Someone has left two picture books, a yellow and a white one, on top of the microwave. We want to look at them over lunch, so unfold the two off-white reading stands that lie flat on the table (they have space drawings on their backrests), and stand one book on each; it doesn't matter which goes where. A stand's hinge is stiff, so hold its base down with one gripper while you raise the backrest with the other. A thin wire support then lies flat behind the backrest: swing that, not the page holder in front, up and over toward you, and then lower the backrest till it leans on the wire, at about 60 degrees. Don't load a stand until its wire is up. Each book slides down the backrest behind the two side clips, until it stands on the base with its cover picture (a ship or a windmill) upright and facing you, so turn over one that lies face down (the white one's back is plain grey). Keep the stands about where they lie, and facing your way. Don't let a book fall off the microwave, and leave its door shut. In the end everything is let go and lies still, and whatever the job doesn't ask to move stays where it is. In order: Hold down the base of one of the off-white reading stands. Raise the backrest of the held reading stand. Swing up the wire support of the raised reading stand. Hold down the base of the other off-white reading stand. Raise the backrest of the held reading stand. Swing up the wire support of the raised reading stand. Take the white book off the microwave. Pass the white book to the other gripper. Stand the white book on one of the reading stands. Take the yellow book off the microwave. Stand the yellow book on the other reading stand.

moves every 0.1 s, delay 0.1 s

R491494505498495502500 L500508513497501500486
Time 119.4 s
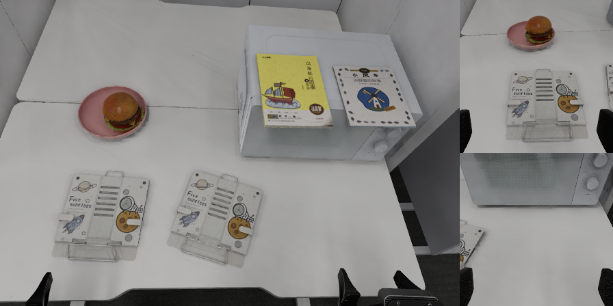C558 R578653283503550587600500497100 L424649278502546589600503496100

R481489510495491504500 L501515526493501499486
R475484513494488505500 L501520535491502499492
R469480518494485506500 L502518534493502499492
R465478521493484506500 L502516531494502500492
R470481518494486506500 L502512524496501500500
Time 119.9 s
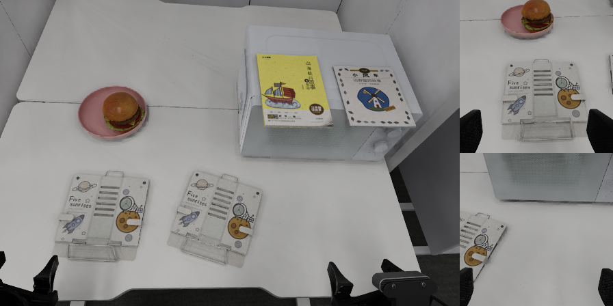C558 R570649287489557581599506509100 L424656288504555583600502494081

R471482521495487506500 L502511523496501500492
R470483525495488506500 L502512523496501499492
R468482529495488507500 L502513525496501499500
R476485522497491505500 L502509518
R474486519497491506500 L503518513496502499485
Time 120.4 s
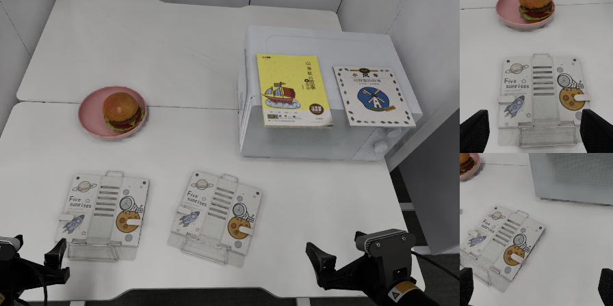C558 R558643295469563571595516527100 L425661297504561579600502493072

R469485518495490507500 L505530510492503499485
R470486518494491506500 L506534509491503500492
R470488522494492506500 L506535510491503500485
R467490524494491507500 L507535511492502500485
R463490527494490509500 L507538512492503500492
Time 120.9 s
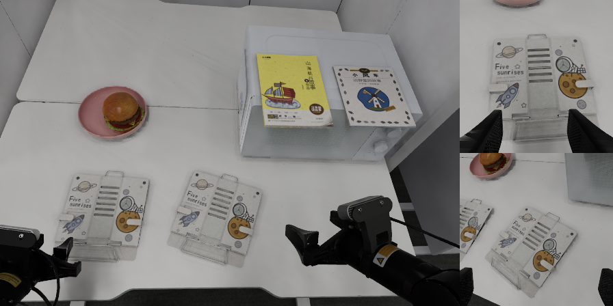C558 R547639302455566561589527537100 L426673300507569572599501490047

R473491520496492506500 L506526509495502500500
R472493520496493506500 L505526505495502501485
R470494522496493507500 L507530502493503500485
R464496527495492508500 L507539500491503501492
R473496521497493506500 L505529500494503501500
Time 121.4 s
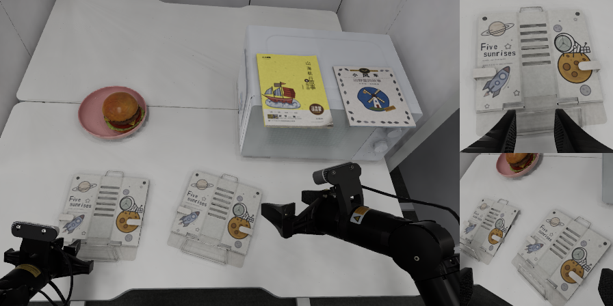C558 R533637312442566548581540543100 L429689302508578562599500486029

R472498521496494506500 L505526498495502500486
R469500523495494507500 L505527495494503501486
R463501526494493508500 L506533492493503501493
R473500520497495506500 L504524494495502500500
R473502520497495506500 L502517496497502500494
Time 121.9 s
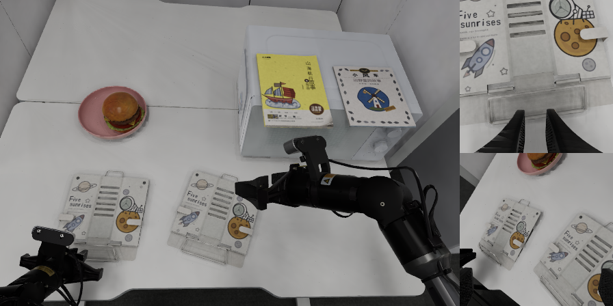C558 R523639320434565537574550545100 L430699300508583555599501483015

R470505521496495507500 L502514497497501499494
R464508525495495508500 L502513496497502499500
R473505519496496506500 L502510497498502499500
R473507518496497505500 L502506498
R470509519496497506500 L501503499
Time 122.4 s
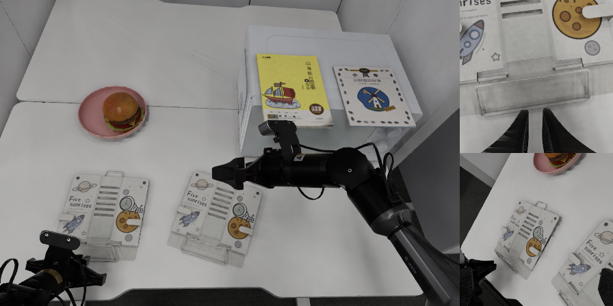C558 R512643328427562529567559545100 L431704298509586551598501481010

R465513522495496507500
R474510517497497505500
R474511516497498505500
R472514516496498505500
R467518519495497506500
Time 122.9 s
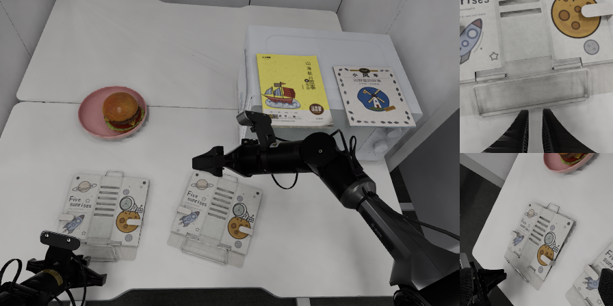C558 R501648335422559522562566543100 L431705298509586551598501481010

R476513514496498504500
R476515513496498504500
R473517514496499505500
R468523516495499506500
R477517511497499504500
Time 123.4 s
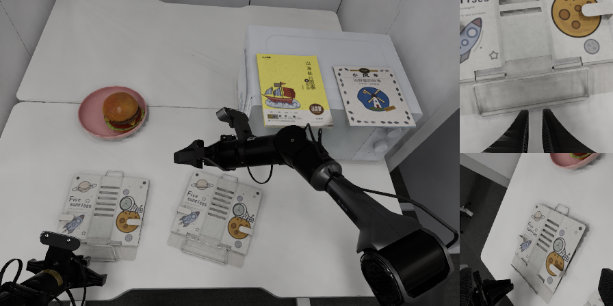C558 R490657341418556515557573538100 L431705298509586551598500481010

R477518510497499504500
R475520511497499504500
R471526513496499505500
R479519509497499503500
R479521507497500503500
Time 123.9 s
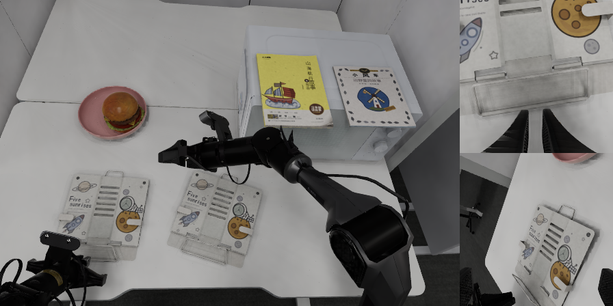C558 R481668346416553511553578533100 L431705298509586551598500481010

R477523507496500503500
R473529508495500504500
R480521505497499503500
R482523504497500503500
R480525504497500503500
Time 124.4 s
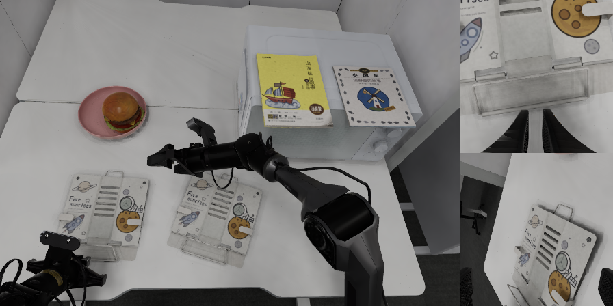C558 R473679349415551509552581527100 L431705298509586551598500481010

R477531505496500503500
R482523503497500502500
R485521502498500502500
R486518501499500502500
R486518501499500502500
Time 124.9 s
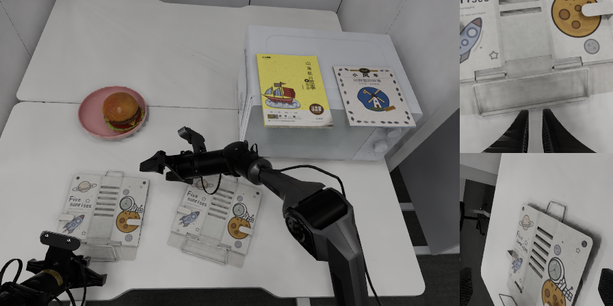C558 R467690350414550507550584522100 L431705298509586551598500481010

R487516500498500502500
R489513500
R491508501
R492506501500500502500
R493505500
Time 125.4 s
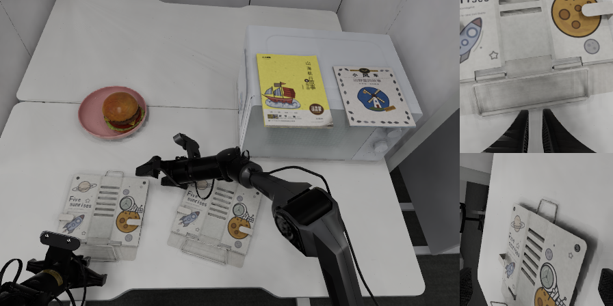C558 R463698350413550506550585519100 L431705298509586551598500481010

R493505500
R493505500500500501500
R493505500
R494503499
R496500499
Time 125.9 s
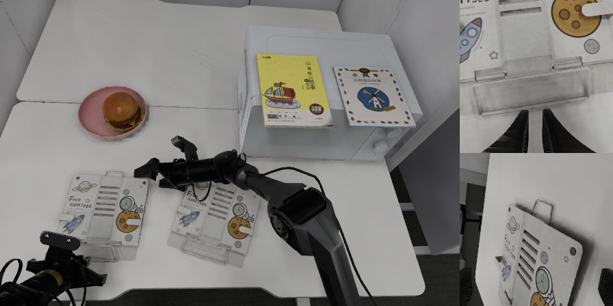C558 R462701350413549506550585517100 L431705298509586551598500481010

R497498499
R497497500
R497497500
R497497499
R498498499
R498499499
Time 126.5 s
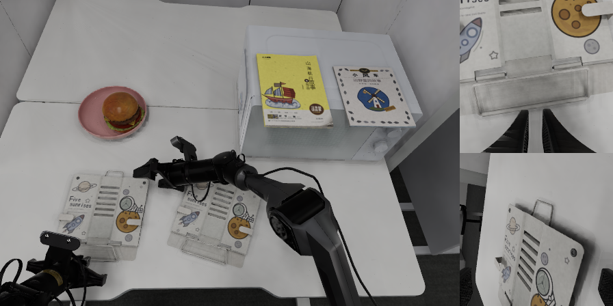C558 R461701351413549506549585518100 L431705298509586551598500481010

hold
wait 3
R500500499498500501500 L501508506
R499501499496501501500 L502516513
R499501499494502501500 L502518518502500499500
R499501500494502501500 L502516520504499499500
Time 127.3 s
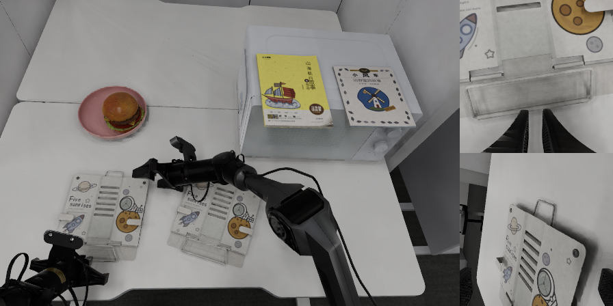C558 R461701350413548506549586517100 L432709299509587549598500481010

R499501499494502501500 L502511518504500499500
R500502499494502500500 L502509516504500500500
R500502499493503500500 L501506513
R499502499493503500500 L501504512
R499502499494502500500 L500503510
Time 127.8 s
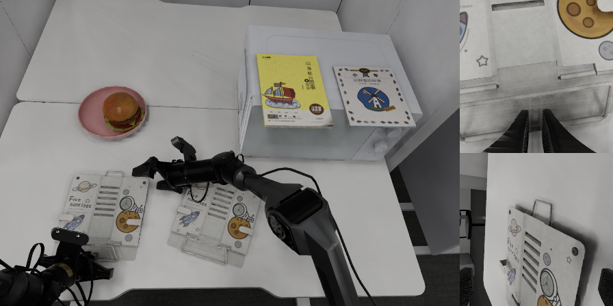C558 R460702351413548506549587508100 L432714303510586550598499482010

R499503498494502500500 L500503509
R498505498495501500500 L501502509
R497506498496501500500 L501502509
R495508498 L500502508
R494508499 L500503507
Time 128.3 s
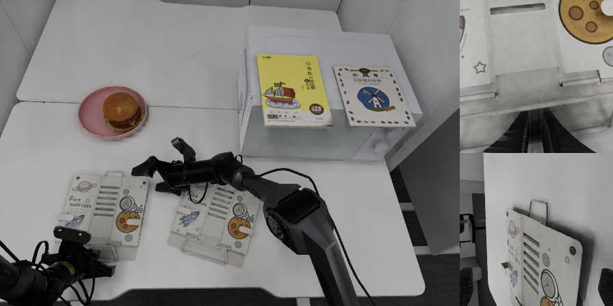C558 R460703350413548505548588502100 L432716305510585552598499482010

R492508500 L500504503
R491507501 L499506500
R489505501 L498507496
R487503502 L497508492
R486502502 L497510489496500501500
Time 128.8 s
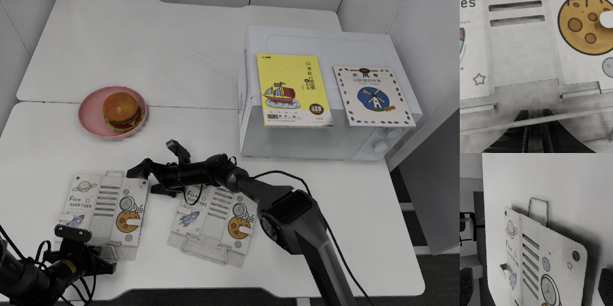C558 R456705350412547504547588501100 L433716307511583555598499482010

R486503502 L497511487496500501500
R488503502 L497511487495500502500
R490503501 L497510488494500502500
R495503501 L497510489494500502500
R496502500 L497510488493500502500
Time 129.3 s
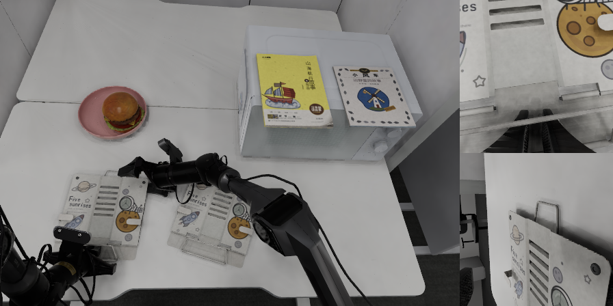C558 R450705351412547505547588500100 L433716308511581558598499482010

R497500499 L497510488493500502500
R497496498 L497510488493500502500
R497490497 L497510488493500502500
R497485496 L497510488493500502500
R497485496 L497510488493500502500
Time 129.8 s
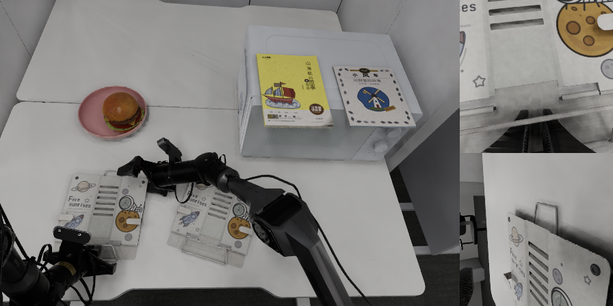C558 R450705351412548505548588499100 L433716308511580558598499482010

R497481495 L497510488493500502500
R496479495 L497510488493500502500
R496477495 L497510488493500502500
R496475494 L497510488493500502500
R495475494 L497510488493500502500
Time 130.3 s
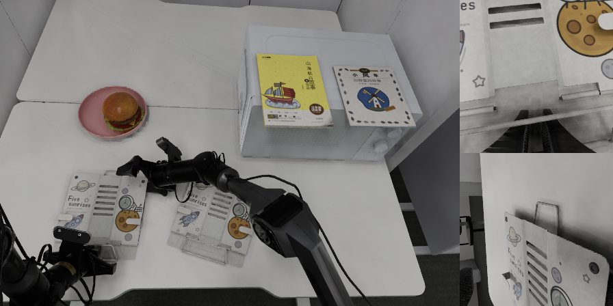C558 R450704351414550506550587500100 L433716308511580558598499482010

R495475494 L497510488493500502500
R495475494 L497510488493500502500
R495476495 L497510488493500502500
R495478495 L497510488493500502500
R495479495 L497510488493500502500
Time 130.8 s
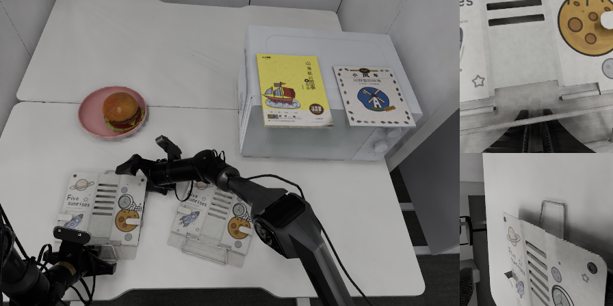C558 R450702350414550506550586500100 L433716308511580558598499482010

R495480495 L497510488493500502500
R495480495 L497510488493500502500
R495480495 L497510488493500502500
R495483496 L497510488493500502500
R495487496 L497510488493500502500
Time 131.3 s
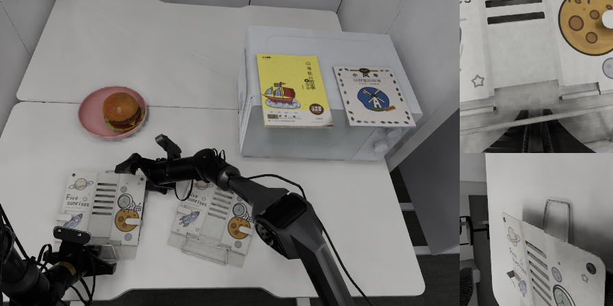C558 R450700350414550506550587500100 L433716308511580558598499482010

R496492497 L497510488493501502500
R497496498 L498509488493501502500
R497497498 L498509488493501502500
R497498498 L498509488493500502500
R498498498 L498510488493500502500
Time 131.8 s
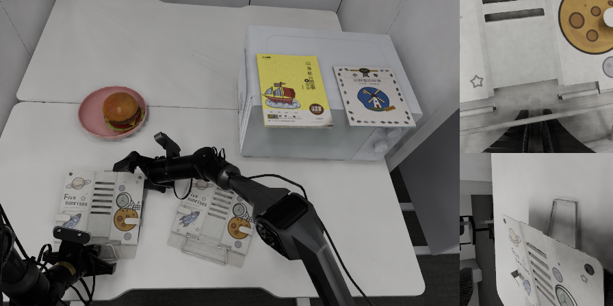C558 R450697350413549506549587500100 L432716308511580558598500482010

R498499498 L498509488493501502500
R499500498 L498509488493501501500
R499500498 L498509488493501501500
R499500498 L499509488493501502500
R499500498 L499509488493501502500
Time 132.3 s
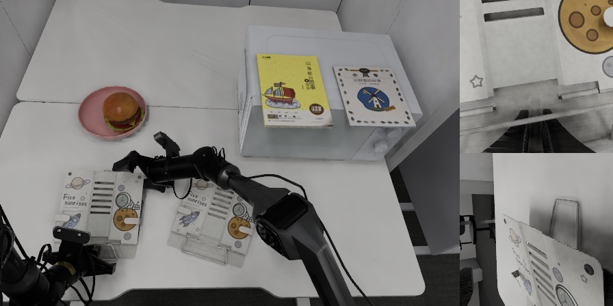C558 R449697350413549506549587501100 L432716308511580558598500482010

L498510488493500502500
L498509488493501502500
L498509488493501502500
L498509488493501502500
L498509488493501502500
R499505499 L498510488493501501500
R499510500500499500500 L498510488493501502500
R498513498503494502500 L499509488493501502500
R497515496505490503500 L499509488493500502500
R497517494508485504500 L499509488493501502500
R499518493509482504500 L499510488493501501500
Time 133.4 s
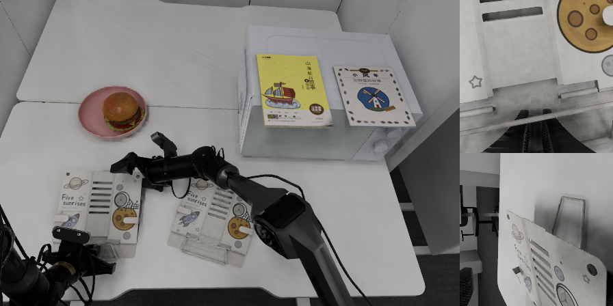C558 R447697348411545500544589511100 L432716308510580558599500483010

R501519494510482503500 L500509488493501501500
R503519496510484502500 L499509488493501501500
R507511496511488502500 L499509488493501501500
R510504496511491502500 L499509488493501502500
R512493493514492503500 L499510488493501502500
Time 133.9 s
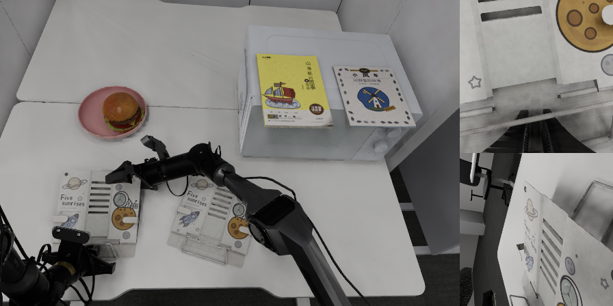C558 R445697344409539485534589530100 L432716308510581558599500483010

R513483489516492504500 L499509488493501502500
R514479487519491504491 L500509488493502501500
R513481486521490504491 L500509488493502501500
R514487489522490503472 L500509488493501501500
R514490492522490502476 L500509488493501502500
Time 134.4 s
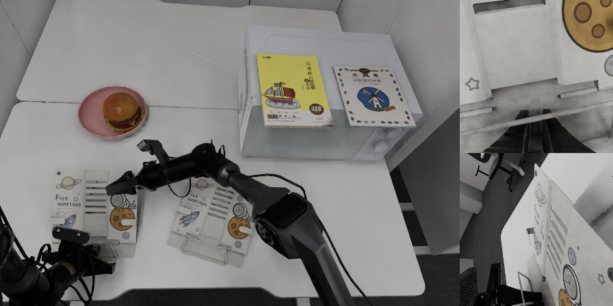C558 R447689336410538480522581554087 L432716308510581558599500483010

R514493494523490501461 L499510488493501502500
R514494495523489500472 L500510488493502502500
R513494497523489499460 L500509488493502501500
R513495498523490499472 L500509488493501501500
R512496497522493499474 L499509488493501501500
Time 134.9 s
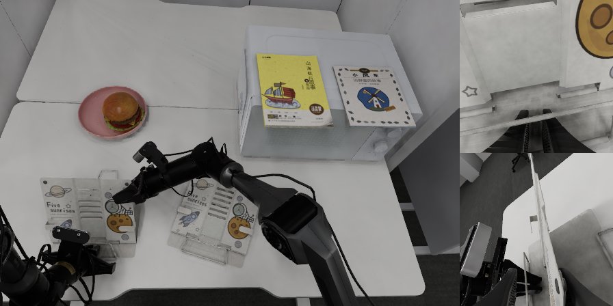C558 R449683329413542475508563577024 L432716308510581558599500483010

R510499496521495499487 L499509488493501501500
R509501494520498499491 L499509488494501502500
R509501492519501499495 L499509488494501502500
R509500486519503498500 L499509488493501502500
R508499480518504499500 L499509489493501501500
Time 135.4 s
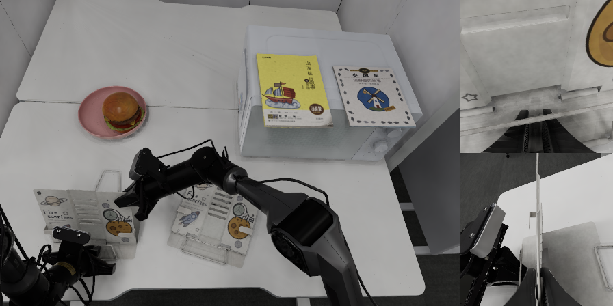C558 R451680324414548482501536593002 L432716307511581558598500482010

R507500485512503499500 L498509489493500501500
R506502487510502499500 L498509489494500501500
R506503489509502499498 L498509489494500502500
R506503489509502499498 L498509490494500502500
R506503490508502499498 L497509490494500502500
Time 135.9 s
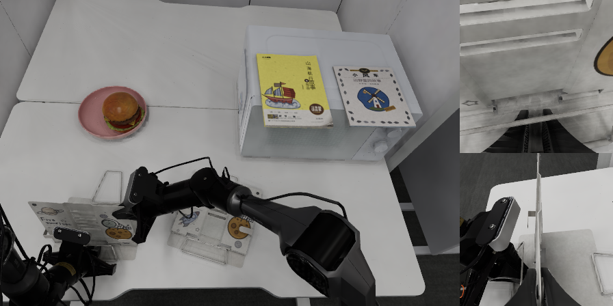C558 R451678316414552495503514599002 L433716307511581558598500482010

R506504496504502499498 L497509489493500501500
R506504497503502499498 L497509490493500501500
R507504497503502499498 L498509489493500501500
R507504496504502499498 L497509490494500502500
R506504502501501499498 L497509490494500502500
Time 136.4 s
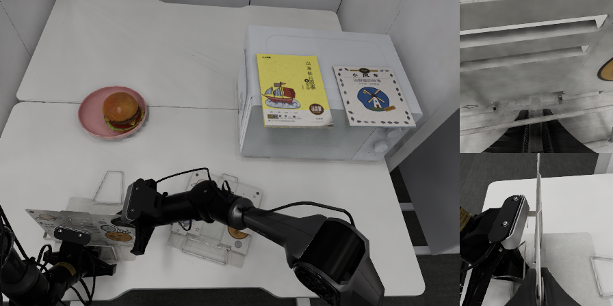C558 R452678312415552500504507600002 L433716307512581558598500481010

R506504507497501499498 L497509490494499502500
R506504508496501499498 L496509490494499502500
R506504508496501500498 L496509490494499502500
R506504508496501500498 L496509490494499501500
R506504508496501500498 L496509490494499501500
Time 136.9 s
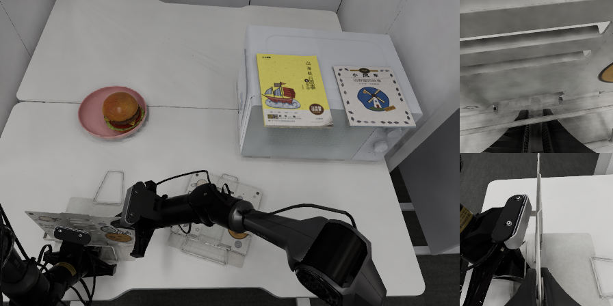C558 R452678312415552500504505600002 L433716307512581558598500481010

R506504508496501500498 L497509490494499502500
R506504508496501500498 L497509490494499502500
R505504506497501499498 L496509490494499502500
R504504504 L496509490493499501500
R504504504 L496509490493499501500
R505504505 L496509490493499502500
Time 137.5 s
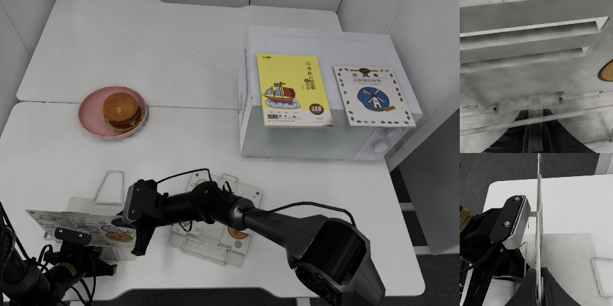C558 R452678312414552499503507600002 L433716307512581558598500481010

R504504504 L496509490494499502500
R503504504 L496509490494499502500
R503503503 L495509490493499502500
R503503502 L495496489493498502500
R503503503 L495483489494498502500
R503504503 L495467484495499501500
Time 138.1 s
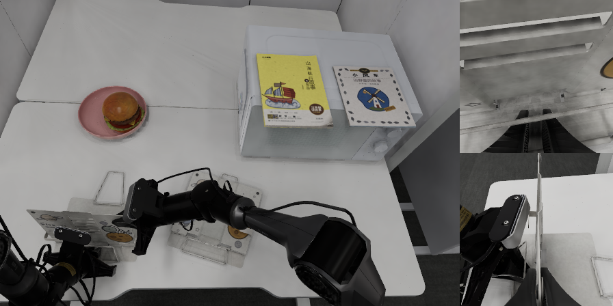C558 R452678313414552498503509600002 L432716305511583554598500481010

R502504504 L496453485
R501504504 L497443487
R501503504 L495438490502499501500
R501503504 L496433490
R501504504 L500430487503500497500
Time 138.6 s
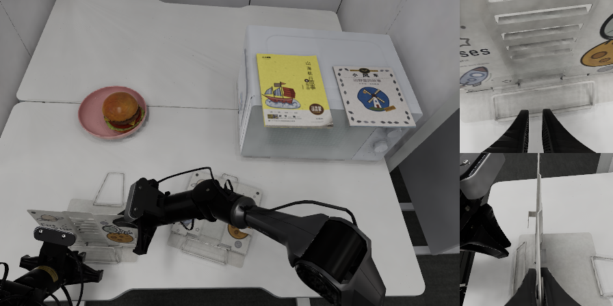C558 R453678313414552498503509600002 L430697299507585552598502483010

R501503504 L499431493503499497500
R501503503 L496433499504498499500
R501503503 L497436517504497499500
R501503503 L498439531504496499500
R501502503 L498453541499496500500
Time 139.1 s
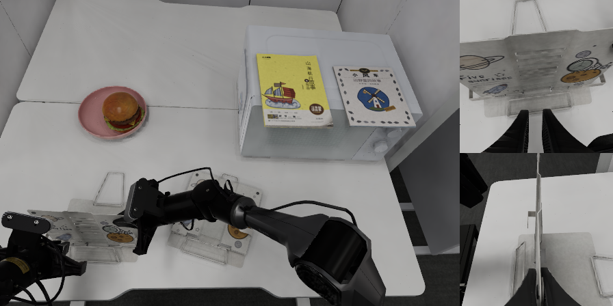C558 R453678313414552498503509600002 L429671299509583555599500485010

R501502503 L499468544494497501500
R501502502 L499481537493498501500
R500502501 L500493536491498501500
L500501538489498501500
L501504538489498501500
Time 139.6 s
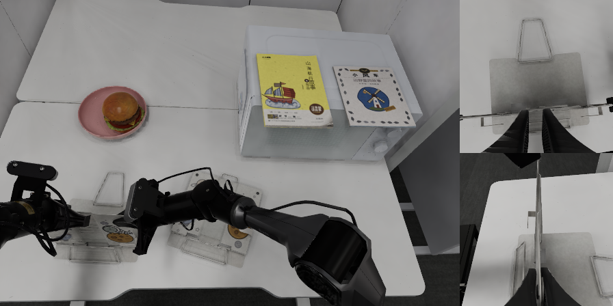C558 R453678313414552498503509600002 L429663314506590543599499488010

L501510537490499501500
L501517535491499501500
L501521535491499501500
L502525533493500501500
L502527530494500501500
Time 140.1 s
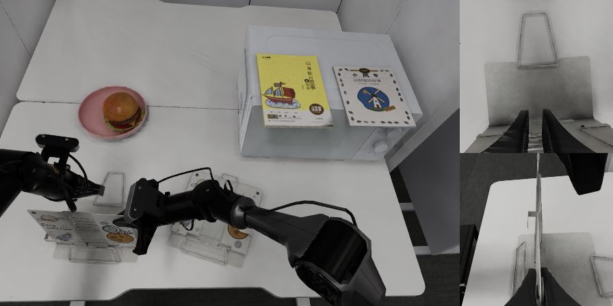C558 R453678313414552498503509600002 L430672328504597526599499489010

L502529529495500501500
L502518524
L502517526501499501517
L503519530502499501517
L503524534502498500510
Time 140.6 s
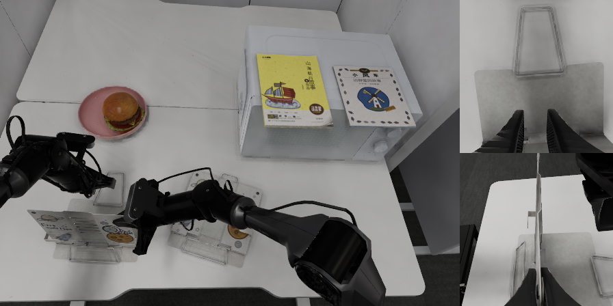C558 R453678313414552498503509600002 L431686335502599515599499490021

L504515527503499500500
L505511527505498500538
L506508528507498500538
L507508529507498500524
L507506527507498500500
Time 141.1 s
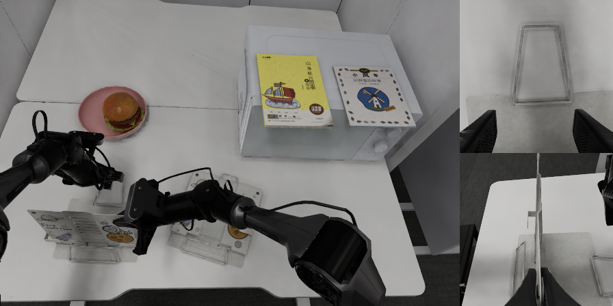C558 R453678313414552498503509600002 L431696343501599514600500493062

L506503523506499499500
L505500520506499499500
L505498518506500499516
L505497517506499500516
L505497517506499500508
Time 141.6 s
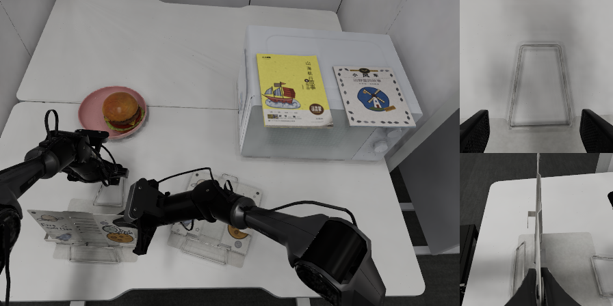C558 R453678313414552498503509600002 L432700348501599516600500494075

L505497517506499499500
L505497517506500499500
L505495515505500500500
L504493512505500500500
L504491510505500500500
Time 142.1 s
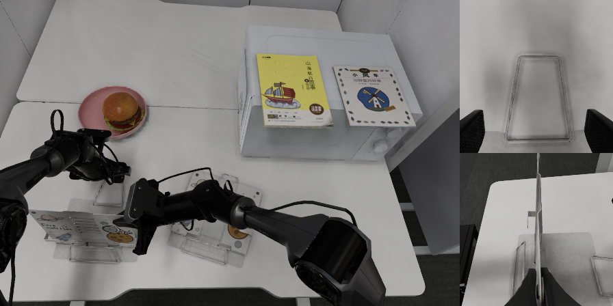C558 R453678313414552498503509600002 L433703351501599517600500496079

L503491509505501500500
L503491509505501499500
L503491509504501499500
L503492508504501500500
L502493506
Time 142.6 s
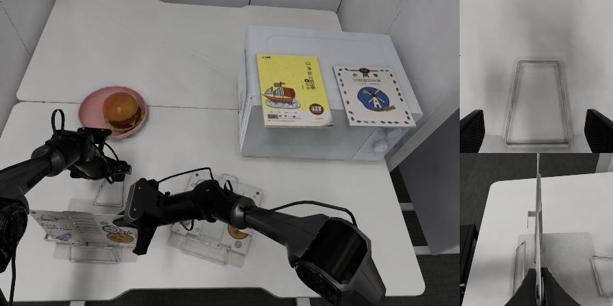C558 R453678313414552498503509600002 L433702353501598519600500496079

L502495503
L500496502
L500498501
hold
hold
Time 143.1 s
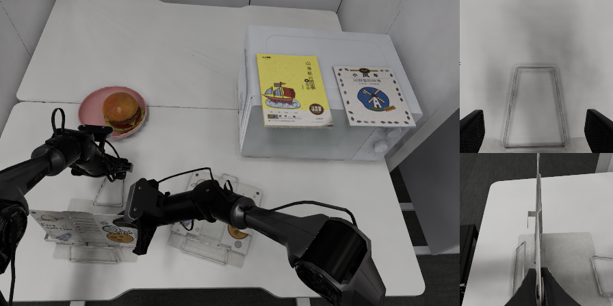C558 R453678313414552498503509600002 L434701353501598521600500495079

hold
L500511504498500500500
L501523507496500500500
L501533509494500500500
L501539508493499500500
L501533505494499500495
L500526502496499500495
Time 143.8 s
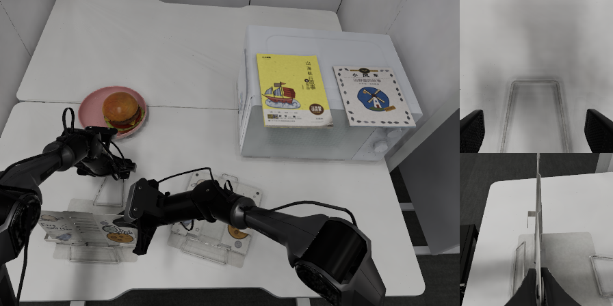C558 R453678313414552498503509600002 L434709357500599517600501495078

L500519500498500500495
L499516499
L499514498
L499514497
L499514495497499499495
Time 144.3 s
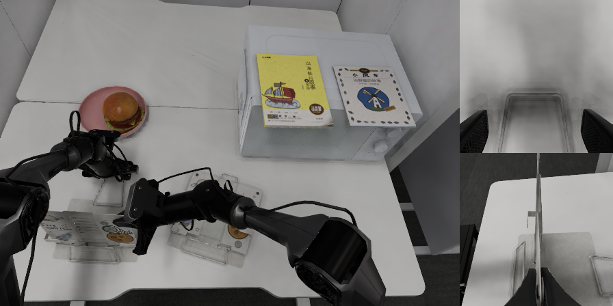C558 R453678313414552498503509600002 L435714359500599517600500495073

L499514494497499500495
L499513494497499500500
L499512495
L499511494497500500495
L499509494497500500495
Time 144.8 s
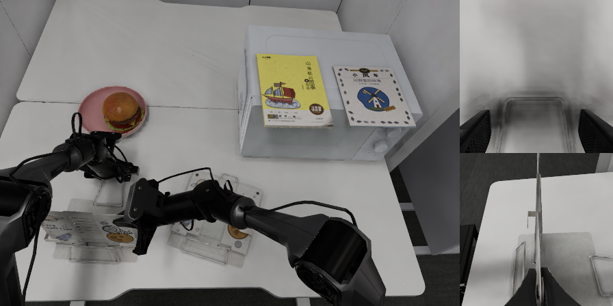C558 R453678313414552498503509600002 L435716359500599516600500495068

L498508494498500500495
L499508494498499500495
L499508494498499500495
L499507495498499500495
L498506495498500500495
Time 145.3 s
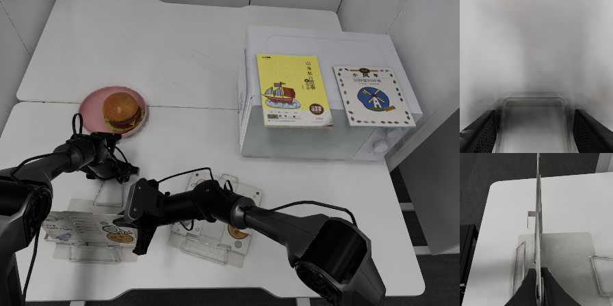C558 R453678313414552498503509600002 L435717359500599517600500495059

L498506495498500500495
L498505495498500500495
L499505495498499500495
L500505496498500500495
L499505496498500500495
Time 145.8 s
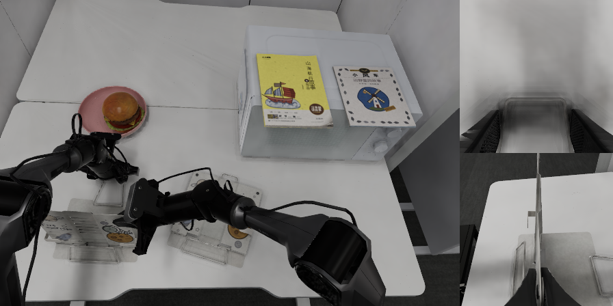C558 R453678313414552498503509600002 L435717359500599517600500496054

L499505495498500500495
L499500495498500500507
L500495495
L499490494
L499484494
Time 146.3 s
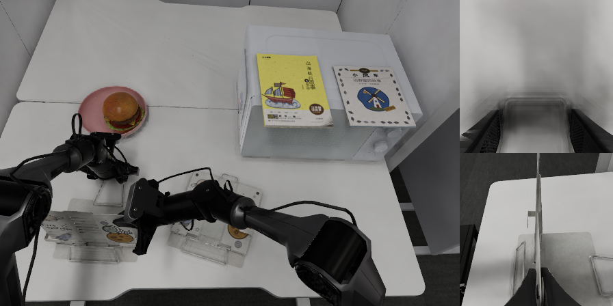C558 R453678313414552498503509600002 L435717359500599517600500495054

L499476492
L499469489500500500500
L499466483501500500500
L499465478
L499469472
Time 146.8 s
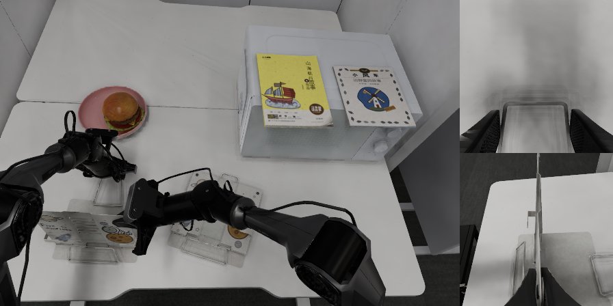C558 R452678312414552498503509600002 L434709357501598519600500496054

L500472468
L499478463496500500500
L499484460494500500500
L499491457491500501500
L499497454489500501500
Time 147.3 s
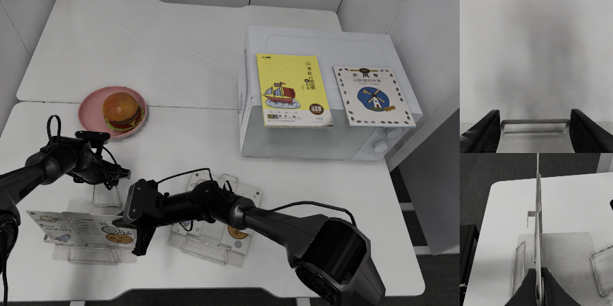C558 R452678312414552498503509600002 L434699347501598521600500495054

L499505452487500501500
L499512451485500501500
L499513460487500501500
L499517461485500501500
L499520462484500501500
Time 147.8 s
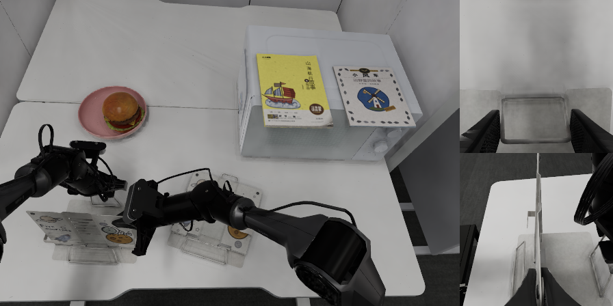C558 R452678312414552498503509600002 L434697338501598517600500495054

L499523461483500501500
L499522465484500501500
L499524466484500501500
L499520477488500501500
L501507491494500500507
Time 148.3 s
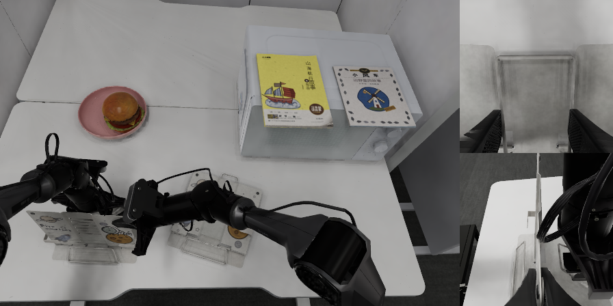C558 R452678312414552498503509600002 L433705326500600499600500496051

L502503495496500500500
L502501497497500499500
L502502497496500499507
L502502497496500499500
L501501498496500500500
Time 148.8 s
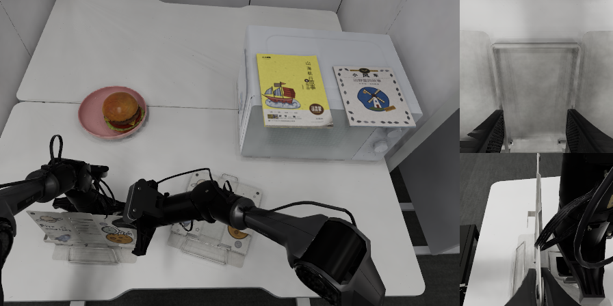C558 R452678312414552498503509600002 L433708324500600494600500496047

L500501497497501500500
L500500497
L500500497
L500500497
L500501497
L500500497
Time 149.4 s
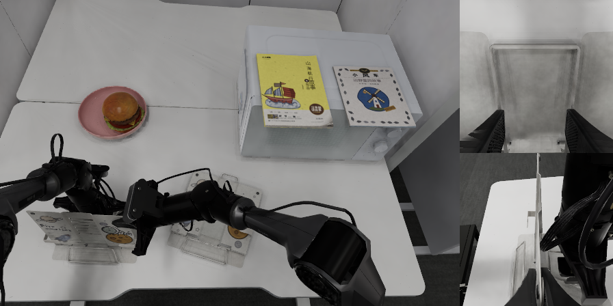C558 R452678312414552498503509600002 L433708324500600493600500496047

L500500497
L500500497
L500500497
L500500497
L500500497
L500500498
L500500498
L500500498
hold
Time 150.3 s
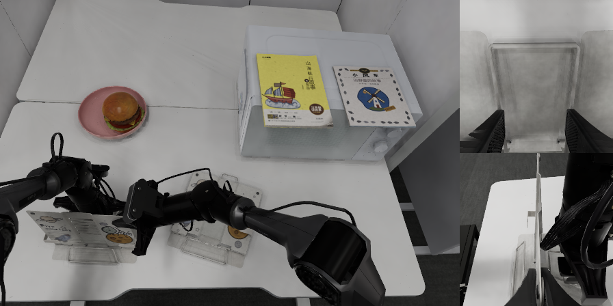C558 R452678312414552498503509600002 L433708324500600492600500496047

hold
L500491509505500500514
L501482519510500500505
L501472529513500499506
L501463540517500499500
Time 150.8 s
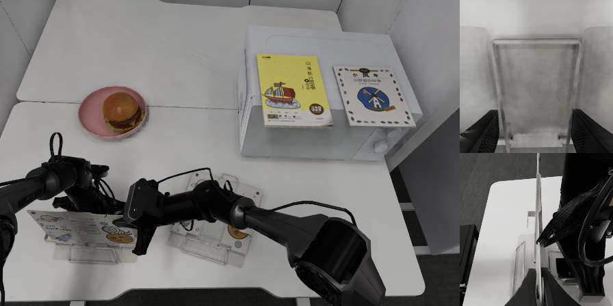C558 R453678313414552498503510599002 L433707324500600492600500496056

L501467538517500499500
R499502504496500500498 L498463539515500499500
R499504510492500501498 L496459539513501500500
R500505515489500501498 L495454541513502500500
R500507518486500500498 L493450538514502500500
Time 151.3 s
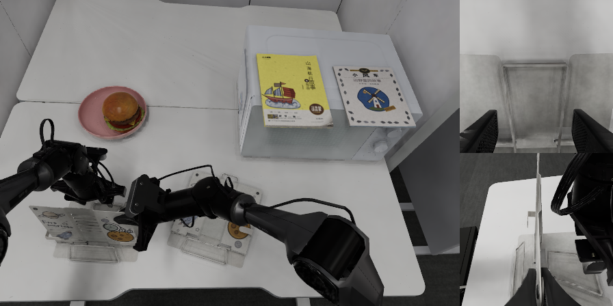C558 R453678315414551497504514599002 L433697333501600501600499494058

R500510518485499500498 L491448535514501499500
R499510517485499500499 L491449533514501499500
R500512517485498500498 L491447529518500499500
R499514518483498500498 L492444526523499499500
R499512511488498499498 L494454522521499499500
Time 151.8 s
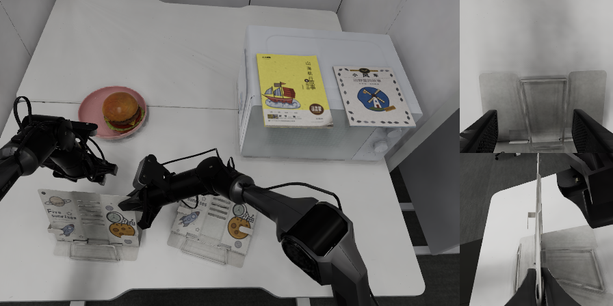C558 R453680324413548487505535594002 L430682340502600510600499491058

R499513509489498499498 L494453520524498499500
R498514509489497499498 L493450517528497498500
R498513508490498499498 L492446515531497498500
R499513505491498499499 L492443514532497498500
R499513500493499498498 L494451514527497498500
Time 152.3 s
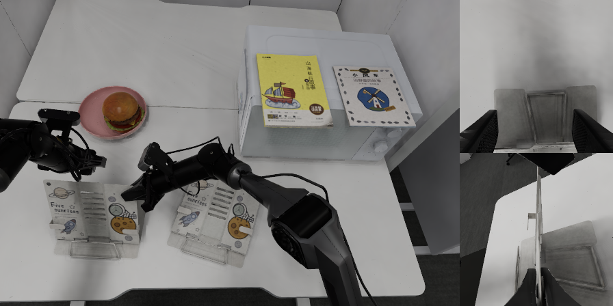C558 R453682330413544480503547588002 L428668342502594533600500492058

R499513498494499498498 L496459513522497498500
R499514496495500498498 L497470513516498499500
R499513496496500498498 L498476512513498499500
R500513496496500498514 L499479512511498499500
R500513495496500498510 L499480512511499499500
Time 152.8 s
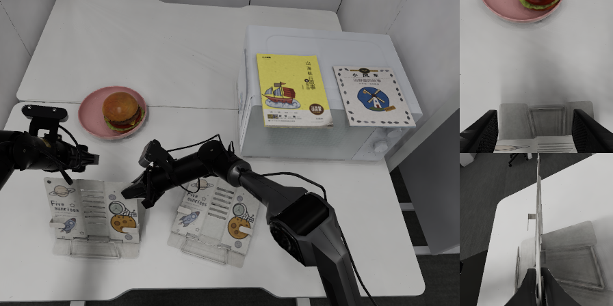C558 R453682331413544479503548587003 L427661342503589545600500493058

R500512495496499498506 L499480512510499499500
R498505496 L499480513510498499500
R498504496 L499483511509499499500
R498502497 L500487508507499499500
R498501498500500500516 L500491505504499500500
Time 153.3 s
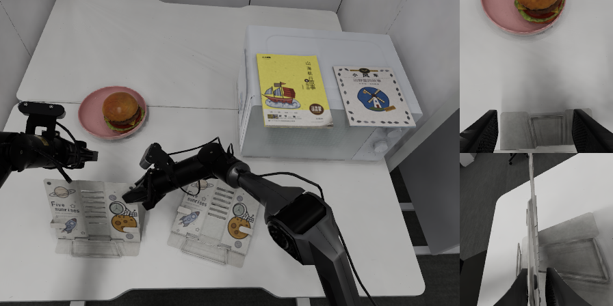C558 R453685330413544477504552585012 L426658344503586551600500494058

R499500498500500500516 L500496503
R499498497500499500508
R498492497
R498491497
R499492498
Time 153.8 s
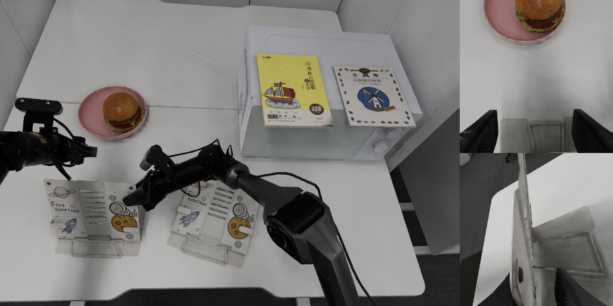C558 R454688331414546478506552585027 L426656345503584554600500495058

R506485501501500503507
R512480502501500504507
R512481502501500504500
R512483504500501504508
R511486503500502504508
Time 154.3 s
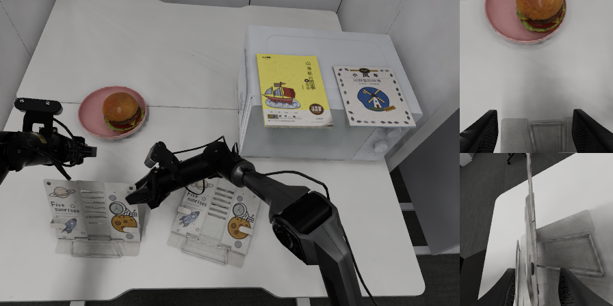C558 R457684331413545478505551586035 L426656345503584554600500495058

R510486502499501504500
R508487502500501504500
R506488501499501503500
R504491500
R504491500
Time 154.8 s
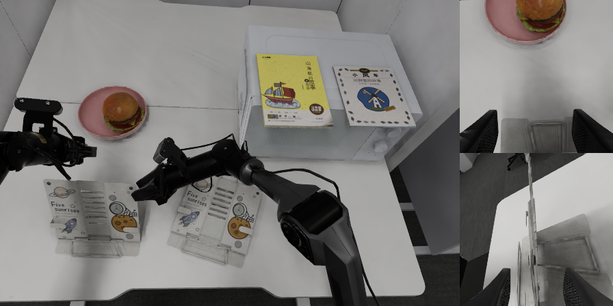C558 R460680332412542480505551586041 L426656345503584554600500495058

R505490501500501503500
R506490501500501503500
R504491501500500503500
R502493500
R500494499
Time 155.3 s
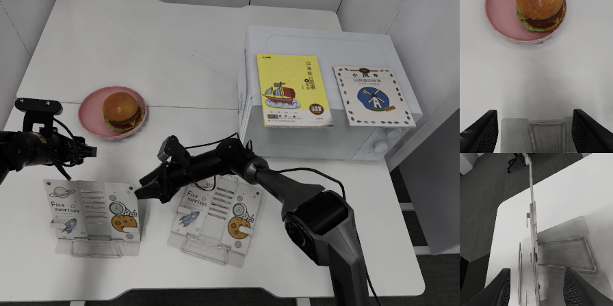C558 R462679333411542481505551586041 L426656345503584554600500495058

R500495499
R500495500
R500495500
R500495500
R500497500
hold
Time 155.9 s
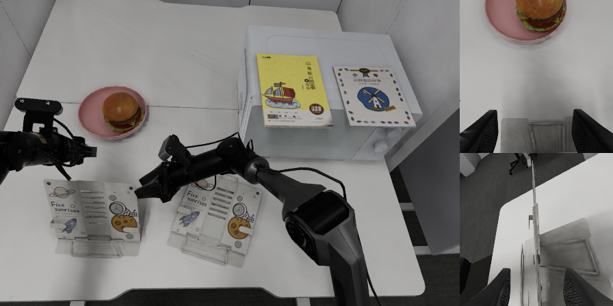C558 R462678333411540480504551586041 L426656345503584554600500495058

hold
hold
hold
R513500504497504499513 L515504497501505498493
R527501509494508498513 L529508493502509495493
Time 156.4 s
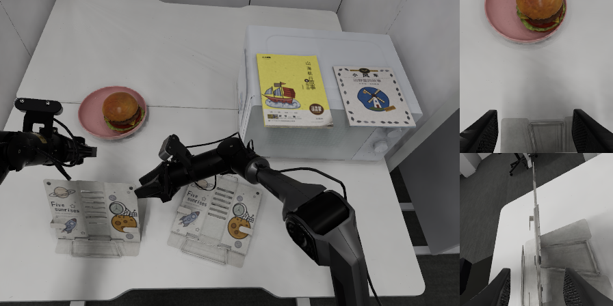C558 R462677333410540480504552585044 L426656345503584554600500495057

R537501514492511498506 L540511491502512494495
R527500512494509498500 L532507493503509494500
R527500510494509499509 L532505492504508494490
R530501508492509498510 L534506489504509494490
R536502508491511498506 L541508486504511493494
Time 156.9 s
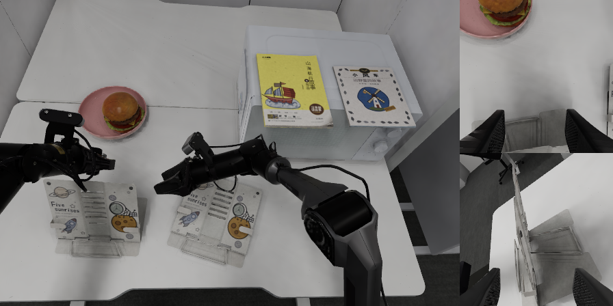C558 R475677336409540488515559579059 L439661342515583553598494483044

R527501508493508498500 L530505490504508494500
R527501505493508499509 L529505488504508494488
R529501503492509499509 L531506485505508494489
R535502501491511499505 L537509480505510493494
R526501503493508499500 L527506485504507494500
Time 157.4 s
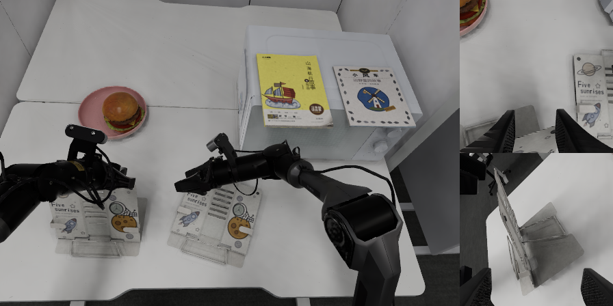C558 R488677338409542496527566570071 L452665336528580553594487470031

R526501501493509499510 L526506484504506494487
R528502499492509500510 L527507480504506494487
R533503496490511500505 L532510475505507494493
R525503499493508500500 L522507482504505495500
R525502497492509500509 L523508485503505495492
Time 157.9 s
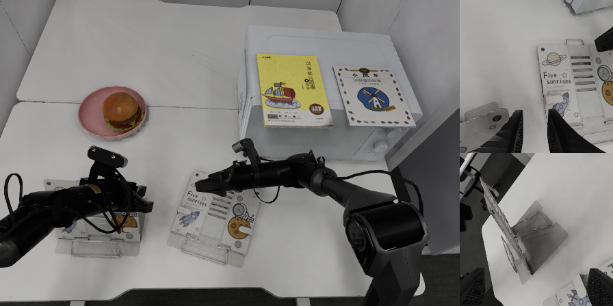C558 R500678338409542504536572559080 L464669328539576552590481460018

R527502494492510500509 L527509485503505495492
R531503492490511500505 L532512482503506495500
R532505494490511501508 L534516485502505496500
R531506494490511501508 L536519489502504498500
R530507494490512501500 L537520491501503498500
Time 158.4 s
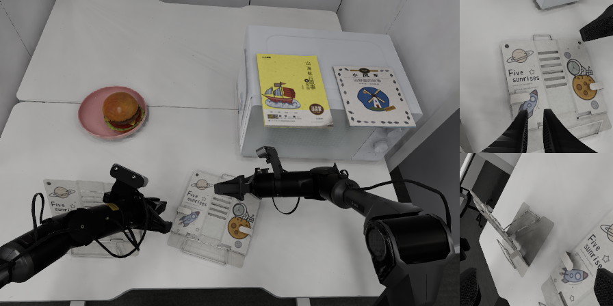C558 R512679336410543512543578545094 L478673321549571550584476451011

R520505495493508501500 L524515494
R521511501493509502500 L521519494502500501500
R524517507492510503500 L523522494502499505500
R519515506494508502500 L517518495501499505500
R510511503496504501500 L507508499501499503500
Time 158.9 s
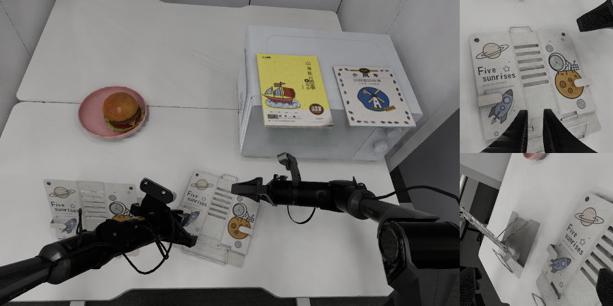C558 R523682336412542521547583531096 L490681318549572549583478448011

R502506500
R499505498 L499499502
R498505498
R498505498
R499504498
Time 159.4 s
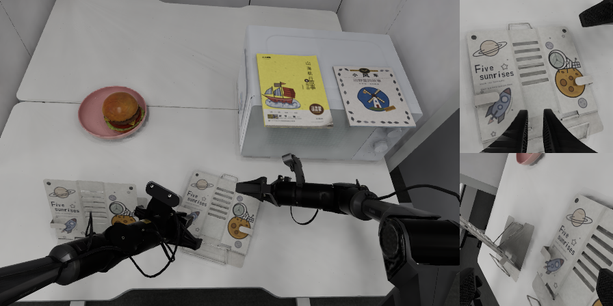C558 R524683337412542523547584528096 L491683318548572550584480449011

R499502499
hold
hold
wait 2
R510509505497504502500 L507509494500500501500
R520518511495509503500 L513519488501501503500
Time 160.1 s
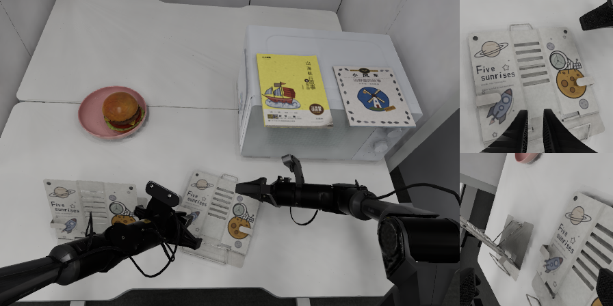C558 R524684337412542522547584527096 L491683318547572550584481449011

R527524516494512503500 L516525485501501503500
R532526517493514504500 L514526484500502504500
R533526516494514504500 L511527482499502505500
R527521512495511503500 L507523484499502505500
R519514508497508502500 L503524484499500507500
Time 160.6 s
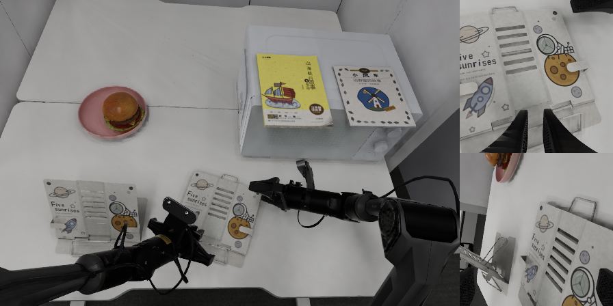C558 R535694342414541532546588511096 L498691312545575549583485446011

R512508505498505502500 L500524485500500508500
R508505504499504502500 L498524485500500509500
R507504503499503501500 L497521487500499508500
R506503502 L497518490500500507500
R505503502499502500500 L496515492500500506500
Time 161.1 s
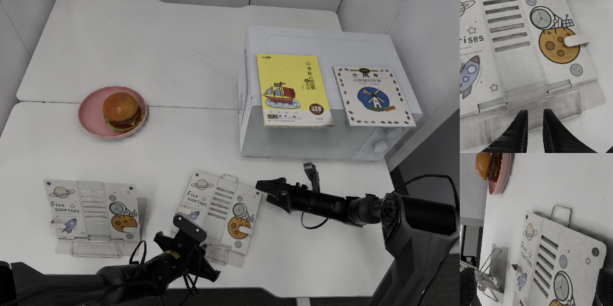C558 R539698344416540536545589506096 L499699306539578549583493445011

R504502501 L496512494500500505500
R503501501 L497510494500500504500
R503500501 L497509494500499504500
R502500501 L497509494500499504500
R503500501 L497508495501500504500
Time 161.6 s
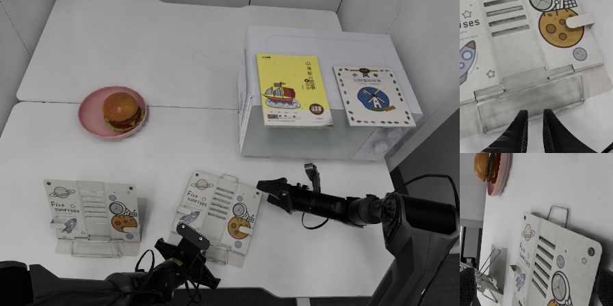C558 R539698344416540537545589505096 L499703303534581549583498445011

R502500501 L498505497
L498503499
L498502500
L498502500
L498502500
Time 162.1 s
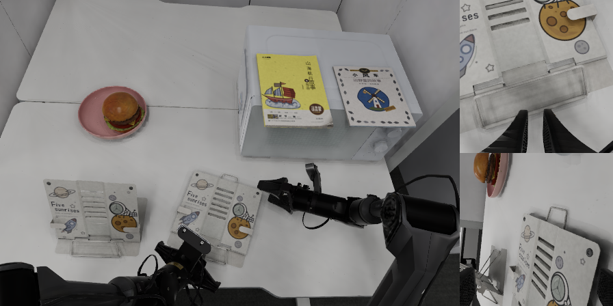C558 R540698344416540537545589505096 L499705303532581549584501445011

L498501500
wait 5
R500503500499500501500 L502509505
R499506501497499501500 L506517511
R499508501496499502500 L508521514
R498507502495498502500 L510518517499499499500
R497507501496497502500 L510512515
R497507501496497502500 L509509512
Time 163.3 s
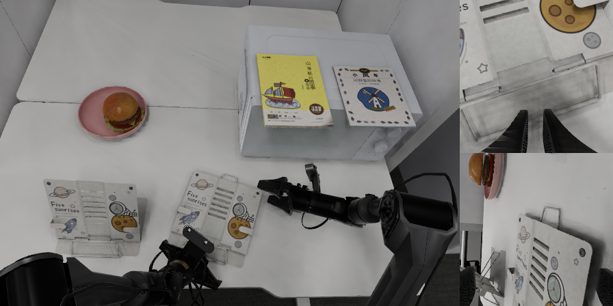C558 R540701345416540536543590500096 L500712305531582548582502444011

R496507500496496502500 L507507509
R496507500496496503500 L506505507
R495507499496496503500 L505504507
R495507499496496503500 L505503507
R495506499496496502500 L504502507
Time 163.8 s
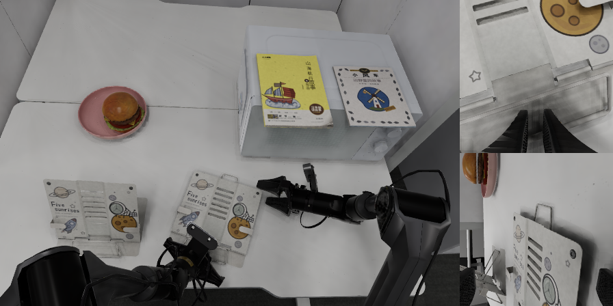C558 R540704345414540532540591494096 L502716308531582548582502443011

R494505499496496502500 L504502506
R490503500497496502500 L503503506
R487503501498497501500 L503504505
R483503501499497500500 L500505503
R481503502 L498506500
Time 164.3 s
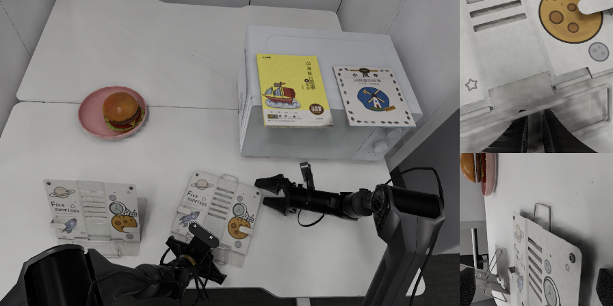C558 R538705346413539529538592491096 L503716309532581549582501443011

R483503504 L496508497
R485503505 L494509495
R490503503 L492511494
R494503502 L491512492
R496500501 L491512492498499502500
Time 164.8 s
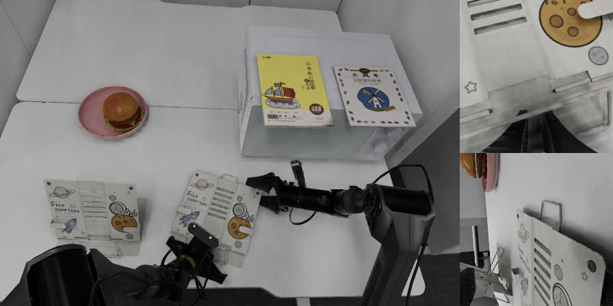C558 R532705347412539528538592491096 L503716309533580550583501444011

R496497501 L491511492497500503500
R496491500 L491511493497500503500
R496485499 L491512493496500503500
R496486499 L491512493496500503500
R495482498502498500500 L492512493496499503500
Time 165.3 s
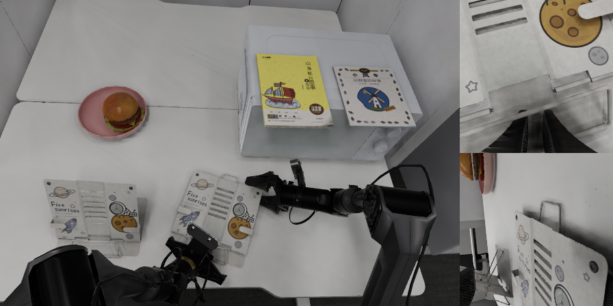C558 R532704347413541528539591488096 L503716309534579551583501444011

R495481498503497501500 L491512493496499503500
R495480497503497502500 L492511493496499503500
R494480497503497502500 L492511493496500503500
R494481497503498502500 L492511493496500503500
R494481497502498502500 L492511493496500503500
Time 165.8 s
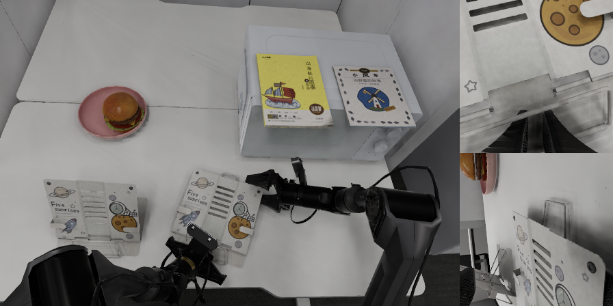C558 R532701347414542528540591489097 L503716309534579552583501444011

R494480497502497502500 L493511494496499503500
R494482498502497502500 L493511494496499503500
R494485498503497502500 L493511493496499503500
R494487498503497502500 L492511493496499503500
R494488498503497502500 L492511493496499503500
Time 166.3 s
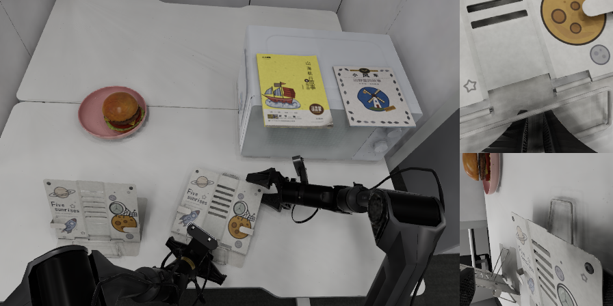C558 R532699347414542528540591488097 L503716309534579552583501444011

R494488498503497502500 L492511493496500503500
R494488498503497502500 L492511493496500503500
R494489499502498502500 L492511493496500503500
R495492499502498502500 L492511493496500503500
R495494499 L493511493496500503500
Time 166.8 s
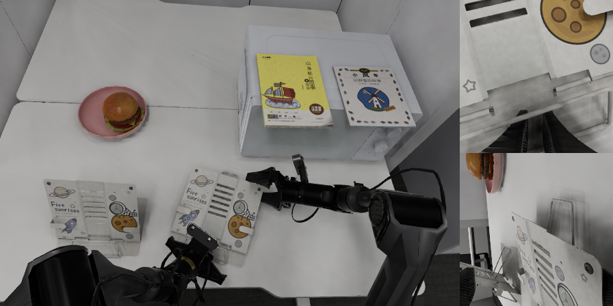C558 R532697347414542528540591490097 L503716309534578552583501444011

R496496499 L494510495496499503500
R497497499 L494509495496499503500
R497498499 L494510494496500503500
R498499499 L493510494496500503500
L494510494496500502500
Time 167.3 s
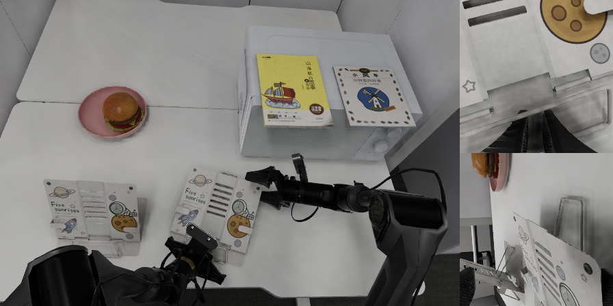C558 R531696346413540528539592491097 L503716309533578552583501445011

L494510494496500502500
R498505500 L494510494496500502500
R498510501 L494510494496500503500
R496513501503497497500 L494509494497500503500
R494516500506495494500 L494509494497500503500
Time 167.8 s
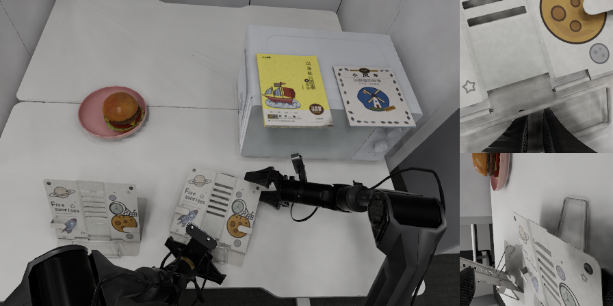C558 R530696346412540527539592493097 L503716309534578552583501445011

R493518498509492489500 L495510494496500503500
R493520497511490486500 L495510494497501503500
R495519496511490485500 L495510493497501503500
R499516496511492486500 L495510493496501503500
R503505494512494489500 L495510493496500503500
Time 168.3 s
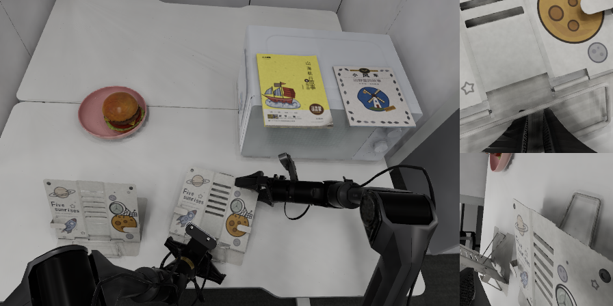C558 R525698345412544521546588512097 L503716310533578552584501445011

R506494491514495491500 L496509494497501502500
R507484486517493493500 L496509493497501502500
R507479482520492493500 L496509494496501502500
R508483482520490493488 L496509494497500502500
R510487483520488492488 L496509494497500503500
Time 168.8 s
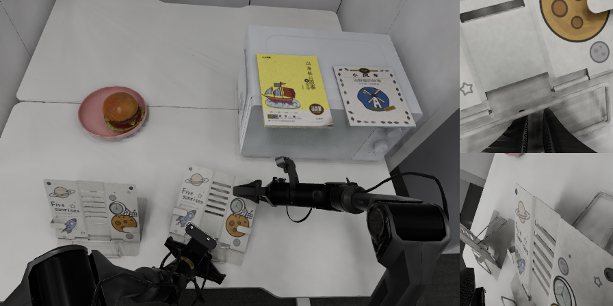C558 R524692339413546520550580534094 L503716310533578552584501445011

R512491484520487491473 L496509494497501503500
R513493485519486490478 L496509494497501502500
R516494484519487488464 L495509493496501503500
R518495482517488487474 L496509493496500502500
R519496479515488488461 L496509494496501502500
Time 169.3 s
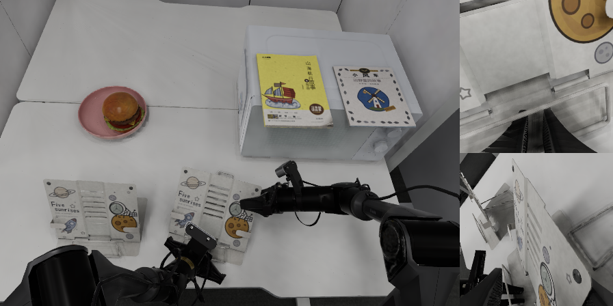C558 R526686331414550514546562563048 L503716310533578552584501445011

R520498477512488489473 L496509494496501502500
R516499476509488491476 L496509494497500503500
R512500476507488492489 L495509494497500502500
R507501477509492492492 L494509494496500502500
R504500479511498491495 L494509496496500502500
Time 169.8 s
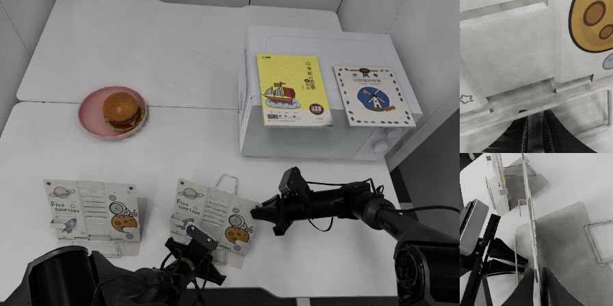C558 R529681320418557505535543583003 L503716309534579552583501444011

R500500479515502490500 L495508496497500502500
R497500481516505491500 L495509497497499503500
R498502488511506493500 L494509497497499502500
R499503490510506494500 L494509497497499502500
R499504492509505494498 L494509497497499502500
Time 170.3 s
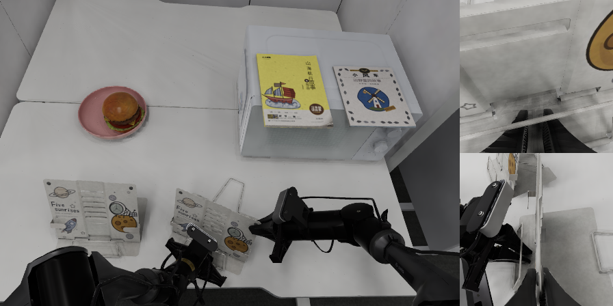C558 R527679311424563516537522590002 L503716308534579551583501444011

R500505492509505494498 L494509497497499502500
R500505494507505495498 L494509497497499503500
R501505496506505496498 L494509497497499503500
R502505498505505496498 L494509497497500502500
R502506498504505496498 L494509497497499502500
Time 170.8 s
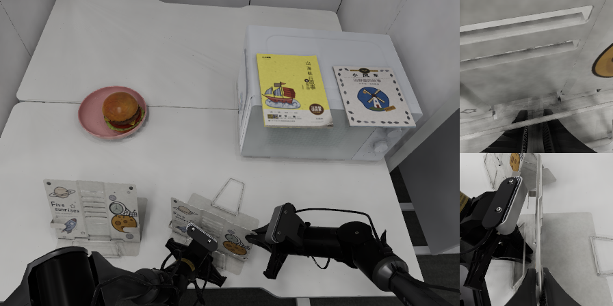C558 R525678306427564524538508592002 L503716308534579551583501444011

R504506504501505498498 L494509497497499502500
R507506509497505499498 L494509497497499502500
R507506510496505500498 L494509497497500502500
R506506509496505500498 L494509497497500502500
R506506508497505499498 L494509497497499502500
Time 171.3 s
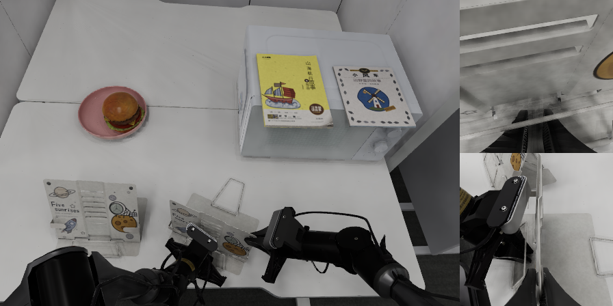C558 R525678305428564526538506592002 L503716308534579551583501444011

R506506508497505499498 L494509497497499503500
R506506508497505499498 L494509497497499503500
R506506508497505499498 L494509497497500503500
R505506507498505499498 L494509497497499502500
R505505506498505499498 L494509497497499502500
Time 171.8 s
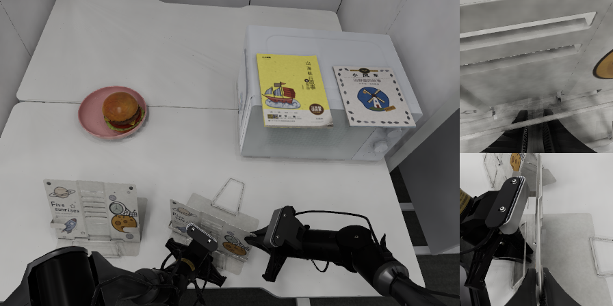C558 R525678306427564525538507592002 L503716308534579551583501444011

R505505505498504499498 L494509497497499502500
R505505505498504499498 L494509497497500502500
R504505505499504499498 L494509497497500502500
R504505504499504498498 L494509497497499502500
R504505504499504498498 L494509497497499502500
R504505504499504498498 L494496496497499503500
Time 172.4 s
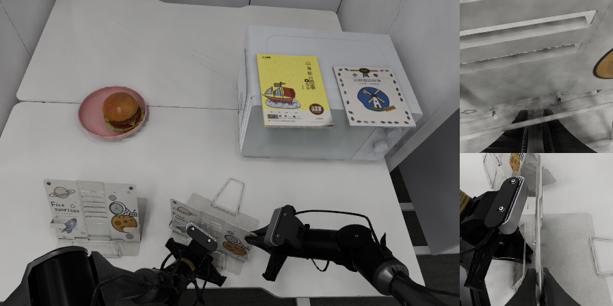C558 R525678306427564525538508592002 L503716308534579551583501444011

R504504503499504499498 L493483495497500503500
R503504502 L492471489497501501500
R503504501 L495460486499501498500
R503503500 L500460493502500495500
R502503499502498498498 L513459494502504491500
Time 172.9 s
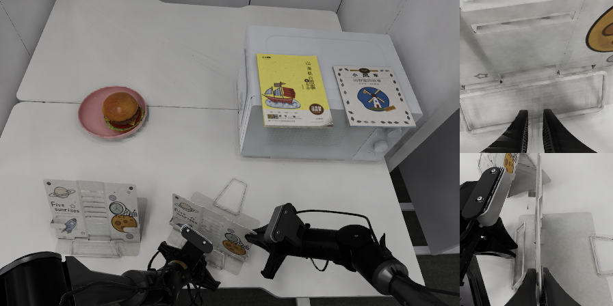C558 R525678307427564526542511590002 L499711303531584546582501443011

R502503499502498498498 L523458493501508488500
R502503499502498498498 L523464495501507489500
R502503499 L528463496501510488500
R502503499 L533460496500512486500
R502503499 L533460498500511485500
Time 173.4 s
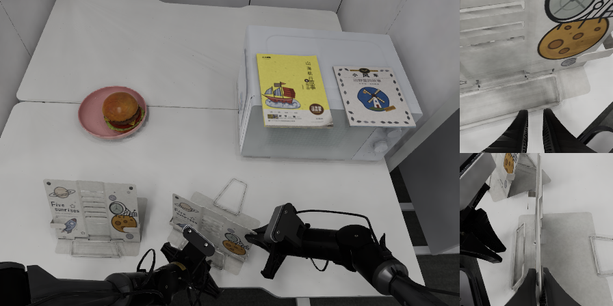C558 R525678307427564526542511590002 L505701297545581537574490434011

R502503500 L530455496499514487500
R502503499 L526451492498517489500
R502499499 L509450496499517497500
R501496499 L493453501500516503500
R497496496 L477459513503508509500
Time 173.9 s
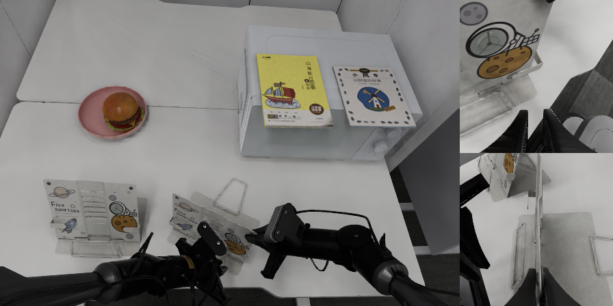C558 R525678307427564526542511590002 L510689292554582519558480421011

R493495495 L470463522506503513500
R493495495 L476468523507499509500
R490496494502498499498 L484462527507495505500
R488496492502497499498 L492455530506492502500
R488496491502497499499 L496453531505491500500
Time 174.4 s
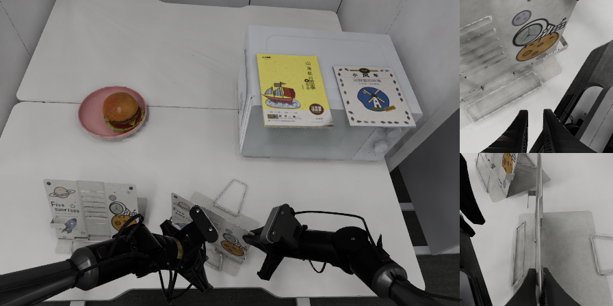C558 R524678306429565528545511589002 L500683297540590519557492418011

R488497491502496500498 L501451533505490499500
R488498491503496500498 L505450534504490498500
R488498490503496500499 L508450534503490497500
R489499491502495500498 L512463539502493498500
R492501492501495501498 L515474543502495499500
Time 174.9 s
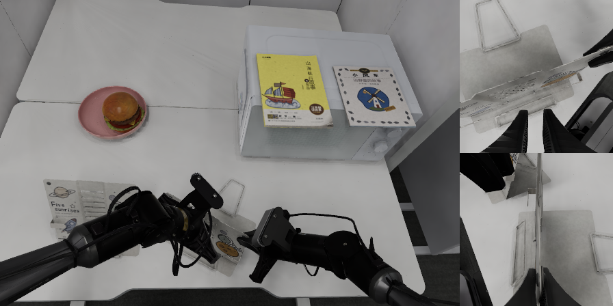C558 R521678305431566530546509588002 L500669308533591525567496426011

R493502492501495501498 L517481542503497500500
R494502492501495501498 L518490542503497500508
R495502492501495500498 L519497541502496500508
R496503493501495500498 L519503543502496500505
R496503492500494500498 L514498532503497499500
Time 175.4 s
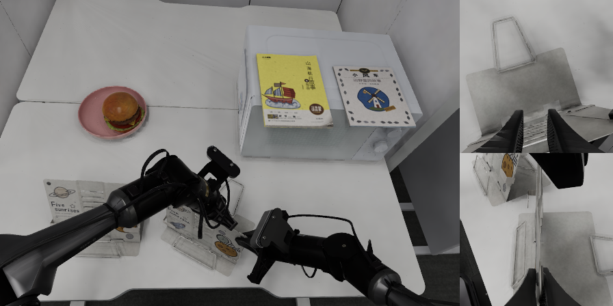C558 R520678305430565531547508588002 L506670323527593523571497430018

R496503492501494500498 L512501530503494499520
R496502492501494500498 L513506530503491499519
R496501492501494500498 L515512534502489499510
R497501493501494499498 L512506527502491498500
R497501493501494499498 L511508526502491498520
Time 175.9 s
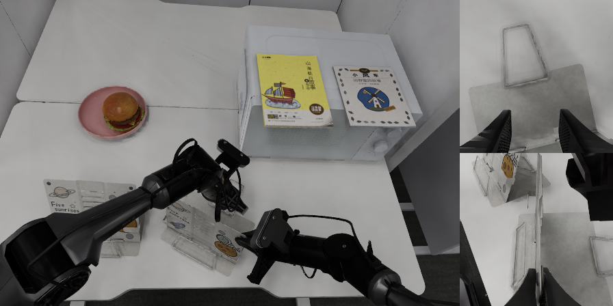C558 R520678305430564531547508588002 L510680332520595522577499436037

R496501492501495500498 L511510528503489498520
R497501493500495500498 L512516531503488498510
R497501493501495500498 L509508526503490498500
R497501493500495500498 L508506524503491497517
R497500494500496500498 L508503523504492497517
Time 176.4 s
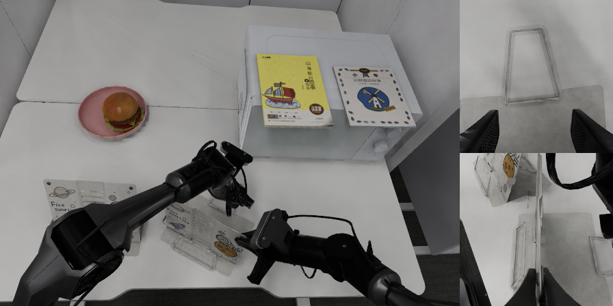C558 R520678305430564531546508589002 L513692339513597521584500446060

R497501494500496500498 L508503522504492497509
R497500494500496500498 L507502521504493497500
R497500494500496500498 L507498519504494497500
R497500494500496500498 L506494517504495496500
R497500494500496500498 L506491516504496496507
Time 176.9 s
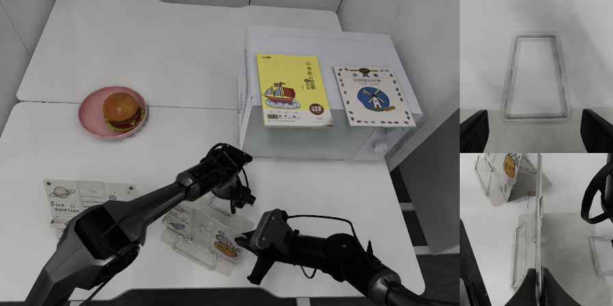C558 R520678305430564531546508589002 L514701343509597521588502453072

R497500494500496500498 L506490516505496496507
R497500494500496500498 L506490516505496496500
R497500494500496500498 L506490515505497496500
R497500494500496500498 L507490515505497496500
R497500494500496500498 L507487515505497496500
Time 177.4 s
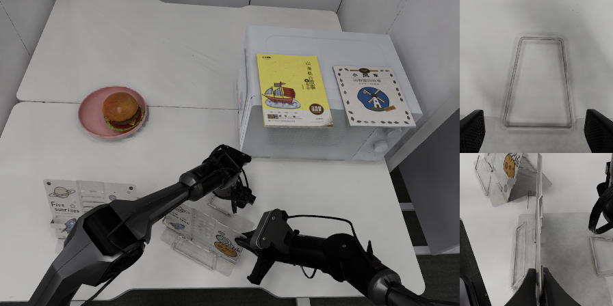C558 R520678305430564531546508589002 L514704344508598520590502456079

R497500494500496500498 L507484514505498496500
R497500494500496500498 L506482512505498496500
R497500494500496500498 L505482511505499496500
R497500494500496500498 L505482512505499496500
R497500494500496500498 L505482512505499496500
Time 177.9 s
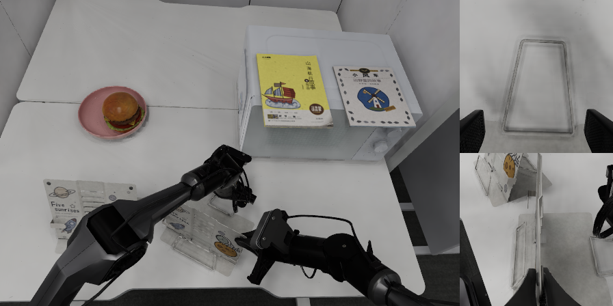C558 R520678305430564531546508589002 L514705345507598521590502457079

R497500494500496500498 L505483510505499496500
R497500494500496500498 L504487507503499497500
R497500494500496500498 L504491504502500497500
R497500494500496500498 L503495502
R497501494500496500498 L501498501
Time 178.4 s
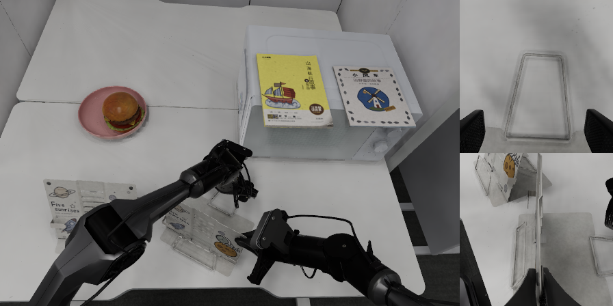C558 R520678305430564531546508589002 L515702348510596525591501458079

R497500494500496500498
R497500494500496500498
R497500494500496500498 L500502498
R497500494500496500498 L500501498
R497500494500496500498 L500501498
R497500494500496500498
R497500494500496500498
R497500494500496500498
R497501494500496500498
R497501494500496500498
R497500494500496500498 L504511506500501501500
R497500494500496500498 L509521512500503501500
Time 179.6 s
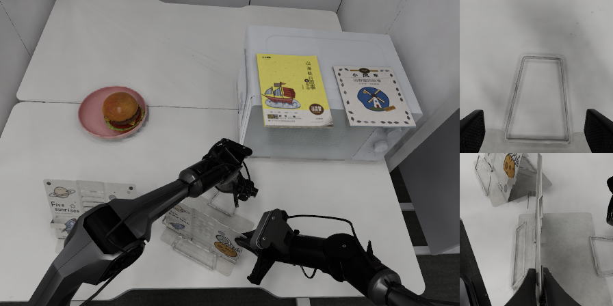C558 R520678305430564531546508589002 L515701348511596525591501458079

R497500494500496500498 L513530516499504501500
R497500494500496500498 L512535516498505502500
R497500494500496500498 L508531511498504502495
R497500494500496500498 L504526506498503502495
R497500494500496500498 L501519502499501501495
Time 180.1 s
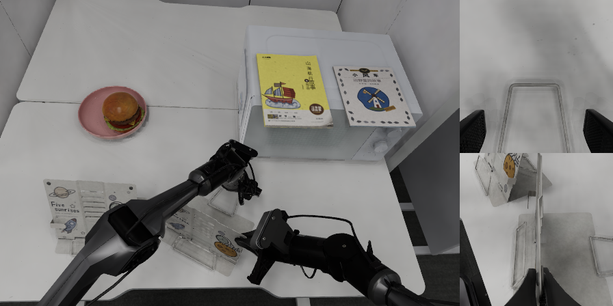C558 R520678305430564531546508589002 L520713354512596524588501453075

R497500494500496500498 L500516501
R497500494500496500498 L500512501
R497500494500496500498 L500512500
R497500494500496500498 L499513499
R497500494500496500498 L499513499
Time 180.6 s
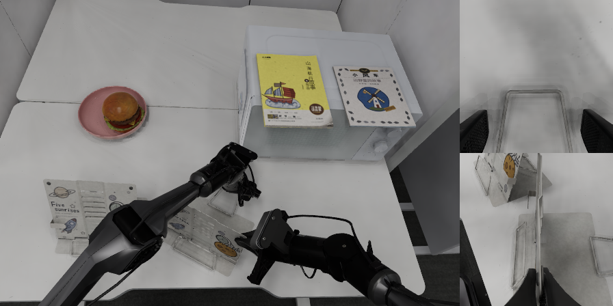C558 R520678305430564531546508589002 L520715355512596524588501452073

R497500494500496500498 L499512499499500501495
R497500494500496500498 L499511500499500501495
R497500494500496500498 L499509500499500501495
R497500494500496500498 L499508500499500501495
R497500494500496500498 L499508499499500501495
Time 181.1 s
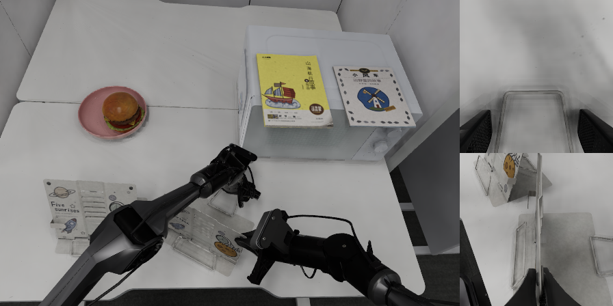C558 R520678305430564531546508589002 L520717354512596524588501452066

R497500494500496500498 L499508499499500501495
R497501494500496500498 L499508499499500501495
R497500494500496500498 L498508499500500501495
R497500494500496500498 L498507499499500501495
R497500494500496500498 L498507499499500501495
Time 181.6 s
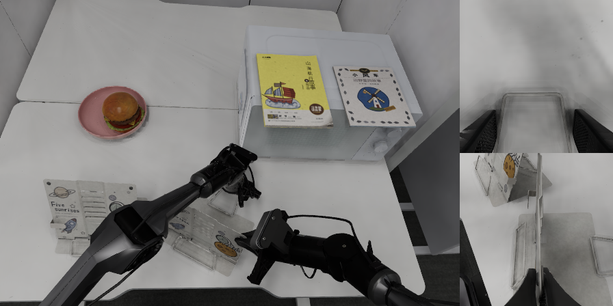C558 R520678305430564531546508589002 L521717355513596524588500453058

R497500494500496500498 L498507498499500501495
R497500494500496500498 L498507498499500501495
R497500494500496500498 L498506498499500501495
R497500494500496500498 L498506498499500501495
R498500495500497500498 L498507498499500501507
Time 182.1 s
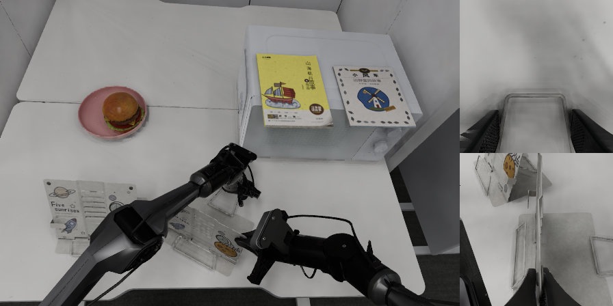C558 R520678305430564531546508589002 L520717355513596524588500453055

R497500495500497500498 L498502498
R497500495500497500498 L498497498
R498500495500497500498 L497491497
R498500495500497500498 L497486497
R498500495500497500498 L496478494501500501500
R498500496 L496470492
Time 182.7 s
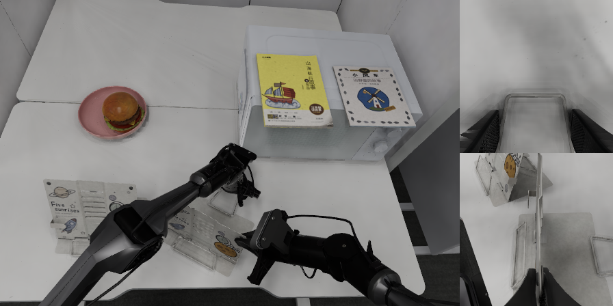C558 R519678304429564529544508589002 L519717355512597523589500454055

R499501497 L495463488
L497457485501502500500
R501501502 L496457479499503500500
R501501502 L494461474498502501500
R501501502 L491468468496502502500
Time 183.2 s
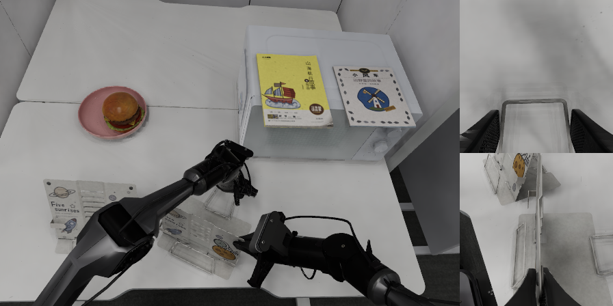C558 R519678303428564527541508591002 L516707351511597523589501455055

R502501502 L488475464495502503500
R502501502 L486484461492501504500
R502501502 L484492458489501506500
R502501502 L483501457487501507500
R502501502 L482508456485501508500
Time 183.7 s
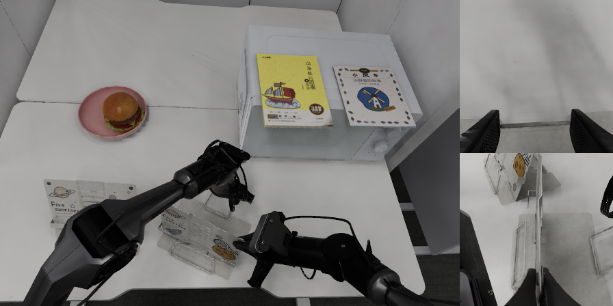C558 R519678303428564527541507591002 L512699342509598519589501454055

R502501502 L485511463487501507500
R502502502 L486517465487501508500
R502502502 L486521466488501508500
R502501502 L485523466488501508500
R501501502 L487523469489501508500
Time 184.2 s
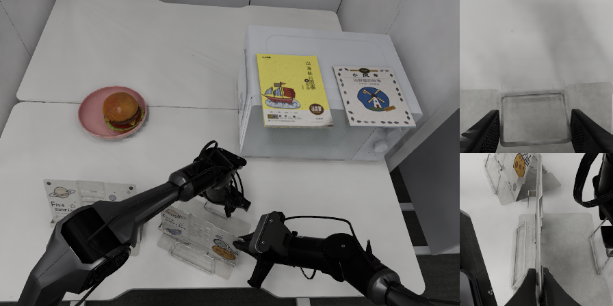C558 R519678303428564527541507591002 L509698335507599512588499453055

R501501502 L488525471489501508500
R501501502 L488527473489501508500
R501501502 L488529474489501508500
R501501502 L489529476490500507500
R501501502 L490527480492500507500
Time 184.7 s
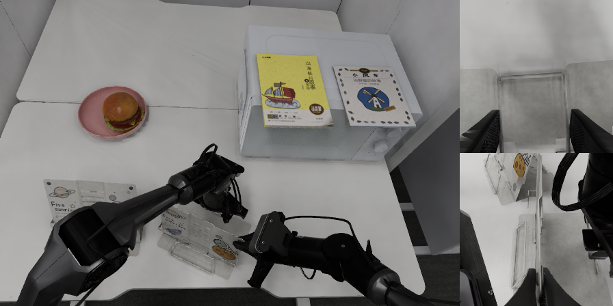C558 R519678303428564527541507591002 L507702329503600503588499453053

R502501502 L493514488495500504507
R501500502 L500500500500500500500
R502501502 L500500500500500500500
R502501502 L500499500500500500507
R501501502
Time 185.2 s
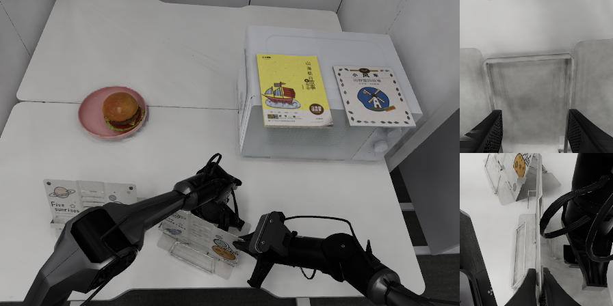C558 R518678303428564527541507591002 L505709325498600497588501453050

R501501502 L499498500
R502501502 L500498500500500500507
R502500502 L500498500
R502501502 L500498500
R501501502 L500498500
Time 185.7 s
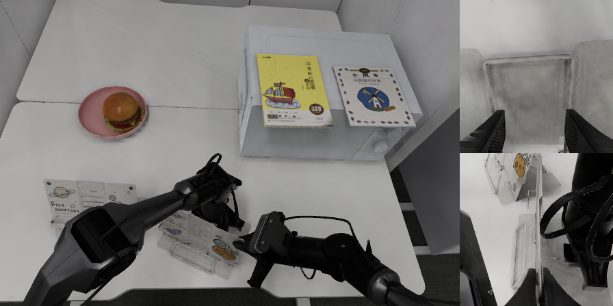C558 R518678303428564527541507591002 L505709325498600497588500453046

R501501502 L500498500
R502501502 L502486506504498498514
R501500501 L505475512508495496507
R502500502 L507464518511496494507
R502501502 L509457522513498492500
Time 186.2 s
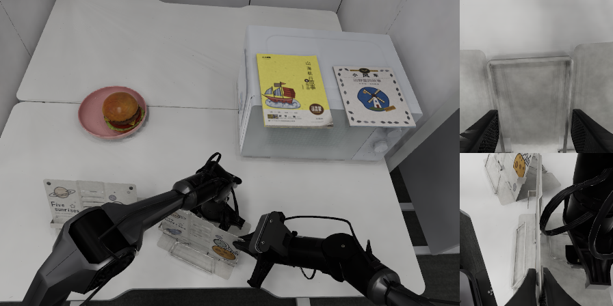C558 R518678303428564527541507591002 L505706326499600500589501454056

R504504509495500502498 L509454525513505491500
R507506517489498504498 L509453527512511490500
R506505515490498504499 L507464521509510492500
R507507516488497504498 L506463521510512493500
R508509518487497505498 L506460521510514492500
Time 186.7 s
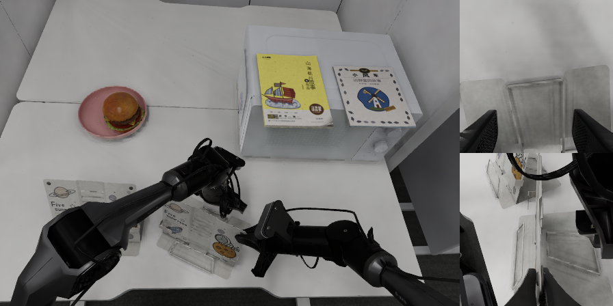C558 R520679307425563521540518590002 L507693334508599512585500447058

R507509515489497504498 L506465517509512493500
R508511516489497503498 L506460516511511492500
R508513516488497503498 L504456516512509490500
R507511514490497502498 L504461513511507491500
R507512511491497502498 L502458510512504489500
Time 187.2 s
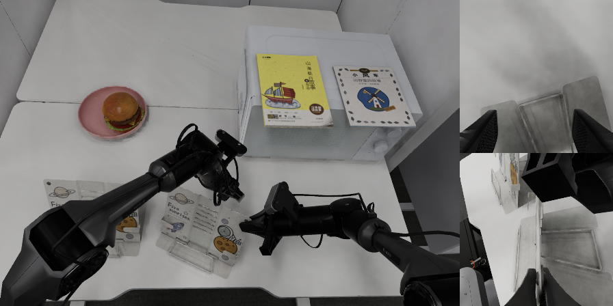C558 R523681315419558508537540584002 L508679341519596522575500434058

R507515510491497501498 L499456506513502488500
R506514508493497500498 L499461504512501489500
R506514506494497499498 L498456504513500488500
R506514506494499499498 L497453503514499487500
R506513505495500498498 L498463502511499489500
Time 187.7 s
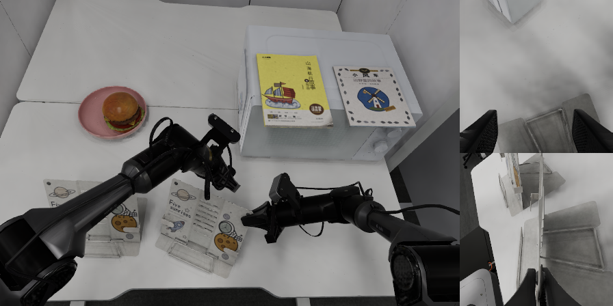C558 R523682317416554501532548582002 L506667343530589534574501433058

R505512504496501497498 L499469502509499490500
R505512503497501497498 L499475501508500492500
R505513503497501496498 L500482500505500494500
R505513503497502496498 L501486500504500496500
R505512503497502496514 L501489501503500497500
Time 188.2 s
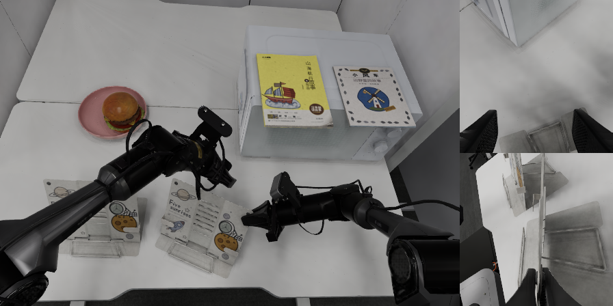C558 R523682318415553499530550581002 L505658343537583542574501433058

R505512503497502496510 L501491500502500497500
R505511504498501496506 L501491501502500497500
R503500508 L502491501502500497500
R503497511504501499500 L502492501502499498500
R503496511504502500500 L501495500
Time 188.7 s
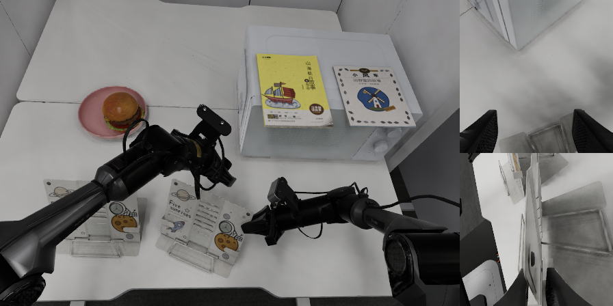C558 R524687315417556495532554578013 L505656343539581543574501433058

R502496511504502500515 L500498500
R502496510503501500515
R501496507502501500508
R499495502
R499496500
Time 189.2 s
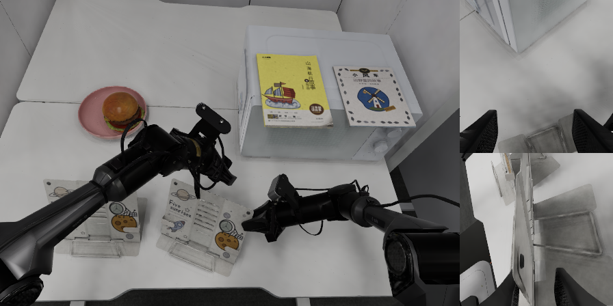C558 R525688318418557498534551579027 L505655343539581544575500434058

R499496500
R496488504501501503508
R494481507501501504508
R493481507501501504500
R492481506500501504508
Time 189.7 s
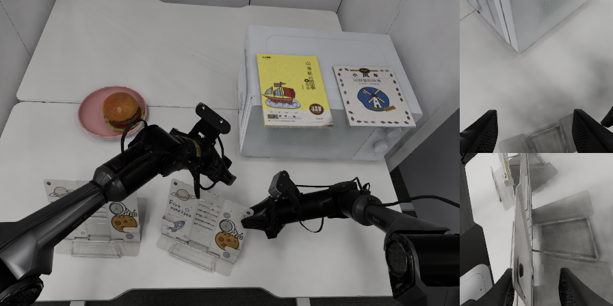C558 R525685320417556500534550579034 L505656343539581544575500434058

R492483505500501503507
R493484504500500503500
R493486502500500503500
R493487501500500503500
R493490499
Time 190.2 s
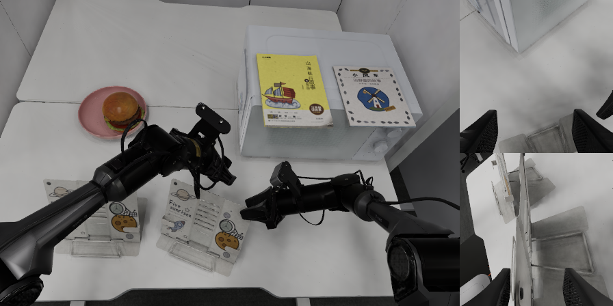C558 R524680324416554502535551579041 L505656343539581544575500434058

R493490499
R493490499500499503500
R493488500500499503500
R493490499
R494493498
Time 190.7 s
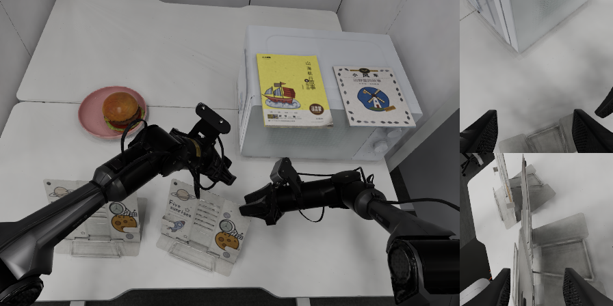C558 R523677325415553503535551579041 L505656343539581544575500434058

R495495497
R495496496
R495496496
R495496496
R496497497
R498498498
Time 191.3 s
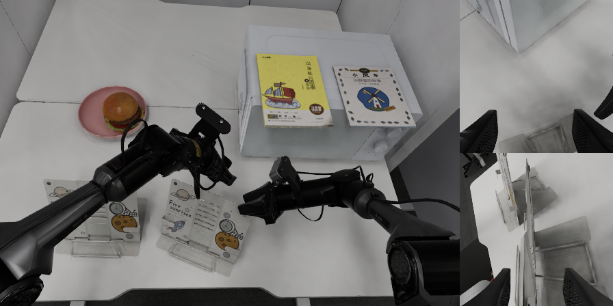C558 R522677325415552503534551579041 L505656343539581544575500434058

hold
hold
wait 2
R505493498507504498509 L514493499501501492500
R511487496513508496509 L528486497502501485500
R511489498513508496505 L528486497502501485500
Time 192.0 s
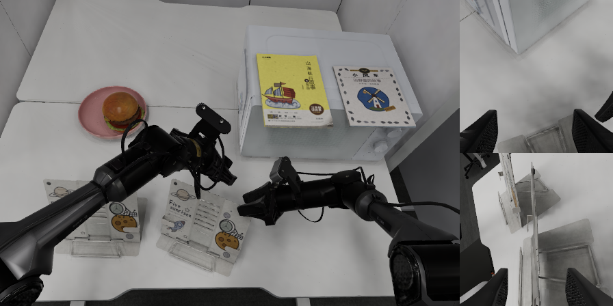C558 R522674324415552505535549580047 L507655343541580545575499434058

R515490499515509495506 L532481497503500482500
R519489499517511494506 L534477497503500480500
R516492500513509494500 L526481498503500484500
R520497502513509492500 L526477498503499482500
R525501503512510489500 L528474498503498480500
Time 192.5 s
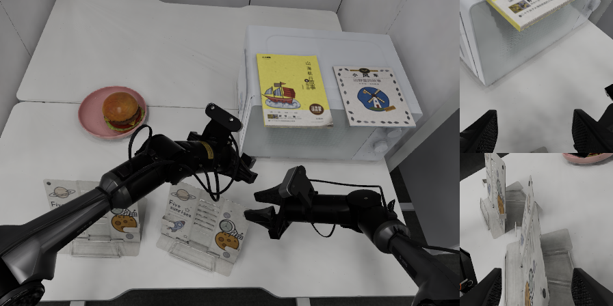C558 R526668321419554524545530584055 L519649342558567547573484434058

R535510506511510483505 L530468498503497476500
R541518510509509479505 L529464498503496475500
R546524513506508476500 L523464500503494475500
R548524515504508475500 L519465502502493476500
R538519512503506481500 L512473502502495482500
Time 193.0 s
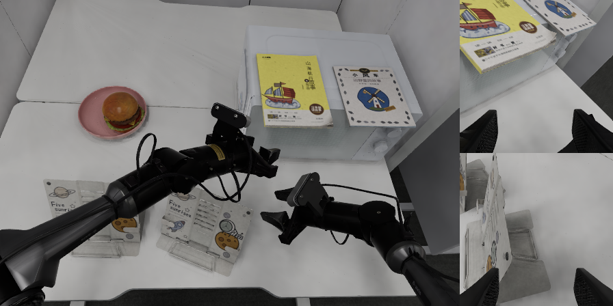C558 R539672323435565539558508581059 L530638341572545553569464437058

R539513514504506481500 L509476501501495484500
R543510516506506480500 L508479500500495485500
R538507515506506482500 L506483500499495487500
R541504517507506482500 L502477505502494486500
R545502519508507481500 L498472510504490488500
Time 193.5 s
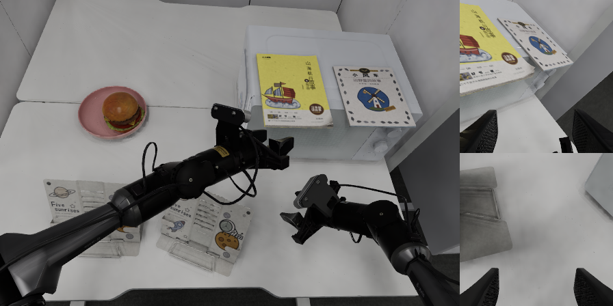C558 R552677326454577545562492578059 L534630341576529558564449442058

R536500516506506485500 L497477509505492490500
R523499511504504490500 L497483507505497492500
R516498509504503493500 L498486505504499493500
R527496513506504488500 L499490502502500493500
R540494518509505483500 L500492500500500492500
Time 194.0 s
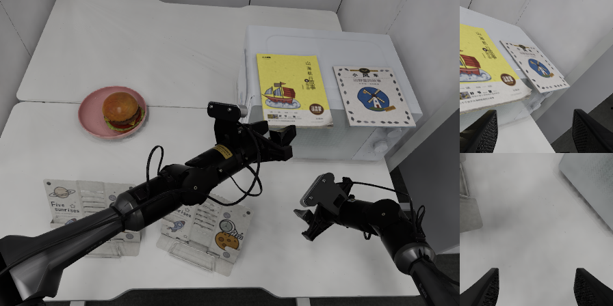C558 R561677329467580550563480575059 L534625344573520565563445446058

R540494518508505483500 L500495499499500494500
R542490519510505482500 L496489502499495490500
R544486520511506481500 L493482505500491486500
R539486518510505483500 L492481506500491487500
R541483518511505483500 L489481507500490486500
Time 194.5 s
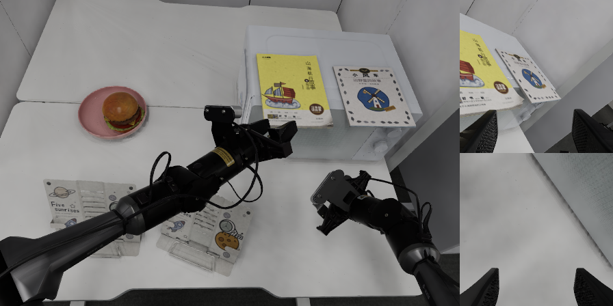C558 R574676334486580558560461570059 L534622344572512568558436450058

R542479519512504482500 L486482508500488486500
R537480518511504484500 L488485506500490488500
R537475519513503482500 L484486507500488487500
R538472519514503481500 L481487508499487486500
R533473517512502484500 L483489506500488489500
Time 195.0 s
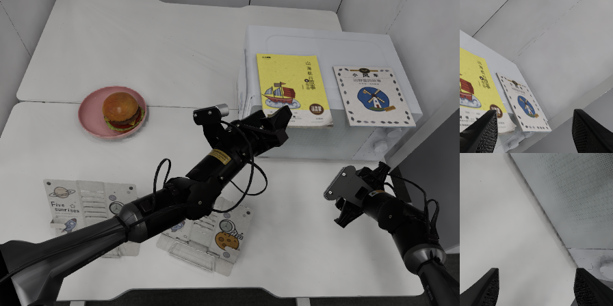C558 R586670338504574567552442562059 L530617347563501578553426458058

R534472519513502484500 L480491506499487489500
R536471521514502484500 L477492506499486489500
R533473520513502485500 L479494506499488490500
R533477520512502485500 L474496506498485489500
R533482520511502486500 L469498505497483488500
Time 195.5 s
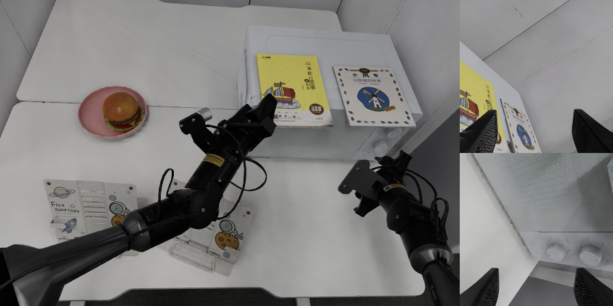C558 R598662344518562576542425551059 L522614349547493588547417469058

R533478524514502487500 L464501504496481488500
R531471527517500486500 L462503503496480489500
R534473526516500485500 L469504502497484492500
R528481520512498489500 L481503501498490496500
R530487520510497489500 L487502500499493498500
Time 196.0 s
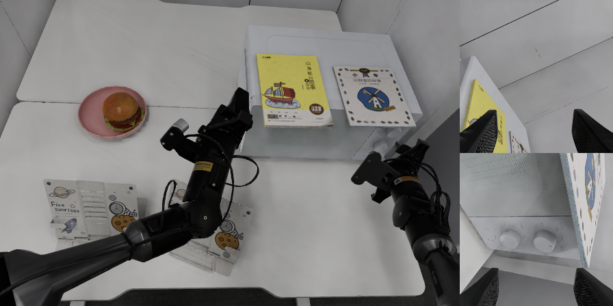C558 R610655351530546584530412538059 L510615350524492597539410483058

R521491516508496492500 L492501499499496499500
R523488519511494489500 L495500499
R522485521513493489500 L497500500
R520484521513492489500
R516485519514489489500
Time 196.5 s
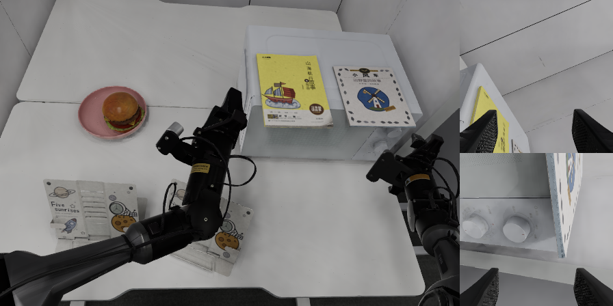C558 R620653357531533589518406529059 L507615350520492598537408485058

R513487517514487490500
R509490515513487492500
R504493511513484494500
R502496508514480495500
R498498504513479497500
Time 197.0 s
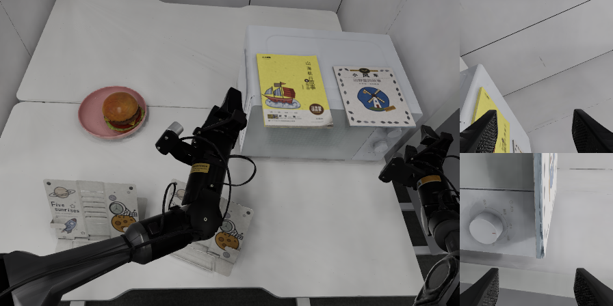C558 R626651362520516597504401516059 L507615350520492598538409485058

R493500500511480499500
R491501497509482500500
R492501496508485501500
R492501495507487502500
R494499497505491502500
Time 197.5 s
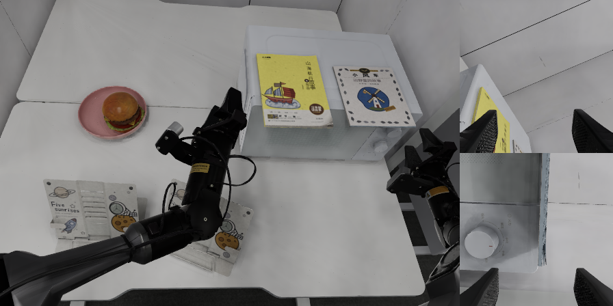C558 R625652362499505600500400505059 L507615350520492598538409485058

R495498498503494501500
R497497499502496501500
R497498499502497501500
R498498499502497501500
R498498499502497501500
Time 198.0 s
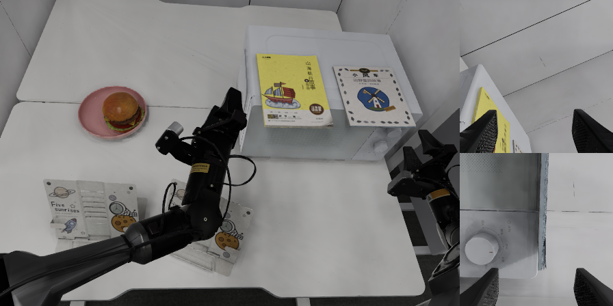C558 R625652362495503600501400503059 L507615350520492598538409485058

R498499500
hold
hold
hold
hold
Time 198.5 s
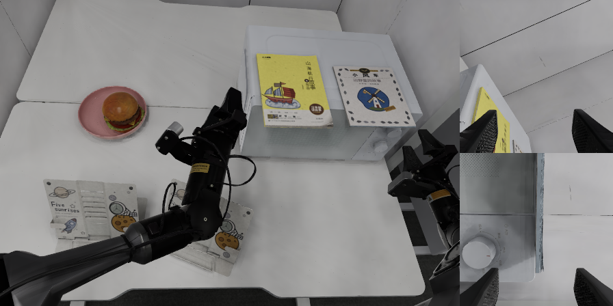C558 R624652361492501600502400501059 L507615350520492598538409485058

hold
R497499513500500500491
R494498526500500500491
R492498534499500500486
R493499535499501500491
R497500529499502501487
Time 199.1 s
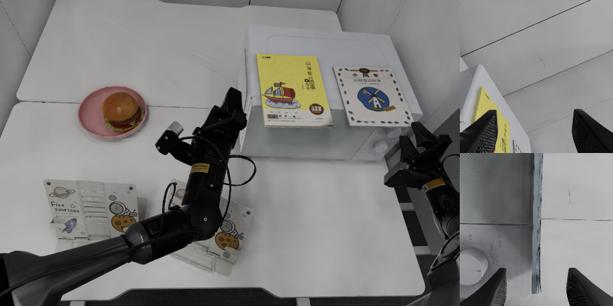C558 R622651369490501600500400501045 L507615350520492598538409485058

R499501524499502501491
R501501518499502501491
R501501514499502501495
R501501508
R501501505
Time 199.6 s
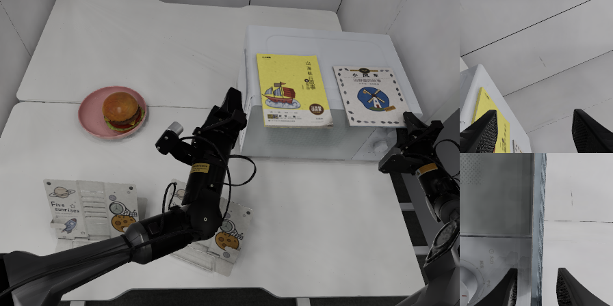C558 R621651377491501600500400501030 L507615350520492598538409485058

R501501503
R501501502
R501501502
R501500502500502501470
R500500501500501501470
R500500501500501500484
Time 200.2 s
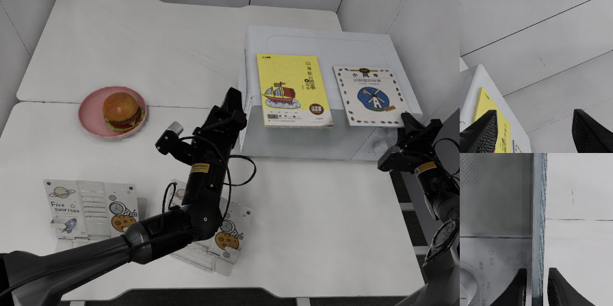C558 R621651378492501600501400501010 L507615350520492598538409485058

hold
hold
hold
R500494497
R500486493
R495477490501501501496
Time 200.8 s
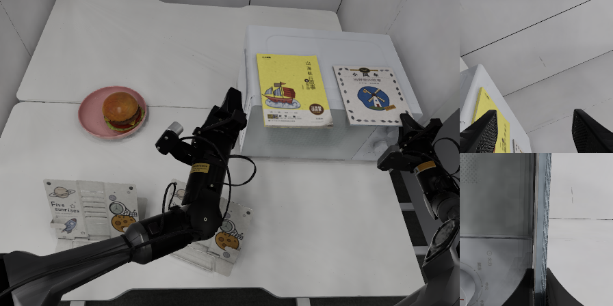C558 R621651378493502600501400502004 L507615350520492598538409485058

R487469487502500502496
R475465491505501503496
R466463496508502505495
R461465500509502505495
R460468499509503506495
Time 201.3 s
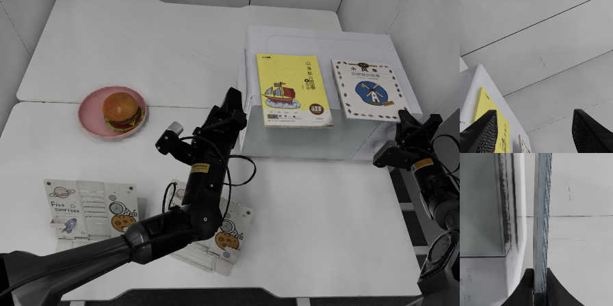C558 R612643375496501600507400501005 L507615350520492598538409485058

R460471497508504507495
R458473496507505508495
R471476496506504506495
R471477494506503506495
R468477493506502507495
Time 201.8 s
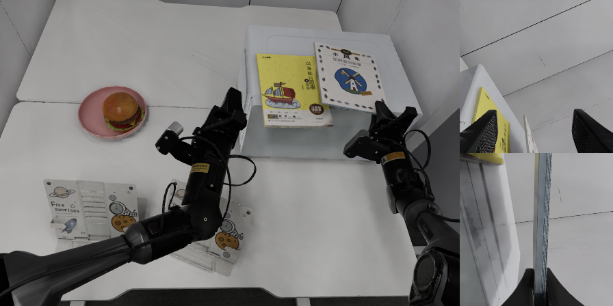C558 R598639375501498600515401498005 L507615350520492598538409485058

R460476492507502508495
R470477494507501505495
R471474495508500504495
R469472496509500503495
R462469496511499504495
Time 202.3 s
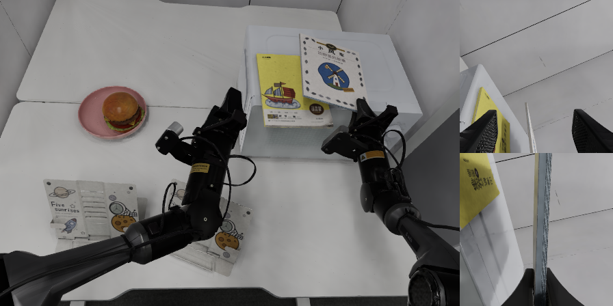C558 R584636374503497600524403496005 L507615350520492598538409485058

R471471497510500503495
R472471495510500503495
R468468493511500503495
R463465492512500504495
R472466493511501503495
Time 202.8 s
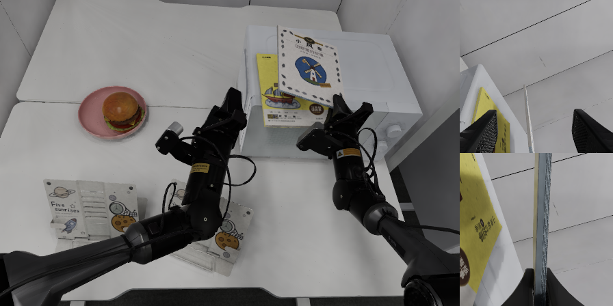C558 R569634373501494600529405494005 L507615350520492598538409485058

R476468492510502503495 L510500504
R478470491509502503495 L517499508
R480471491509502503495 L521499510
R483472491509502503495 L521501510
R487472493509502502495 L520502508
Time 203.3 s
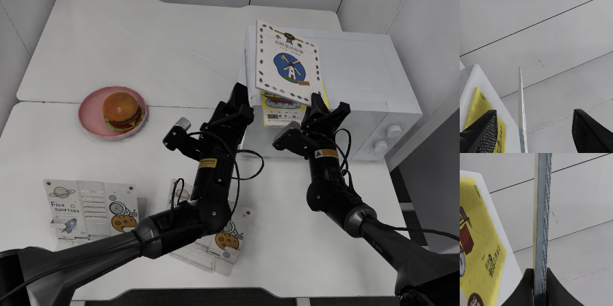C558 R557632371501493600533406493005 L510614352518492598538408485058

R491473494509502502495 L517502505
R494474495508502502495 L516503504
R496476495508502501495 L515503503
R496477495507502501495 L515503502
R496477495507502501495 L515503502
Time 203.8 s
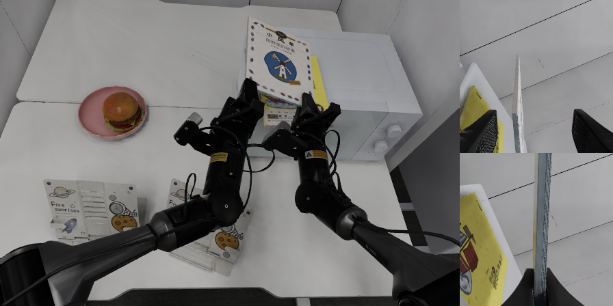C558 R551631370501492600535407492005 L515614355517492598538409486058

R496477495507502501495 L515503502
R498477495508502501495 L514503501
R500477496508502501495 L512503500
R503477497508502501495 L510503499
R504478498508502500495 L509503498
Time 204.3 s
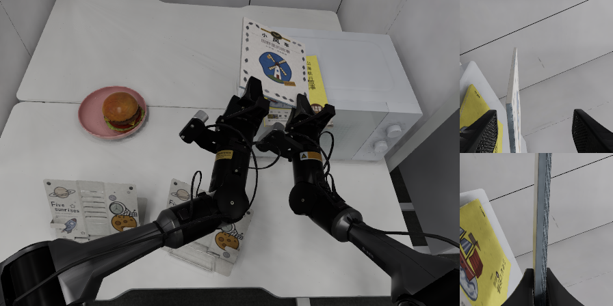C558 R549630369501493600537407493005 L516614356517492598538409486058

R504478498508502500495 L509502498
R504478498508502500495 L509503498
R504478498507502500495 L508502498
R503481499506501500495 L505502499
R501487499504500500495
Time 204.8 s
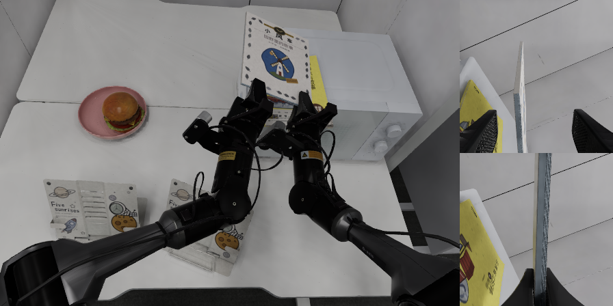C558 R549628369503489599537408489005 L518615356519492598538409485058

R501492499
R500497499
hold
hold
hold
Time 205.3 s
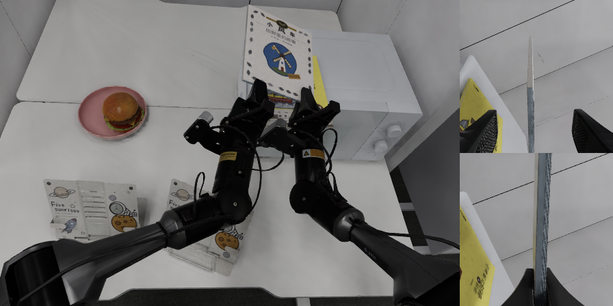C558 R549625368503486599536408486005 L519615356519493598538409485058

hold
hold
L501499510500499500493
L502498520500499500493
L502498528499499501488
L499499531499499501492
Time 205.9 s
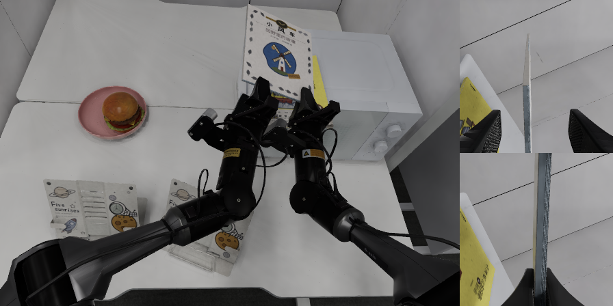C558 R549625368503486599537408486005 L521614358520492598538409485050

L498499523
L499499519499500500492
L499499517500500500492
L500499515
L499500514500500500493
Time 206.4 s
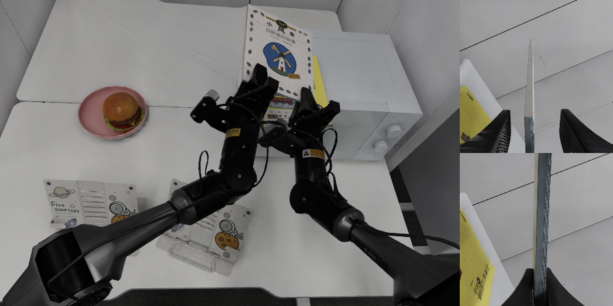C558 R549625368503486599537408486005 L521614367519493598538409486038

L498500513499499500493
L497499512
L497499511
L497499511
L498499511
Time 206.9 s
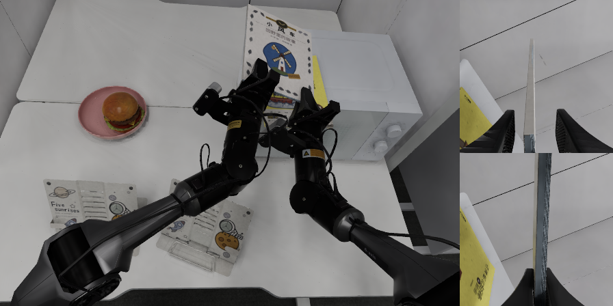C558 R549625368503486599537408486005 L521614371519493598538409487031

L498500508500500500494
L497500505500500500494
L497500503
L497500503
L497500502
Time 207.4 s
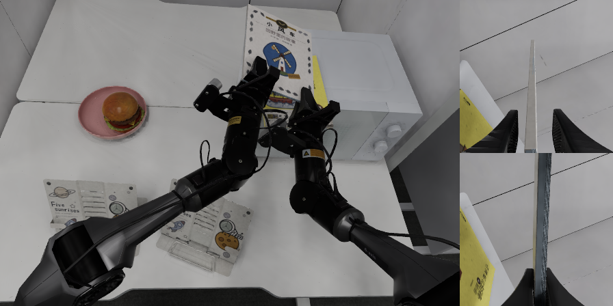C558 R549625368503486599537408486005 L522614373519494598538409487026

L497500502
L497500502500500500474
L498500501500500500474
L499500501500500500487
hold
hold
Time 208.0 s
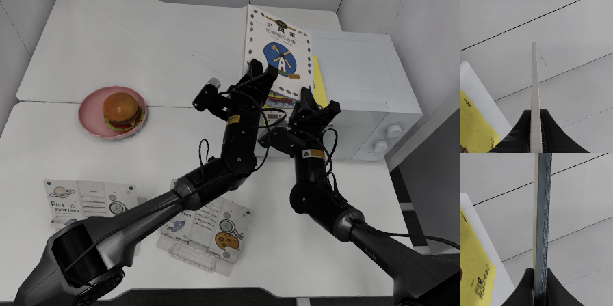C558 R549625368503486599537408486005 L521614373519494598538408487005

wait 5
R500500500500501499515
R500500500500501499515
R501501495500501500529
R500503491500500501519 L500497499
R499507480499500501521 L501497498
R499513472498500501513 L500496498
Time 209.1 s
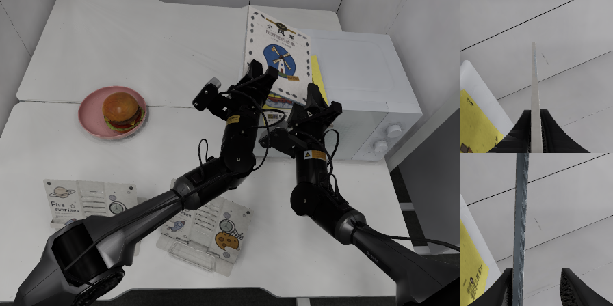C558 R550623366503484599536408484039 L521615374519495598540409487005

R501515470496499503512 L499496499
R503517473494499506506 L499496499
R505516484490498511500 L499497500
R506516493487497516500 L498497500
R504517499484494520500 L498496500
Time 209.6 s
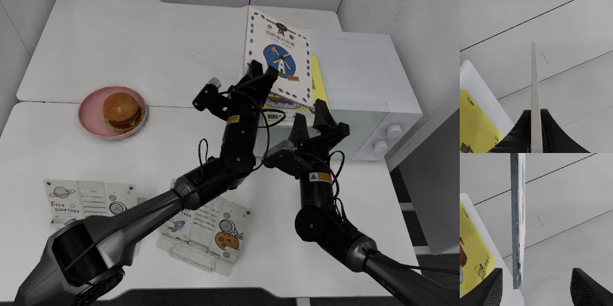C558 R551624356503486599542410486053 L521615374519495598540409487005

R503517501483493522500 L499497500
R501514501484493522500 L488493508498505498495
R500511500486493521500 L476489516496511496495
R498510500488495516500 L476490516495512496495
R497509498488494517500 L471488514494515495495
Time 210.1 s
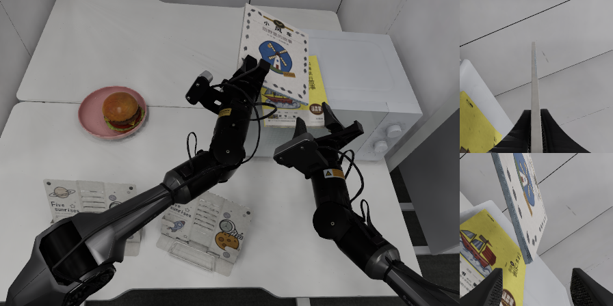C558 R553626355497502600564424504053 L517613377524497597536407488005

R496507496488494519500 L469488509493518496495
R496507497490494516500 L480492503495515497495
R494506496490494515500 L478492500495513496495
R494505495490494515500 L472493498495509496495
R493503493490494515500 L468493498494509496495
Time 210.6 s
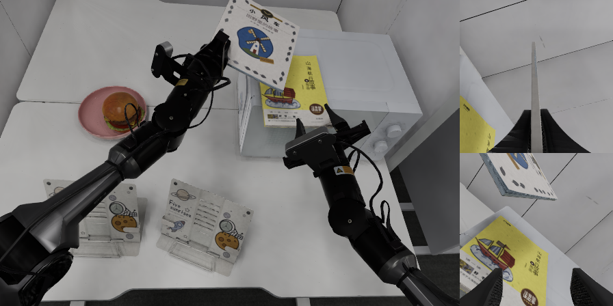C558 R552626353489511599578439515053 L504609381540501592527404489005

R491501490489492518500 L472493494495511496495
R489499488488491520500 L478494489495512496495
R486496484487489522505 L487497480494515496495
R484494481487488522505 L493499474495518496495
R483493479488488521500 L488497469494518494495
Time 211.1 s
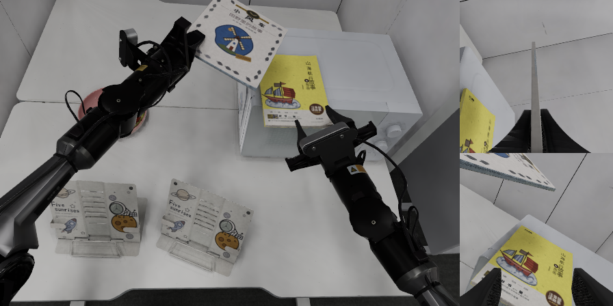C558 R550622349477517596587461528056 L493605379552506585522403494005

R484493479489488519500 L482495467494518493495
R484494480490489516500 L479494467493516494495
R485495482491490513500 L483494469494514495495
R487496485493492511500 L488497472495511495495
R489498488494493508500 L494499476495510496495
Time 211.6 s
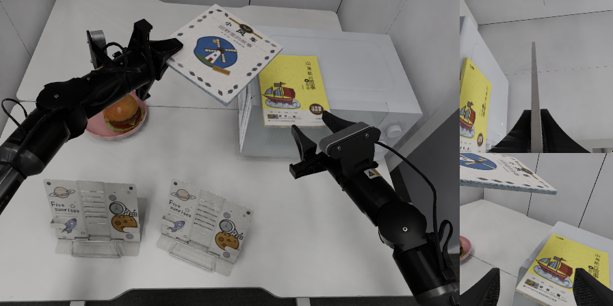C558 R546617341461519590589485542057 L484603369567508574514401498005

R491500490494494506500 L496500480496508497495
R491500492495495506500 L497500483496507496495
R492501493495495505500 L497500485497506497495
R493502494496496504500 L498500487497506497495
R493502494496496504500 L498500488497505497495
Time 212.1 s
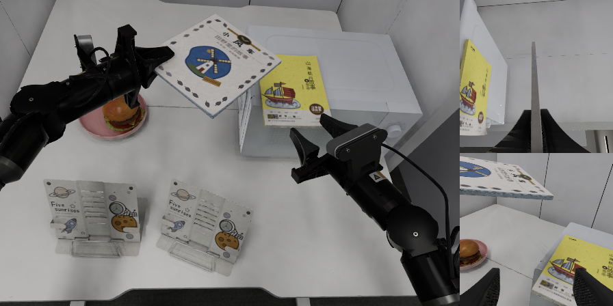C558 R544615338456520588588491546057 L481602363573508568512401499005

R492501494495496505500 L498500487497505497495
R493501494495496505500 L498500488497505497495
R494502496496496504500 L500501490497504497495
R495504497497497502500 L502501493498503498495
R495504498497497502500 L503502495498502498495
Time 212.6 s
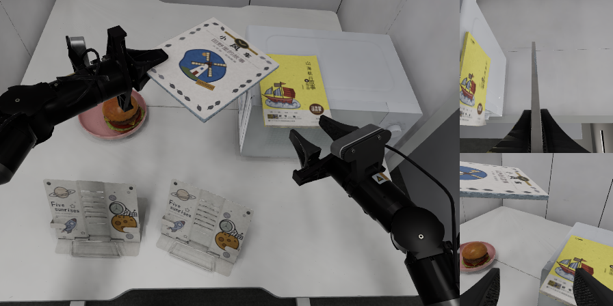C558 R543614336453520586587495548057 L479601360575508565510401501005

R495505498497497501500 L503501496498502498495
R495505499497497501500 L503501496498502498495
R495504499497498501500 L503501496498502498495
R495503499498498501500 L502501496
R497503500 L502500497
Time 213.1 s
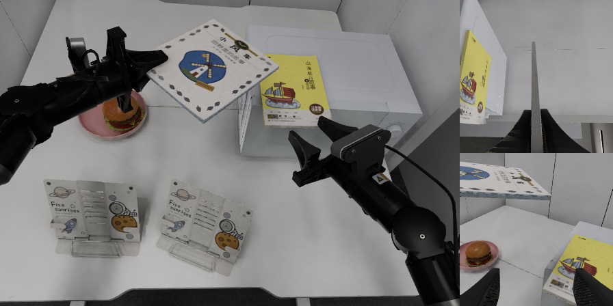C558 R543614336452520585587497549057 L479602359576509565510401502005

R498504501 L501499498
R498503501
R499503501
hold
hold
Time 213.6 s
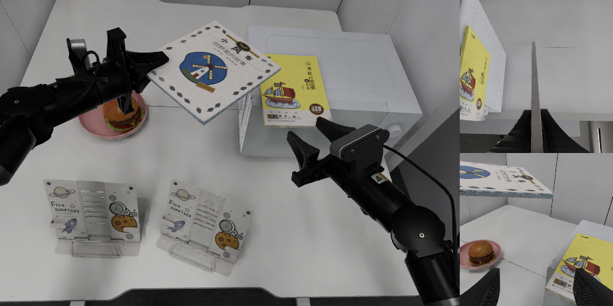C558 R542614336451521585586497550057 L480602359576508564509400502005

hold
R495496492497497505500 L493499487498504499495
R491491484495494509500 L487498473496508497495
R490488481494493511500 L485497468496510497495
R489486483492493515500 L488497471497509497495
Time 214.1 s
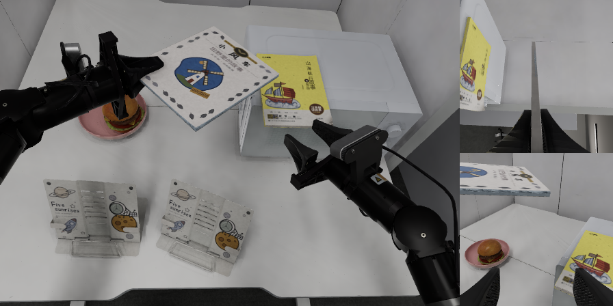C558 R540614333447522582584503554057 L477601354580508560507400504005

R488487487490494517500 L491498476497507498495
R487490491487495519500 L495500486498504499495
R487493495485496520500 L498500493
R488495499484497520500 L499502499
R488496500483497520500 L499503501
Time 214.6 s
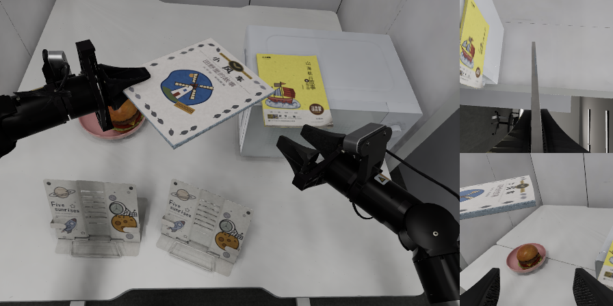C558 R534611329435521573575534557057 L474600346584507554505400506005

R488495500483497519500 L499503501
R488495500483496519500 L500502501
R489494500483496519500
R489493500483496519500
R489492499483496519500
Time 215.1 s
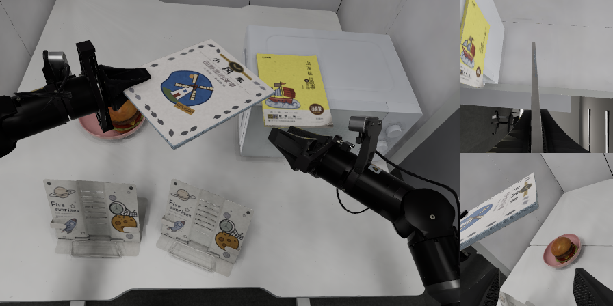C558 R530610330428519566561562549057 L474600346584507554505400507005

R489492499483496518500
R490491499483496518500
R490491499483495518500
R491490499482495518500
R491490498482495518500
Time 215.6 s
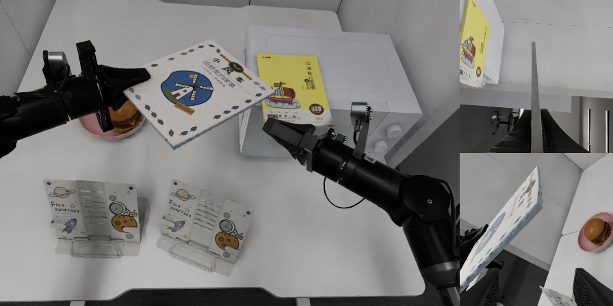C558 R525608330420515558541585534057 L474600346584508554505400507005

R492489498482495518500
R492488499482495518500
R493488499483494517500
R494488499484494515500
R495490498488495512500
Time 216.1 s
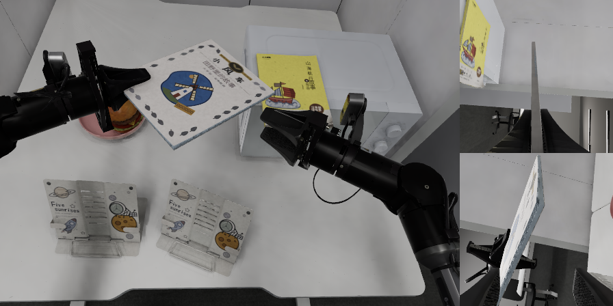C558 R521605330413509549517598513057 L474600346584508554505400507005

R496490498488496511500
R496490499488496511500
R497491499490496510500
R498492499492497508500
R499493498494497507500
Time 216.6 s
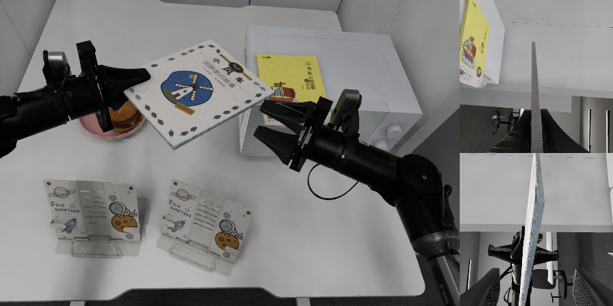C558 R519602329410503543502600497057 L474600346584508554505400507005

R500494499496498504500
R500495499498499503500
R500496499
R500497499
R500497499
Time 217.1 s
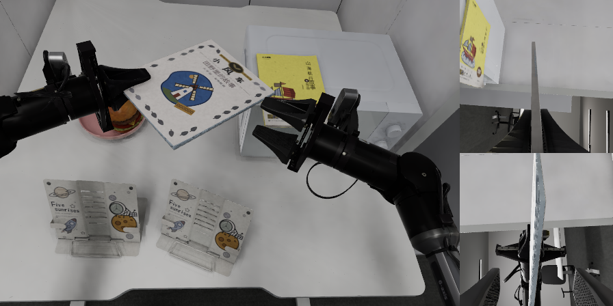C558 R519601329409501542498600492057 L474600346584508554505400507005

R500498499
R500498499
R500498499
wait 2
R499500509500499500494
R498501519500499500494
R497502528499500501488
R497504529499500501491
R498503521
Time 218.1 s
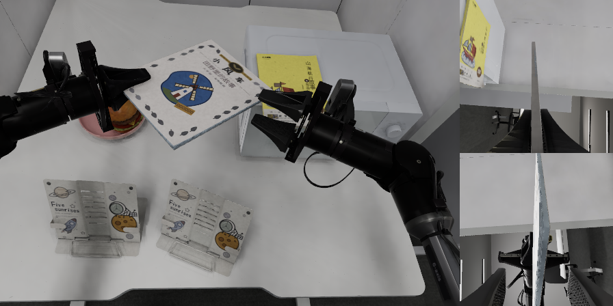C558 R518601335409500541496600491046 L474600346584508554505400507005

R498502518500500500493
R498502516501500499493
R498502515
R498502513501500499492
R499502511501500499493
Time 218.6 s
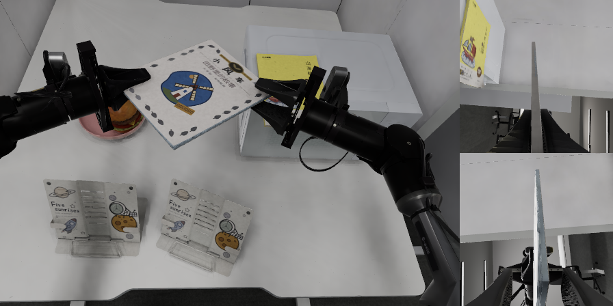C558 R518601342409500541496599490036 L474600346584508554505400507005

R499502510
R499502509
R499503509
R499503509
R499503506500500499495
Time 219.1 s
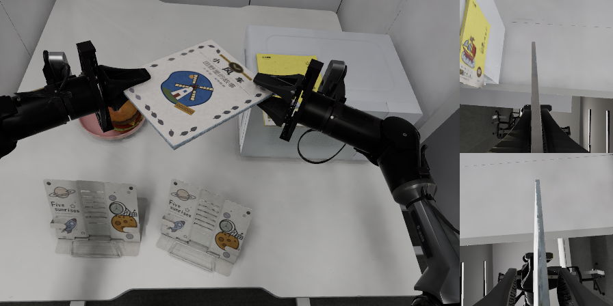C558 R517602346409500541496599490031 L474600346584508554505400507005

R499502503500500500495
R500501502
R500502502
R500502501
hold
R500501501501500499473
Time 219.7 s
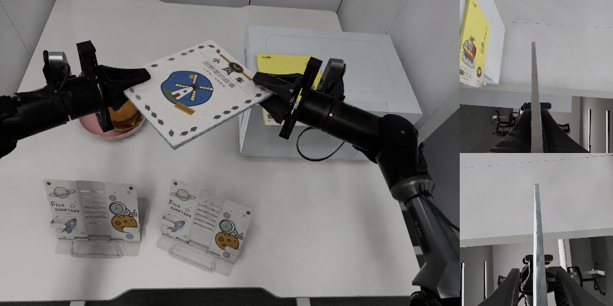C558 R517602347409500541495599490027 L474600346584508554505400507005

R500501501501501499473
R500501500501500499487
R500501500500500500495
hold
hold
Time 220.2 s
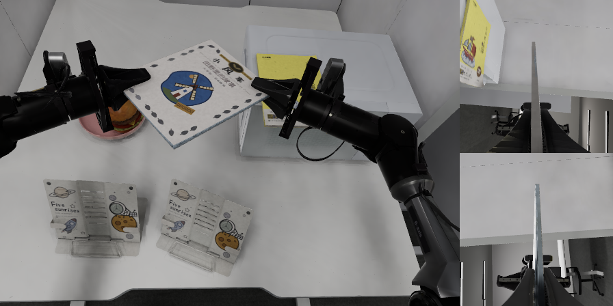C558 R517602347409500541496600491005 L474600346584508554504400508005

hold
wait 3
L499500500500500500514
L499500500500500500514
L498500496500500500528
R500497500 L496501492500500500518
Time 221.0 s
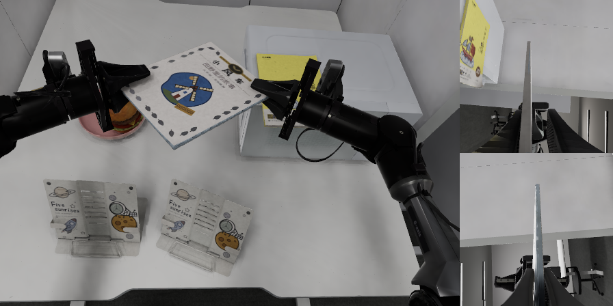C558 R517603348409500541496599490005 L474600346584507554504400507022

R500496499 L492501483500501500519
R500496499 L489502475499501500511
R500497500 L487503466499502501513
R500497500 L485503461499502502508
R500497499 L491506458501503505507
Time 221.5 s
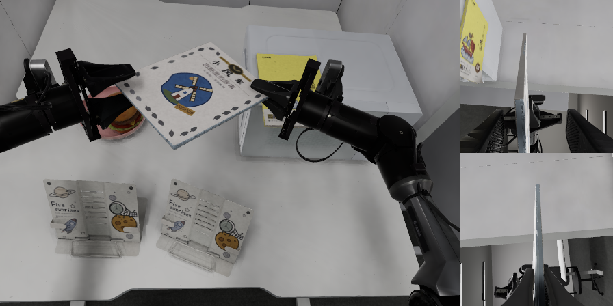C558 R517603348409500541496599490005 L469598337584506555503400505052

R500497500 L498510457502503509500
R500498500 L507514457505504515500
L511516458508505519500
R498509497506500494496 L513518459509505521500
R497518494512499489496 L511519461510505522500
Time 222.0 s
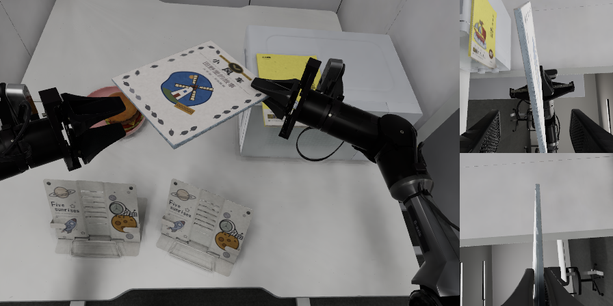C558 R517603348409500541496600491005 L469598322584514552518402496054

R496526491517498485496 L507519463512504522500
R495529488519497483496 L504518466513503522500
R495529487519496483496 L502520470513502522505
R495528486520495483496 L501523474512502522505
R496528486520494483496 L501528480511503522500
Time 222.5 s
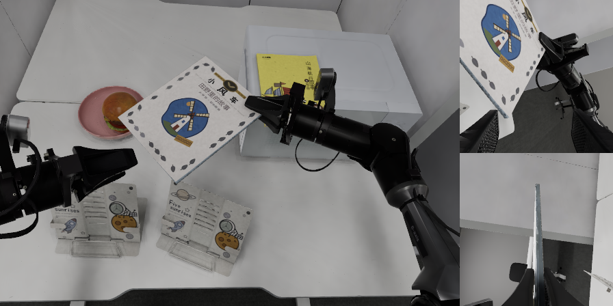C558 R516612345408510539516598513005 L473603306582528550544414476058

R496528485520494483496 L501531485510504522500
R496528484520493483496 L501532488510505521500
R497528483520492484496 L501530490511505521500
R498528484520492484496 L501527491513506520500
R498528483520491485496 L500523493515506520500
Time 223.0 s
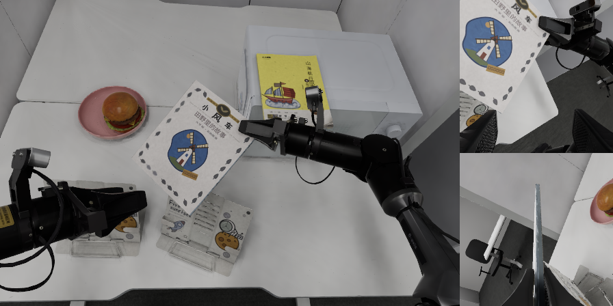C558 R515623339409521535535585540005 L474612298576543549563434459059

R498528482520490485496 L499525497515506520500
R498528481519490485496 L499526501515506520500
R498527481519489485496 L498533507513505521500
R499527480519488486496 L498537510512505521500
R500519486514491490496 L498528509508503516500
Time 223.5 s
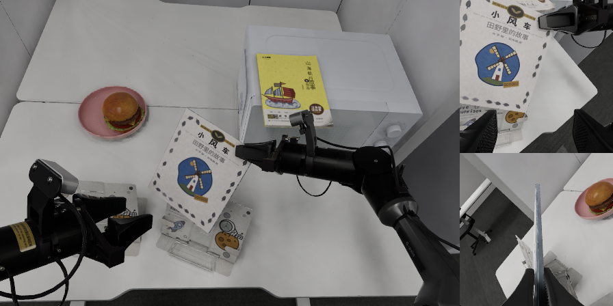C558 R514634333410531529543563564005 L474621297568553551572462442059

R500518486512492491496 L499527509507504515500
R500516485512492492496 L500526509507504514500
R499517485512491492496 L500528509507504514500
R500516486511491492496 L501526508506504513500
R500514488509492493495 L501522507506504512500
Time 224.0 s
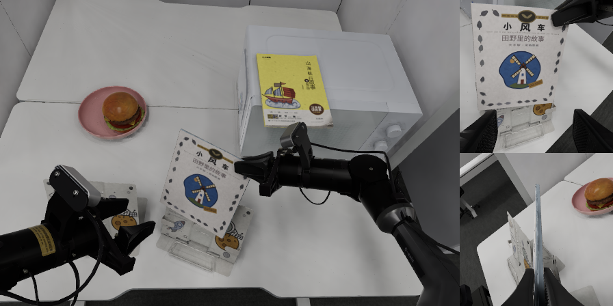C558 R515640329411537526542546578005 L474630299561559553574481435059

R500513488508493494496 L501519506505504510500
R500511488507494495495 L501517505505503509500
R500510489506494495495 L501516505504503508500
R500507491504496497495 L501513504503502506500
R500508491504496497495 L500513504503502506500
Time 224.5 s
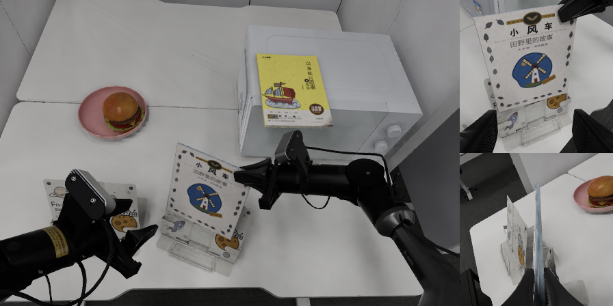C558 R515644326412541523539535585005 L474634300557562553572493431059

R500509491505495496495 L501514504503502507500
R499508492504496497495 L501513503503502506500
R500506494503497498495 L501511503502501505500
R500504495 L501508503501501503500
R500503496 L501507502
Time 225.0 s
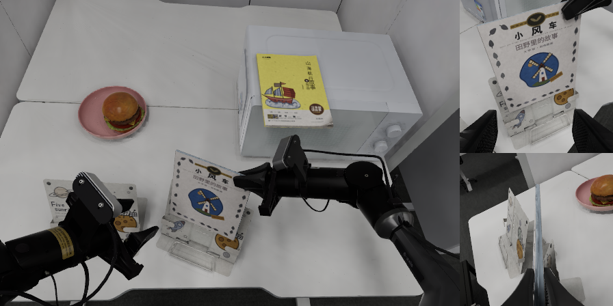C558 R515646325412543522537530588005 L474637301555563554570500429059

R500502496 L501506502
R500502496 L500506502
R500502497 L500505502
R500501498 L500504501
L500502501
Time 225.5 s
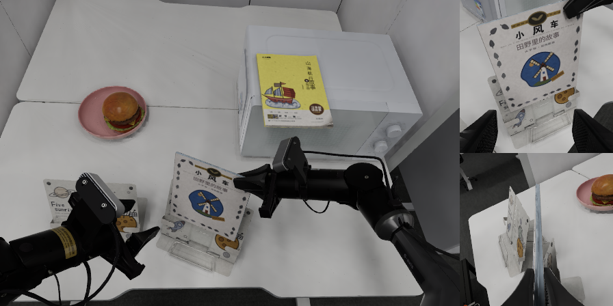C558 R515646324412543522536530588005 L474638301555564554570500429059

hold
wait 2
R501506505500499501495
R503512510500498502495
R503518511
R503520509498499503495
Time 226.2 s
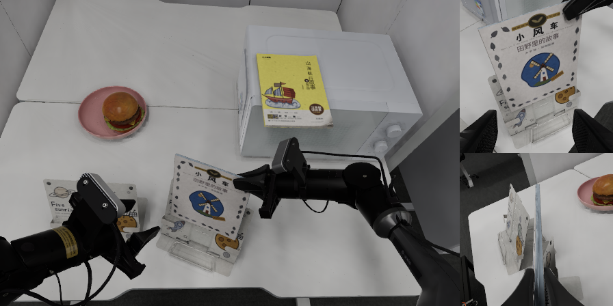C558 R515648325412543520534528590005 L474638301555564554570500429059

R501519505497500503495
R500519501496501503495
R499519499496501503495
R499520499496501503495
R498521499497501502495
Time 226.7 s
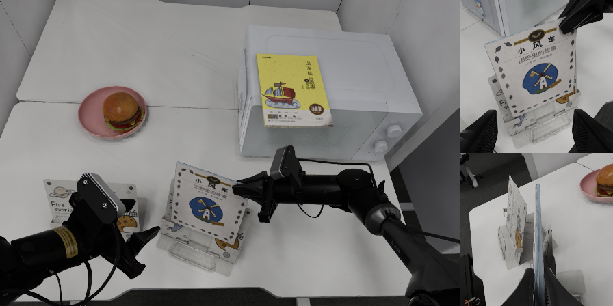C558 R515657325411542518533531589005 L474638301555564554570500429059

R498522498497502502495
R498522496497502502495
R497521495498501502495
R497515497
R497513497
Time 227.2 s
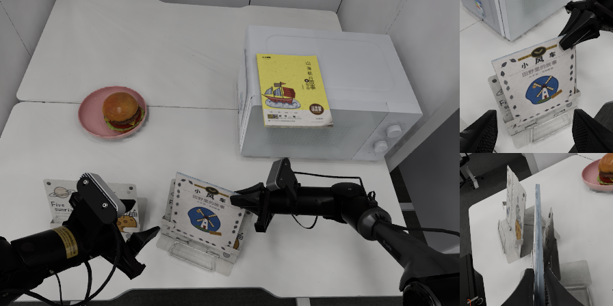C558 R515665323411542518533534588005 L474638301555564554570500429059

R497512498
R498512498
R498511498498501501495
R498510498
R498510498
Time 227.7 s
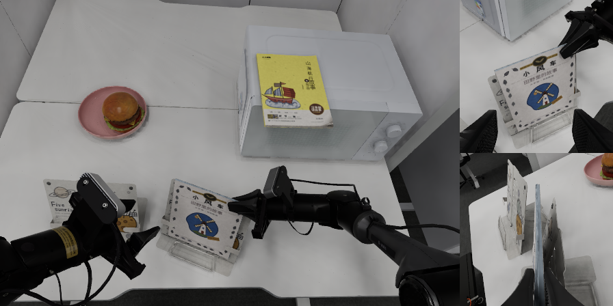C558 R514669321411541517533534588005 L474638301555564554570500429059

R499508499
R499507499
R499506499
R499505500
R499504500
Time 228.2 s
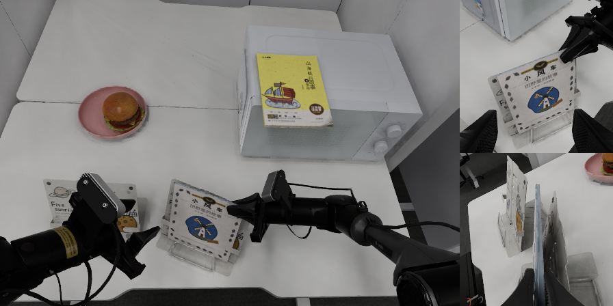C558 R514671320411541518533535588005 L474638301555564554570500429059

R499503501
R499502501
R499502501
R499502501
hold
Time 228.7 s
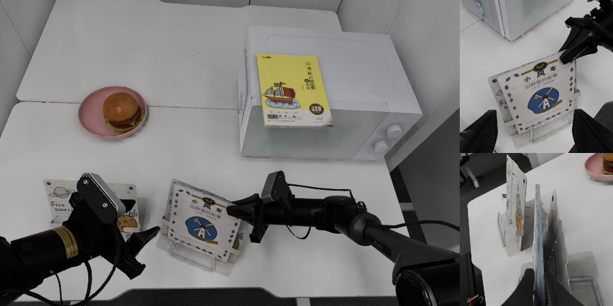C558 R514672320411541518533535588005 L474638301555564554570500429059

hold
hold
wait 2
R500499499499500501514
R500499499499500501509
R500499499499500501506
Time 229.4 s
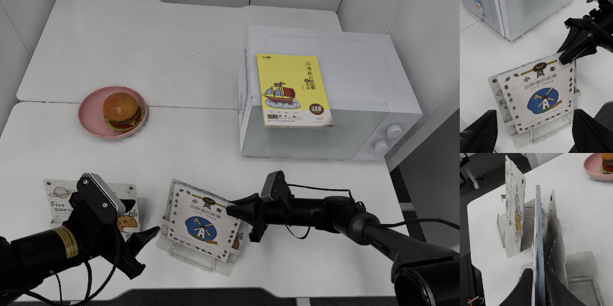C558 R513672320410541518534536587011 L474638301555564554570500429059

hold
R501502500
R501502500
R501502499500500499505
R501501499500500499505
R501498501500500499506
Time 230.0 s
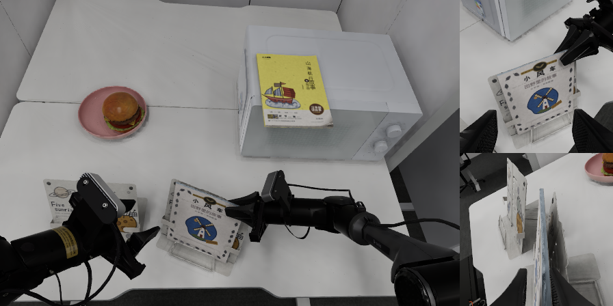C558 R513672320410540518533536587017 L474638301555564554570500429059

R502496502
R503488505500500499511
R505480509501500499510
R506475511500501501514 L514504504496499496500
R506473511498502502509 L528508509493498493500
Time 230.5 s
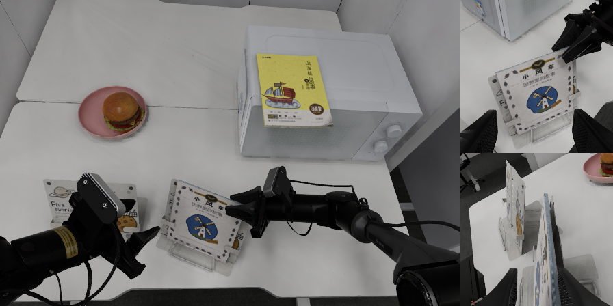C558 R514669322410540518534538586032 L475639301555564554570500429059

R506474511497503502505 L538510512491498490500
R505481508498503501500 L531504509493498490500
R504480509496505502500 L532504510493497489500
R504476510495507504500 L534503511492495488500
R504472513493509505500 L540507514490495487500
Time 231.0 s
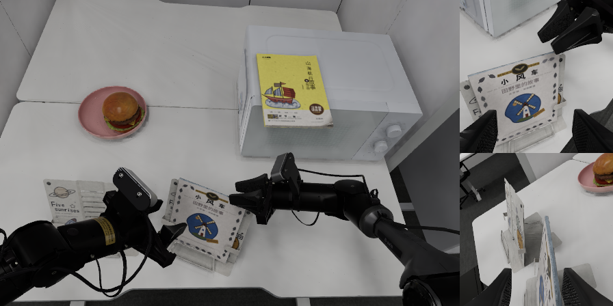C558 R516661325410538520536544582039 L487645305558566548571487431059

R503478510495507504500 L530504511492496490500
R503476510494507504505 L529506511492495490500
R504473511493508505505 L531509512492494489500
R505468513492509507500 L536514514491492488500
R504476509494507505500 L527508511493494490500
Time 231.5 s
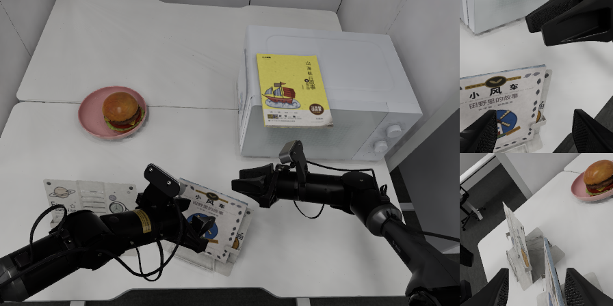C558 R516652329409534525541555573043 L499652310563565543573471438059

R504474508494507506500 L528506513493493489500
R505469509493509507500 L531505516493492488500
R505466510492509508500 L532506517494492488500
R506462510491510509505 L534497520496491486500
R506459509490510510505 L535487522498491484500
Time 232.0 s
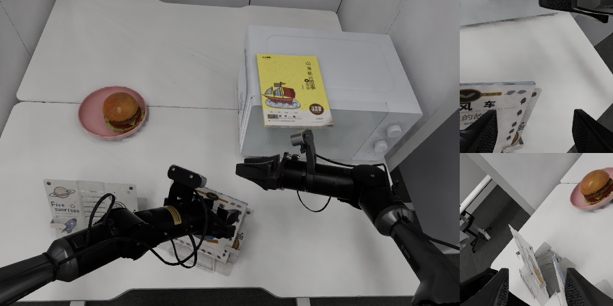C558 R518642332409530530542567561045 L511659315566561543574455450059

R506463508491509510500 L532481521499492485500
R507459507490509511500 L526482517499494487500
R508455506489510512500 L521485513499495490500
R506462504492508510500 L515489508499497493500
R506459502491508511505 L514478516504494489500
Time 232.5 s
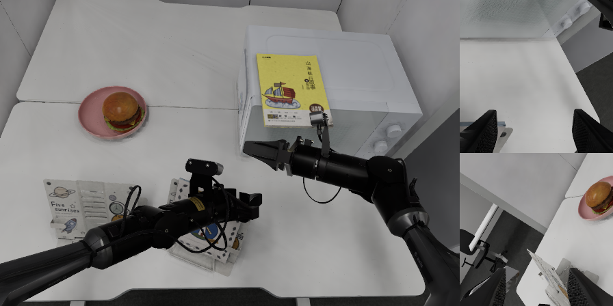C558 R520627334409521537537582543048 L523656322571552548570442459059

R507455501489508513505 L516467525508491484500
R509448499487509515505 L522467528505490481500
R509446497487509516500 L527472526501491481500
R507459497491506512500 L523481516499495486500
R507460496491506513500 L521482517499493486500
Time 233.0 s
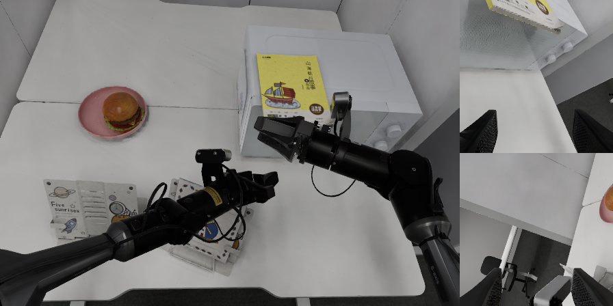C558 R521612333410513541526593527054 L530649330572538558564432464059

R508457494489506514500 L520479522499490484500
R507462494491505512500 L516479520500491485500
R507459492491505512500 L514479523501489484500
R507457490491504513500 L515478525501487483500
R506466493493504511500 L511482519501490486500
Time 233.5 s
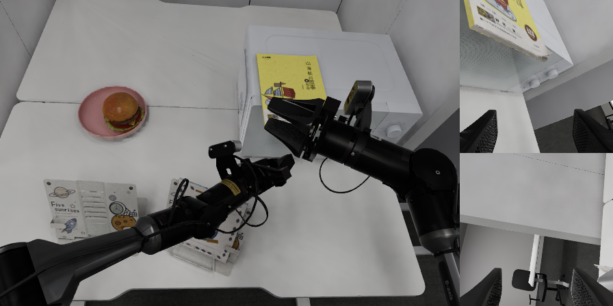C558 R523599330411505545511599511054 L538644338571525566554421472059

R505473494495503508505 L509484520500489486500
R505478495497503507505 L509484522500487484500
R505482497499503505500 L509485525500485481500
R504486499500503503500 L506488526499483480500
R503490501501502502500 L503493525499482481500
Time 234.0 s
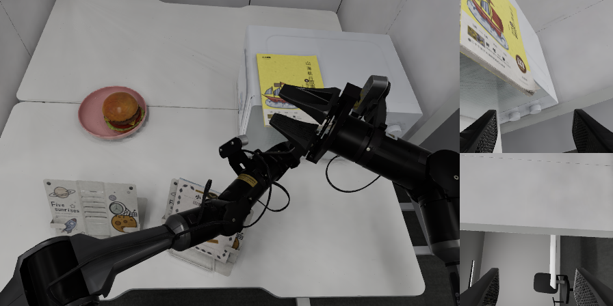C558 R524591327411500546502600502059 L543641347561512578541411481059

R503491501502502501500 L500496523498482481500
R503492501502502501500 L497500520497481482500
R503493501502502501500 L494504518497481482500
R502494501 L491509515497480483500
R502495500 L490512512497481484500
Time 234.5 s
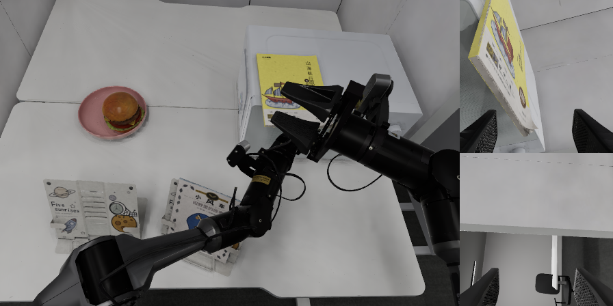C558 R524590327411500546501600503059 L544644355541502591523403492059

R501497500 L491508508497486488500
L492506505497489491500
L493504504498491492500
L494503503499492493500
L494504502499493494500
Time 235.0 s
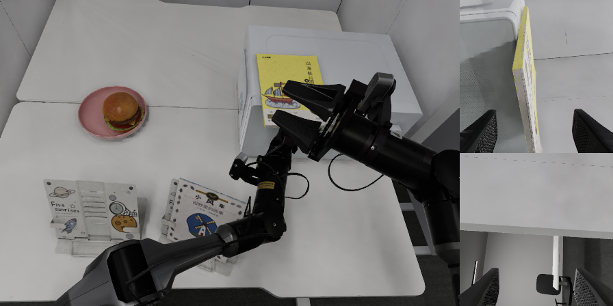C558 R524589327411499546500600504059 L541651358522501598510400499059

L495503502499494495500
L496502501499494495500
L496502501499494495500
L496501501499495495500
L498499500499497497500
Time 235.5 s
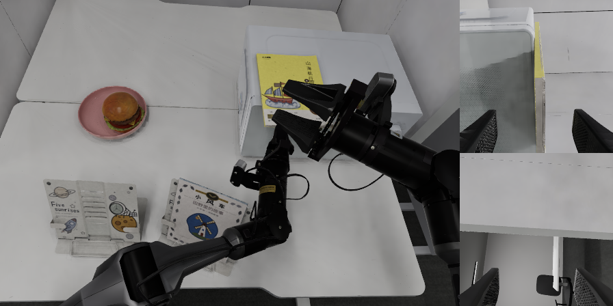C558 R525589327412499547500600504059 L539654359514502599505400501059

L499496500
L500494500
L500494500
L500494500
L500495500
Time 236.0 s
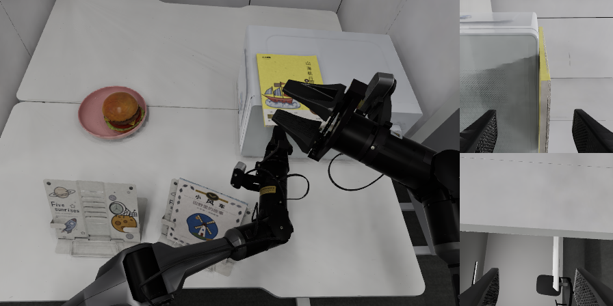C558 R525589327412499547500600504059 L539655359512503599503400502059

L500495500
L500496500
L500497500
L500497500
L500497500
L500498500
hold
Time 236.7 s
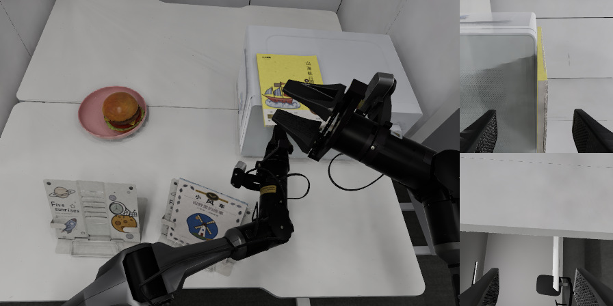C558 R525589327412499547500600504059 L539654359512502599503400502059

hold
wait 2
L500498513500500500492
L500496527500500500492
L500498534500501500486
L498504538499500502490
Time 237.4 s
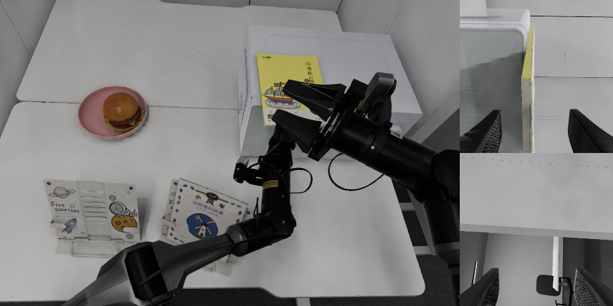C558 R525589327412499547500600504059 L540650362513501599501400501049

L499508533498500502486
L502509526498500503491
L503510518499501502492
L503510513
L502510509499501502495
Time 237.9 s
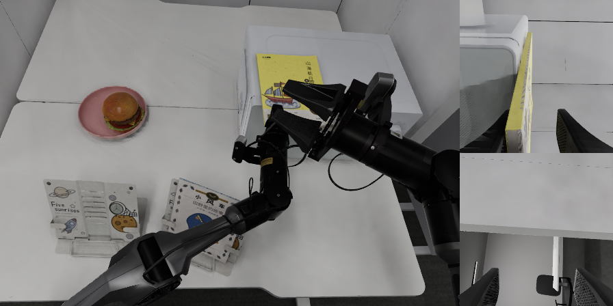C558 R525589327412499547500600504059 L539650373511501599501400501032

L501509506
L500508504
L500508504
L500508504
L500508504
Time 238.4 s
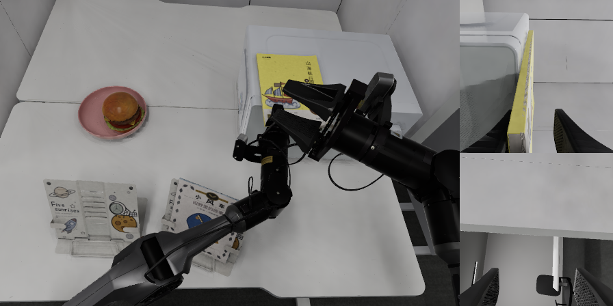C558 R525589327412499547500600504059 L540650374512501599502400501028

L500507502499500501472
L500504502499500501472
L500502501500500500486
L499500501500500501493
L499500501500500501493
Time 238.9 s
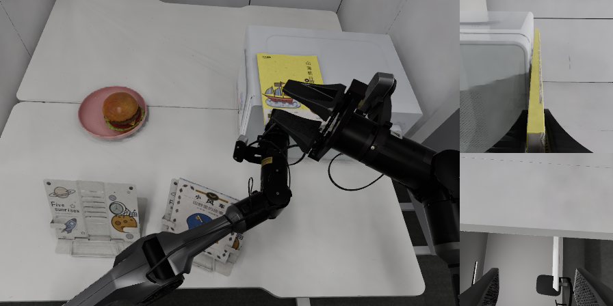C558 R525589327412499547500600504059 L540652375512503599502400502007

L499500501500500501493
L500492498
L500485494
L497475494500502500493
L495467494500504499493
L489460504500507497493
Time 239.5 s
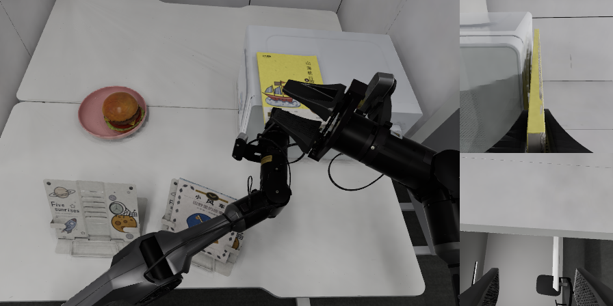C558 R525589327412499547500600504059 L539650374513504599505400504007

L486454513501510496493
L485453518502511495493
L480448520503512494493
L477442518504512493493
L475439516504513492493
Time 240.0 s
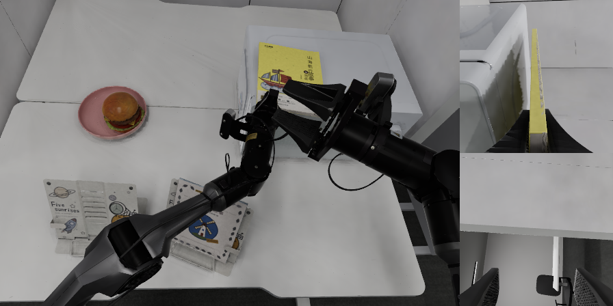C558 R525589327412499547500600504059 L534643381526509596506401508007

L481446509504510493493
L479447504504510493493
L476447501504511494493
L473444500504514493493
L479449498504511493493
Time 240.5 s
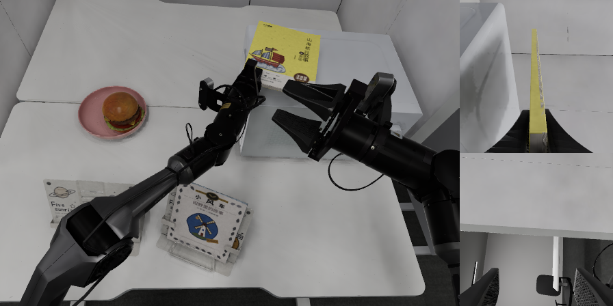C558 R525589327412499547500600504059 L525631388541508591504400507007

L475448495504510493493
L471447491504510494493
L469445488503513494493
L476451489503510494493
L473452484504509494493
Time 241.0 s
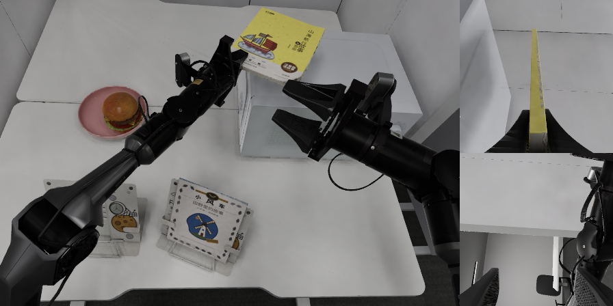C558 R525589327412499547500600504059 L515621388557508582504400507007

L468453480504509493493
L467452474505511493493
L475455478505509493493
L475456475504509494493
L475458469503511495493
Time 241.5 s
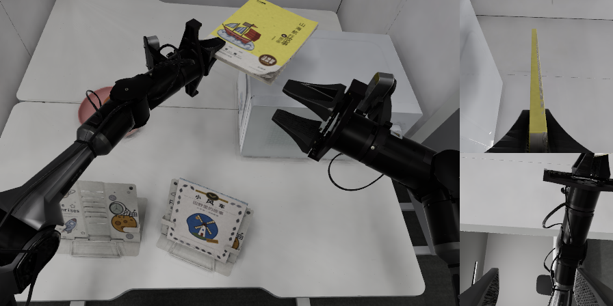C558 R525589327412499547500600504059 L503611383566505575503400504007

L475459463502514495493
L481462468502511495493
R507501509499503500500 L482464466502510495493
R514503519499505500500 L479466464502510495493
R520504527498507500500 L478467458502512495493
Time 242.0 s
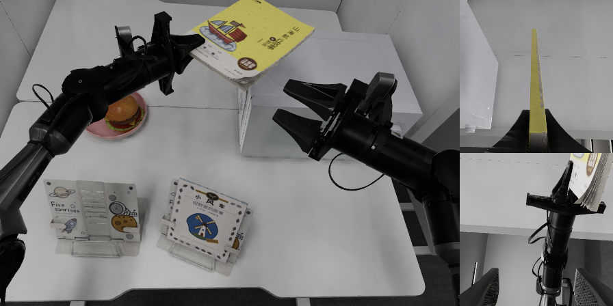C558 R525589328412499548501600504059 L494604374576505565504400503007

R517503524498506500500 L483469465502510495493
R515503520498505500500 L485470466502508496493
R513502517499504500500 L486473468501507496493
R512502517499504500500 L487475468501507496493
R511502515499503500500 L490476470501507495493
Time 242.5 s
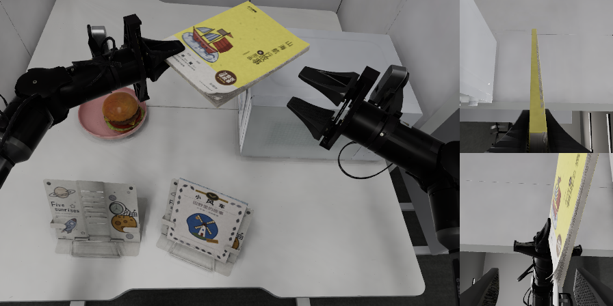C558 R532590336416500555501600501059 L486599363583505555505400501007

R509501512499503500500 L492477475501506495494
R508501510 L494478480501504495493
R506501508 L495479483500503495493
R506501508499501500500 L495480484500502495493
R505501507 L496480484500503495493
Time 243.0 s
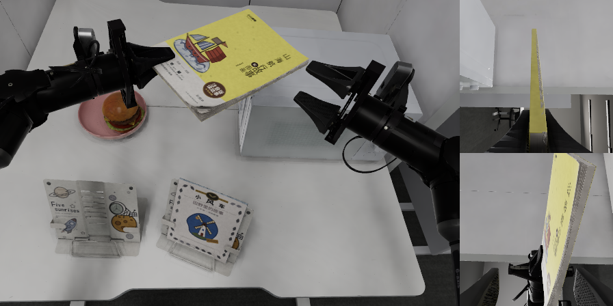C558 R535591340418500558501600500059 L483597356587505550505400500007

R505500506499501500500 L496480485500503495493
R504501506 L496480485500503495493
R504501506 L497481486500502495494
R503501505 L498482489500501495493
R502501503 L500482492500500495493
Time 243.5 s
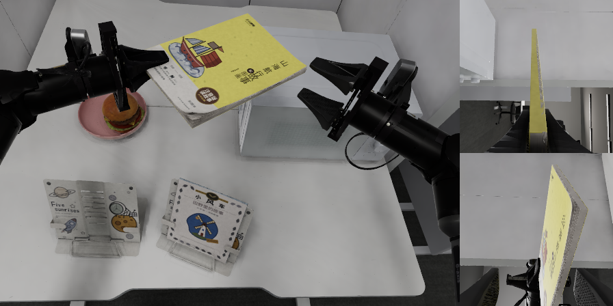C558 R537591342419501559501600500059 L481596353588505547506400500007

L500483493500500495493
L500483494500500494494
L500482494500500494493
L500484495500500495493
L500488497500500496493
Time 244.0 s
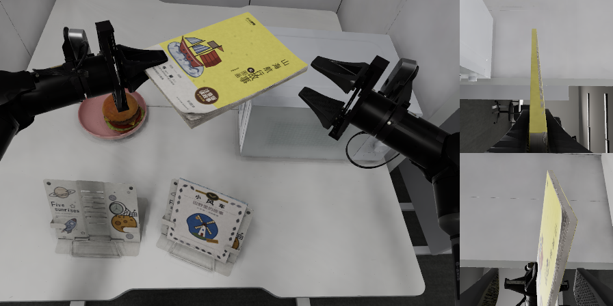C558 R537591343420501559501600500059 L481595351588504547504400501007

L500492499
L500495500
L500497500
hold
hold
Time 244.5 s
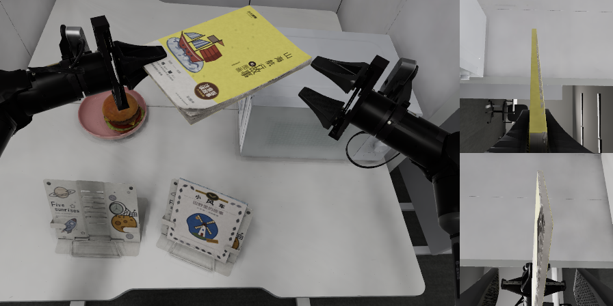C558 R537591343419501559501600499059 L481592351588501547501400501007

hold
R495500510500501501490
R490501519499501501490
R491501518499502501495
R491500519499502501490
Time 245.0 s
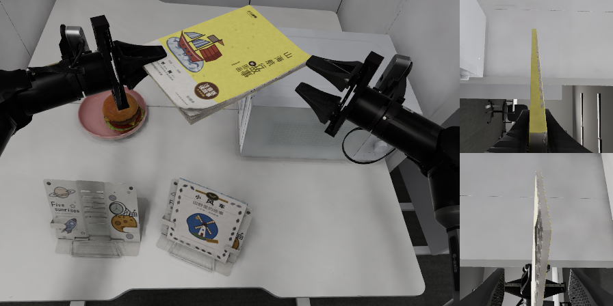C558 R536592345419501558500600499050 L481592351588501547501400500007

R492500517500502501490
R491500517500502500495
R494500513
R495499511500501500491
R495500509500501500491
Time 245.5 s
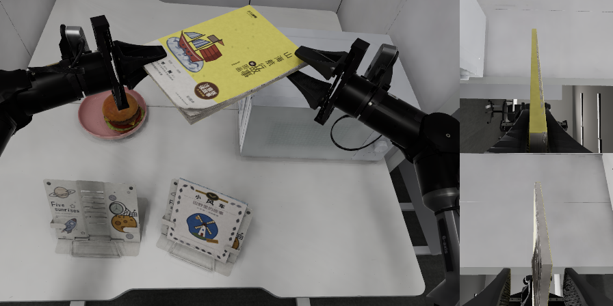C558 R533592352420500559499600498039 L481592351588501547501400500007

R495501509500501500495
R495501509
R496501507
R496500507
R495500508
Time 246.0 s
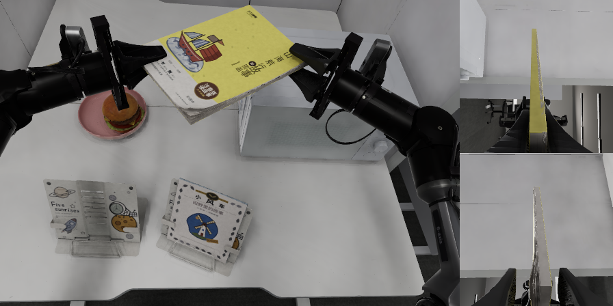C558 R531592355420500559498600497032 L481592351588501547501400500007

R496499506501501499494
R498500504501501499494
hold
hold
hold
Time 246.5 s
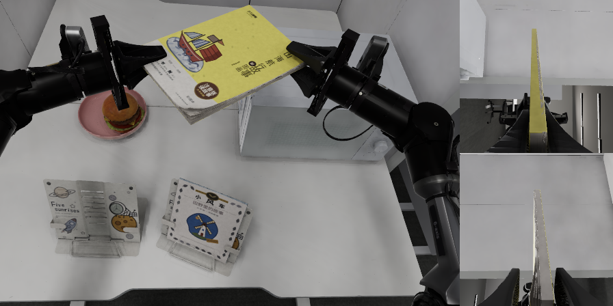C558 R530592356420500560498600497027 L481592351588501547501400500007

hold
R499500500501501499473
R499500500500500499473
R499500500500500499487
R500500500500500500493
R500500499500500500493
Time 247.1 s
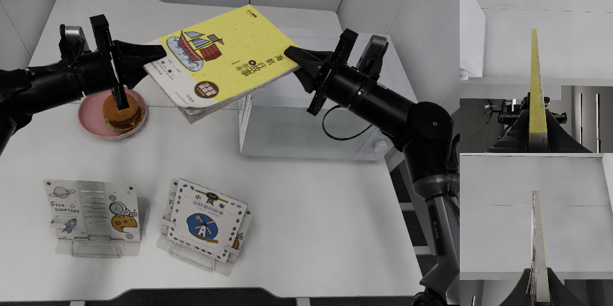C558 R530592357420501560500600498007 L481592351588501547501400501007

R500500499500500500493
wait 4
L500501500500500500514
L500501500500500500513
L497501496500500500527
R500498500 L496503493500500501517
R501497500 L490504484500500501520
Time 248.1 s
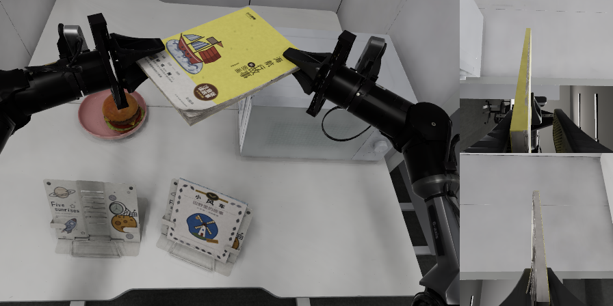C558 R530593356420502560500600498007 L480591350588500547500400500031

R502496500 L486507477500500501512
R501496500 L483511469500500503513
R501496501 L482516466500501506507
R502496501 L485524466500500512506
R501496500 L488533467501500517500
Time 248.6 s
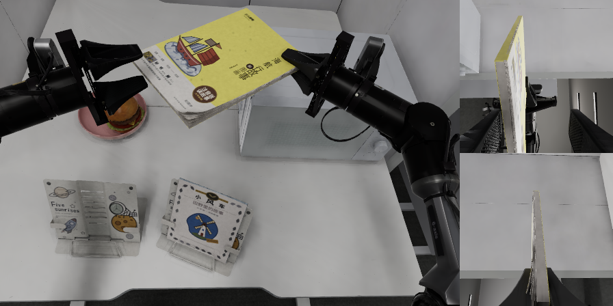C558 R529593356420502559501600498007 L474589338588499548501400497053

R501496500 L490541469502499522500
R500496500 L490546470502498525500
R500497500 L493538481501498519500
R486503501504496498493 L491537484500498518500
R472509502509493495493 L489538484500498519500
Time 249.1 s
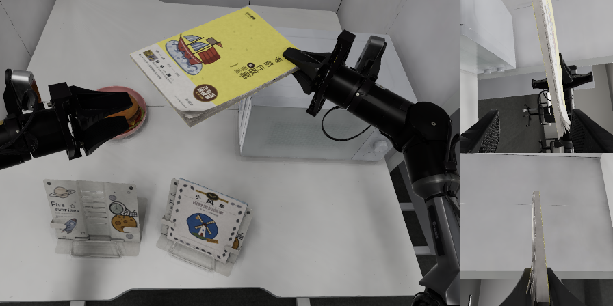C558 R530593357420502560501600498007 L470597325585517550525404490055

R469511502510493493493 L490537485500498518500
R463513499512491492493 L489540485499498519500
R460513498512491492493 L487543486499498519500
R463511497512491493493 L487541488499498518500
R462512495513491493493 L487542489498499519500
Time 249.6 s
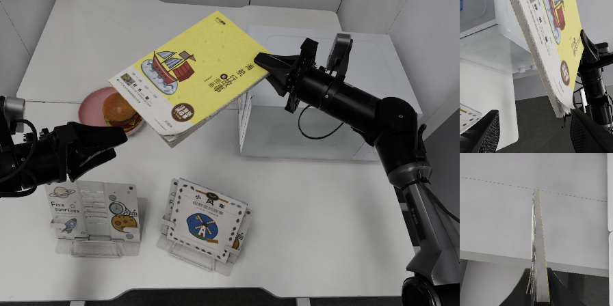C558 R517599358414503551510599512007 L466607317578532553545412487055

R461513494513491493493 L486543489498499520500
R462511493513491494493 L488542490498499519500
R461512491513491494493 L487543489498500519500
R460513490514490494493 L484542490498499519500
R461512489513490494493 L483540491499499519500
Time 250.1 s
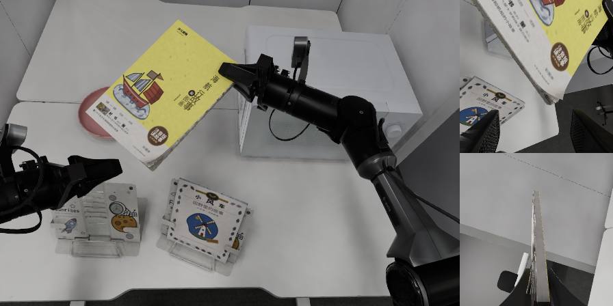C558 R501606357409504541518593531007 L461619310567549555565426486055

R460513486514490494493 L482538492499499519500
R460513484514490495493 L480537492500499519500
R460513483514490495493 L480536493500499519500
R460514482514490495493 L478535493501499519500
R460514481515490495493 L476535493501499520500
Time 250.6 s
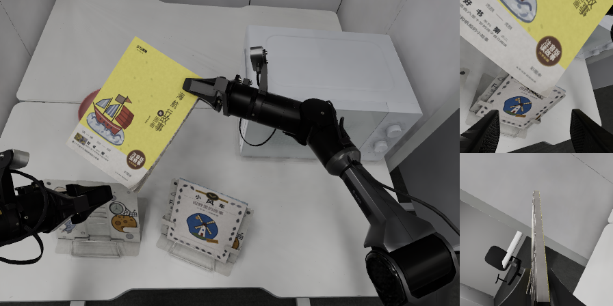C558 R486613353405506531521585548007 L455629305555562557580443485055

R462513481514490496493 L477533494501499519500
R462513480516489495493 L474533493501499521500
R461514480517488494493 L470533493502499522500
R470510483514490495493 L475528496501499518500
R470513483515489493493 L472527496502499520500
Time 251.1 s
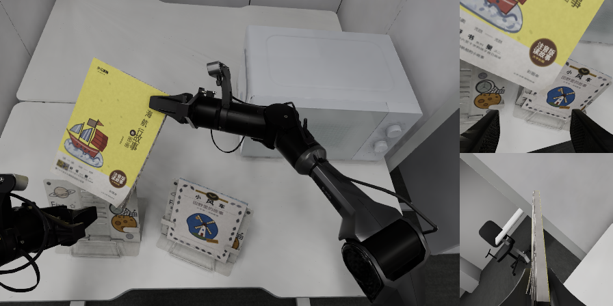C558 R472620349403509521520574564007 L447637301540569560591462483055

R468516482517487491493 L469527495504500522500
R464520480520485490493 L465528494504500525500
R462524476521484489493 L464527495504500525500
R474517479515488493493 L475520498502500518500
R476516478514488493493 L481515500502500513500
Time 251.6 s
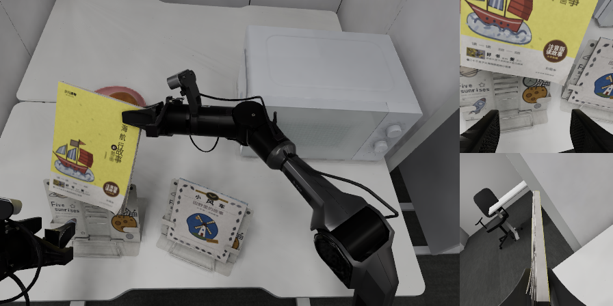C558 R459628345402517510518557580007 L436644298521572566598488481055

R478514480515488494493 L486512501501500510500
R479512481514488494493 L488511501500500508500
R481513480513489495493 L491511502499499506500
R484512481511490495493 L493510503499500505500
R486510483511491496493 L494510503499499504500
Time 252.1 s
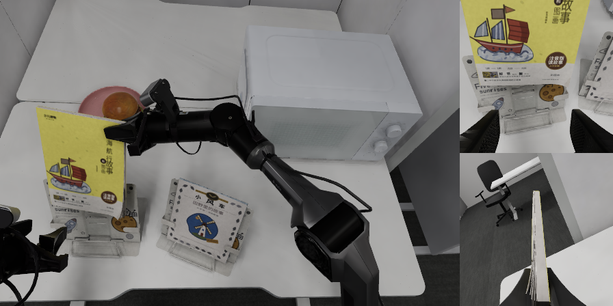C558 R451635341403523502512544589007 L432645297516572568598497480055

R488507485510492497493 L495509503499499504500
R491505486509493497493 L495509503498499503500
R493504487507494498493 L495509503498499503500
R493503488507494498493 L497507502
R493503488507494498493 L499505502
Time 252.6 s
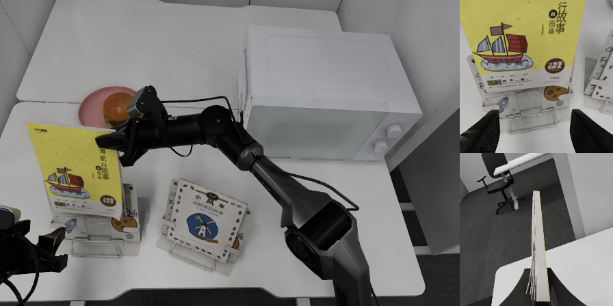C558 R447638339404526498508537593007 L431646297514572568598499481055

R493503488507494498493 L499503501
R494503488506495498493 L500502501
R496501489505496498493
R498499490504496499493
R499497491504497499493
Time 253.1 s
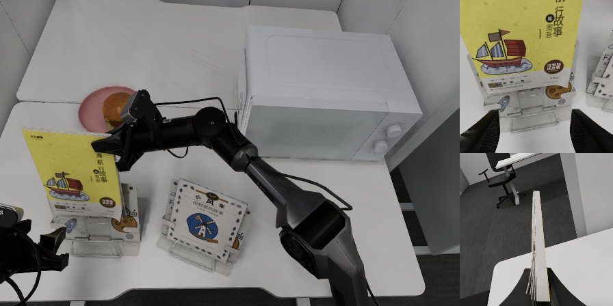C558 R445640338404528496506533594007 L431647298513573567598501481055

R499497492503497500493
R499497492503497500493
R499497492503497500493
R499497493503497500493
R500497494
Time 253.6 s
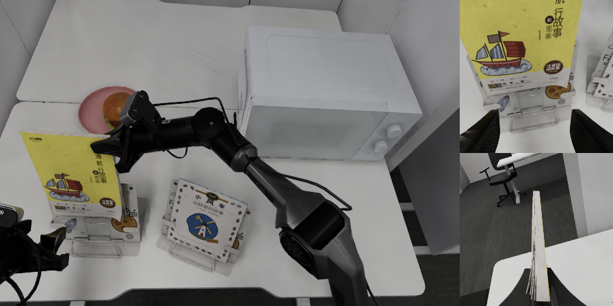C558 R445640337404528495505531595007 L431647298513573567598500481055

R501497497
R501497499
R501497500
hold
hold
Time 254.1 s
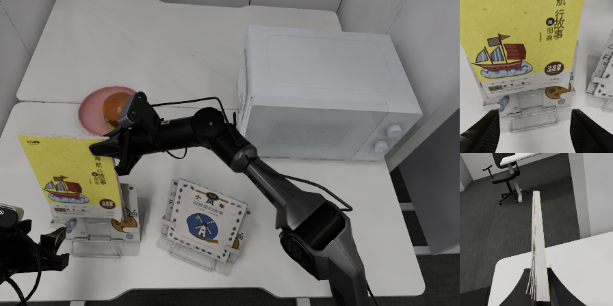C558 R445640336404528494503530595007 L431647298513573567598500481055

hold
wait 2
R502508504499500501493
R505515507499500502493
R505520508499500503493
R505522508498501503493
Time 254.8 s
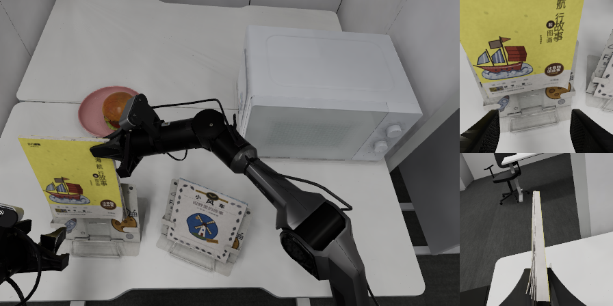C558 R445642335404528493502529596007 L431647298513573567598500481055

R503523506497501502493
R501524504496501501493
R501524503496501501493
R500524501496501501493
R500525501496501501493
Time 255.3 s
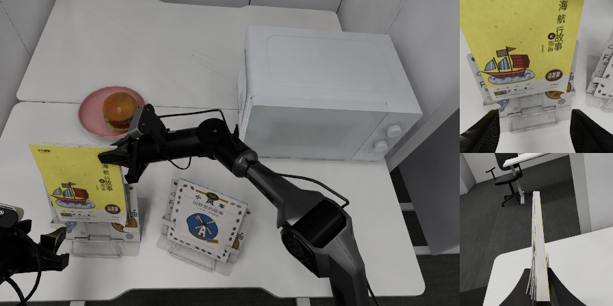C558 R447649336404526493501530595007 L431647298513573567598500481055

R500526501495502500493
R500527501495502500493
R500528501494501500493
R499528500494501500493
R499528500495501500493
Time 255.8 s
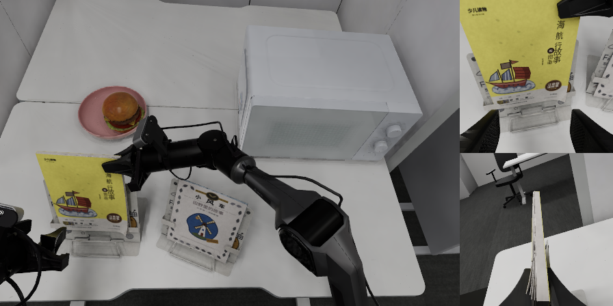C558 R447657335403525492502535594007 L431647298513573567598500481055

R500522500496500500493
R500520499497500500493
R500519499497500499493
R501518499497500499493
R500518499497500499493
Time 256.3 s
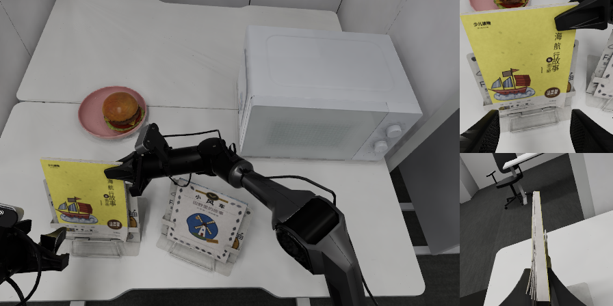C558 R447662334403524492502539592007 L431647298513573567598500481055

R500518498497500500493
R500518498497500500493
R500517498497500500493
R500515498497499500493
R501513499
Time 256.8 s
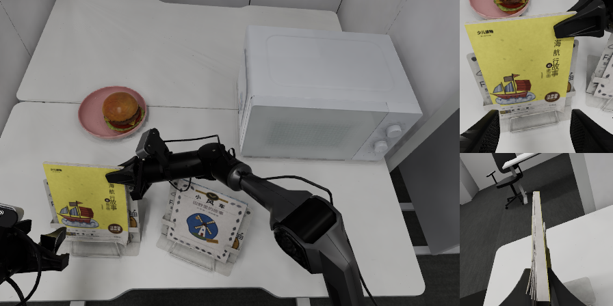C558 R447666334403524492503541591007 L431647298513573567598500481055

R501511499
R501509499
R501508500
R501508500
R501506499
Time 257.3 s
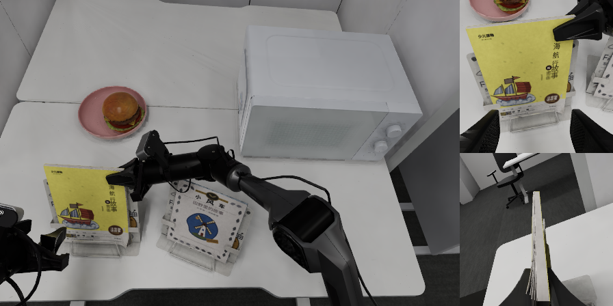C558 R447668333403524491502542591007 L431647298513573567598500481055

R501503499
R500502499
R500502499
R500502498
hold
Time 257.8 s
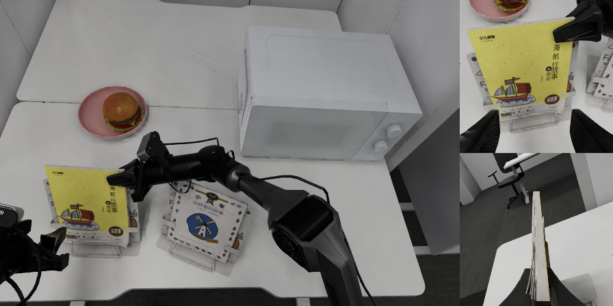C558 R447668334403524491502542591007 L431647298513573567598500481055

hold
hold
R500501500500500499514
R500501500500500499507
hold
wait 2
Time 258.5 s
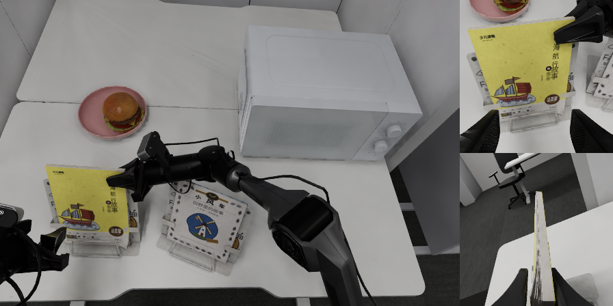C558 R447668333403524491502543590014 L431647298513573567598500481055

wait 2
R500501500501500499506
R500500501501500500506
R501498502501501500505
R501495503
R503489507500500500507
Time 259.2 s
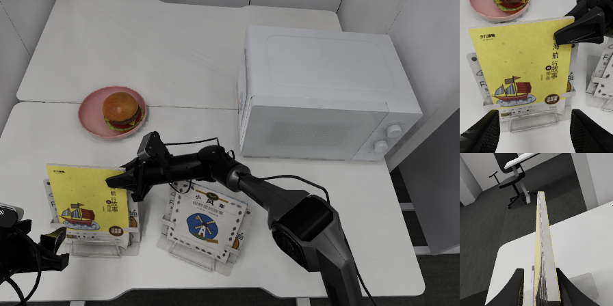C558 R447668333403524491502543590020 L431647298513573567598500481055

R505482510500500500507
R509474512500500500512
R513470513500500500509
R514464511502500502513
R513460508504500503509
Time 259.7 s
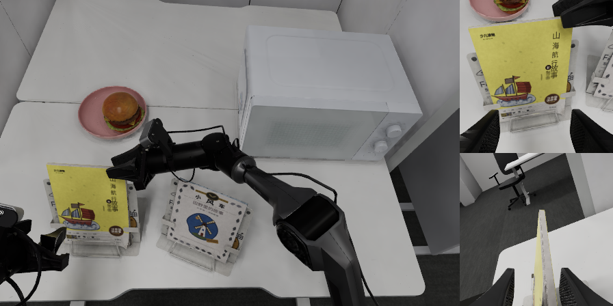C558 R449660337403524491502543590037 L431647298513573567598500481055

R510454502506500505512
R508449498508500506508
R507448495509500506510
R506449494509500506507
R505461494507500505506
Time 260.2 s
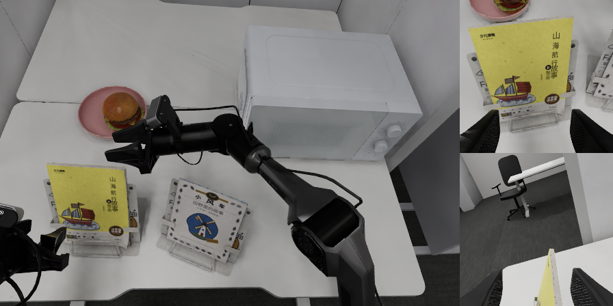C558 R452640338402517493499533594055 L431647298513573567598500481055

R504473496505500504500
R503488498
R501496500
hold
hold
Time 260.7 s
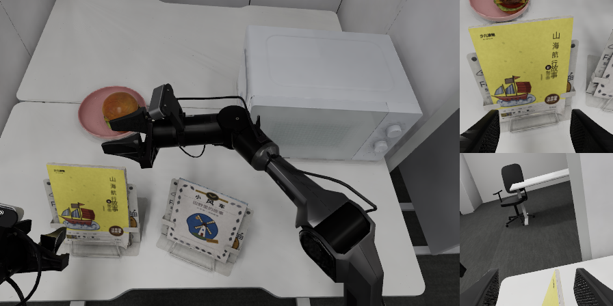C558 R454631337401514494498528596059 L431647298513573567598500481055

hold
hold
hold
hold
hold
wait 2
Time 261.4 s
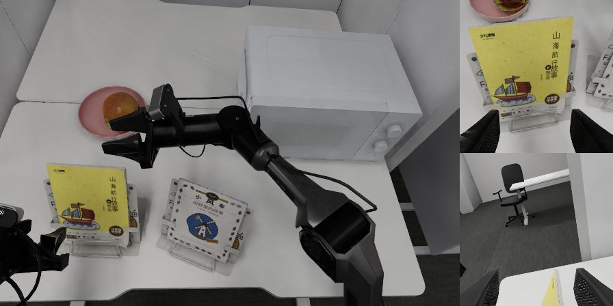C558 R454631337401514494497527596059 L431647298513573567598500481055

hold
hold
hold
hold
hold
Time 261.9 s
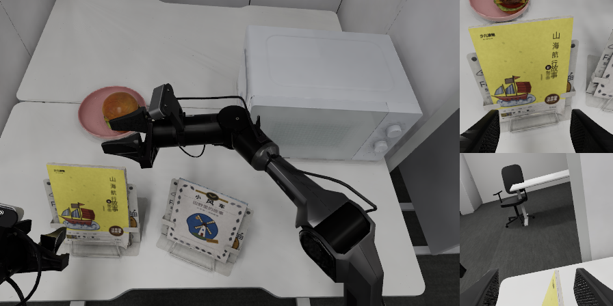C558 R454631337401513494497527596059 L431647298513573567598500481055

done
